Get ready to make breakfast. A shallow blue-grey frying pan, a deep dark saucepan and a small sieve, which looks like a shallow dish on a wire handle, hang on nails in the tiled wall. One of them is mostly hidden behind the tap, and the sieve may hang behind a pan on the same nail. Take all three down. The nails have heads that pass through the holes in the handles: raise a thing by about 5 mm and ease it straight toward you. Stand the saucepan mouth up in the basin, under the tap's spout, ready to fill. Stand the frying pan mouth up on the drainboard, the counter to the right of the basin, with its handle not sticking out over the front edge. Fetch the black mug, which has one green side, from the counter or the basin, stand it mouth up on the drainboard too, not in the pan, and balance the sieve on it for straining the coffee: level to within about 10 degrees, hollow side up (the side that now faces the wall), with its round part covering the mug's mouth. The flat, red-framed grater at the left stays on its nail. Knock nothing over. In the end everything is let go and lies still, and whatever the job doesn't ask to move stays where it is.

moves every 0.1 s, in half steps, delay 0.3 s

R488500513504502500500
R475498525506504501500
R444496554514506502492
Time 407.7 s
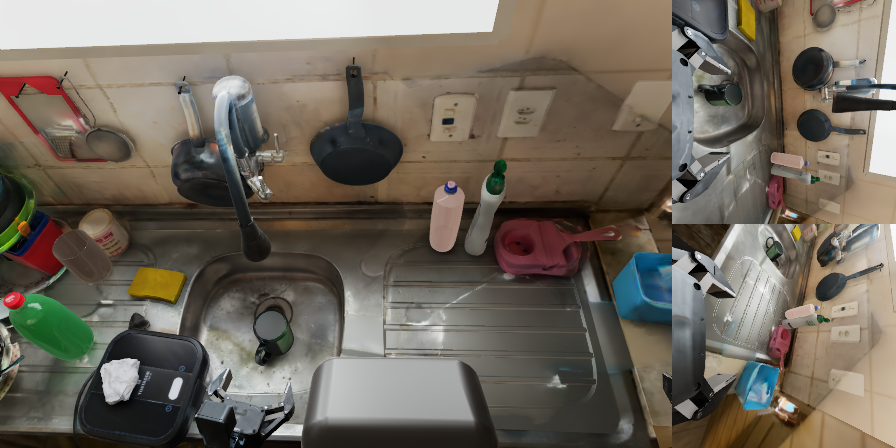C556 R609682304474560576595502531107e590695213 L447711313524527593597498476107e419667182

R421496576520508502492
R401494587526508505487
R399492593528508505491
R395490595526508505488
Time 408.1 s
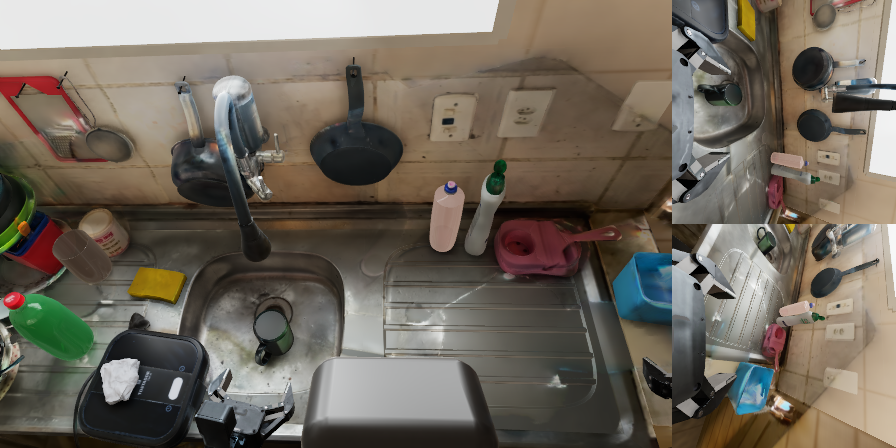C556 R603682311479555580597501525103e586698218 L447711313524527593597498476107e419667182

R393490592526508505492
R391490592526506505488
R391494590525506507492
R391494588521506506489
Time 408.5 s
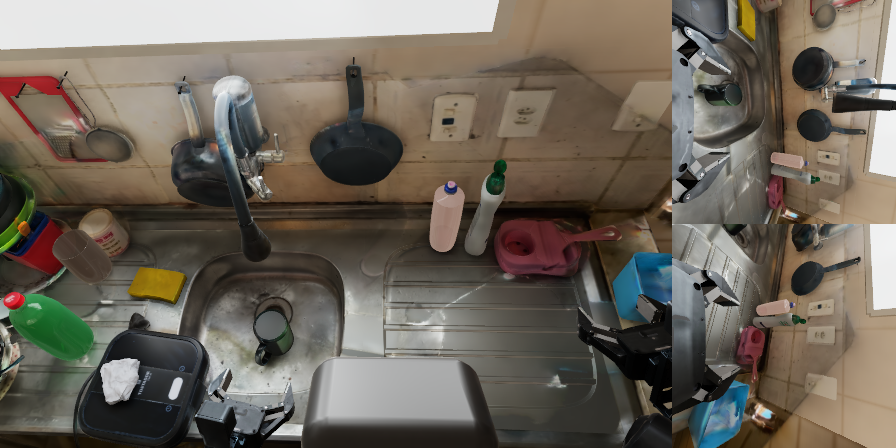C556 R585681330486540591599498516089e571707230 L447711313524527593597498476107e419667182

R392496582517506508493
R394486579516506504491
R395480577514506504494
R391468574510504503493
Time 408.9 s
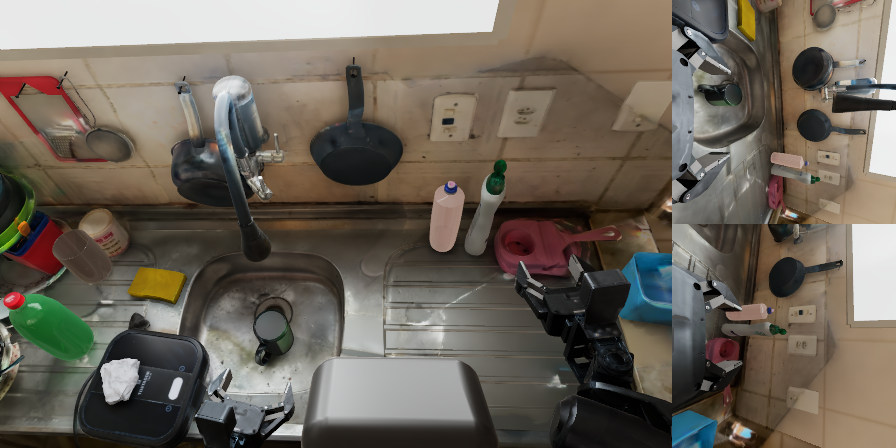C556 R566679348493524597600498508076e555710234 L447711313524527593597498476107e419667182

R393462570508502503495
R392448566506502501494
R394444564
R394432560502502500500
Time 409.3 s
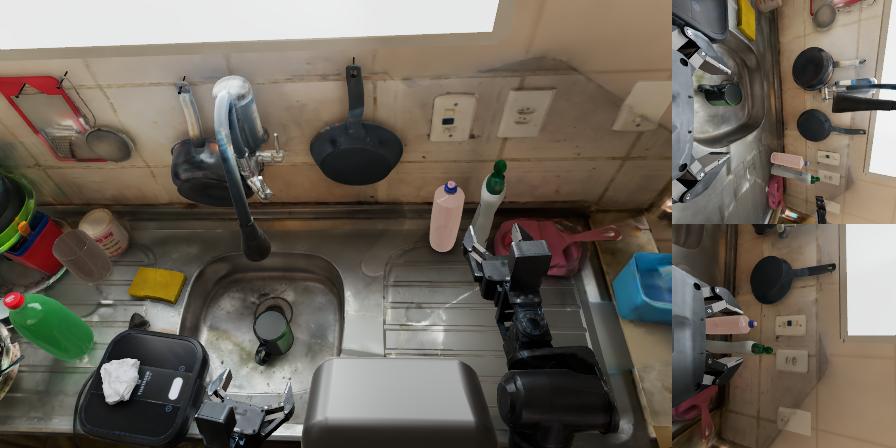C556 R546675363499516599600500501068e552710245 L447711313524527593597498476107e419667182

R399426557498502500500
R399420555496500498500e513428652
R403414555496502496500
R403414555496502498500
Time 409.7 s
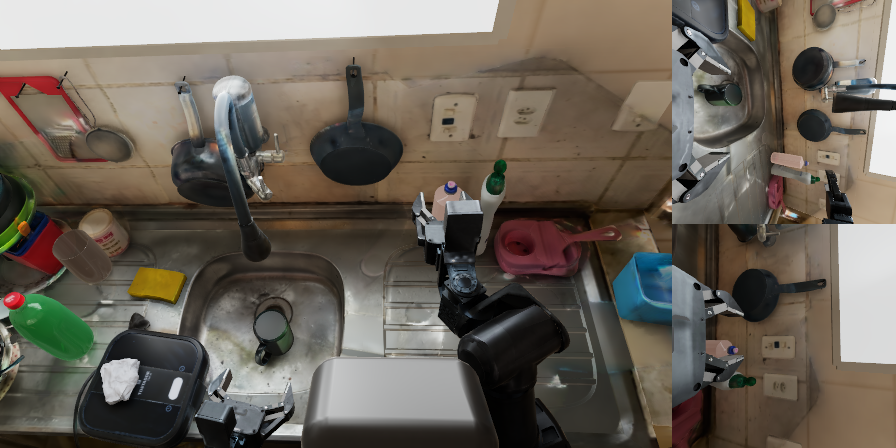C556 R525666374501517598600502498063e552705268 L447711313524527593597498476107e419667182

R397414553494502499500
R411426556496502498500e500378605
R425434558498502496500
R460466564498502496495
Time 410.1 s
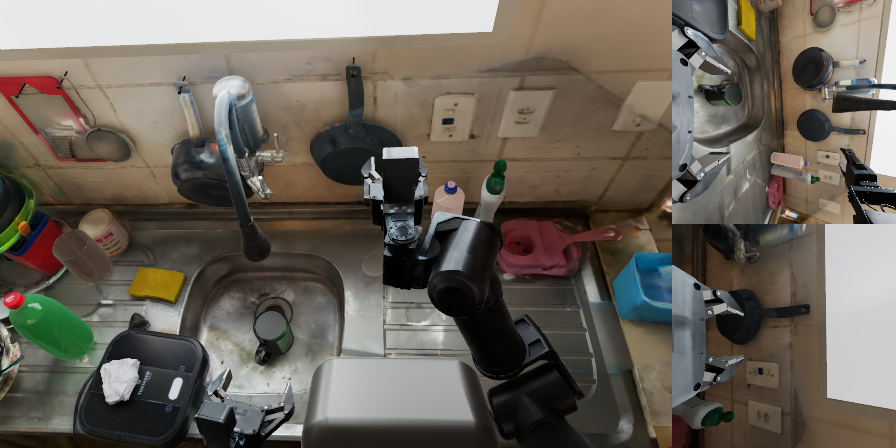C556 R505653384503524597600501497063e552689294 L447711313524527593597498476107e419667182

R483486564500502498495e506440533
R498502550e518460520
R504504535
R502502516
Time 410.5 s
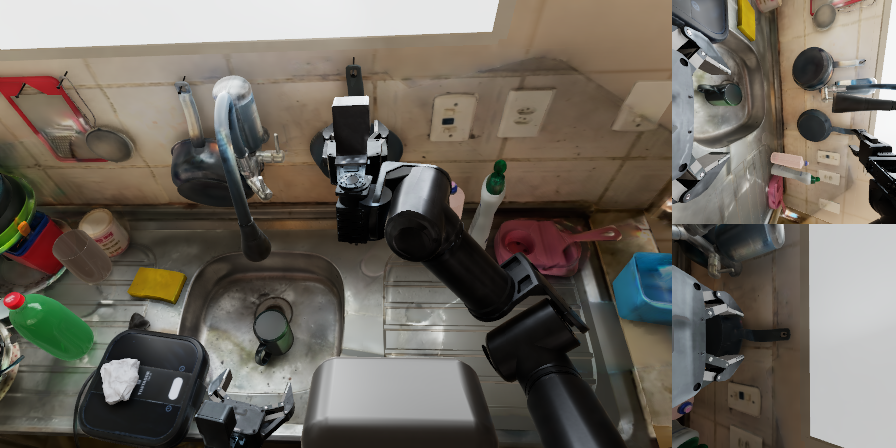C556 R492644396503526596600501496061e551671308 L447711313524527593597498476107e419667182

R501500506
hold
hold
hold
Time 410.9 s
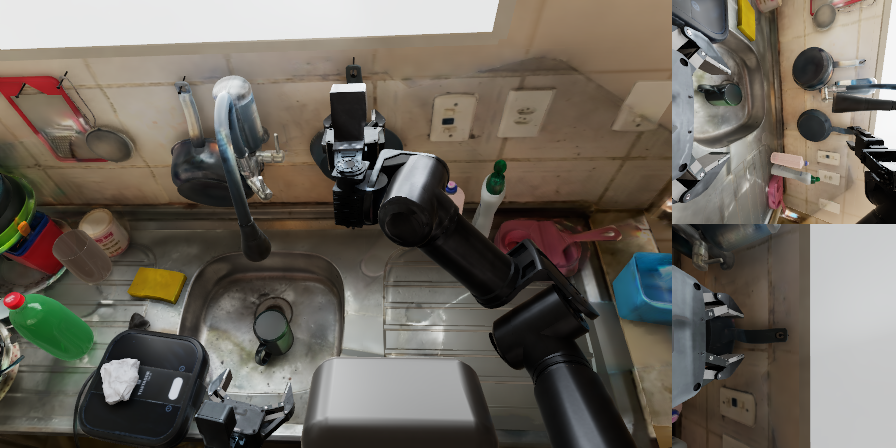C556 R492645402504526596600500495058e553666311 L447711313524527593597498476107e419667182

R502502518
R502506536
R505508547
R502508551e510464515
R501506540e515462514
R509502531
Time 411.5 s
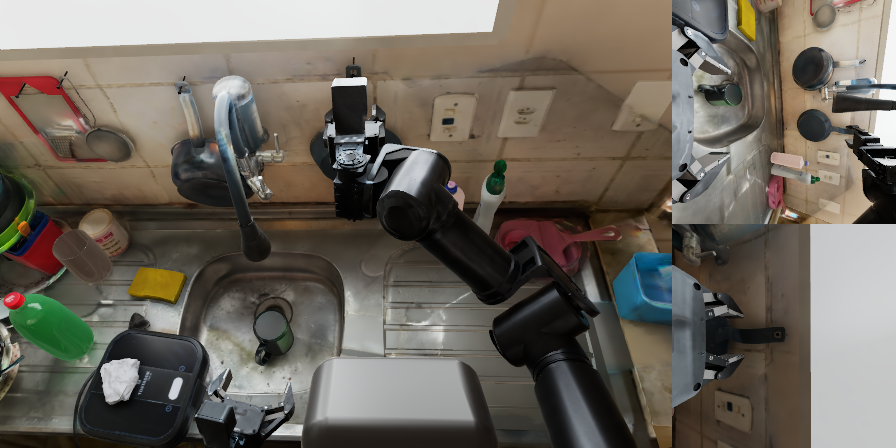C556 R493646407504526596600500496058e553664311 L447711313524527593597498476107e419667182

R504500515500500498460
R502500504500500498460
R500500500500500500460
R500502500500500500471
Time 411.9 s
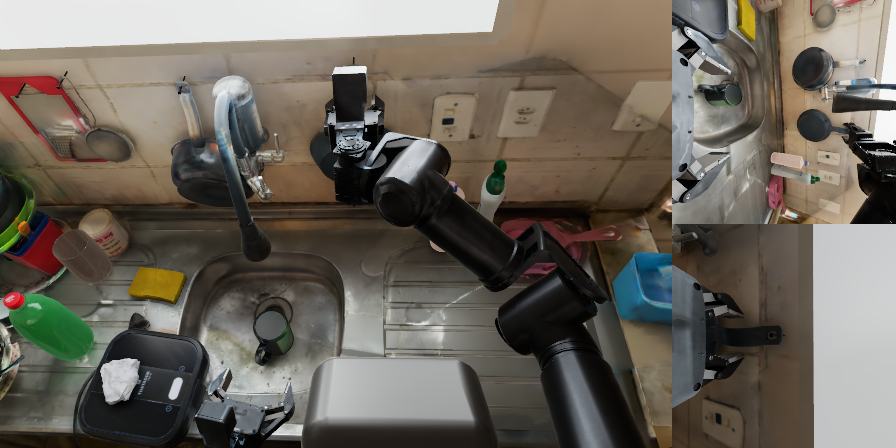C556 R493647414504526596600500495053e554659313 L447711313524527593597498476107e419667182

R500500500500500500472
R500500500500500500472
R500496500
R500492500
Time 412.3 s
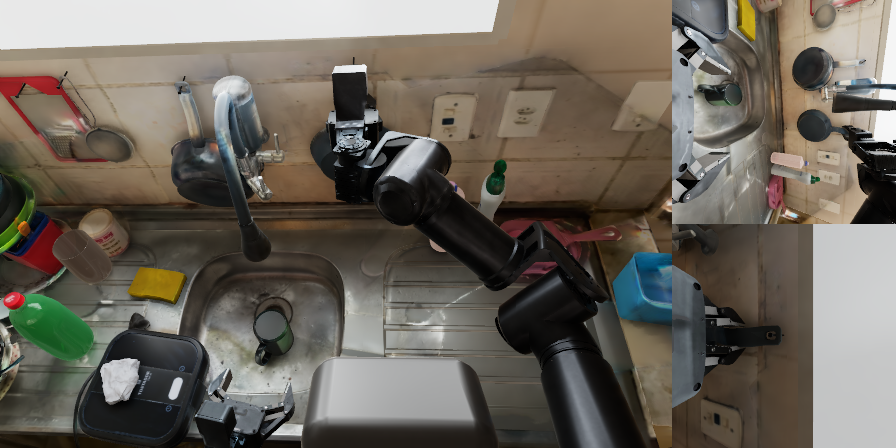C556 R493647414504526596600500496029e554658314 L447711313524527593597498476107e419667182

R500490500e515478506
R500488500e517472508
R504488502
R506488503
R502490500
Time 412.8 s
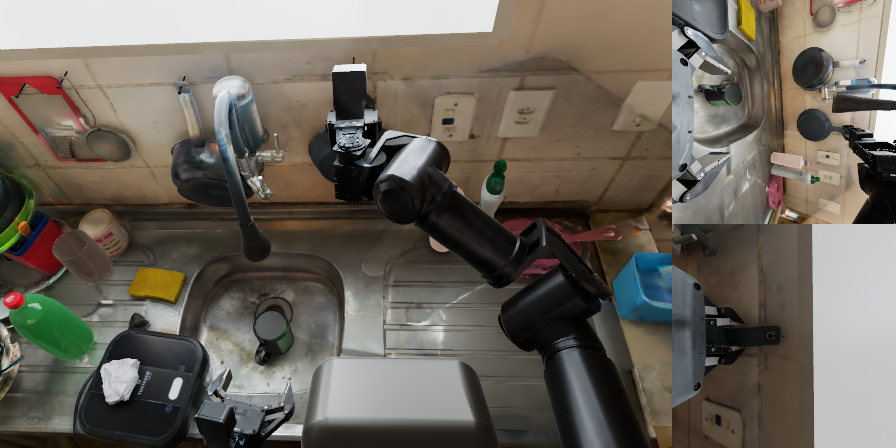C556 R492647414504527596600501496029e554657314 L447711313524527593597498476107e419667182

R502490500
R502490500
R500492500
R500496500
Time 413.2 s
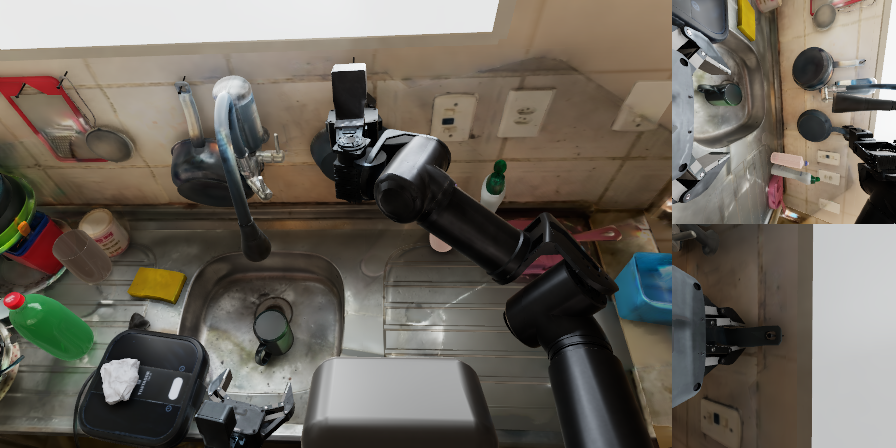C556 R493647414504527596600500496029e556655314 L447711313524527593597498476107e419667182

hold
hold
R500500498
R500500496
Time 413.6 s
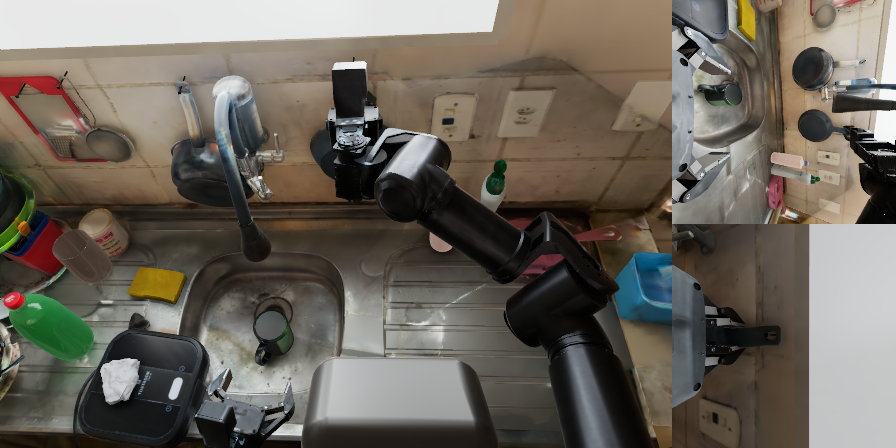C556 R493646414504526596600500496029e556655315 L447711313524527593597498476107e419667182

R501500494
R501502494e514488504
R499504494e516484504
hold
R500500496
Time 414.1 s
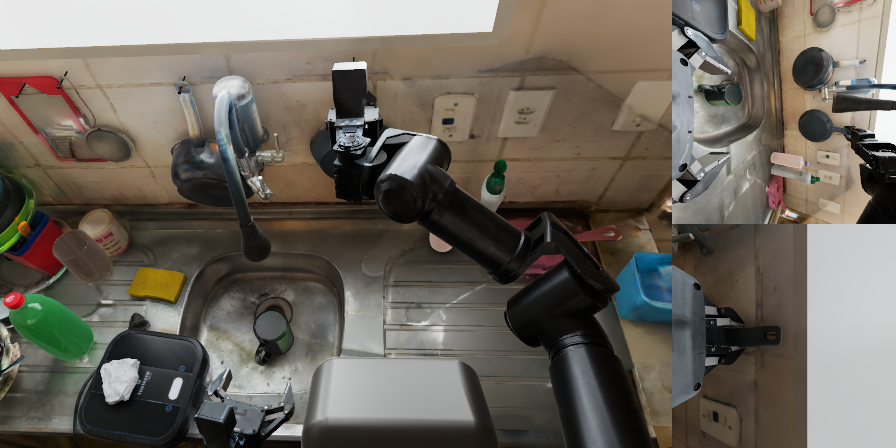C556 R493645413504526596600501496029e556655315 L447711313524527593597498476107e419667182

R499502494
R499502494
R498504496e514486504
R500506496e516482504
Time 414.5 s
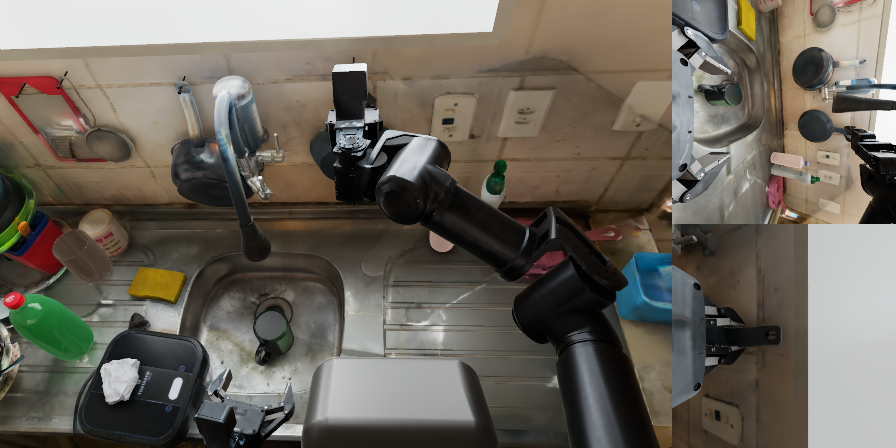C556 R493645412504526596600500495029e558653315 L447711313524527593597498476107e419667182

R504500496
R502498496
R498502496
R499502494
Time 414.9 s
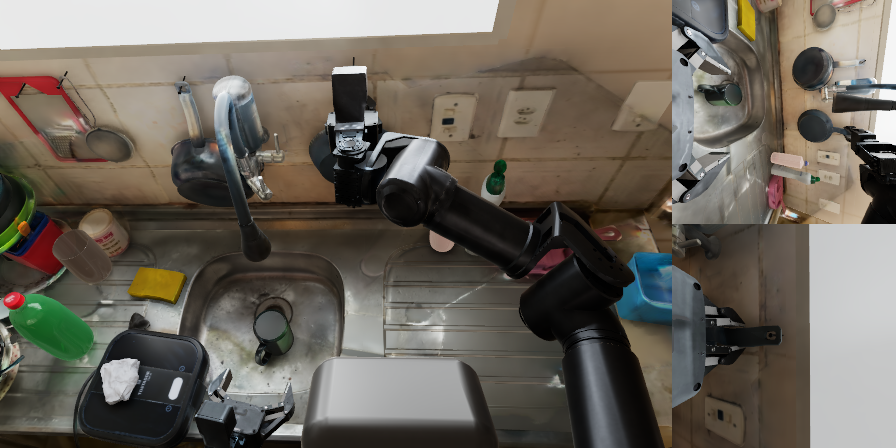C556 R493646411504526596600500495029e560651315 L447711313524527593597498476107e419667182

R499504494
R499506494e512486501
R500506496e514484502
R502498496
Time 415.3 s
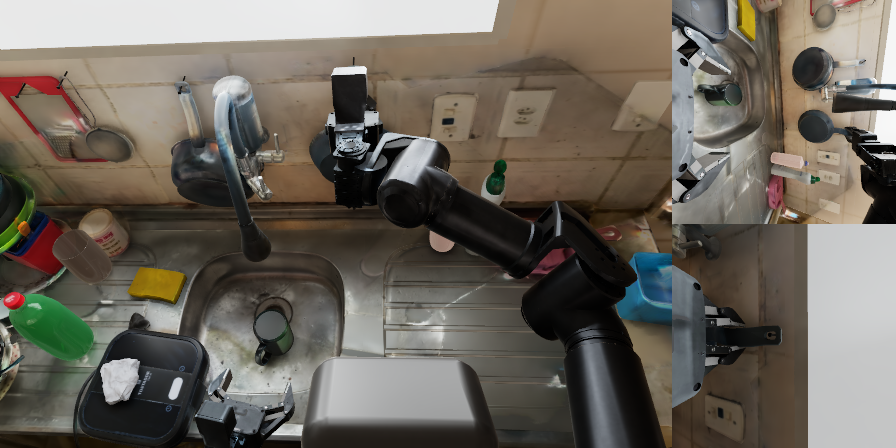C556 R493645410504526597600500495029e560650315 L447711313524527593597498476107e419667182

R502498496
R498502496
R500504496
R500504496
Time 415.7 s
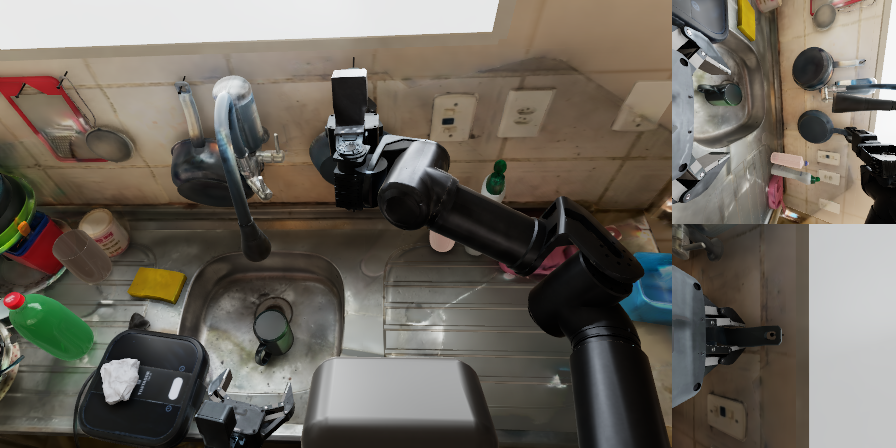C556 R493645409504526596600500495029e562649315 L447711313524527593597498476107e419667182

R501506494e510488501
R501506494e510486501
R502500496
R500498496
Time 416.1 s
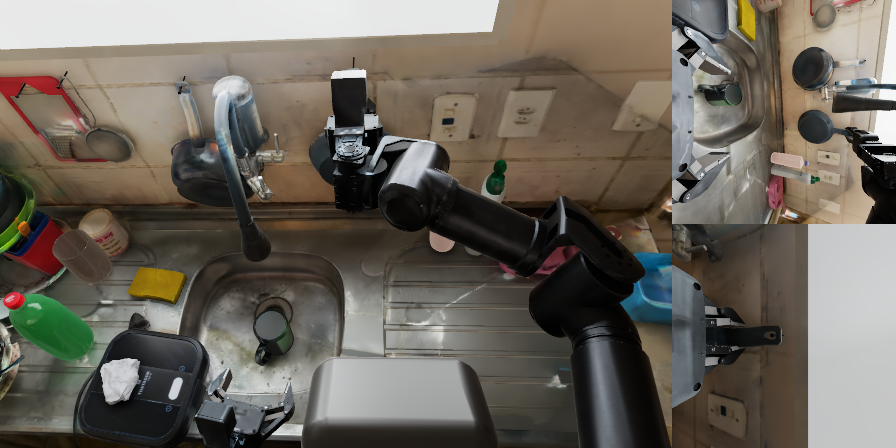C556 R492645409504526596600501496029e562649315 L447711313524527593597498476107e419667182

R500502496
R501502494
R500504496
R500504498
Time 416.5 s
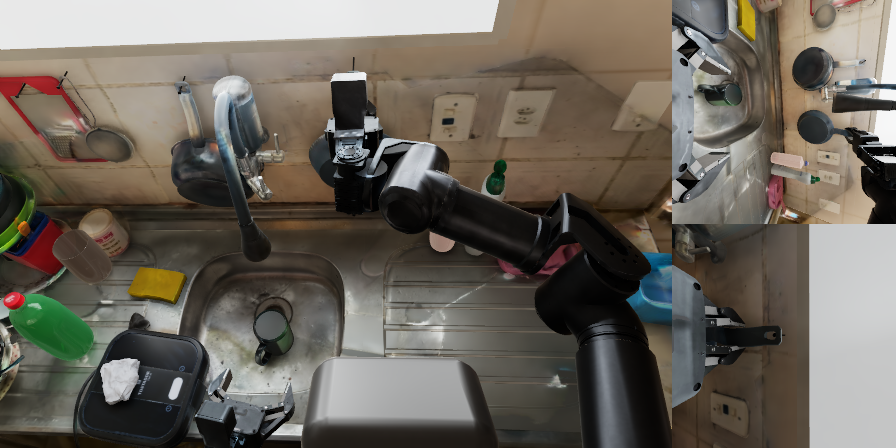C556 R493645408504526596600500496029e564647316 L447711313524527593597498476107e419667182

R500506500e506490501
R500506500e506490501
hold
hold
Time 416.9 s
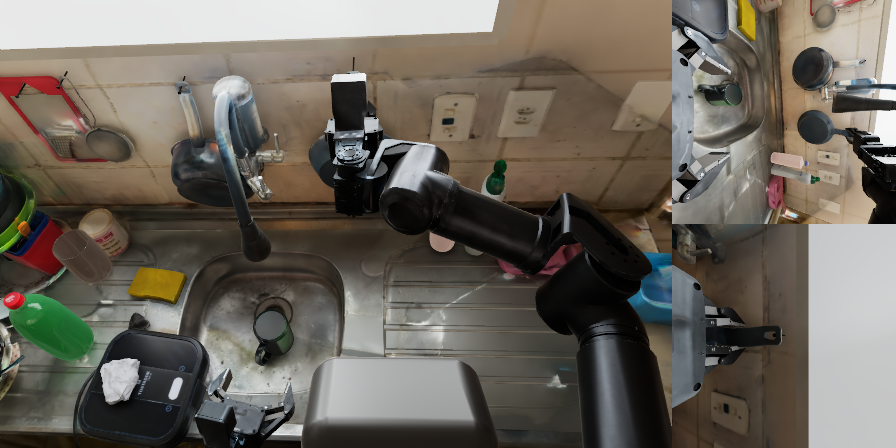C556 R492645407504526596600500496029e564647315 L447711313524527593597498476107e419667182

hold
hold
hold
hold
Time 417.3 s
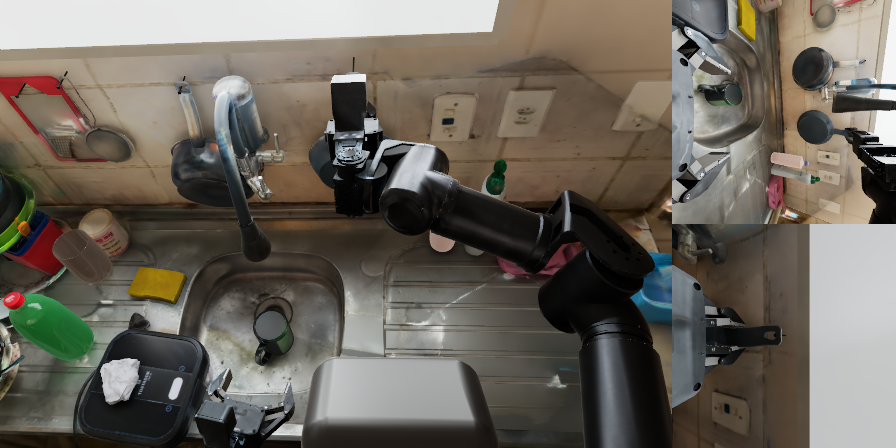C556 R492646407504526596600500496029e564646316 L447711313524527593597498476107e419667182

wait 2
R500500482 L504500504500508500495
R498500464 L505500509498516502495
R492512433504490500490 L507498523497532506485e410512546
R488522412508484503490 L512490534497546508487e388520568
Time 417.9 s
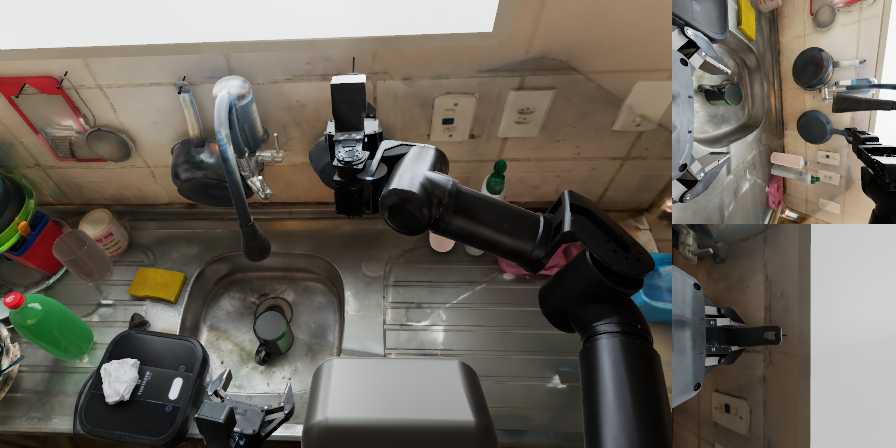C556 R493646406505526596600500495029e565646315 L448711313525527593597498475106e417667183

R483554416514468502490 L514482540497554512479
R478578427520452502490 L509478543497554512485
R485590422520448500490 L509468545497554512479
R488588412520450500490e587576427 L505466545497552512486
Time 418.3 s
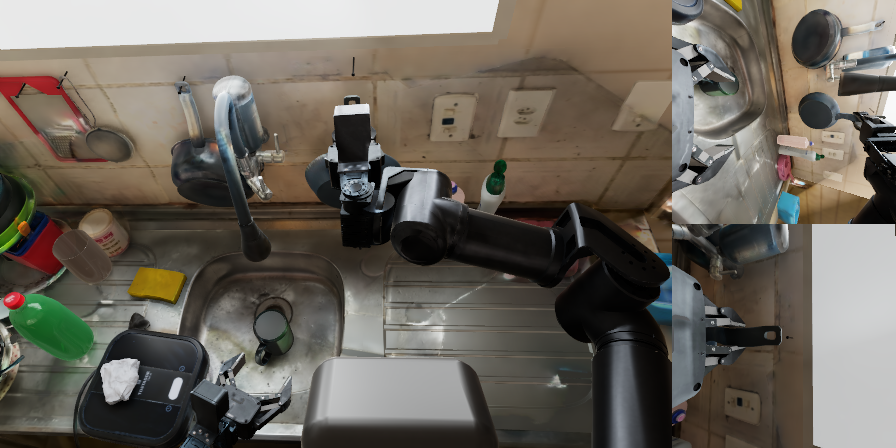C556 R490647393495521598600501505029e573651312 L451711316547533582587498451090e403669192

R486576396522448501490e580570421 L505456541497554512479
R487574386520450500490 L504454539494554513485
R488564374520450498490 L502448532496550514479
R487554368520448498490 L501444526496548514486
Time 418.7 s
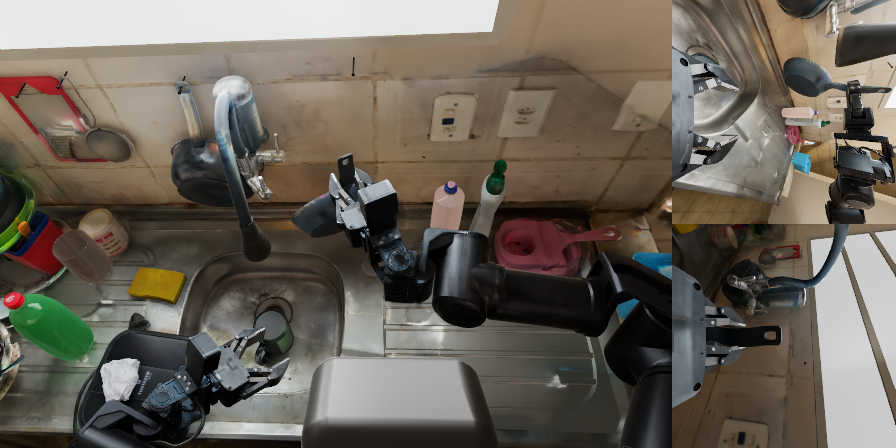C556 R485660377459502591591497541029e589663301 L454707322573540556561498421066e385672213

R488542372520450498490e546530429 L500456518497536510487
R488536378520452498490e534530435 L496468516499522508494
R494524413512468501490 L499486506500510504500
R496516445506480503490 L499494506
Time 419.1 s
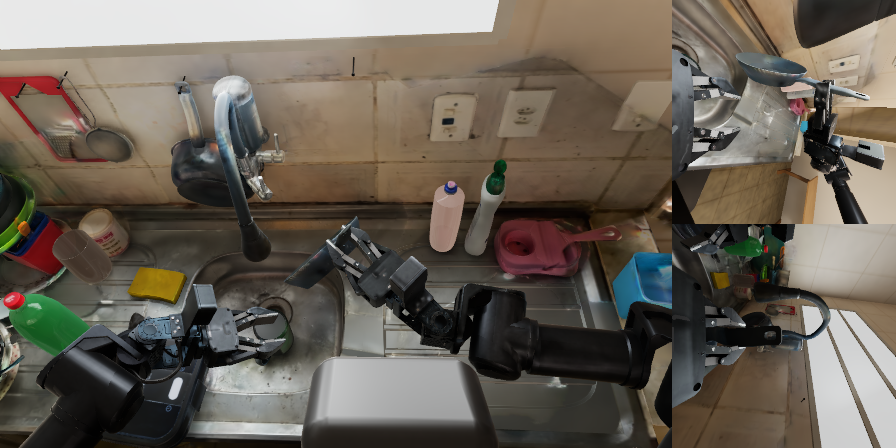C556 R482670352428489568569486571029e602670288 L455698326584548525530497405043e372666236

R497506473502490502490
R499502492
hold
hold
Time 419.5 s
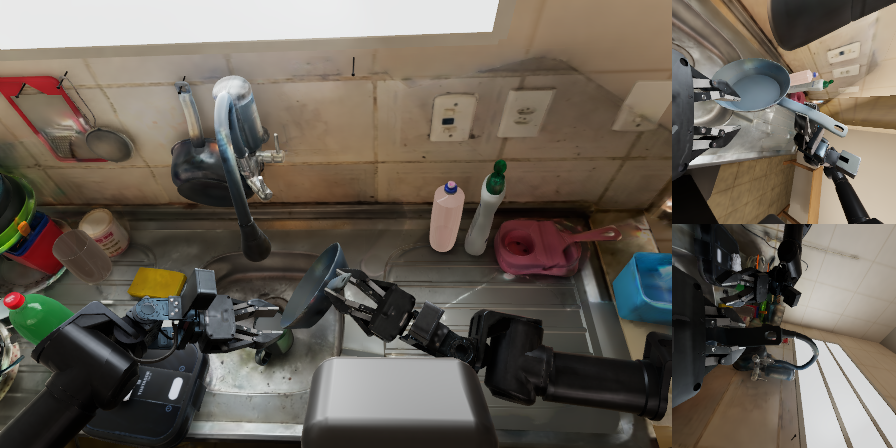C556 R480674336415483550552479583029e606673280 L455695327584551518523497403039e369662243

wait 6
L520512504
L538522506
L556532506
L563536509498502498500
L548530505
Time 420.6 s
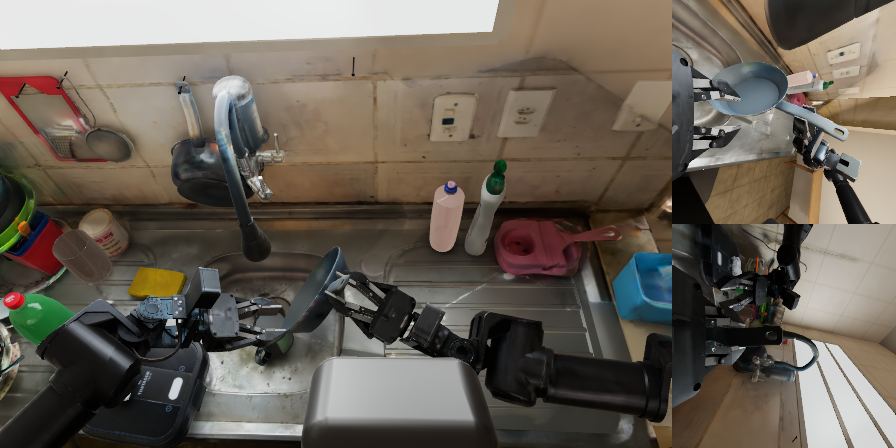C556 R480674336415483549552480583029e606673280 L457696328584551519524497403039e369661245

L532518506
L517506506502502500461
L508500503502500500461
L502498502500500500473
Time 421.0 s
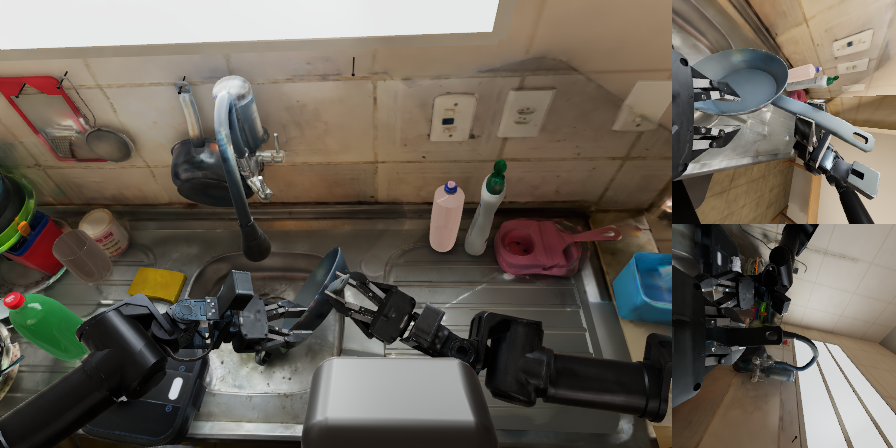C556 R480674336415483549552480583029e606673280 L467703330585550518523496403039e368659255

L500500500500500500493
hold
hold
hold
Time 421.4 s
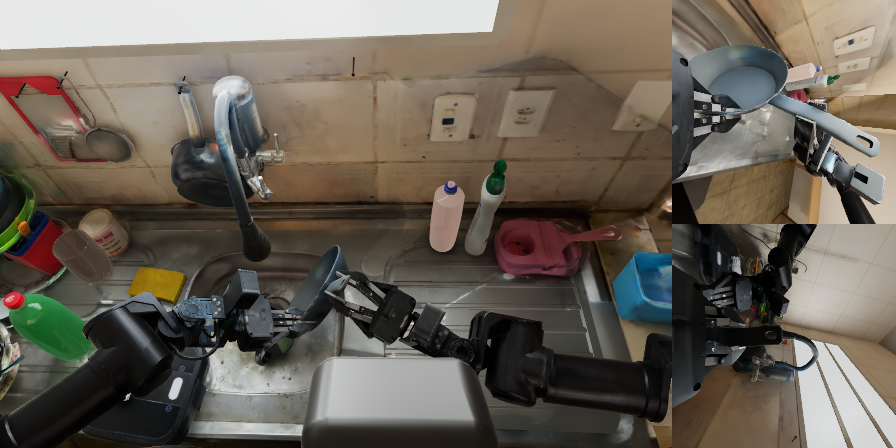C556 R480674336415483549552479583029e606673280 L469703330585550518523496403005e369660256

hold
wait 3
R500502500500500500530
R500502500500500500530
R500504500500500498526
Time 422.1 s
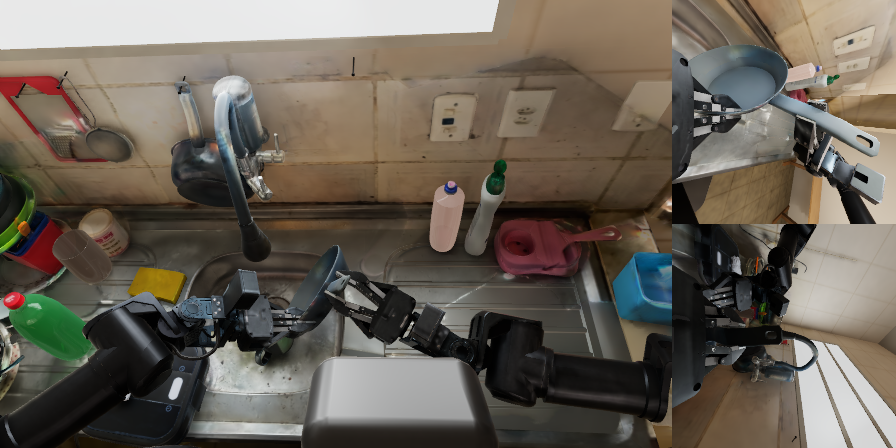C556 R480674336415483549552479583029e606673280 L469703330585550518523497403005e369660256

R502506502500500498509 L502498496
R502506502 L502498498
R502504502
R502504500
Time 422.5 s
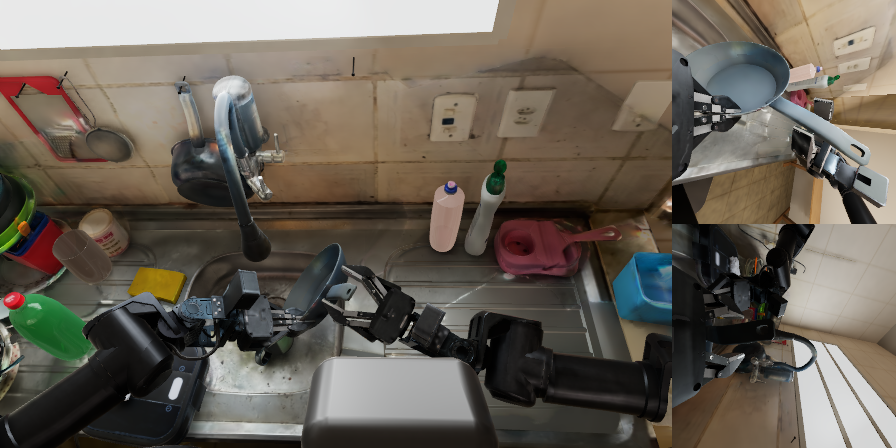C556 R480673335414482549552480583057e606673280 L469703331584551519523497403002e369660256

hold
R515504492 L496496504
R530508483 L491494507
R564510471496498498500 L486498519508506499498
R593510464494498497500 L483506524516512498498
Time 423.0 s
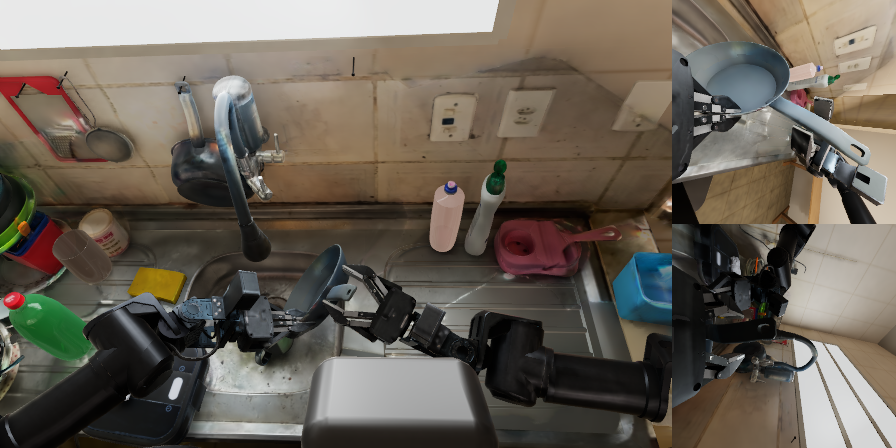C556 R480674335414482549552479583058e607672279 L469703330585550518523496403002e369661256

R614518485496492502494 L507516529532518498498
R620528506495486506494e540472434 L531522528544524501498
R623544534495490506491e522490452 L567532516543524509498
R618550540497492508494 L587536512544522517498
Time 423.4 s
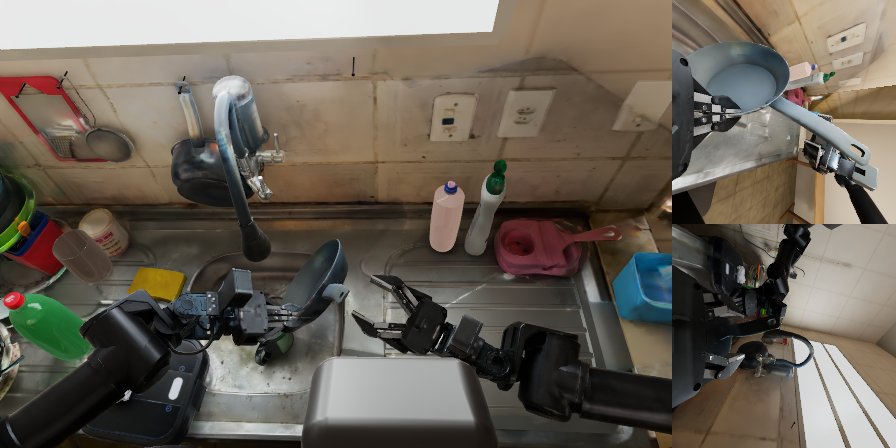C556 R494674330413483546549480585057e615667270 L467704333586548517516506401002e370663256

R620540528492496499493 L610536503540522523498
R625526514487502492495 L621536498537520528498
R628506492485508486495 L629534497533518532498
R625498480482512482500 L629534497530518536498
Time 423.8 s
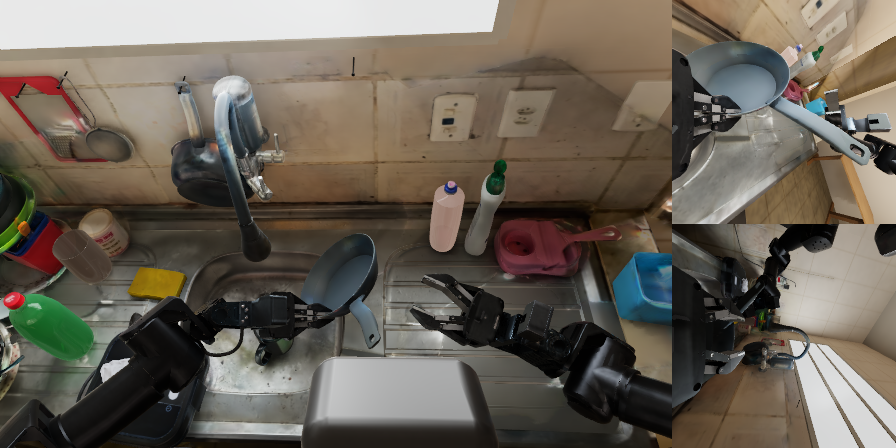C556 R517681334410479538541485590048e621662260 L479712337583552518497537407002e379677261

R622484468478512479500 L631534501528518537498
R621480464476514477500 L630536505525518541498
R613474461478514477500 L625538516523520543498
R607470460478514477500 L622536524523520545498
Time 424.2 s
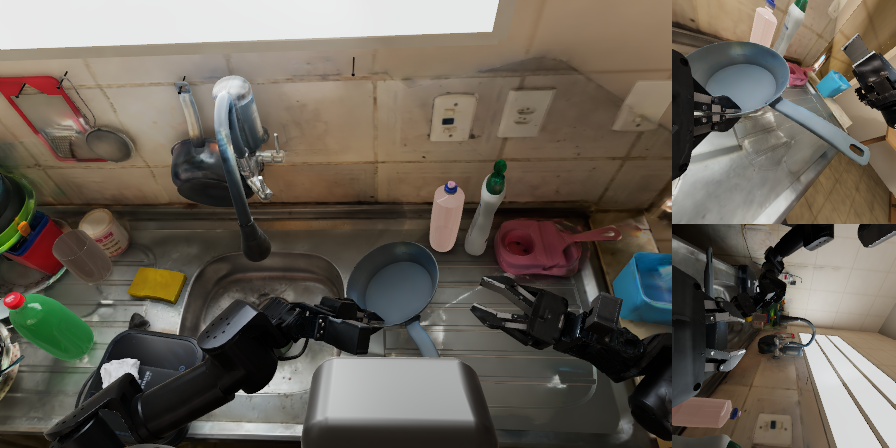C556 R542682332410493544544492589043e627647248 L503722337569568523474553419002e396689275

R580476471484512482500e483394458 L582542525516512532498
R552482482491508489500e484422482 L548548518510508517498
R520500486493502495500 L512544516505502509498
R505502493 L503528508
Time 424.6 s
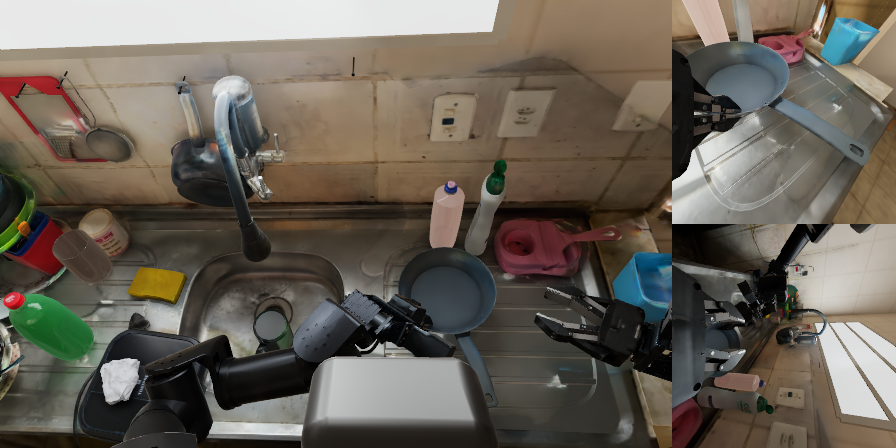C556 R564677325415513551552499586042e628624233 L526731339550583526449552432002e420693293

L501510506
L500506502
hold
hold
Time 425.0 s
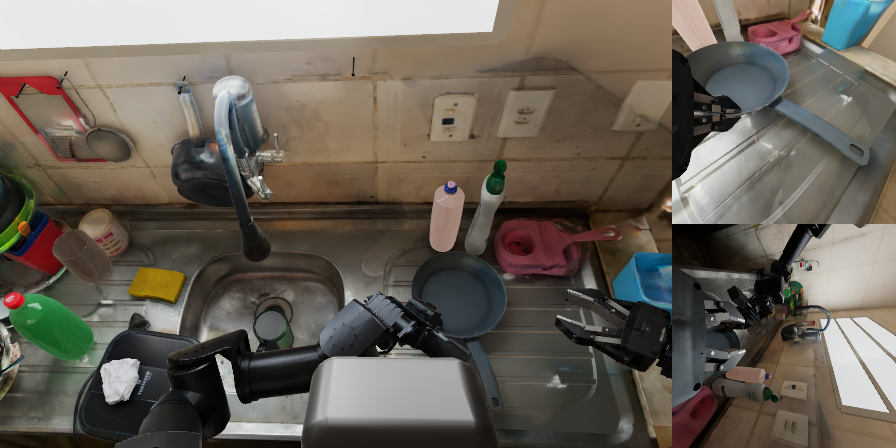C556 R569676323417518553554500584042e626616231 L530738341546585527444551435002e427693295

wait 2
L500508500
L500512500
L500514500
L500514500
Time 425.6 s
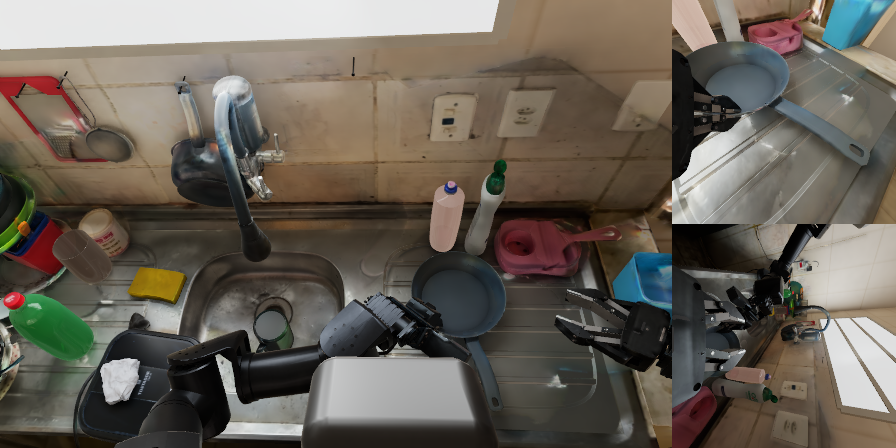C556 R568676323417517553554500584042e626616231 L530738341546584528444552435002e427693295

L500514498
L500514498
L500500500
L500500500500500500498
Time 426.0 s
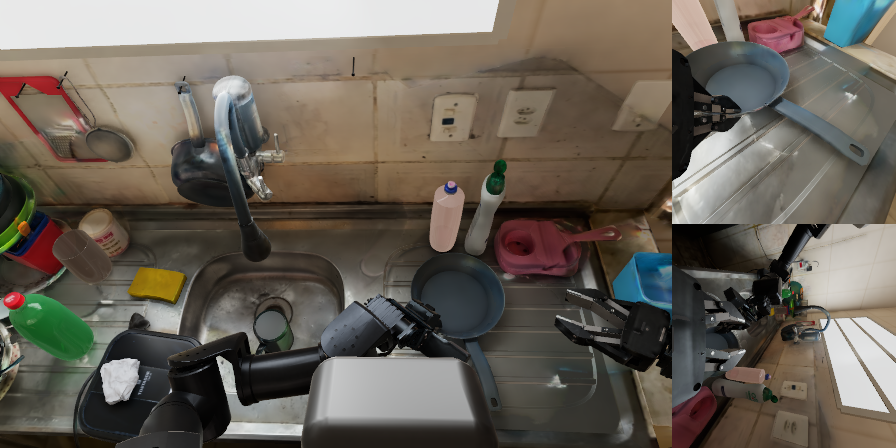C556 R568676323417517553554500584042e626616231 L530740342546584528444552435002e427693295

hold
hold
hold
hold
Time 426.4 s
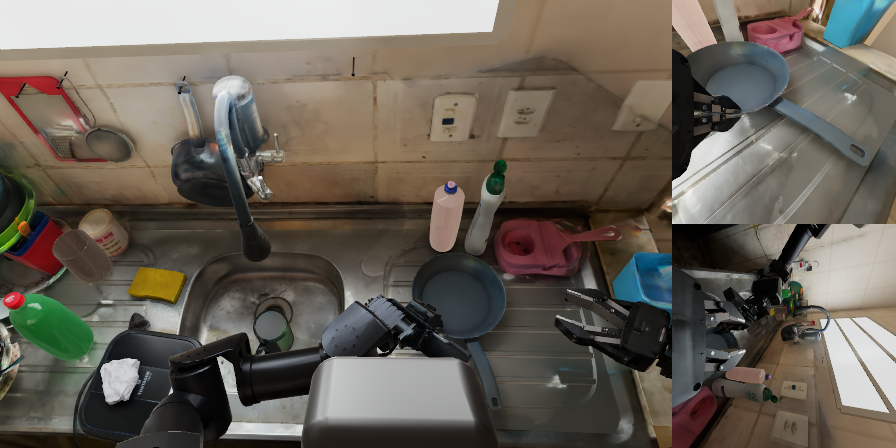C556 R568676323417517553554500584042e626616231 L530740342546584528445552435002e427694295

L498502500500500500515
L498502500500500500515
L498502500500500500512
hold
hold
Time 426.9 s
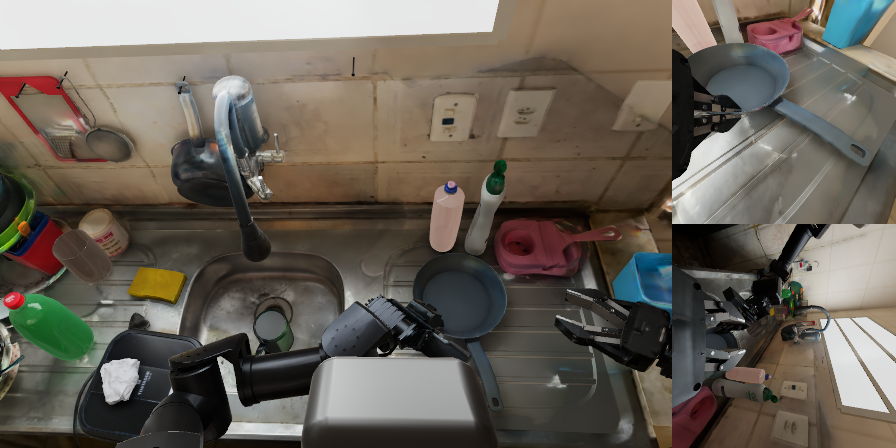C556 R568676323417517553554500584042e626616231 L530740342547584529445553436009e427694294

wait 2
L494490495
L489480493
L475456487
L464440482
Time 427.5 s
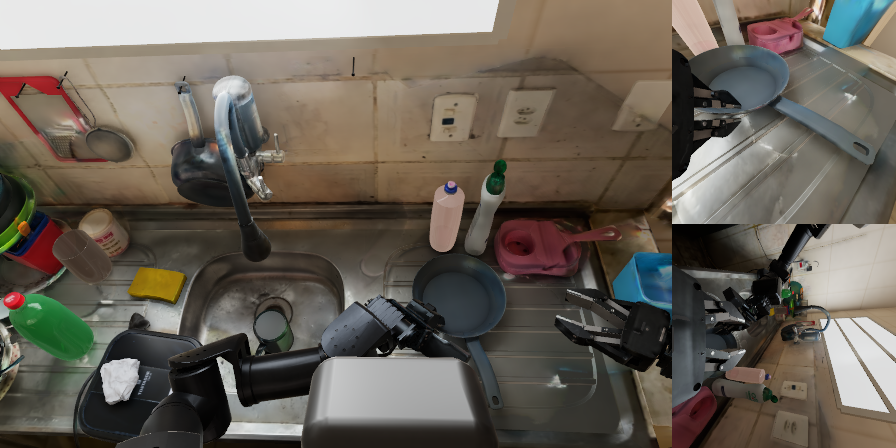C556 R568676323417517553554500584042e626616231 L530740342547584529445553436016e426693294

L432452494492482497512
L404474511484464496512
L386498513478456497520
L384508511476454495514
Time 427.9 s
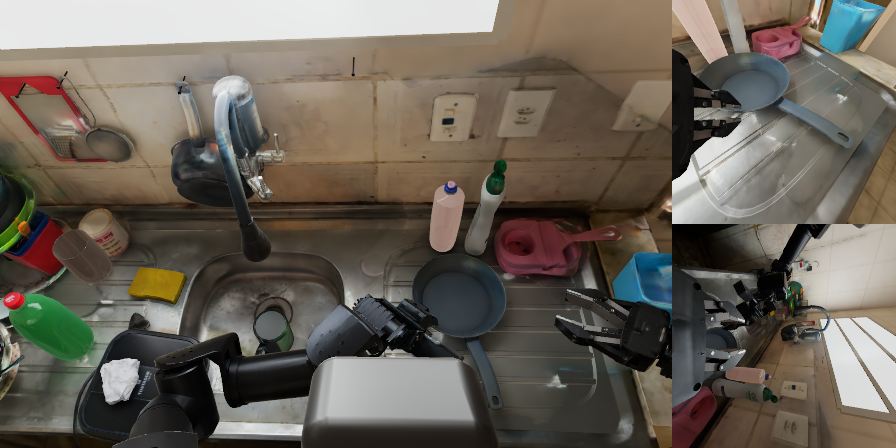C556 R568676323417517553554500584042e626616231 L524732339546584528446552434017e421693293

L380516510476454495521
L378518508474454495515
L380522506474454495521
L380524508476452495514
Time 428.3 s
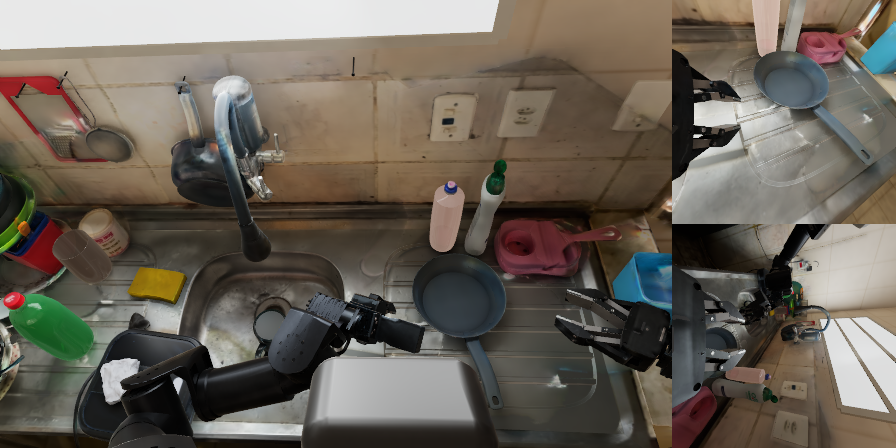C556 R568676323417517553554500584042e626616231 L501731342540587529471542414040e410693286

L379526506476452497521
L378524508476452497514
L380522510476452497520
L378524512476452497514
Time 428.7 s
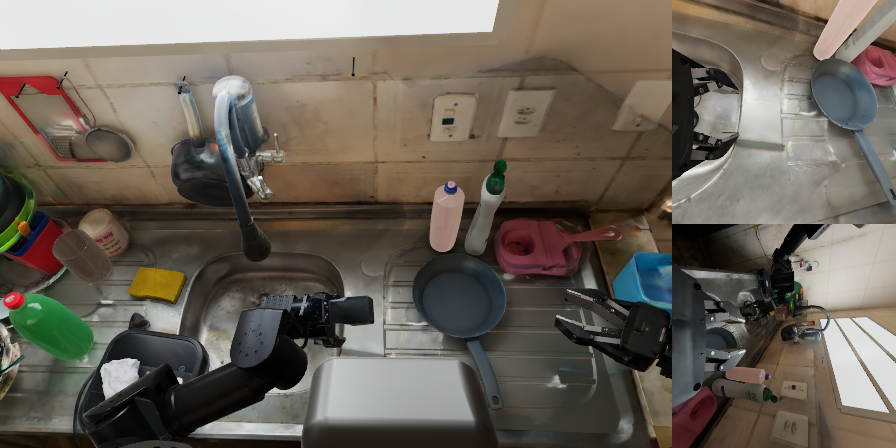C556 R568676323417517553554500584042e626616231 L477736343533591525503526403064e401693277

L380520514478452497519
L382516515478452497513
L414510512484466498512
L443506510492478499506
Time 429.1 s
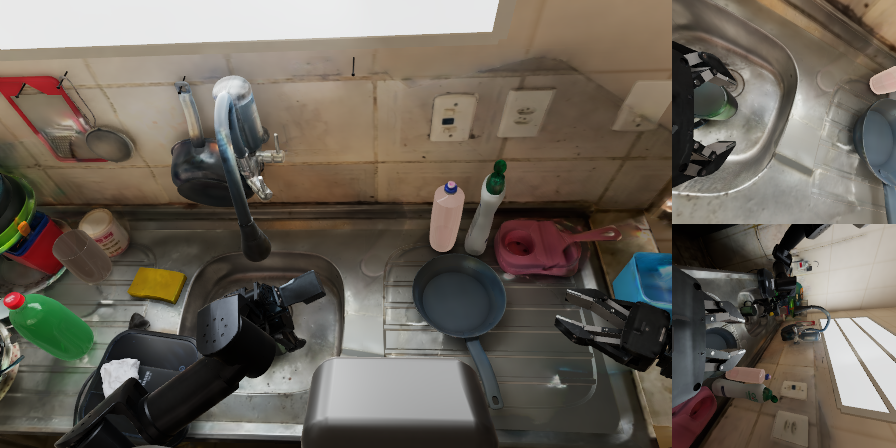C556 R568676323417517553554500584042e626616231 L453740345528594520535509407087e396692272

L475504503496490500500e505506494
L490504499e506508497
L502504498
hold
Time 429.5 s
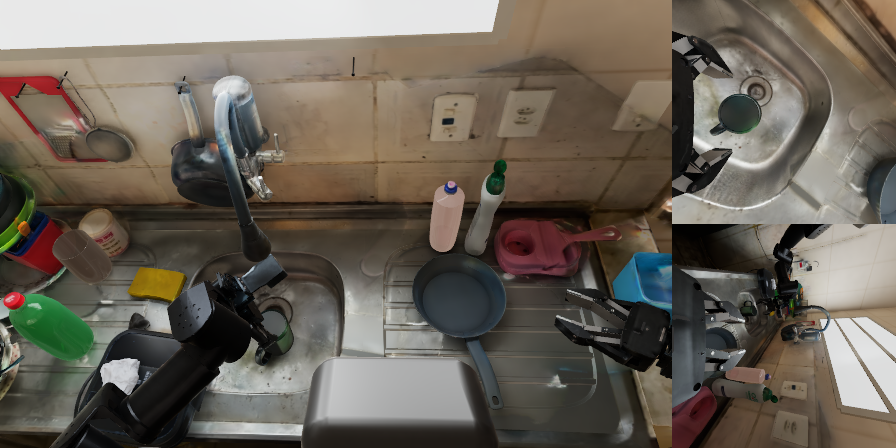C556 R568676323417517553554500584042e626616231 L438741347525595517554501416100e394691270

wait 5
L508520503
L515538506
L522558504
L524564505
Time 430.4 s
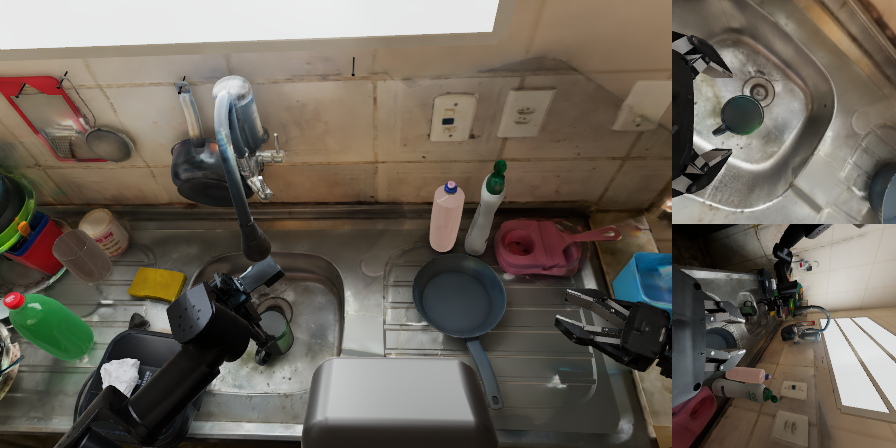C556 R568676323417517553554500584042e626616231 L438742347525595517555500416101e395692269

L518552502
L512538501
L504520500498500500460
L502508498498500500460
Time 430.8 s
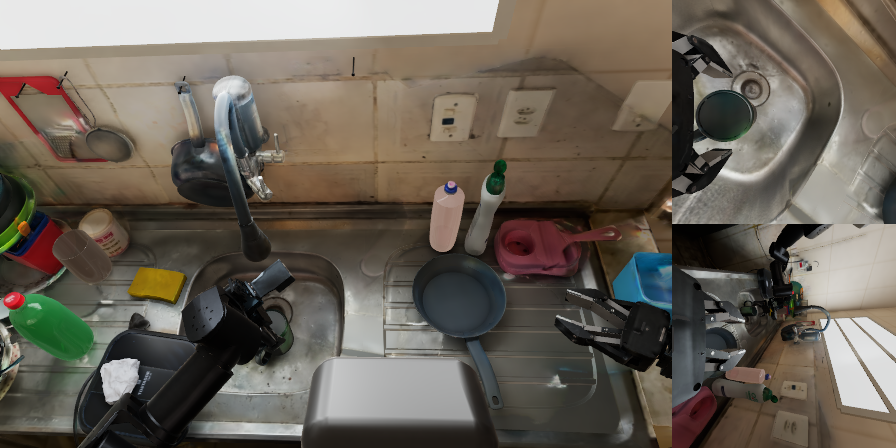C556 R568676323417517553554500584042e626616231 L441752349525595517555501416101e401696269

L500502498500500500460
L500500500500500500460
L500500500500500500460
L502500500500500500460
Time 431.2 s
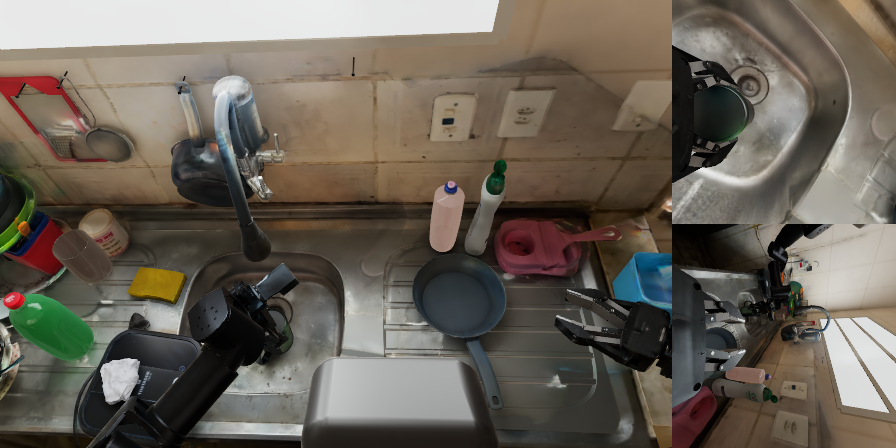C556 R568676323417517553554500584042e626616231 L442756350525595516555500416073e403698269

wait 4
R487508509500494504500 L500490500
R474516517499490510500 L500478500
R444532534496476520500 L500452502
R420544547495464528500 L499426510
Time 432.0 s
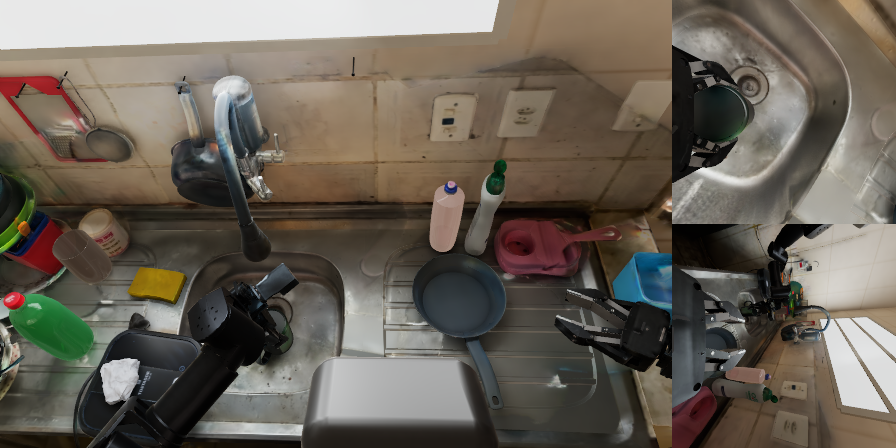C556 R568676323416517552553500585042e626618232 L442756349525595516555500416073e402697269

R403544555494460534500 L500414514
R397542557492458533500 L500410514
R391534552492458533500 L515432508519506492490
R388526548490458533500 L528456503532512484490e512534429
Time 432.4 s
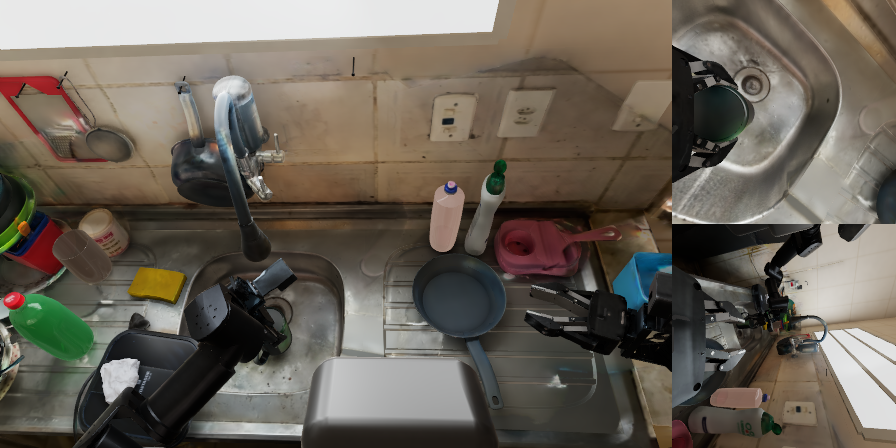C556 R556684329406507534535511593042e628636243 L443748348525596514555498417073e400695270

R382516531486458531500 L543480479535516472490e526552380
R377504518483458528500e412602587 L550486467538516466490
R378488492477456524500e420578567 L547470463538514466490
R382472476473460523500 L547458459538514466490
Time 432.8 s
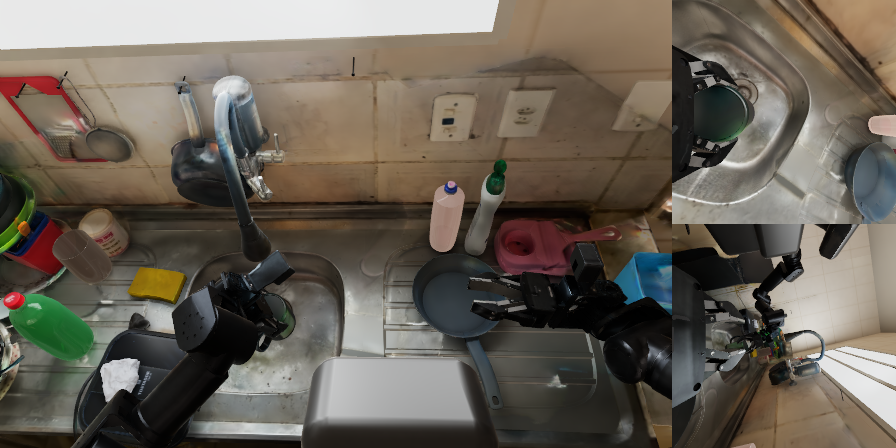C556 R535691337401487505501523597042e619664262 L447736349534590527549508413073e399696265

R397474472477460524500 L547438459540514466490
R406482475479458522500 L545430455540514466490
R433494488486470517500 L548416451540514464490
R456498497493482511500 L548412449538514464490
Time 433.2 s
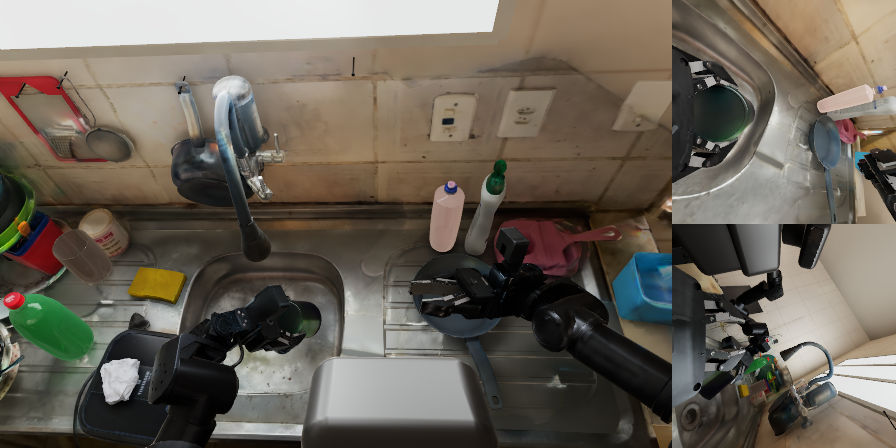C556 R512689335407469480468537587042e605678276 L459728343559568545542522412073e405702240

R480502502496492504500 L548404447540514466490
R490500501 L548398447540514466490
Re494506497 L549398445540514464490e496480461
Re494508497 L549398445542514465490e489482477
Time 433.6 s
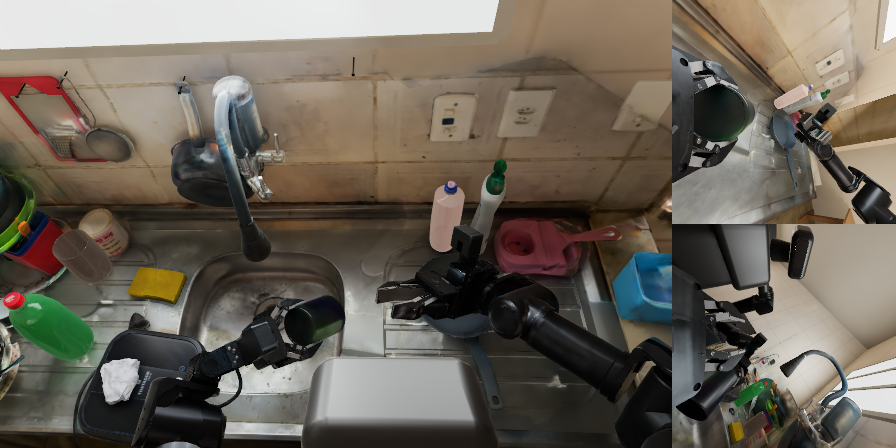C556 R501688332416457466449540576042e593683284 L470710334578535552540537416073e411700222

L547416441540518468490
L545420445538516468490
L530444463527510477490
L521462478518508484490e486502515
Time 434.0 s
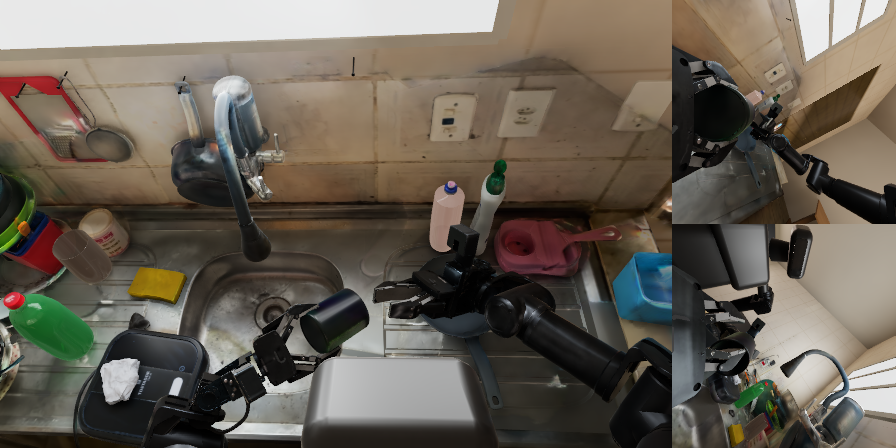C556 R500688332416457466448541575042e592684284 L480689323587498548542551425073e412697215

L509478491509504491490e480500516
L505490494
L500492500
L500492500
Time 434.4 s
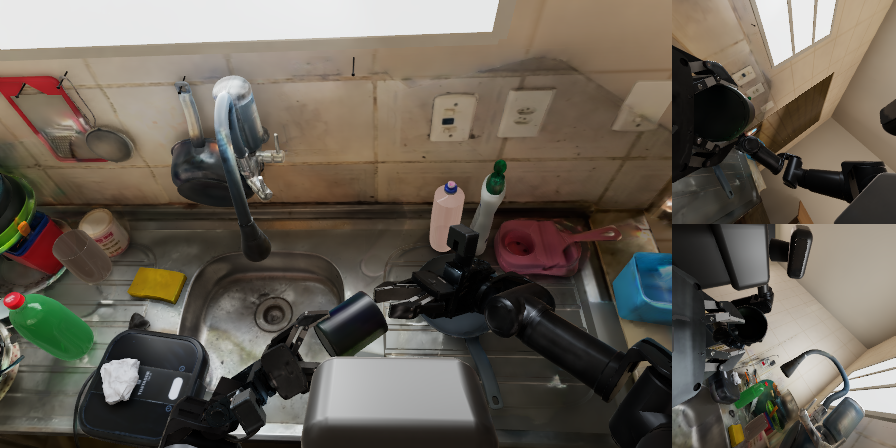C556 R500688332416457466448541575042e592684284 L486679316589478541545556431073e413698215

L500494500
L500494500
L500496500
hold
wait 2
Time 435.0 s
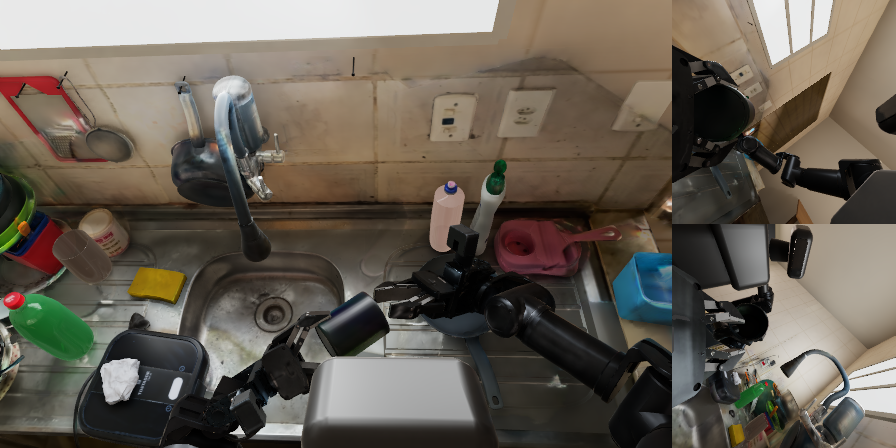C556 R500688332416457466448541575042e592684284 L486679316589477540545557431073e412698216

R482492496502498500500
R465484490
R447474484502496498500
R444472479
R456474483
R470482484
R485492492500498500460
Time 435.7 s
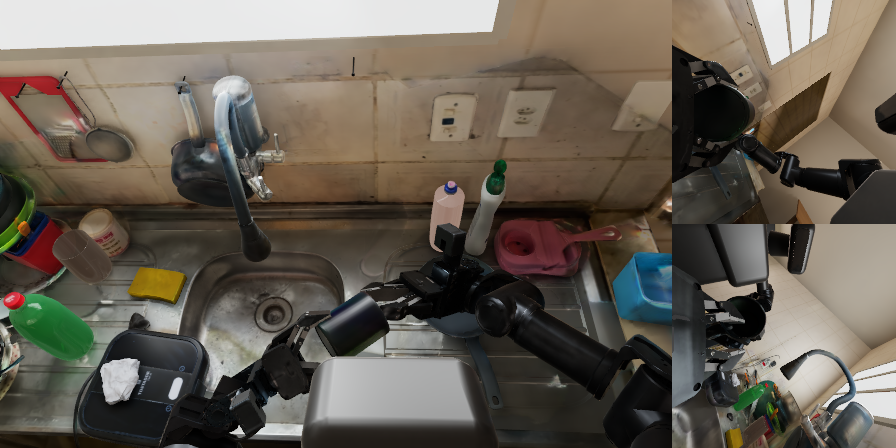C556 R493685331416458465448541575042e590684285 L486678316589477540545557431073e412698216

R493496495500498500460
R498498500500500500470
R500498500500500500489
R500498500500500500489
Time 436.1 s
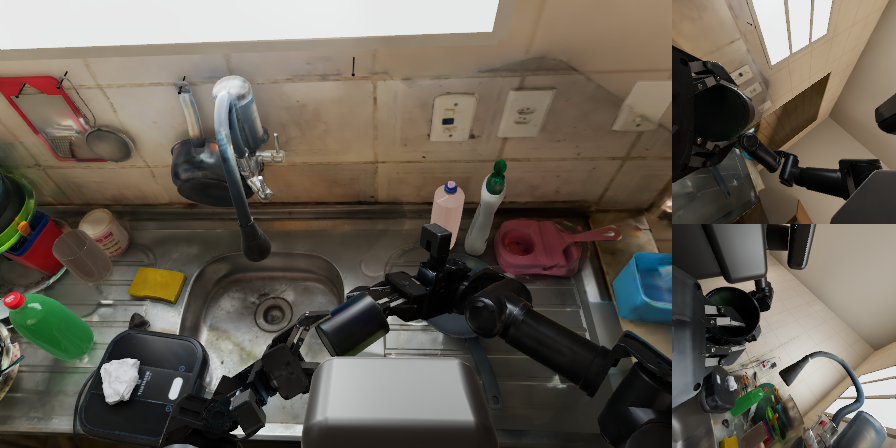C556 R488682328417458464447540575021e589685286 L486678316589477539545557431073e412698216

R500498500500500500489
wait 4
L500500502500500500534
L500500502500500500534
L500502500500500502530
L500504498500500502512
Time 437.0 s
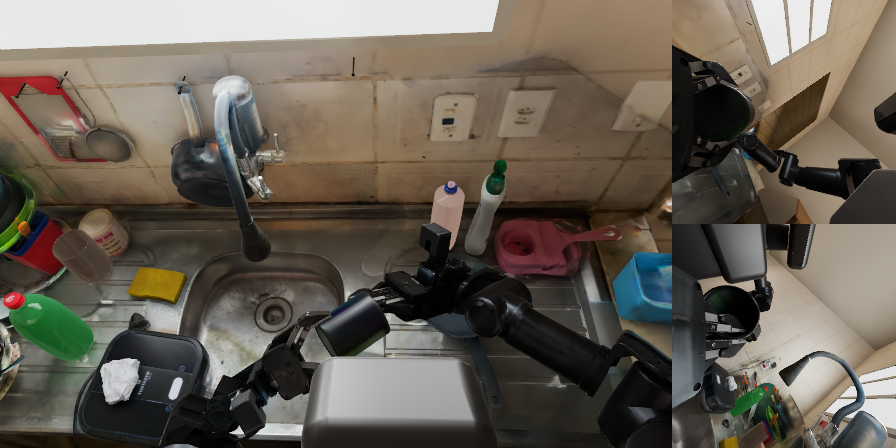C556 R488682328417458464447541574011e589685286 L486678316589477539545557432074e412698216

L502504498
L502504498
L500504498
hold
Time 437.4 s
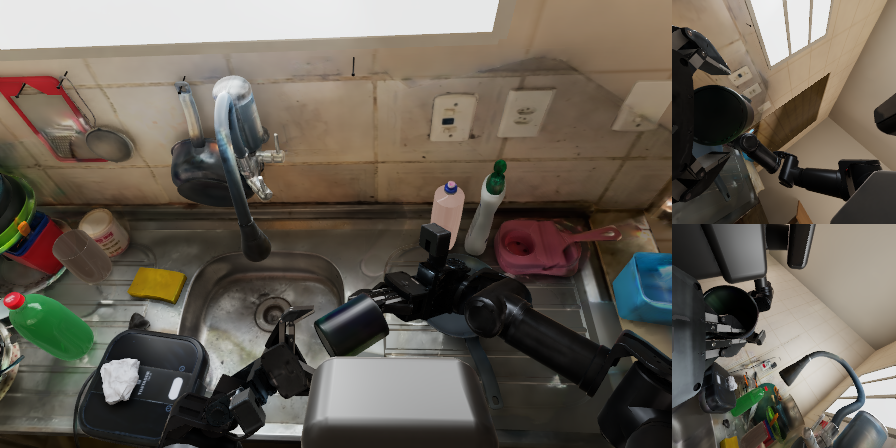C556 R488682328417458464447541574010e589685286 L486678316589476540546557432106e412698216

R506498503 L485506492
R511496505 L471510487
R520502504503502488490 L437510491494498497500
R522508504507504477490 L410506498491498493500
R520520498512508461490 L397492524481496490493
R515530490516510449490 L396478548475496487493
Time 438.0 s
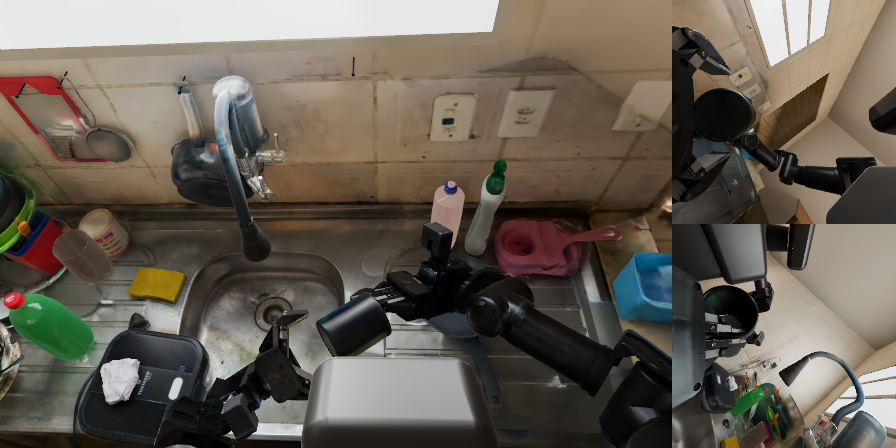C556 R489682329416460463448541575010e590683286 L482678314589476539546557432106e410696215

R518534486518510448490 L401466559473494491489e431462520
R518532486518510448490e548456487 L402464565471492493493e431458522
R520532486518510448490e540460486 L410460568470492495491
R522528486522510448490 L413460573468490496494
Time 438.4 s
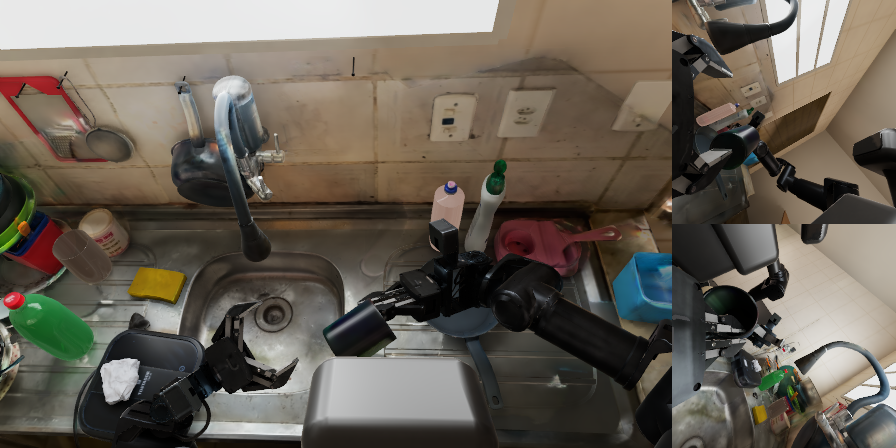C556 R492688328406489467466548581010e600676285 L461675321585473545553541426100e400690215

R526532487524510448490 L419456577468488500490
R528532487524510448490 L422454582467488504493
R532536488522510448490 L429452589469486507490
R534536488524510450490 L429450595471482507493
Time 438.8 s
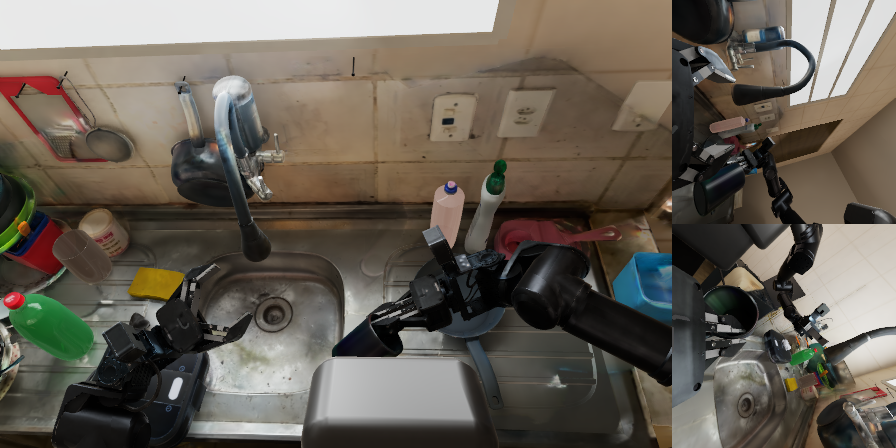C556 R496696325408530476491545589010e608667283 L443667336580481557560519422089e387681221

R537538490526508451490e499488510 L434448599473478507490
R540540488526508451490e488498517 L436448603475476509493
R539538492528506453490 L442450604477476509490
R542542489528504453490 L444450606477474507493
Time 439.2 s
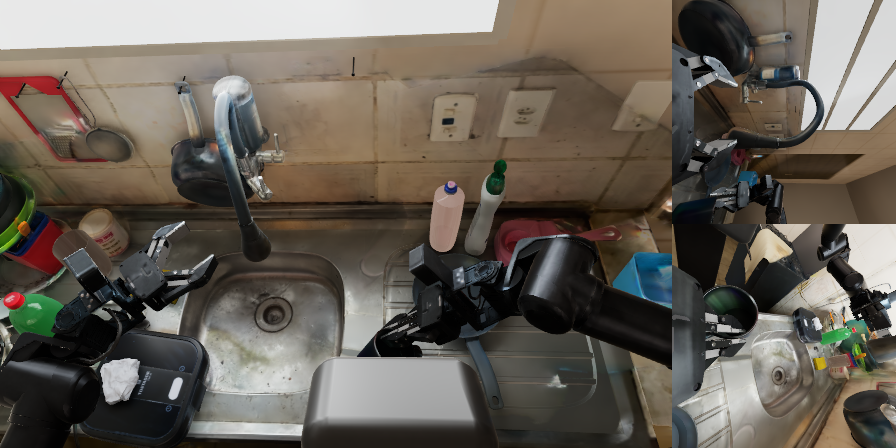C556 R503705323425565491513529595010e610660284 L428660354573499568568500427078e375670232

R529550495520504468490 L445454608479474508491
R511556493508500485490 L447456611483472508494
R504550496503500494490 L457468608487472505492
R498536496 L466476601489476505495
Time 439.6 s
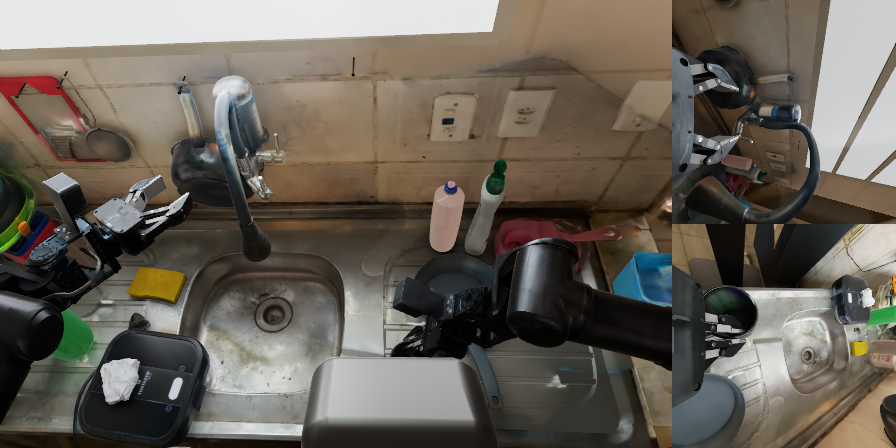C556 R513715322451587509525504597010e608661287 L416652375559516579581491442067e367653249

R498518498e502492502 L493500582491486505500
R502508498e504486504 L515516566496494504500
R505500507 L517530542
R503500506 L511524527
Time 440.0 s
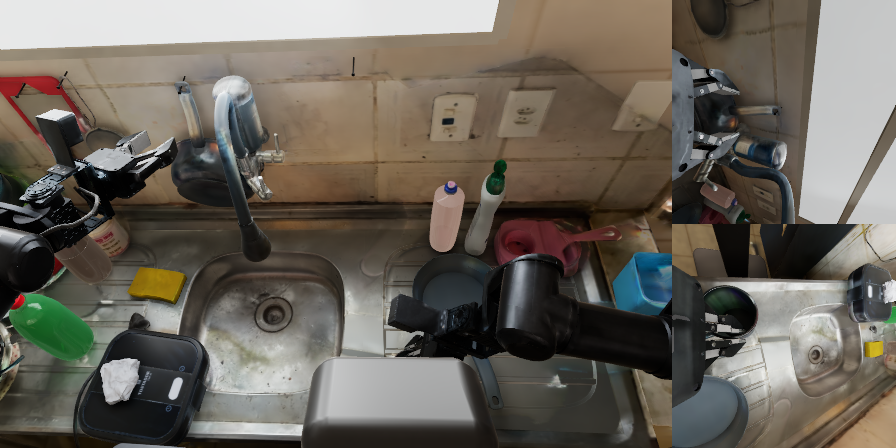C556 R513722321455588511524500597010e607663287 L409645396544524586590488457059e367631265

R502502504 L504514515
L502508504
hold
hold
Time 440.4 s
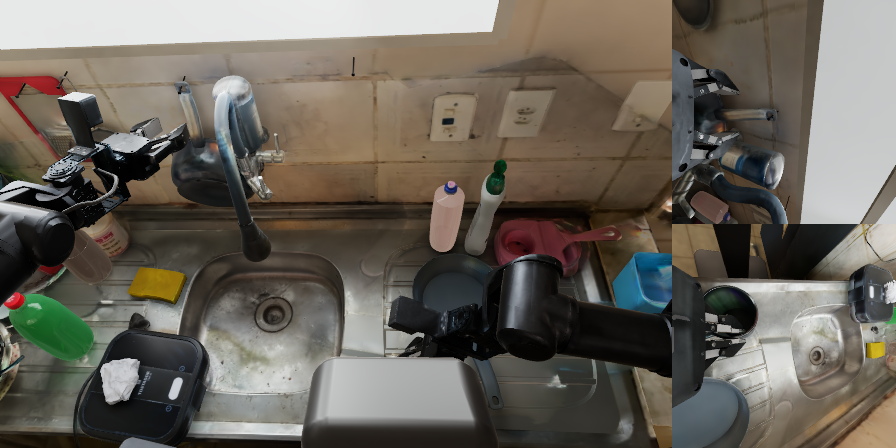C556 R513723321455589511524500597010e607661288 L412648404543526587591488459059e370622273

hold
R500502502
R500504500
R500504500
R498506498
R498506498
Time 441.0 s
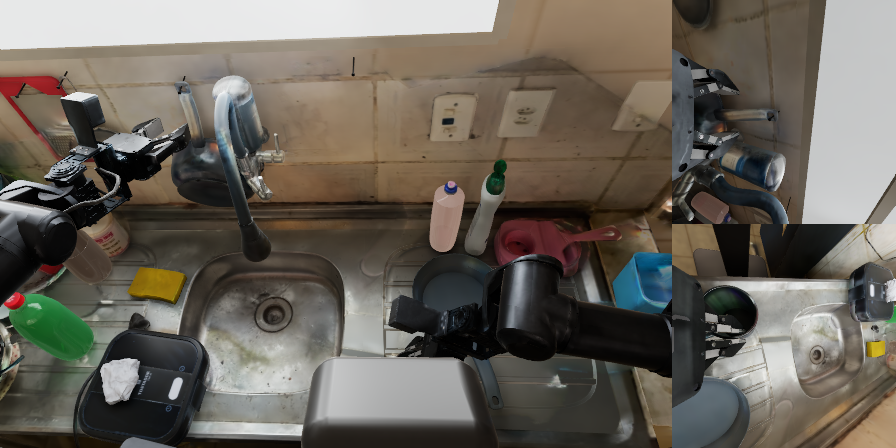C556 R514723321455589512525500597010e607661287 L412649404542526587591488459059e370622274

R498506498
R498504498e499490506
R498506496e501490506
R502506500
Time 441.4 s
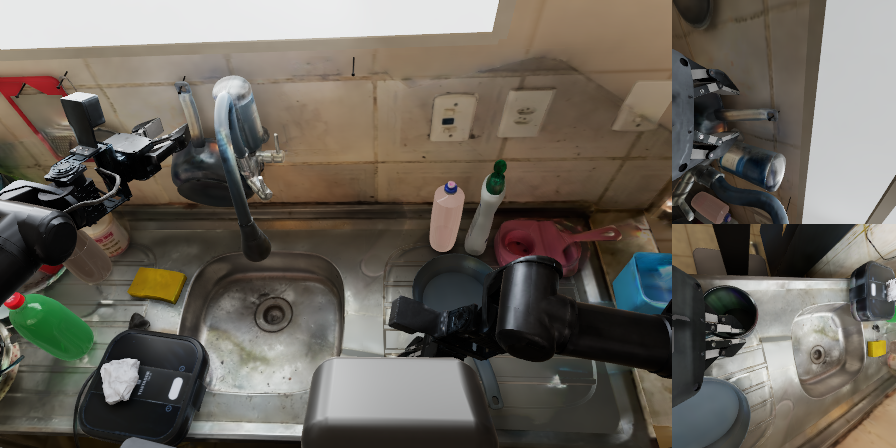C556 R514724321455589512525500597010e607661287 L412649404542526587591488459059e370622274

R502504502
R500504500
R500506500
R500506498
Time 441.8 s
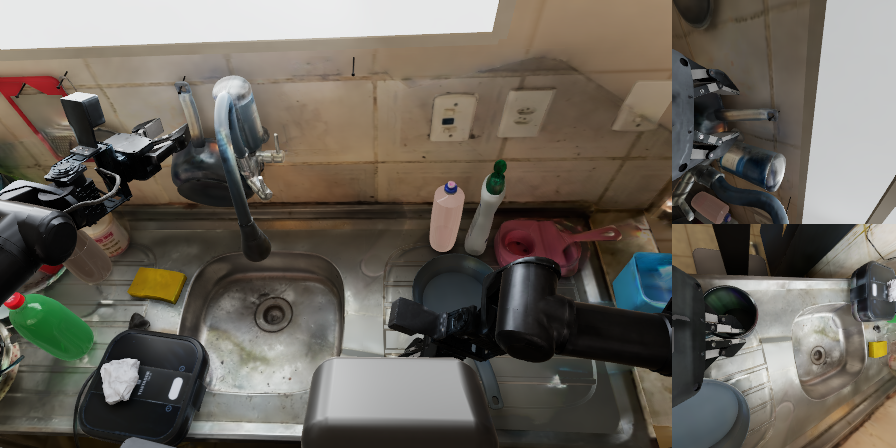C556 R514725321455589511525500597010e607660288 L412649404542526587591488459059e370622274

R500506496
R500506498
R500506498
R500508496
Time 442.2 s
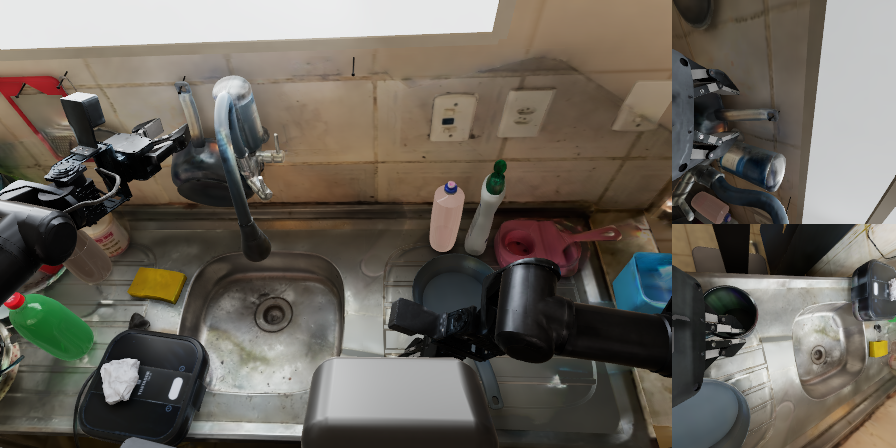C556 R514726321455588512525500597010e607661288 L412649404542526587591488459059e370622274

R502510496
R500500500
R500500500500500500490
hold
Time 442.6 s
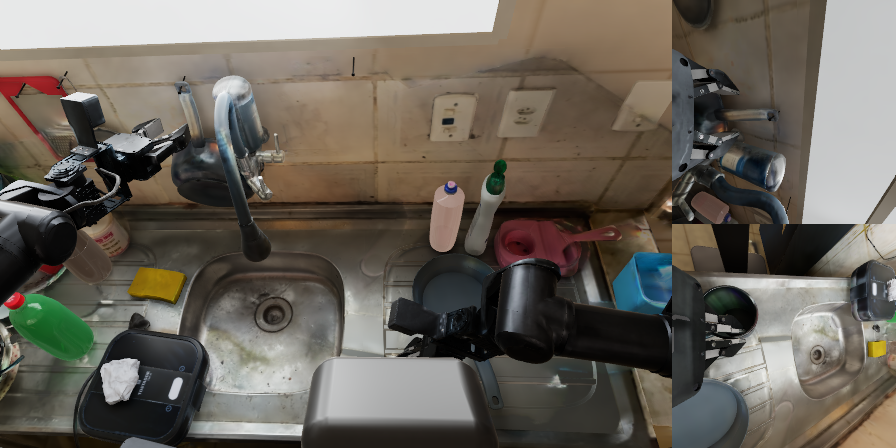C556 R513726322454588512525499597010e607661288 L412649404542526587591488459059e370622274

hold
R498502496
R498502496
R500502496500500500517 L508502515
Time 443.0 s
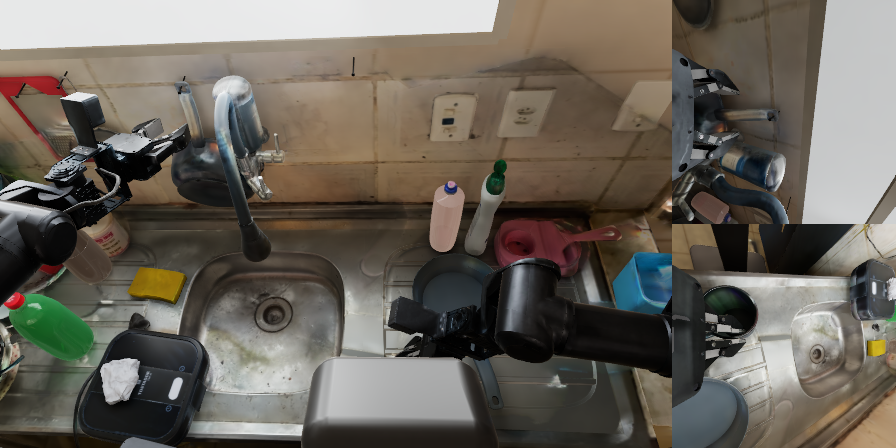C556 R513726322454588512525499597010e607661288 L412649404542526587591488459059e370622274

R500502498500500500517 L514506532
R506492497500500500515 L522508541
R510480497500500500505 L521510543
R523458497 L518510534
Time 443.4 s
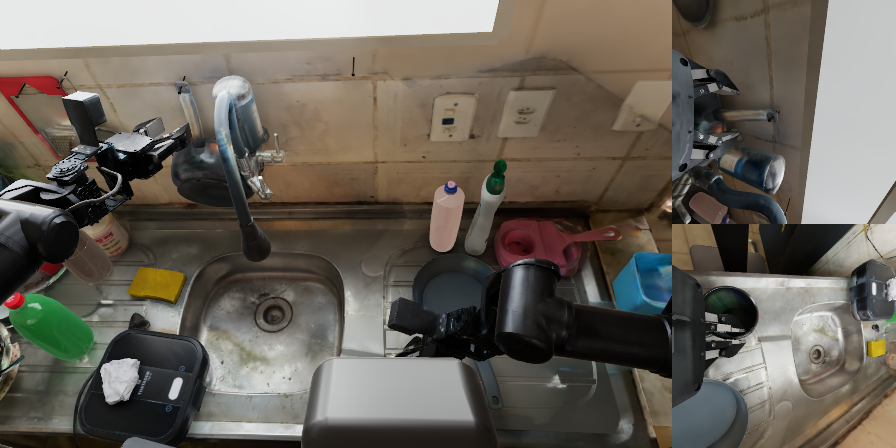C556 R513726322454588512525499597017e608661287 L412649406542526587591487460059e371621276

R530444497 L513508526
R528452501 L509504513500502500460
R520466502 L506500505502502500460
R510482499 L502494500502500500460
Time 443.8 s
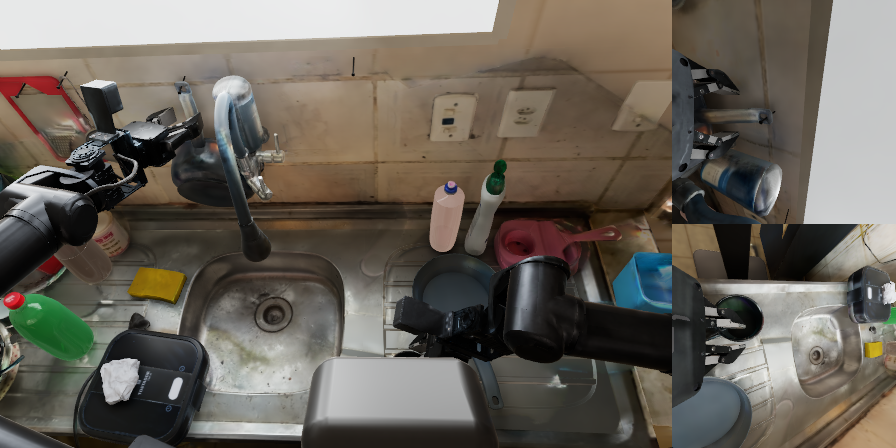C556 R516721320454588511524500597026e610658286 L416651413542526587591488460059e376617283

R504492502 L500490500500500502471
L498488502500500502477
L500486502502500500478
L500488502502500500478
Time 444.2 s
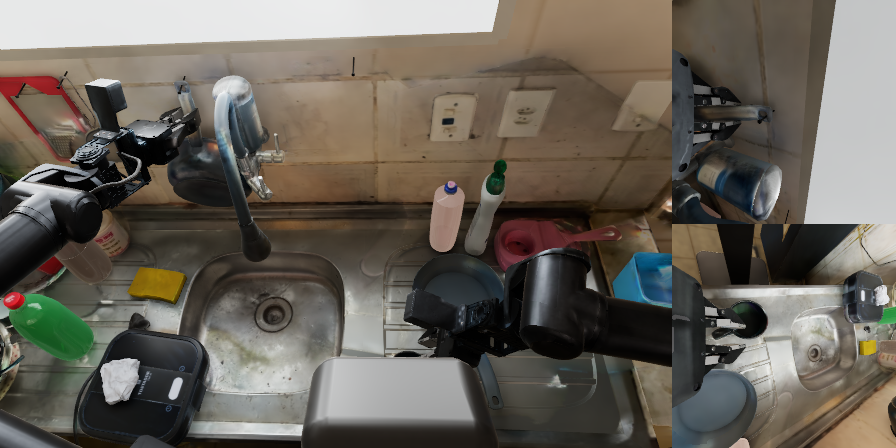C556 R519715320454588512525500597026e612654285 L417651414543526587590488459023e376617285

L502488502
L502488502
L500488502
L500488502
L500488502
L502488502
L502488502
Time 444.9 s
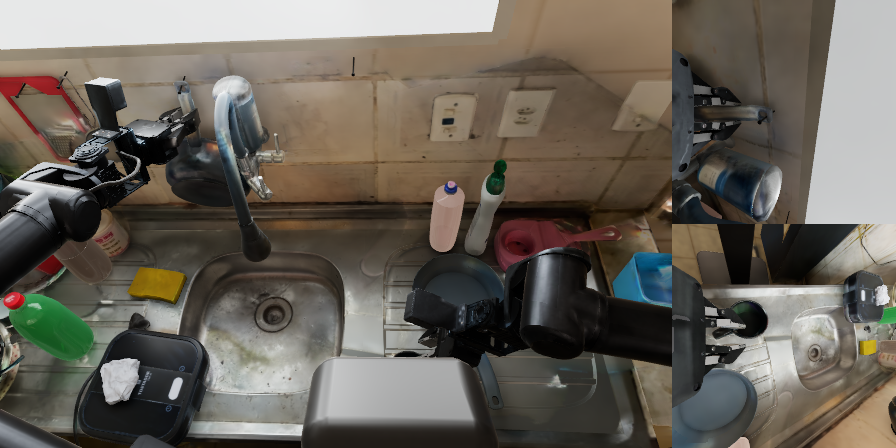C556 R519715320454588512525499597026e612654285 L416651414543527586590488459023e376617285

L502490502
L500492500
L500492500
L500494500
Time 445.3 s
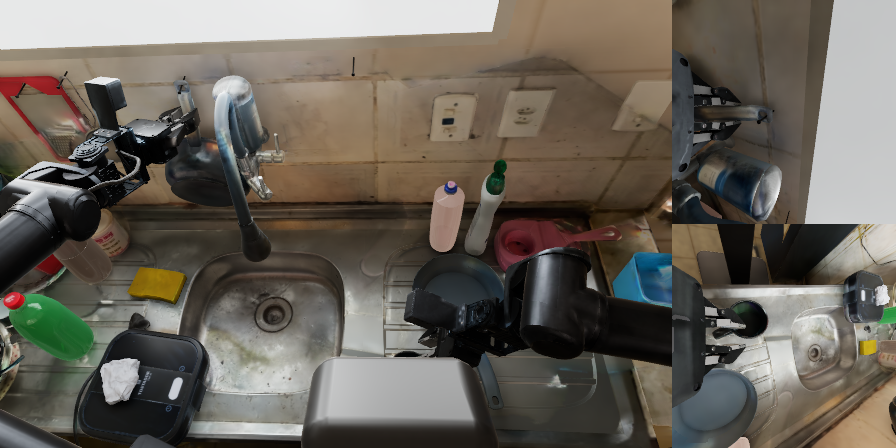C556 R519715320454588512525499597026e612654285 L416651414543527586590488459023e377617284

hold
hold
hold
hold
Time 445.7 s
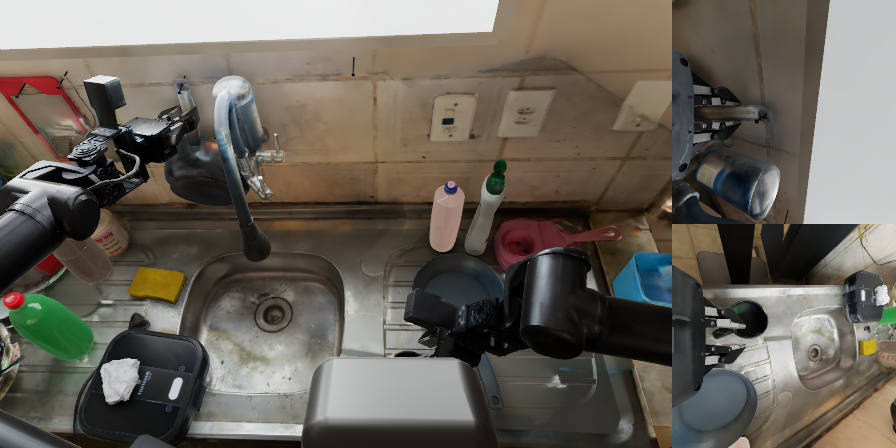C556 R519715320454588512525499597026e612654285 L416650414543527586590488459023e376616284

hold
L504500496
L507500493
L506500487
L502502484
L500506486
L500508486
L500508484
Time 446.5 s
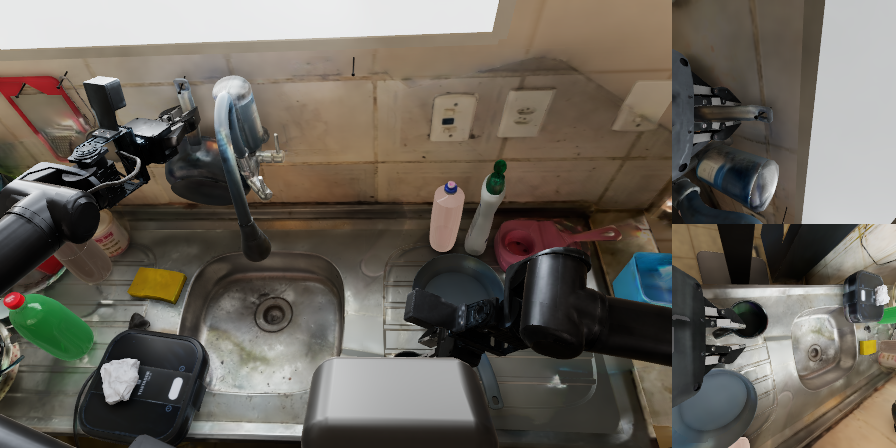C556 R519715320454588512525499597026e612654285 L417649413543526587590488459023e376617283

L500506484
L500506484
L500506484
L500508486
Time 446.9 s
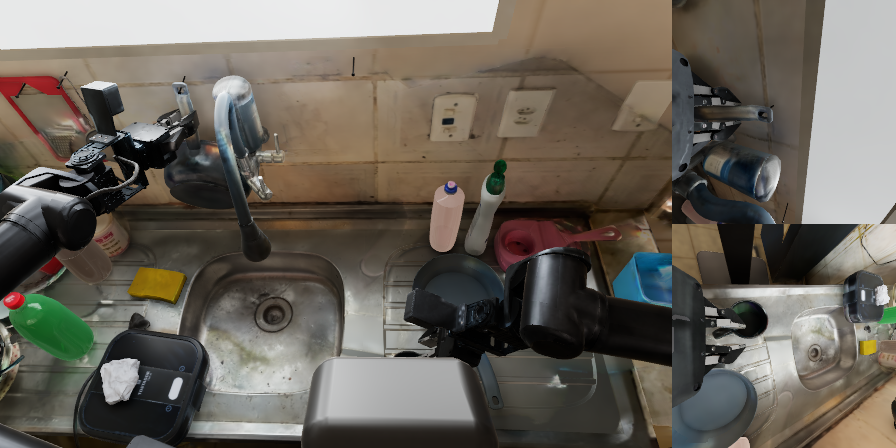C556 R519715320454588512525499597026e612654285 L417649410543526587591488459023e374618280

L499508492
L500508496
L500508498
L500508498
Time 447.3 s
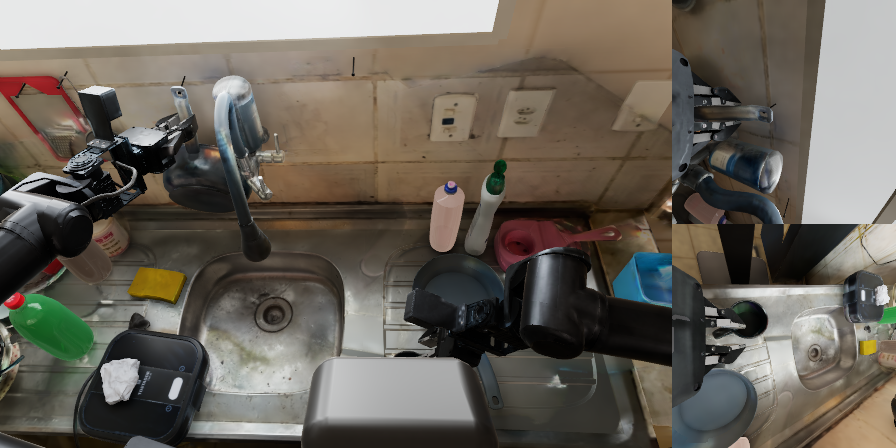C556 R519715320454588512525499597026e612654285 L417649407543525587590488459023e373619278

L500508498
L500508498
L500506498
hold
hold
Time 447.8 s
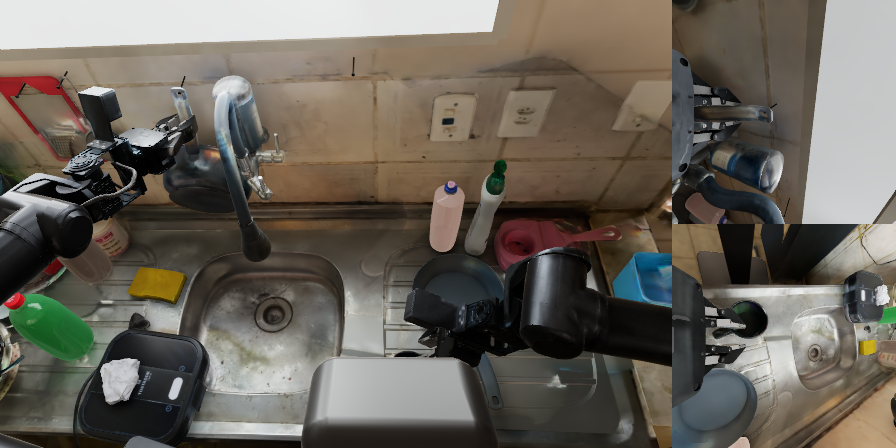C556 R519715320454588512525499597026e612654285 L417649407543526587591488459023e372619278

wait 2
R484494502501496506500 L494500483
R468488502500492514500 L486500466
R433478504503482529500 L473504437502504498490
R409472508504474539500 L468506414504510496490
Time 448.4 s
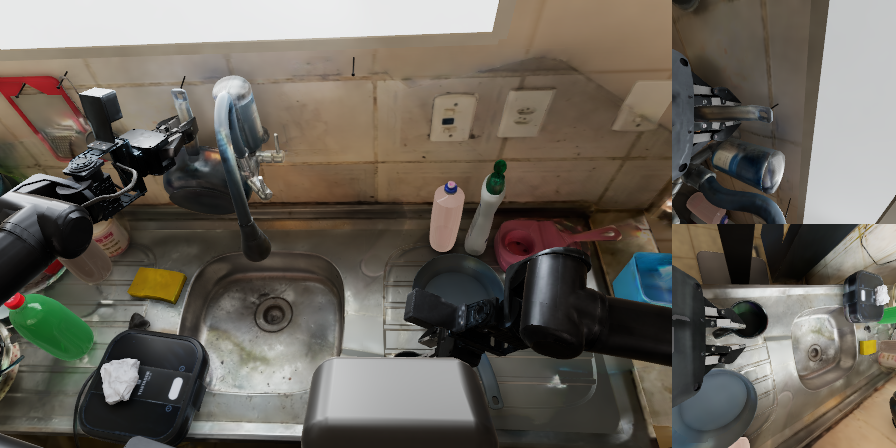C556 R518715320454588512524499597026e612654285 L417650406543526586590488459023e372621276

R397472506503468543505 L482524411511528489490
R396476508503466545505 L499534421520546484490
R398478510503466545506e461564510 L506550416516550484490
R402480511503468545500e448574512 L502558410512548485490
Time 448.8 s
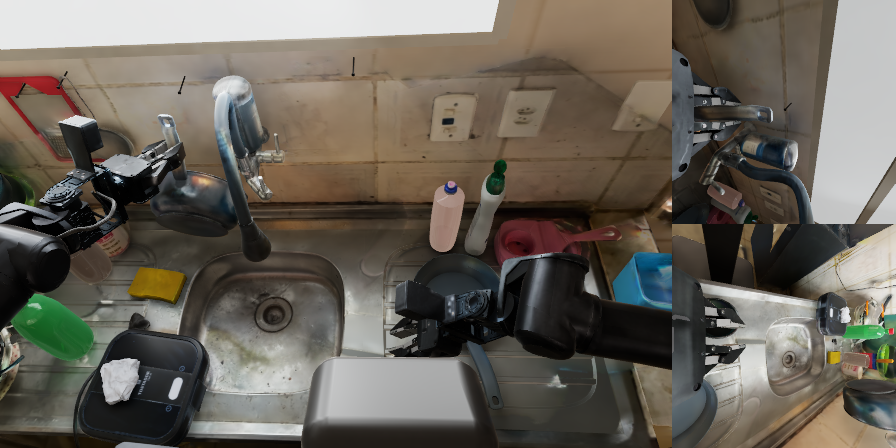C556 R503708323434575507510499600027e611657285 L412653393549525583587489452023e367632265

R405478507501468546500 L511552401510548483490
R411480506503466547500 L516542397510548481490
R419482505503468545500 L524532392510548481490
R423486501503470541500 L531526391512548481490
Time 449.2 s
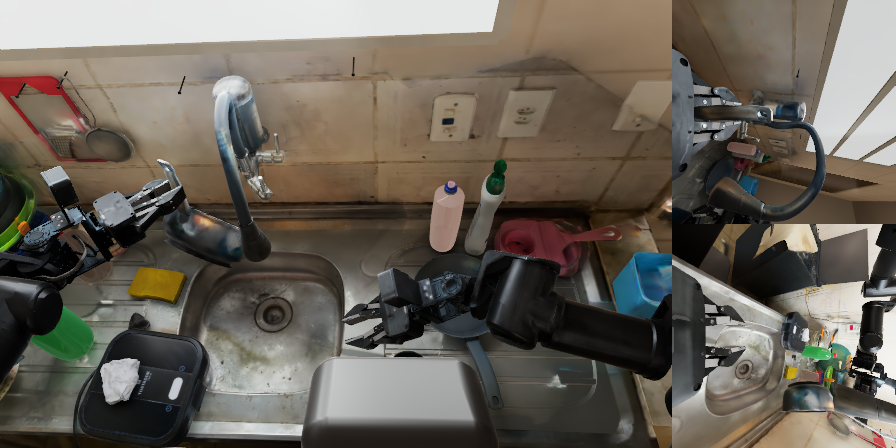C556 R483702326414549490486494599033e603668288 L415660374579508561561489422023e366647256

R446490500503478530505 L540514396512546479490
R464494498502486520505e445538502 L547502403512544479490
R484498500501494508500e472524495 L542490432512532485490
R492500497 L529492459507520491490
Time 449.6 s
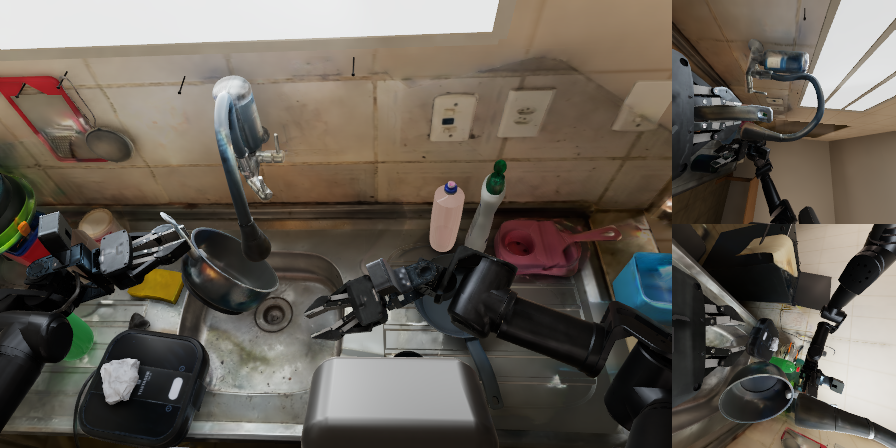C556 R467697327407522471467484593034e589678292 L421664351596492528528492404023e367654251

L514494481503510494490
L507496493
L502498498
hold
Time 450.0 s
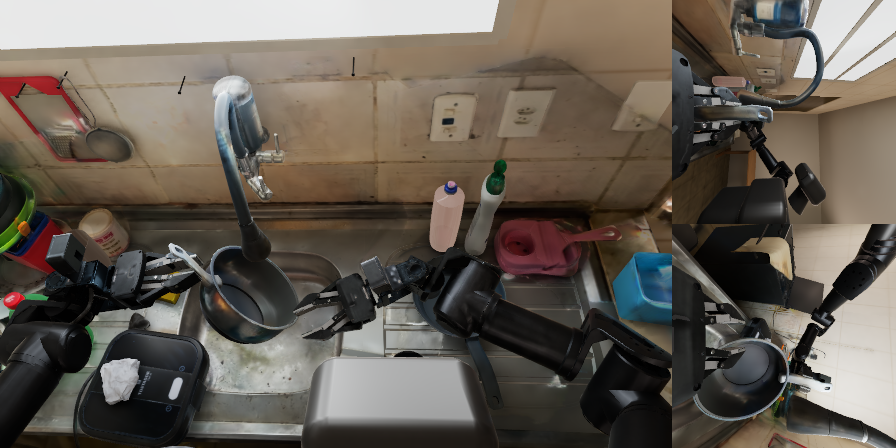C556 R464696327407517468465481592038e583682292 L428664339598483507507498400023e368657251

hold
hold
hold
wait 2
R478504496
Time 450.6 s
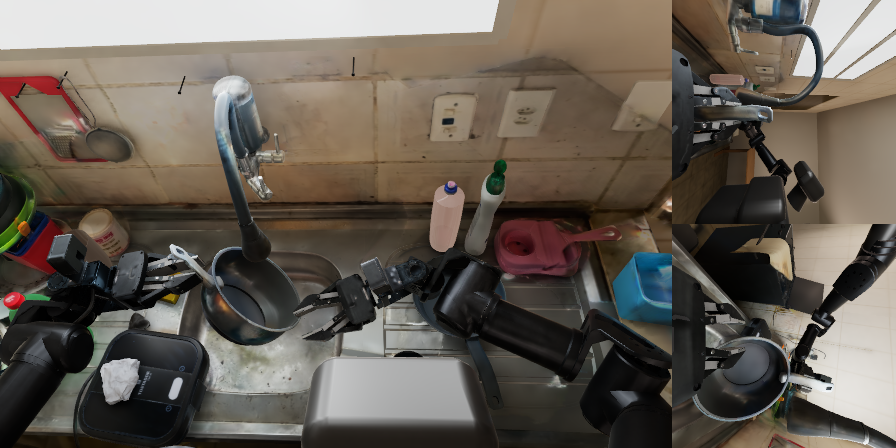C556 R464696327407517467465481592038e582683292 L428663338598482507506498400023e368657251

R457510489500500502500
R436514483500502504500
R428518480500502504500
R442512479
R459508485e468518496
R480504496500500500462e483512494
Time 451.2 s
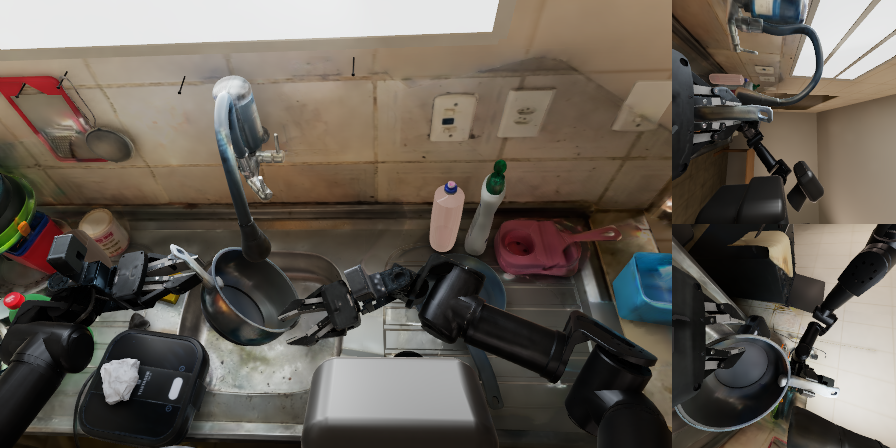C556 R455698325406516469466480592038e577685293 L428663338598482507506497400023e368657251

R492500497500500502462
R500500502500502500474
R500502502500502500493
R501500506498502500495
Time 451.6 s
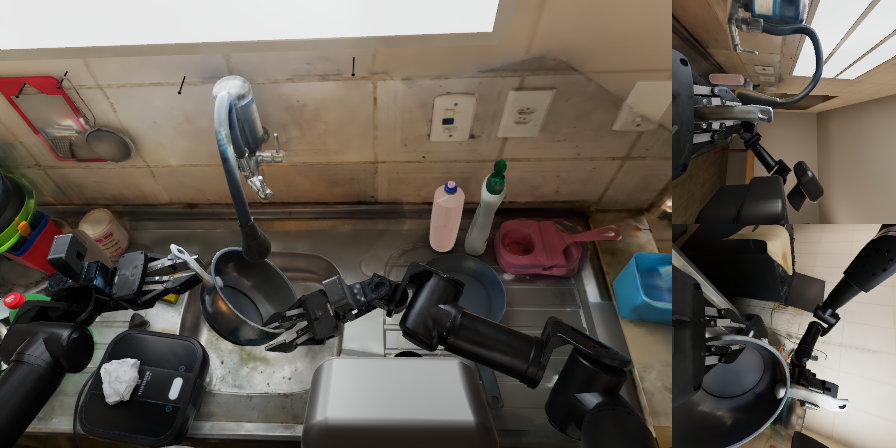C556 R448700322406515468465480592017e572688293 L428663338598482506506497400023e368657251

R501500506498502500495
R501502506500502500495
R501502506
R501502506
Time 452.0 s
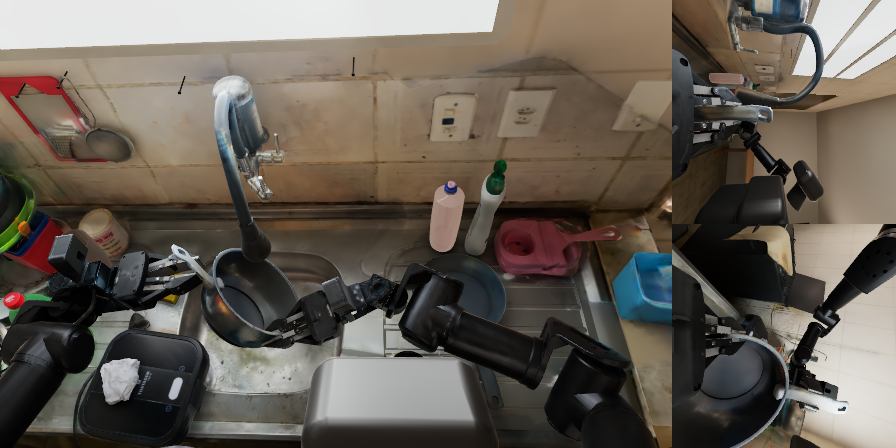C556 R448700321407515468465479591006e571688292 L429663338598482506506497400023e368657251

R501502506
R501502506
R501502506
R502502504
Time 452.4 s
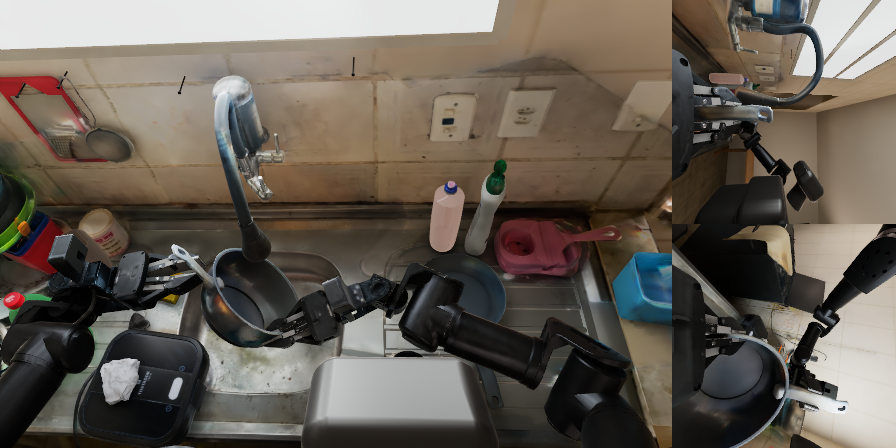C556 R448700321407515468465479591006e572688292 L429663338598482506506497400023e368657251

R502502504
R501502506
R501502506 L498500502500500500536
R502502504 L498500502500500500536
R502500504 L500502500500500502531
R496490496 L500504498500500502511
R496490496 L500504498
R496490498 L502506498
R498492498 L502506498
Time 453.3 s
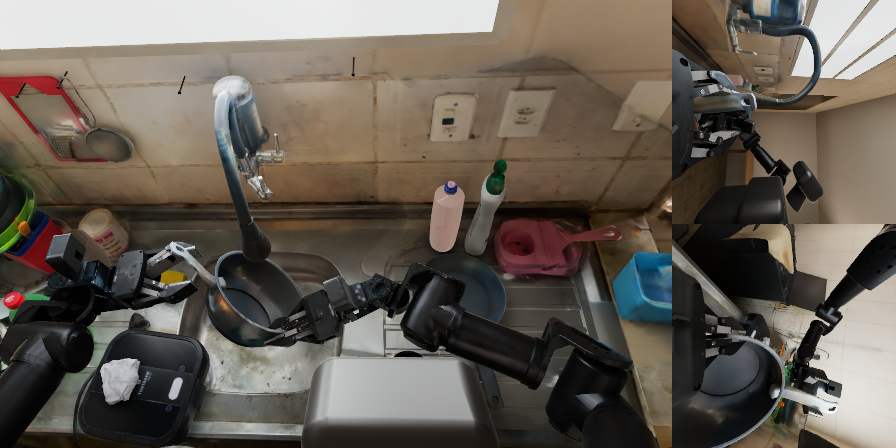C556 R449701323406516469466480592006e572688292 L428663339598481507507498400057e368657251

R498494498
R506496501 L484504498
R512496501 L466506498
R531510514503502490494 L435504521498488500500
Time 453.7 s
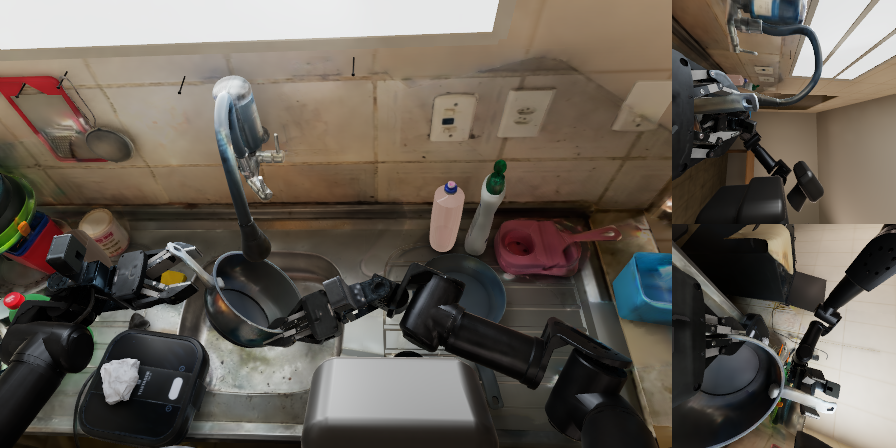C556 R448700322406516469466480592006e572688292 L428663338598482507507498400058e368657251

R544526523506506479494 L415500541498476502500
R548556538514512461494 L413488571496460504500
R546574541520514450494 L421478594496448504500
R524584533520514446494 L422470600495444506494
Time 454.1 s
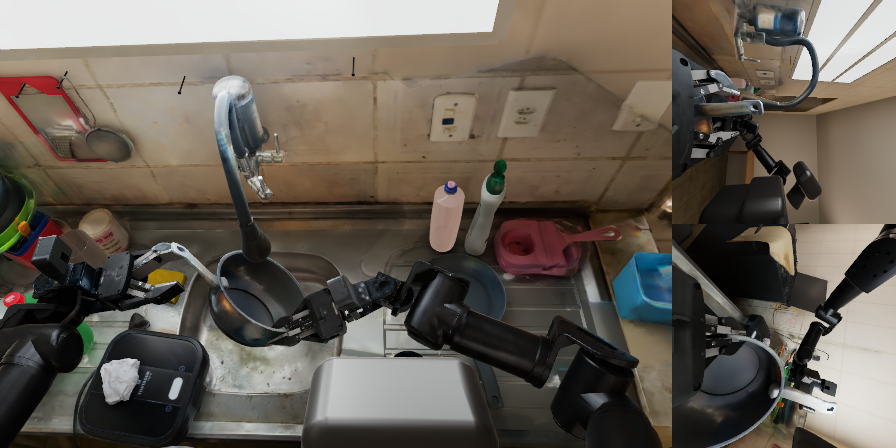C556 R452701323407520469466480592006e574686293 L420664340598482511511497401058e368657250

R503586523520514448494e475486523 L422470600493444507494
R475590505520514448494e441498525 L422466600495446507493
R456588495518514450494 L424464598495446507500
R455584491517510456494 L422462598495446507494
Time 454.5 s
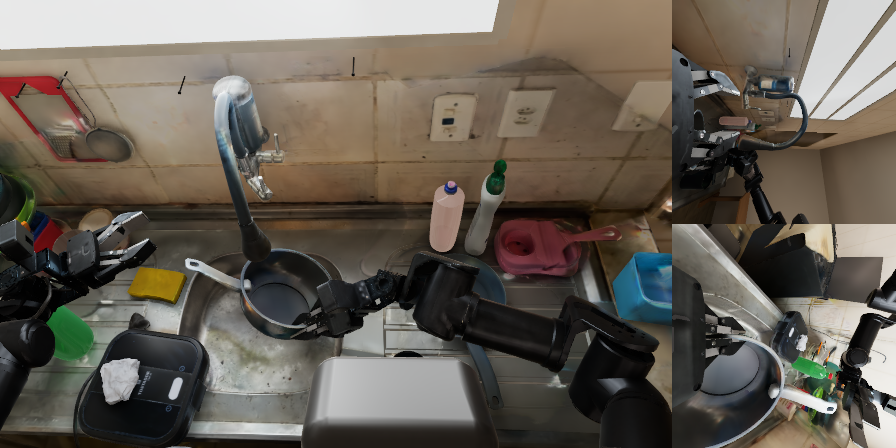C556 R459717331417554484468480593006e577680297 L404660359588486546546494411055e367656250

R462582500516510462494 L425454596497448510500
R481582504508506479494 L425454594497448510494
R494578501503502492494 L425456592497448510500
R507580505 L426458588497446508495
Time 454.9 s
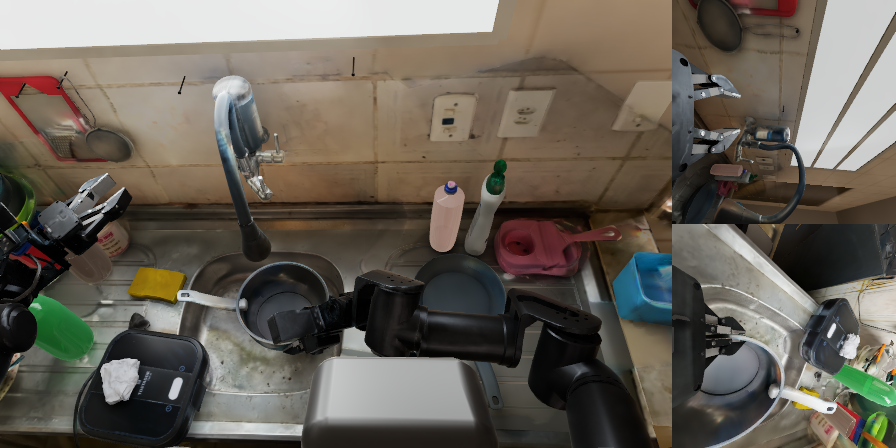C556 R452735331439579499471479593006e563680301 L388655380563494578577493437048e366651253

R508580503 L428458586499446510500
R504558500 L436466581499452510500
R506542501e494520483 L443480578497458510500
R504520504e497514488 L470502573495478506500
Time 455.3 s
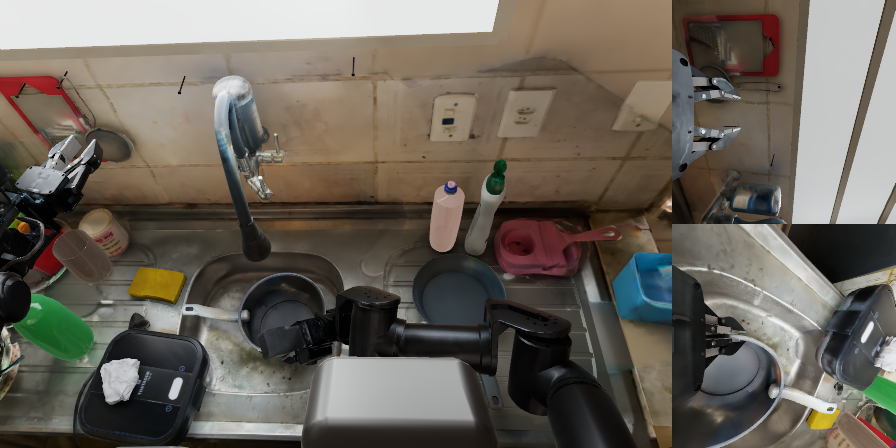C556 R450749331444583502471478593006e556683300 L371647399527498596596496473042e366640261

R504510500 L496508572496494504500
R504504502 L504512555
R504504504 L504508537
R504504504 L498506516
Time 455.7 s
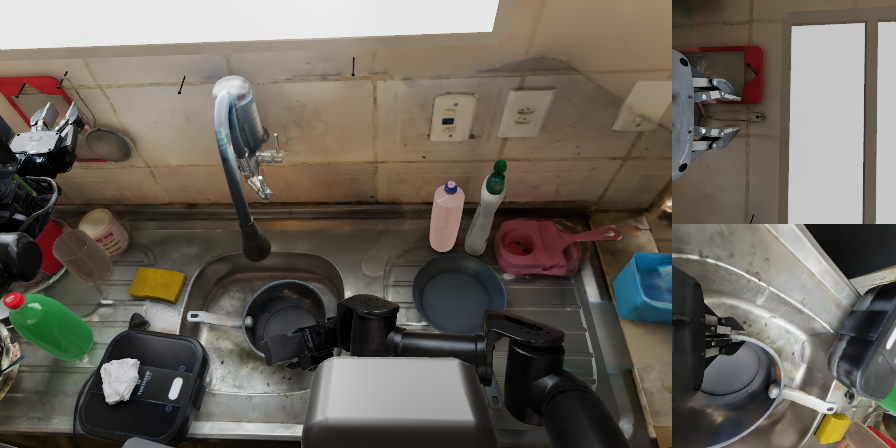C556 R450756331444583502471479593006e554685298 L362641414504499600600499496041e371624276

R504504504 L499500506
R504502502
R502502502 L500496500
L500496500
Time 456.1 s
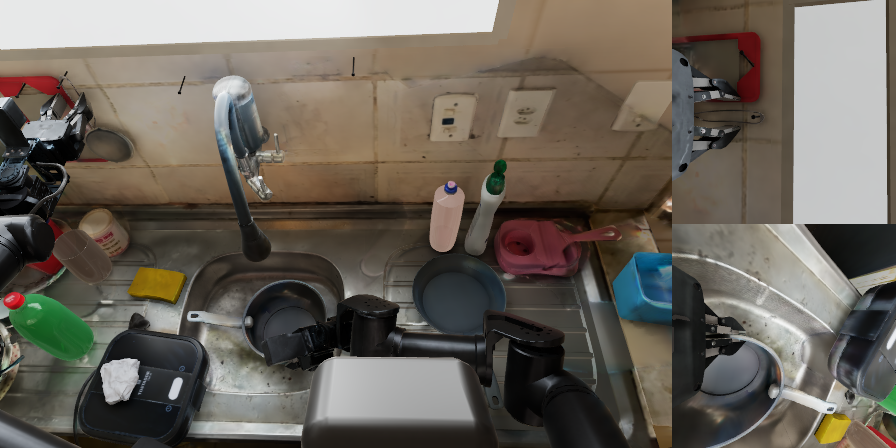C556 R450756331444583502471478593006e554686297 L362643420504501600600500496041e375622284

L500496500
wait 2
R500502500
R500504500
R500506500
R500506500
R498504500
R498506498
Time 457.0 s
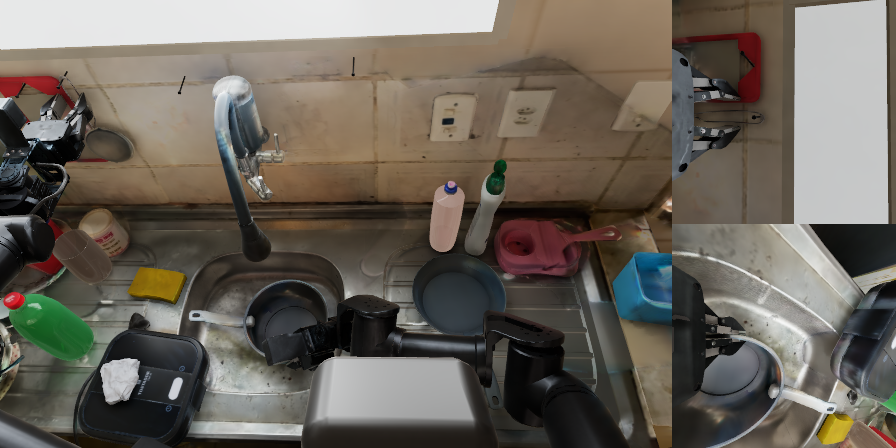C556 R451757332445583502471479593006e554686297 L362643420504501600600500496041e375622284

R498504498
R498504498
R500506498
R500508496
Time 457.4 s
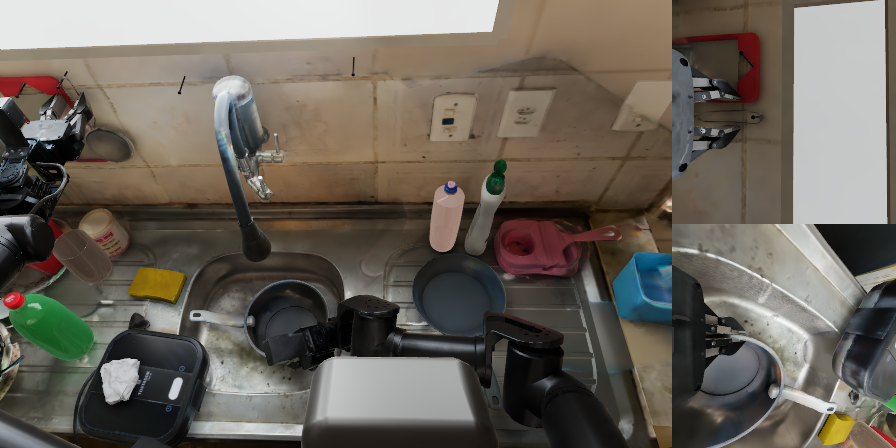C556 R451757332445583502471478593006e554686297 L362643420504501600600500496041e375622284

R500508496
R500500500
hold
hold
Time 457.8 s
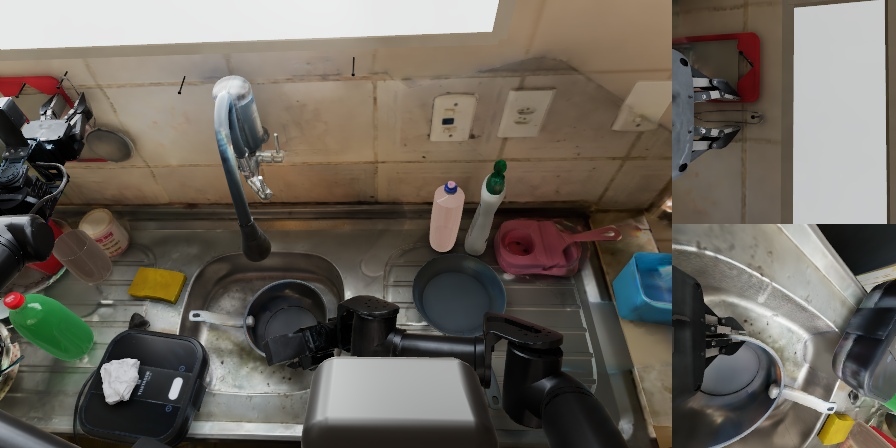C556 R451758332444583503471478593006e554686297 L362643420504501600600500496041e375622284

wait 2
L501498506
L505498513
L505500513
L503506510
L501506512
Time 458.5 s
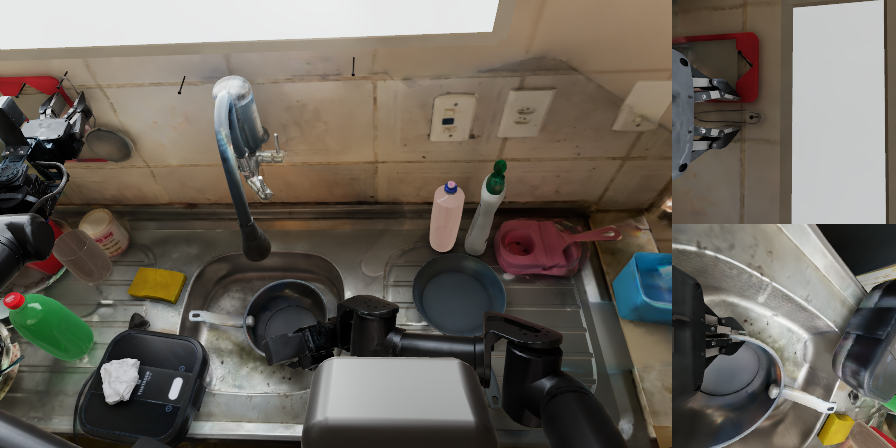C556 R451757332445583502471478593006e554686297 L362642421504500600600500496041e375621284

L503508512
L500500500
L500500500500500500500
L499500508
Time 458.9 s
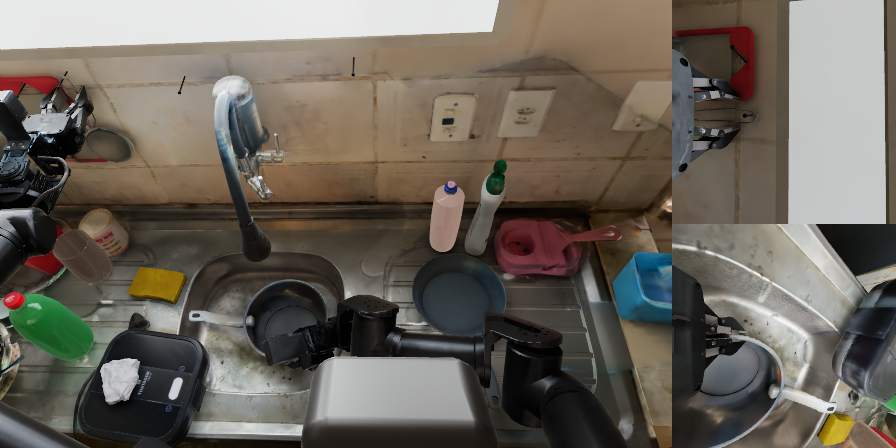C556 R451757332445583502471478593006e554686297 L363641422504500600600500496041e376621286

L501506506
L500510500
L500510498
L500510498498500500460
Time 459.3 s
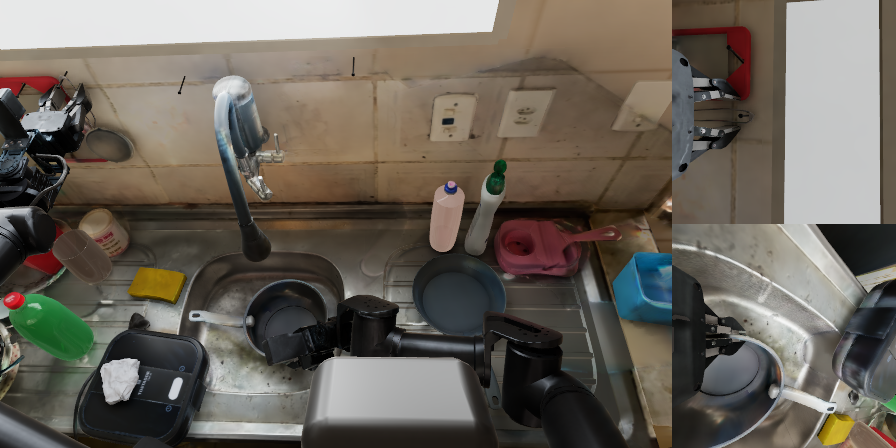C556 R451757332445583502471478593006e554686297 L363639422504499600600499496041e376621286

L500508498498500500460
L503504494498502500471
L494502495500500500479
L494502497500498500479
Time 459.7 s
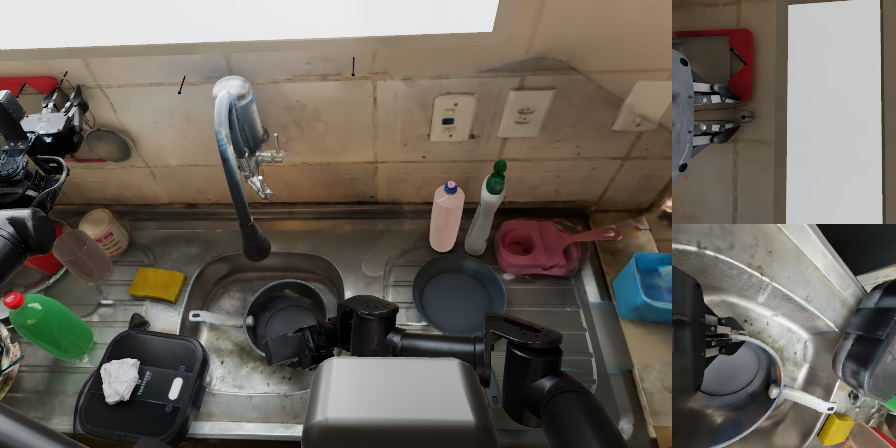C556 R451757332445583502471478593006e554686297 L363640422504499600600500496025e376621286

L494504499500498500479
L496504500
L496504500
L496504500
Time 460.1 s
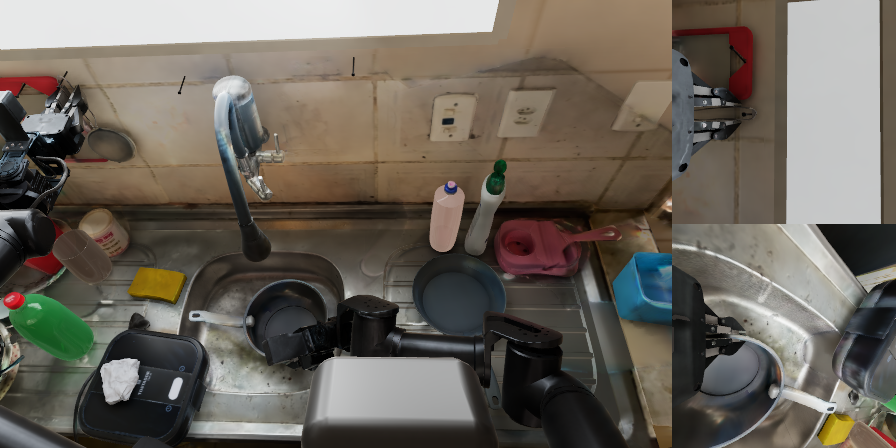C556 R451757332445583502471478593006e554686297 L363640422504499600600500496021e376621285

L496504500
L496504500
L496504500
L498504500
L498504500
L498504500
L498504500
R500502500500500500521 L498500498
R500502500500500500521 L498498498
R508490501500500500518 L498488496
R516480500500502500505 L498480496
R534454502 L497478471
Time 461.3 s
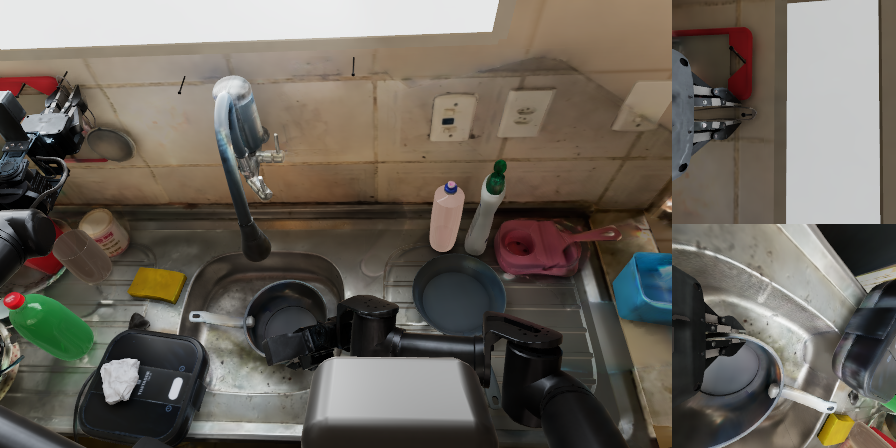C556 R450757332445583502471478593015e554686297 L363640422504499600600500496021e376621285

R546434501 L499482452
R544420505511490505500 L501482440
R536416502521480508500 L499480436
R528416499531472512500 L502486416501504494490
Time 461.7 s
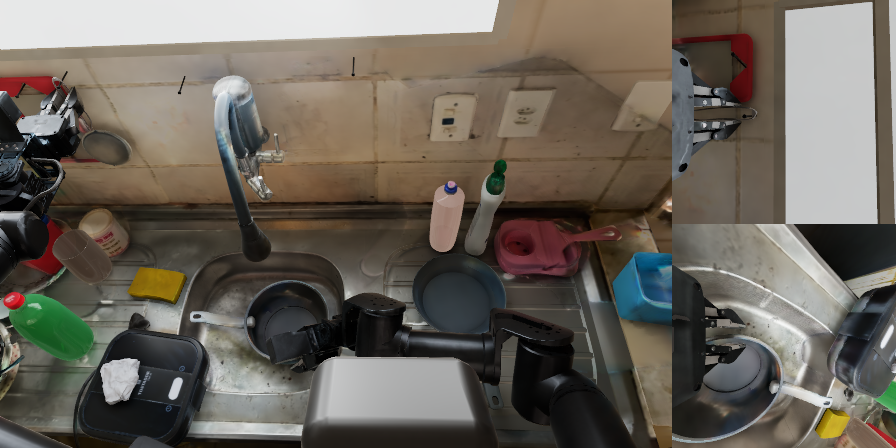C556 R454751331445583502471479593026e559684298 L362639418503501600600501497021e373622280

R521416494539466514500 L507494406499506492490
R514452498523478509500e543486497 L513482439505504489490
R515450496523478509506e539486494 L550448447507518477490
R511430489533470514506 L584478435489534473490
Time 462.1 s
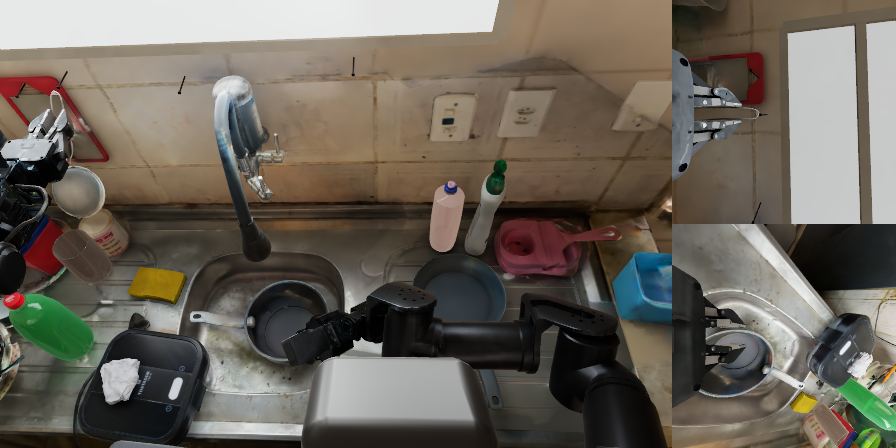C556 R460734330438578506459461583026e572679300 L362643403504506600600502495021e367633264

R516412488541466515507 L596508420484540468490
R517410488541466515500 L592512418484540468490
R518408484543466515505 L589522411484540466490
R520406484543466515500e550468490 L585522409486540466490
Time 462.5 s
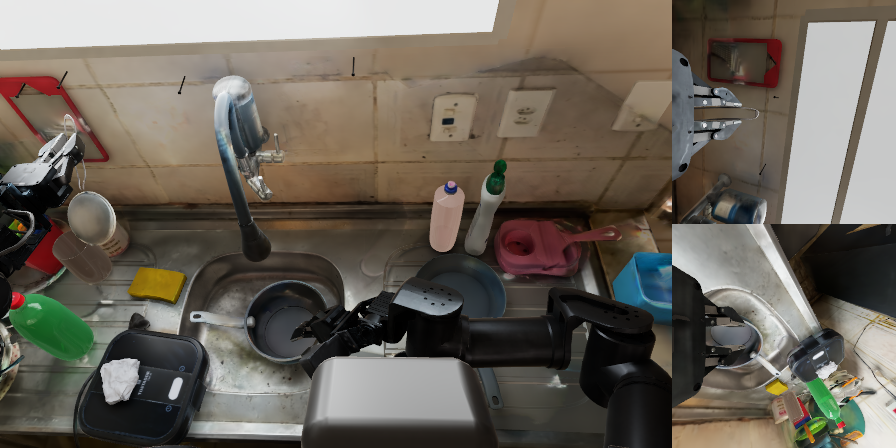C556 R461721328430571508449442563031e582674300 L373642390522510597597483480021e367654255

R519406478543466515505e544470487 L583530407486538466490
R518406480541466515500 L581532405486538466490
R519402476543466515500 L582536403486540464490
R520400480545468515500 L577540404488540464490
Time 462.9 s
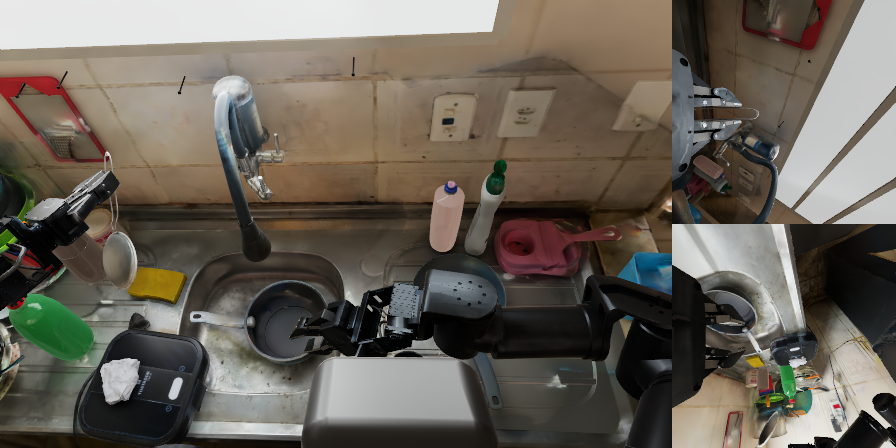C556 R464702323420560508444422528037e591665299 L392648372551512585580456458021e370663248

R521404476543468515505 L579544404488542466490
R521408476541470513505e523472493 L581544405488542466490
R516432484531478510500e515484494 L585544409486544466490
R511454491519486506500 L586544413486544466490
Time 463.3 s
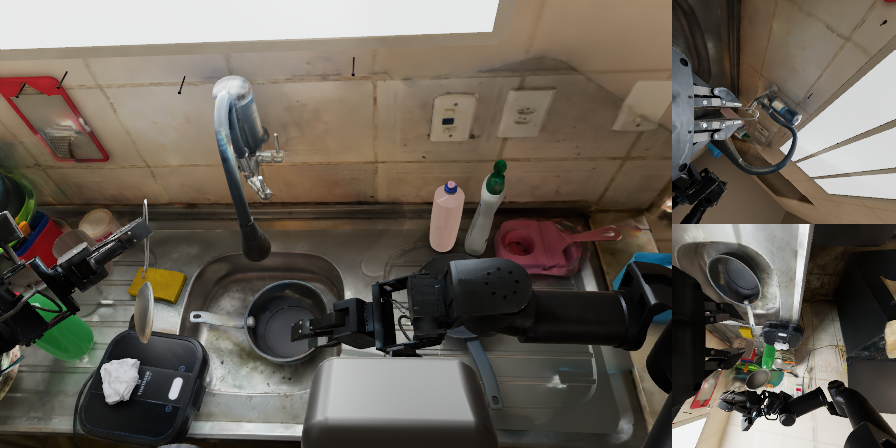C556 R467683317413549503451413489040e598658298 L408656352576503565550434444021e373670241

R506480497508494503500 L589542422486544468490
R502490502 L595540428486544468490
L601534443486546468490
L606528456485548470490
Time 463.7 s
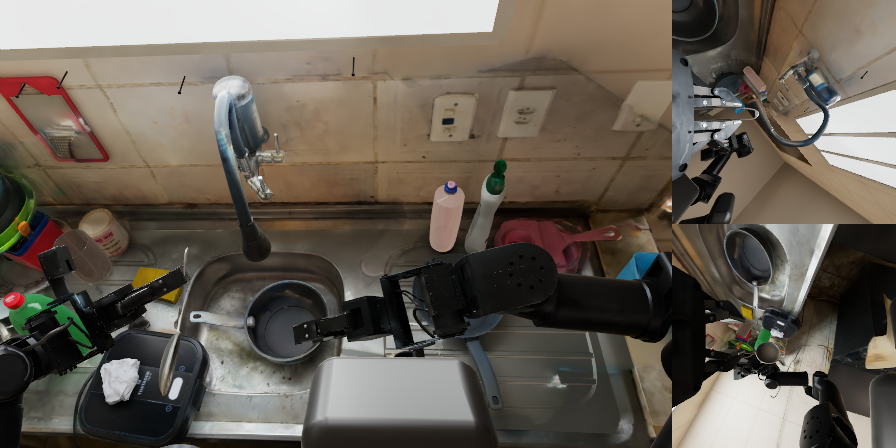C556 R470671313410543498460415467044e601654297 L425665334591487539514420441021e376674237

L611514480485546474490
L613506499483544476490
L586496508488532483490
L557492511495522489490
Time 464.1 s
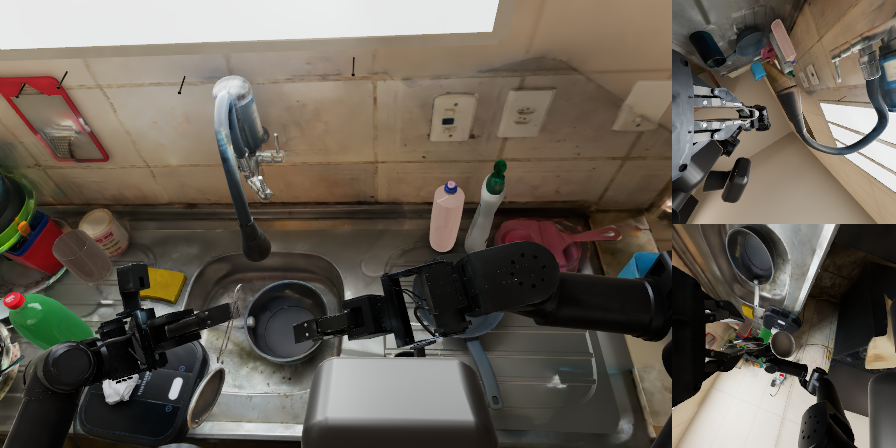C556 R470671313410543498460415466044e601653297 L445672323594469513478414453021e378677242

L527490509501510494490
L511490505
L502490504
L500492502
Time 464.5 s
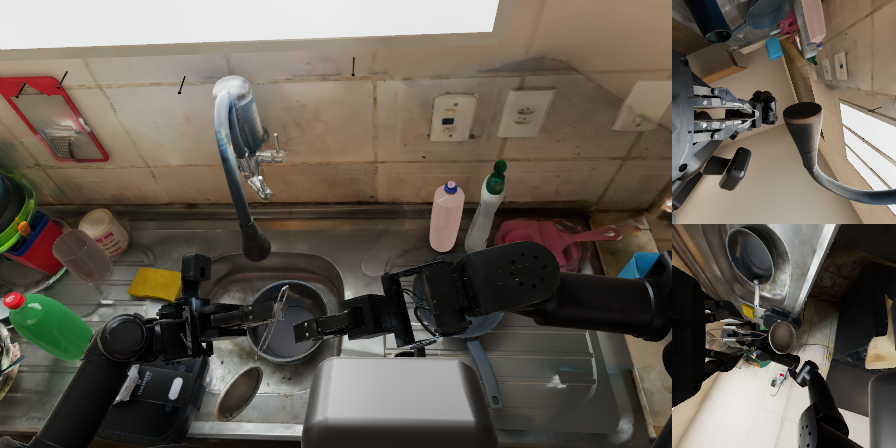C556 R470671313410543498460415466044e601653297 L459674324591460498461414467021e380681256

L500492502
L500492500
L500494500
L500494500
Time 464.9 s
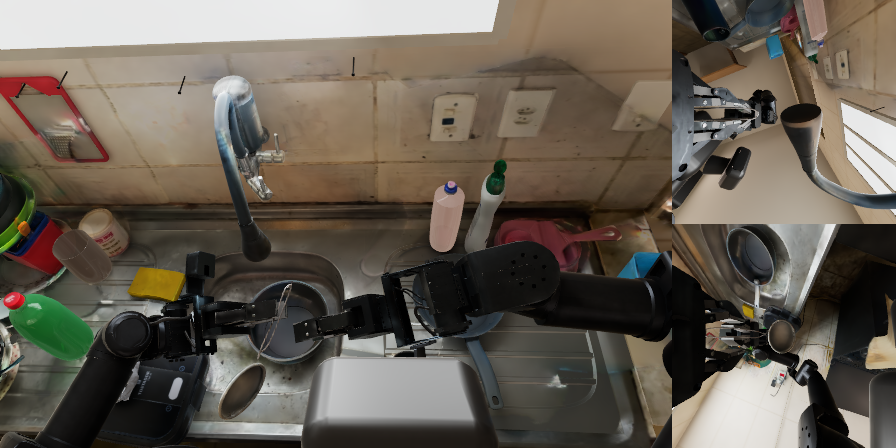C556 R470671314410543498460415466044e601653297 L460673324591459497460414468021e381682257

hold
hold
hold
hold
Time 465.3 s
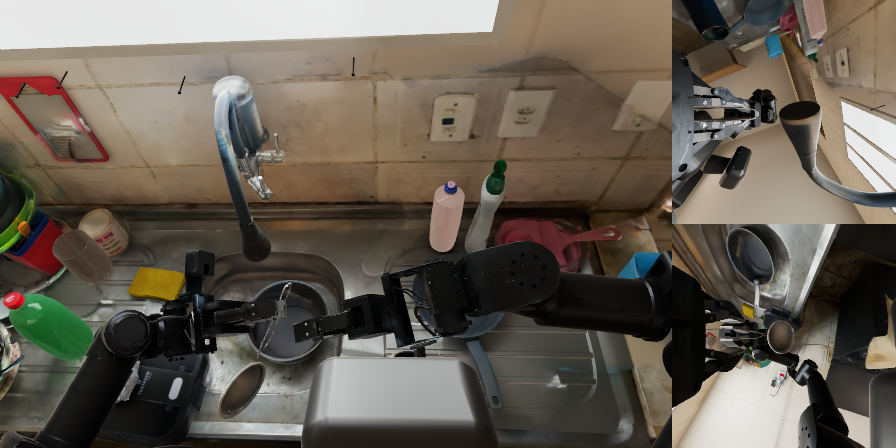C556 R470671314410543498460415466044e601653297 L460673324591459497460415467021e381682258

R484508502505512507500
R468516502509524513500
R451530486508532519500
R441538485510540521500
R438538477504532521500
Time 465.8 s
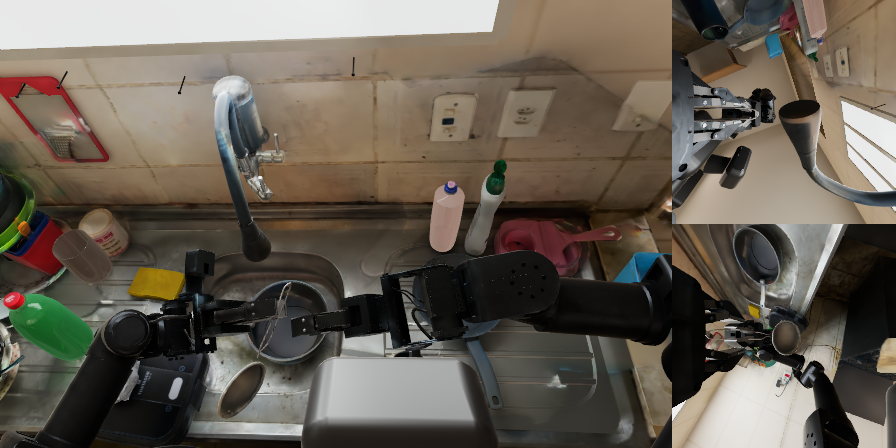C556 R468671316408540507461415466044e600656296 L460672324591459496460415467021e381682258

R440536477498522516500
R455526491497512508500
R464520496e462532498
R483510504500500498460
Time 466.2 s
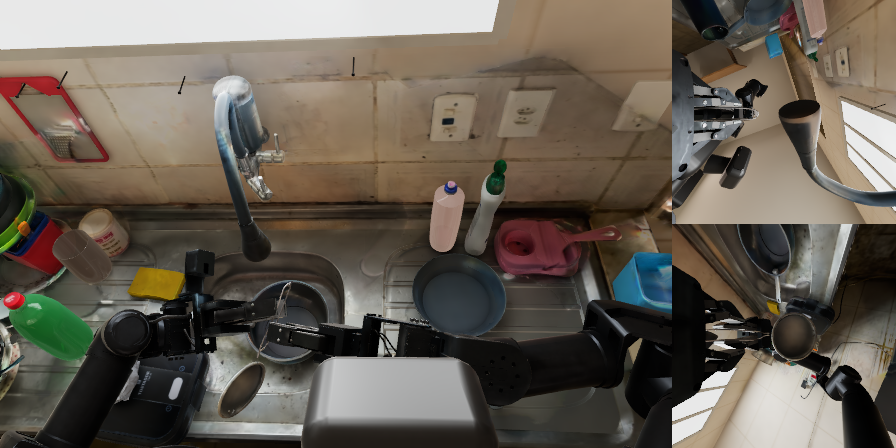C556 R457675316409525534464412468044e593672294 L460672324591459496460415467021e381682258

R494506501500500498460
R498504500500500500467
R498502500500500500481
R498502500500498500481
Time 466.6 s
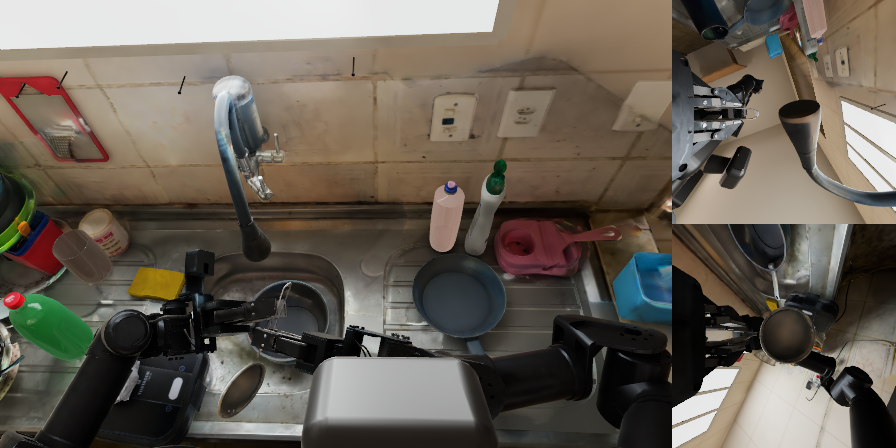C556 R452678316410523536465411470026e586679293 L460672324591459496460415467021e381682258

R498502500498498498481
hold
hold
hold
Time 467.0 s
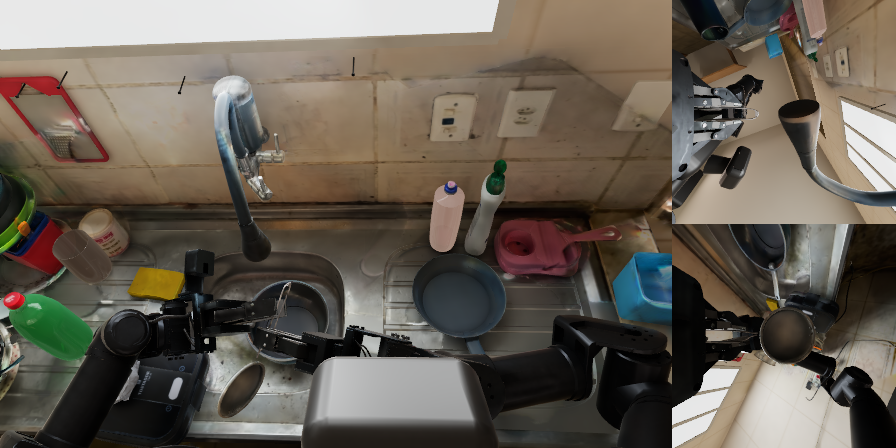C556 R452678316410523536465411469020e586679293 L460672325591459496460415467021e381681258

hold
L502502498500500500518
L502502498500500500518
L502502500500500500516
hold
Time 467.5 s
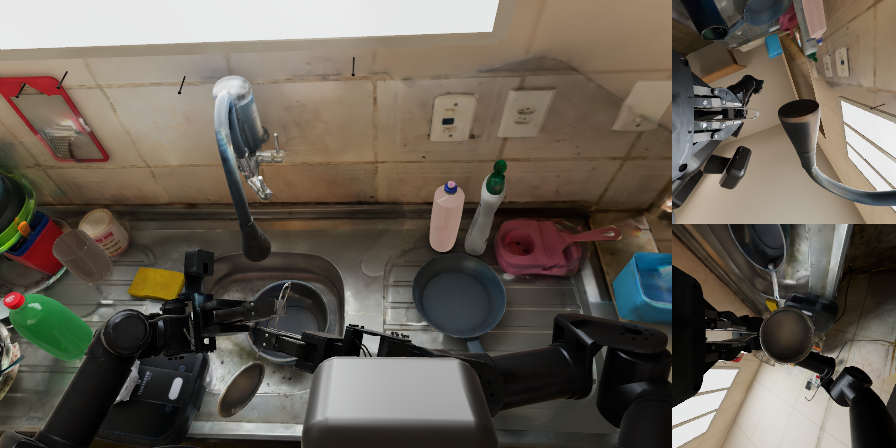C556 R452678316410523536465411470020e586679293 L460672325591459496460415466022e381681258

hold
hold
hold
R506498499 L484508500
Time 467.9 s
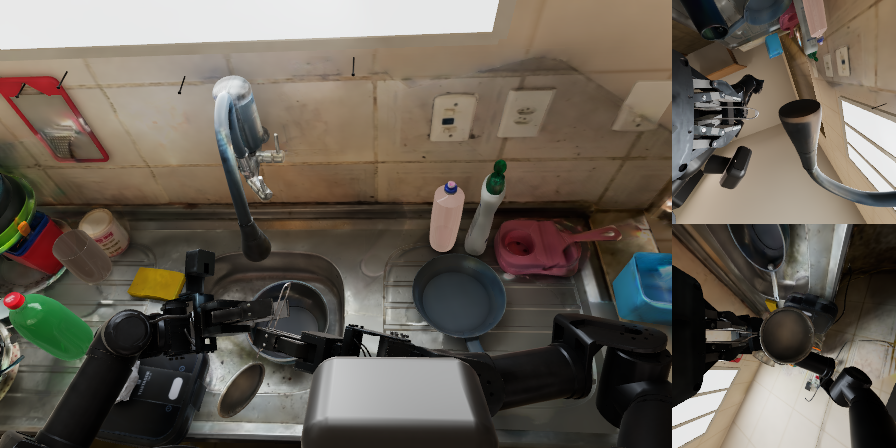C556 R452678316410524536465411470020e586679294 L460672324591459496460415467038e381681258

R512494499 L466514500
R533506508495500489490 L447528506509498507500
R548516518490500479490 L439538509519496514500
R565532532484498466490 L456534513532492522500
R572542538479496455490 L477530511541492527500
R579542551480498449490 L494528503547494528506
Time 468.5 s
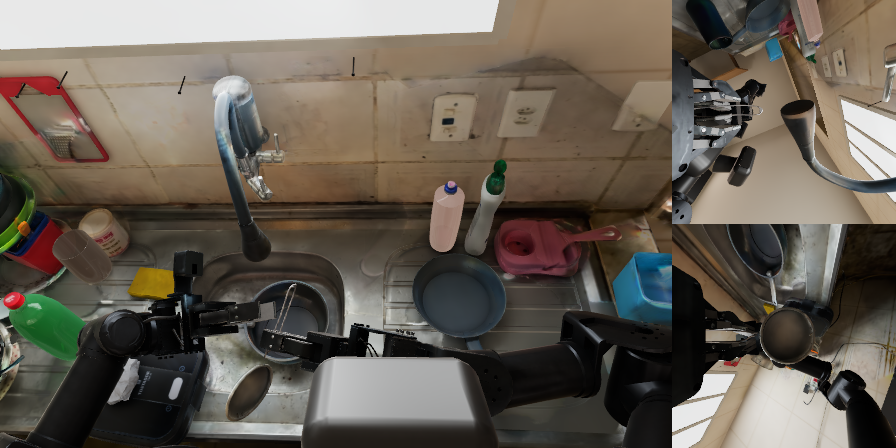C556 R456680316411530534460412473020e589676294 L453676325592462494463416461038e380680257

R581538552480498449490 L502530498547494530506
R581534550477498451490e504452521 L515534492547496528506
R583532548477498451490e494460521 L521536488547496528500
R584530544475498451490 L528538483547498528500
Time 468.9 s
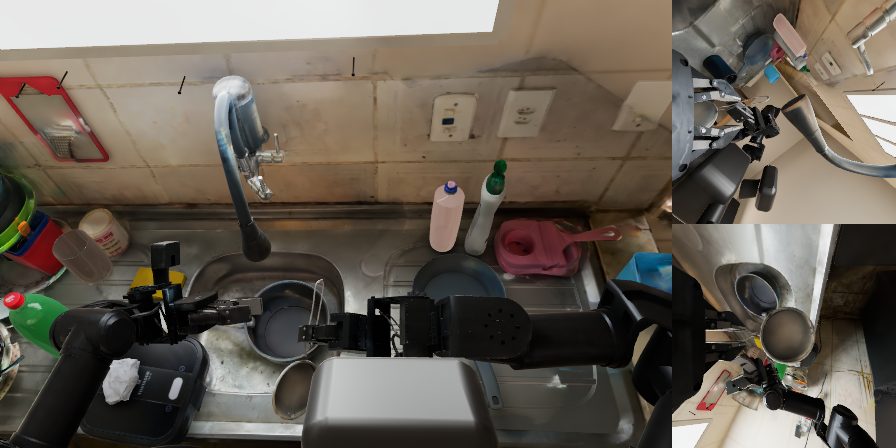C556 R470691321426563522434427486020e595664297 L448683328598483491481427434041e377677256

R584530540475498451490 L533540480547498528500
R584532538475498451490 L539542476547498528505
R587532534474498449490 L541542473545500527505
R589532530474498449490 L542540471543500525506
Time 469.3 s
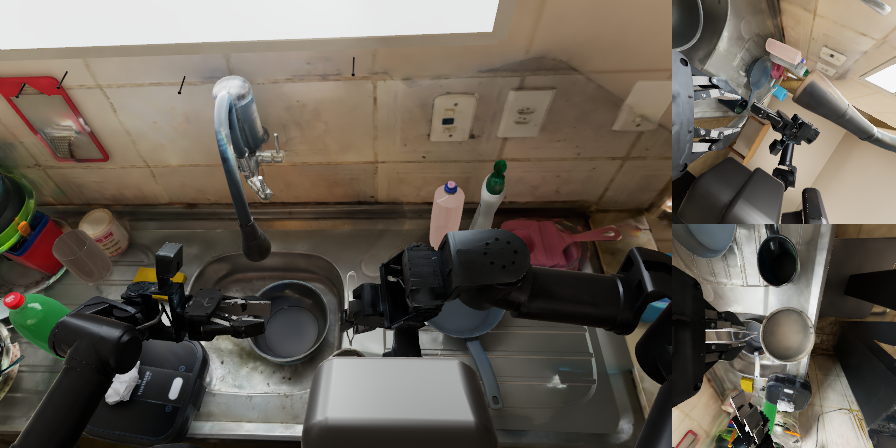C556 R488699328454588505411454495020e594656302 L453690327599507493497453412045e377676251

R589532528473498451490e461486524 L542540471543500525500
R560546519482498468490e470500515 L533530474530502518500
R527558511490500485490 L523518476517502510500
R512548501497500494490 L512512487507500505500
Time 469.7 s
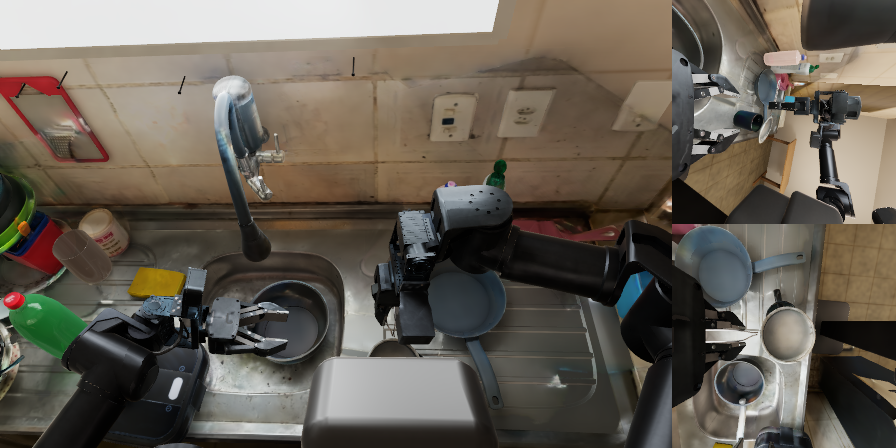C556 R506706333489598485401489498020e588650307 L460698324596529501505488401051e377677244

R504536498 L505506491
R500518498e498494504 L501502494
R500508498e498490504 L501502494
L500502496
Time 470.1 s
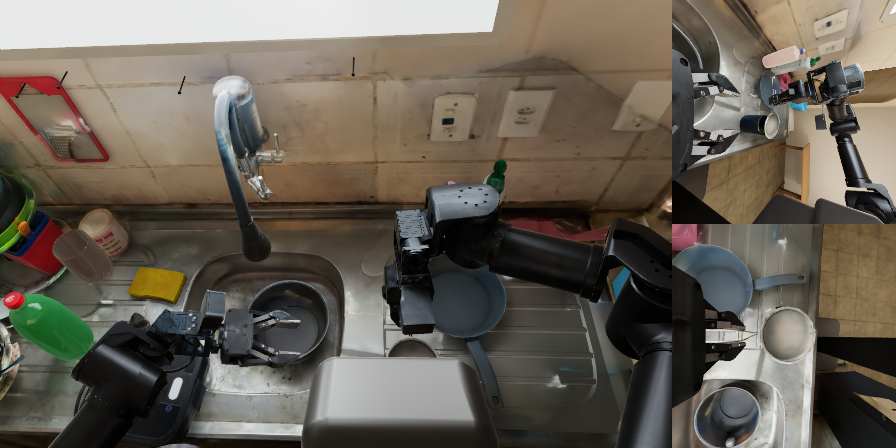C556 R512715335500598479400500498020e584651309 L464701322593535505505501400052e377677241

L500502496
L500502496
hold
hold
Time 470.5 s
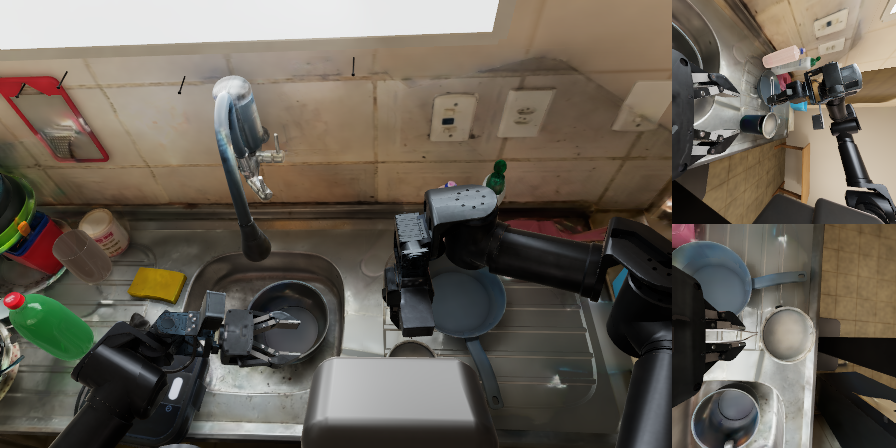C556 R512716335500598479400500498020e584650309 L464701322593535505505500400052e377677241

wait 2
R500502500
R498504500496500500490
R498506502
R498506500
R500506500498500500490e495484506
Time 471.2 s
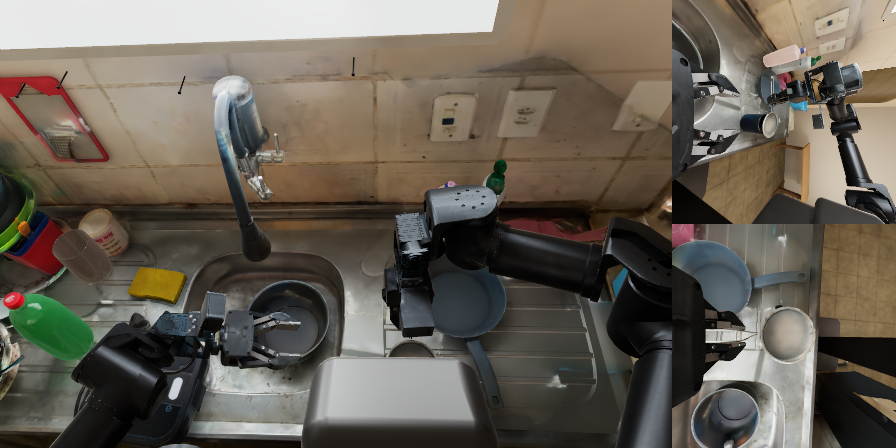C556 R512716335500598478400500498020e584650309 L464702321593535505505500400052e377677240

R500506500e493482507
R502502504498500500490
R500502502
R500504502
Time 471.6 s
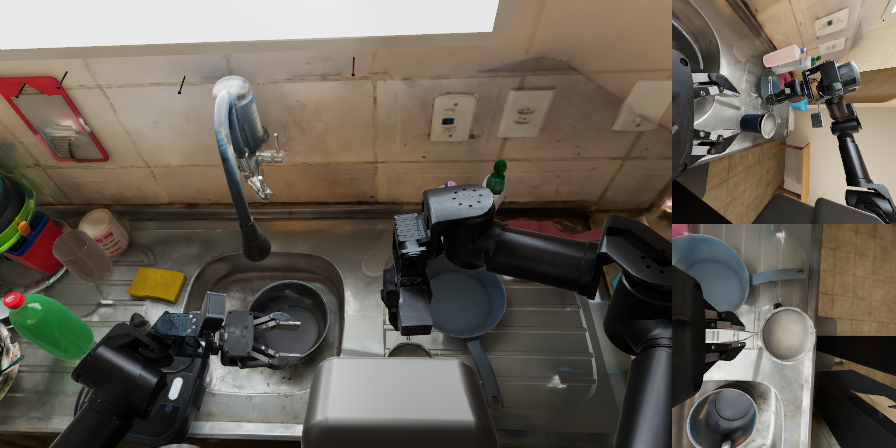C556 R512718335500597476400499499020e583650310 L464702321593535505505500400052e377677240

R498506500498498500490
R498506500
R498506498496500500490e493490505
R500506498e493488505
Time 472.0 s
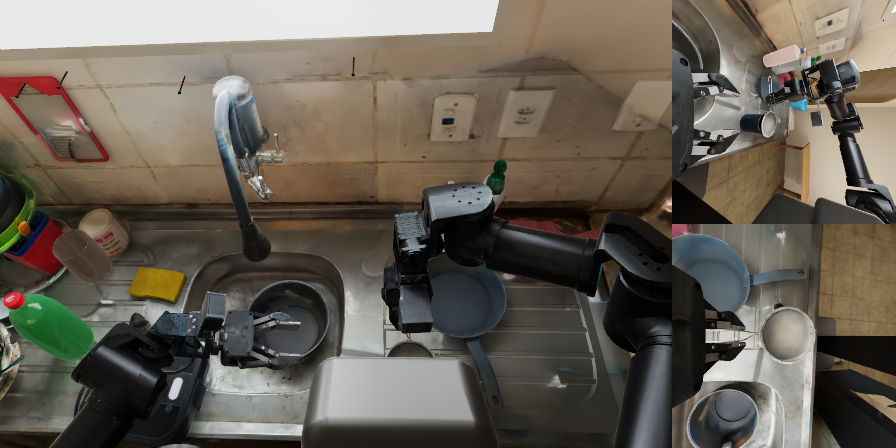C556 R512718336499597475400499499020e582649310 L464702321593535505505500400052e377677240

R502504504
R500502502
R498504502
R498506500498500500490
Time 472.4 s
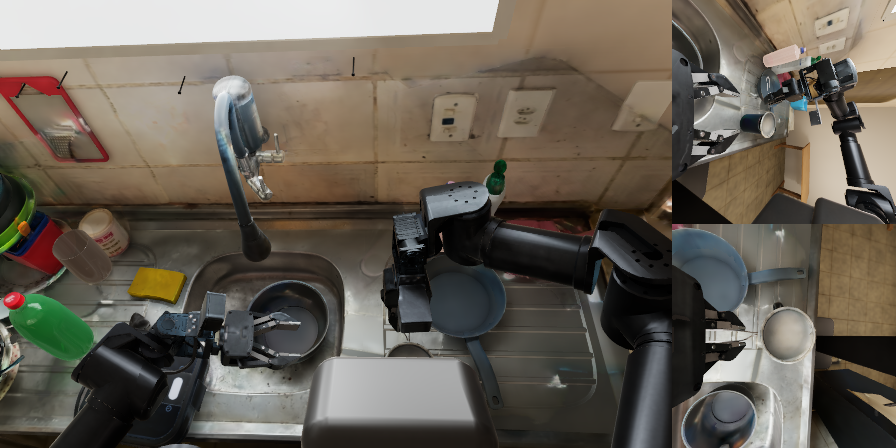C556 R512719335499596473400499499020e581648311 L464702321593535505505500400052e377677240

R500506500
R500506500
R500504500
R500506498
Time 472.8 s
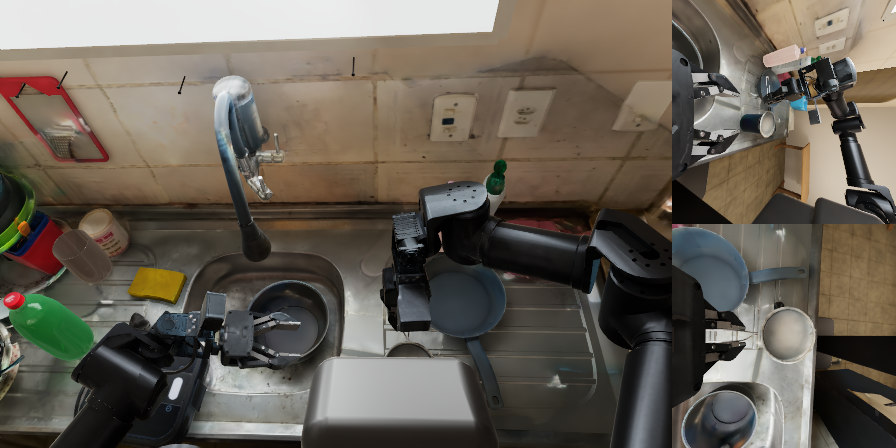C556 R511720336499596473400499499020e580648311 L464702321593535505505500400052e377677240

R500506498
R500504500
hold
hold
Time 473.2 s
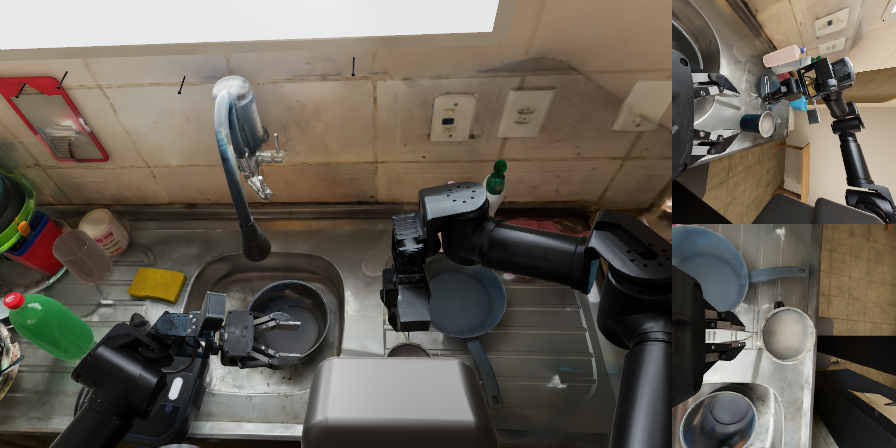C556 R511721335499596472400499499020e580648311 L464702321593535505505500400052e377677240

hold
hold
R500502498500498500508
hold
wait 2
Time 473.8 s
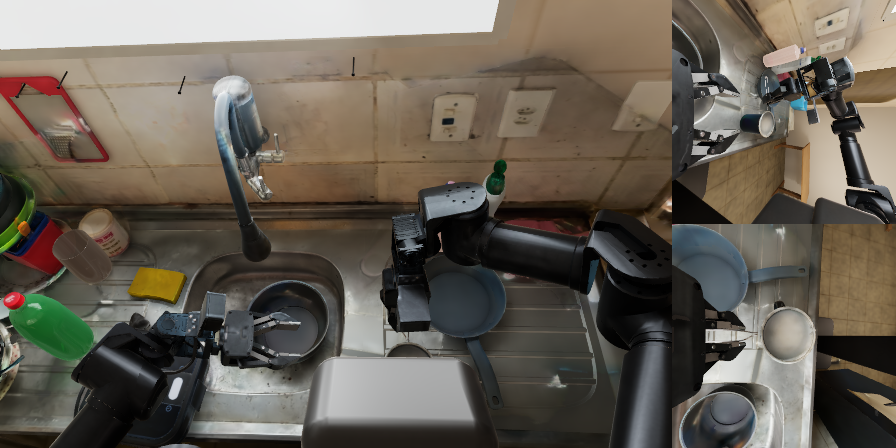C556 R511721335499596472400499499020e580649311 L464702321593535505505500400052e377677240

R500500500500500500509
hold
R500500500500500500514
hold
R500500500500500500519
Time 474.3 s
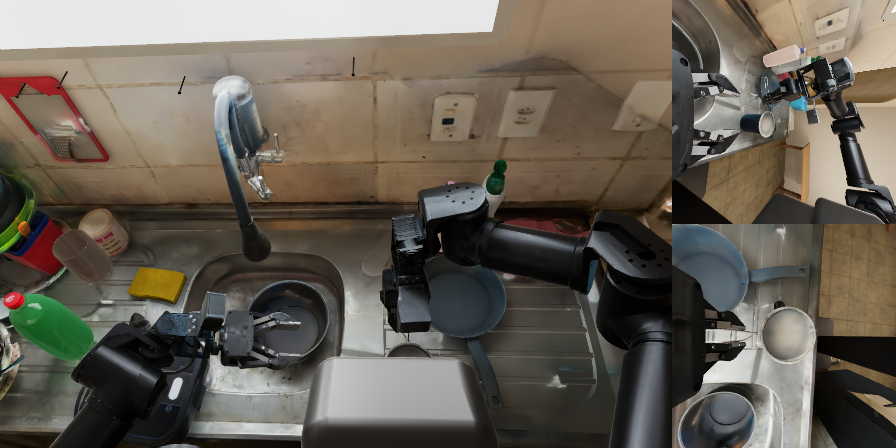C556 R511721335500596472400499498020e580649311 L464702321593535505505500400052e377677240

R500500500500500500512
R500488504500500500507
R501478506
R500454514
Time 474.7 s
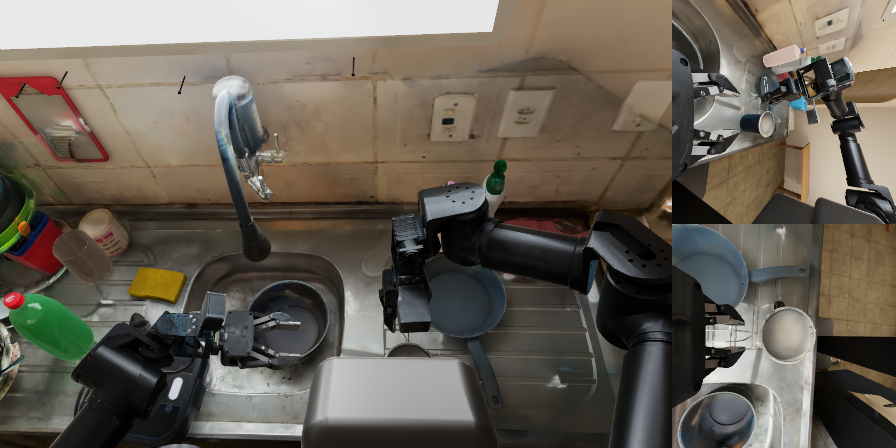C556 R511721335500596472400499498038e580649311 L464702321593535505505500400052e377677240

R500438520
R500444520
R500460516
R501480508e500478502
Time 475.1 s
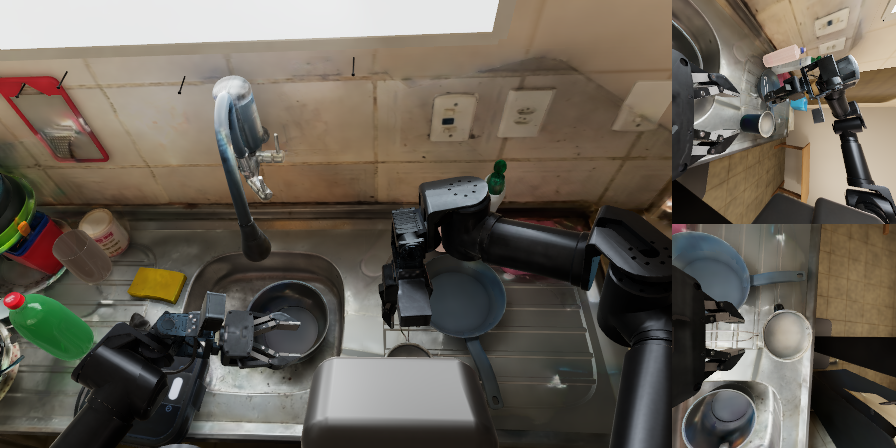C556 R511716336500596471400499498042e580647311 L464702321593535505505500400052e377677240

R500490504e500482502
R502496502
hold
hold
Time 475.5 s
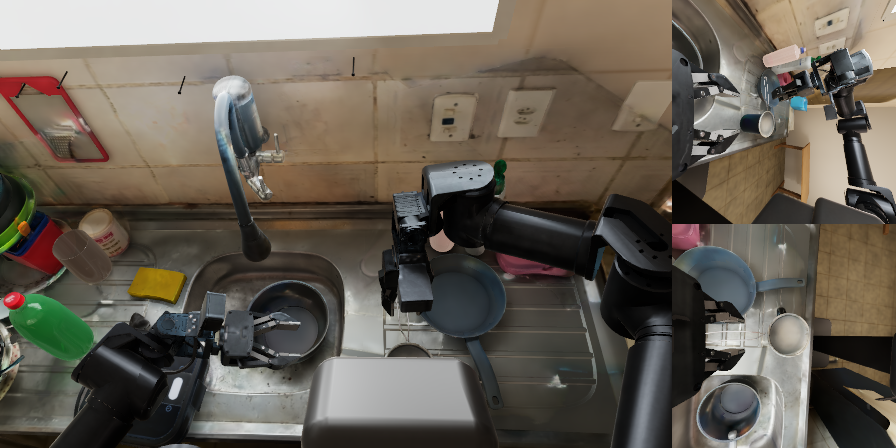C556 R511710339499596472400499498042e580643312 L464702321593535505505500400052e377677240

hold
hold
hold
hold
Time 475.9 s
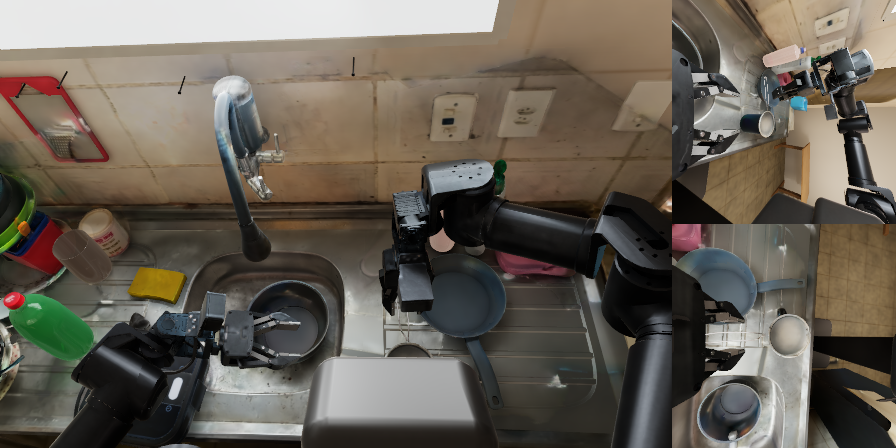C556 R512709339500596472400499498042e580642312 L464702321593535505505500400052e377677240

hold
hold
hold
hold
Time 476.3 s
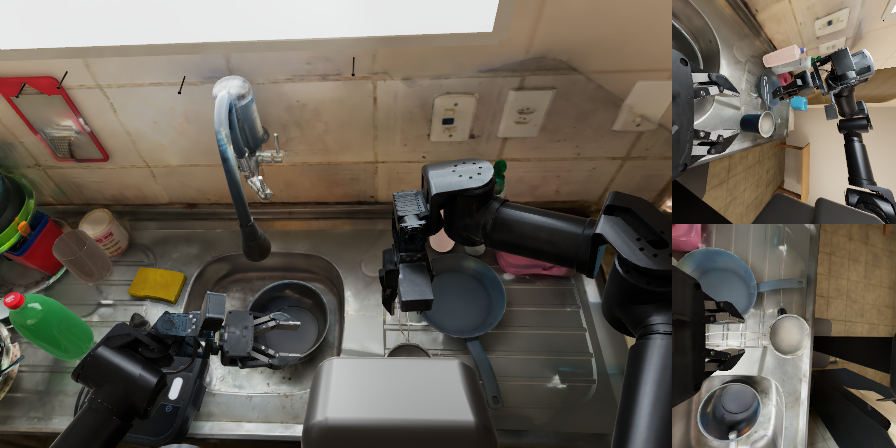C556 R512709339500596472400499498042e580642312 L464702321593535505505500400052e377677240

hold
hold
hold
hold
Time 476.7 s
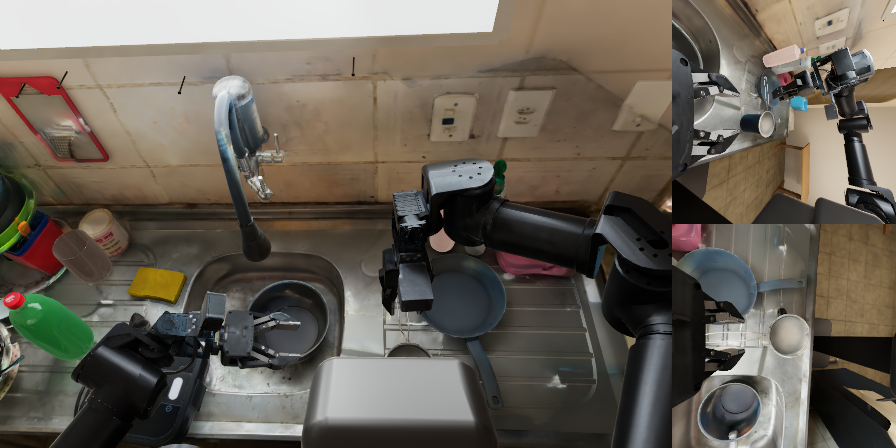C556 R512709339500596472400499498042e580642312 L464702321593535505505500400052e377677240

done
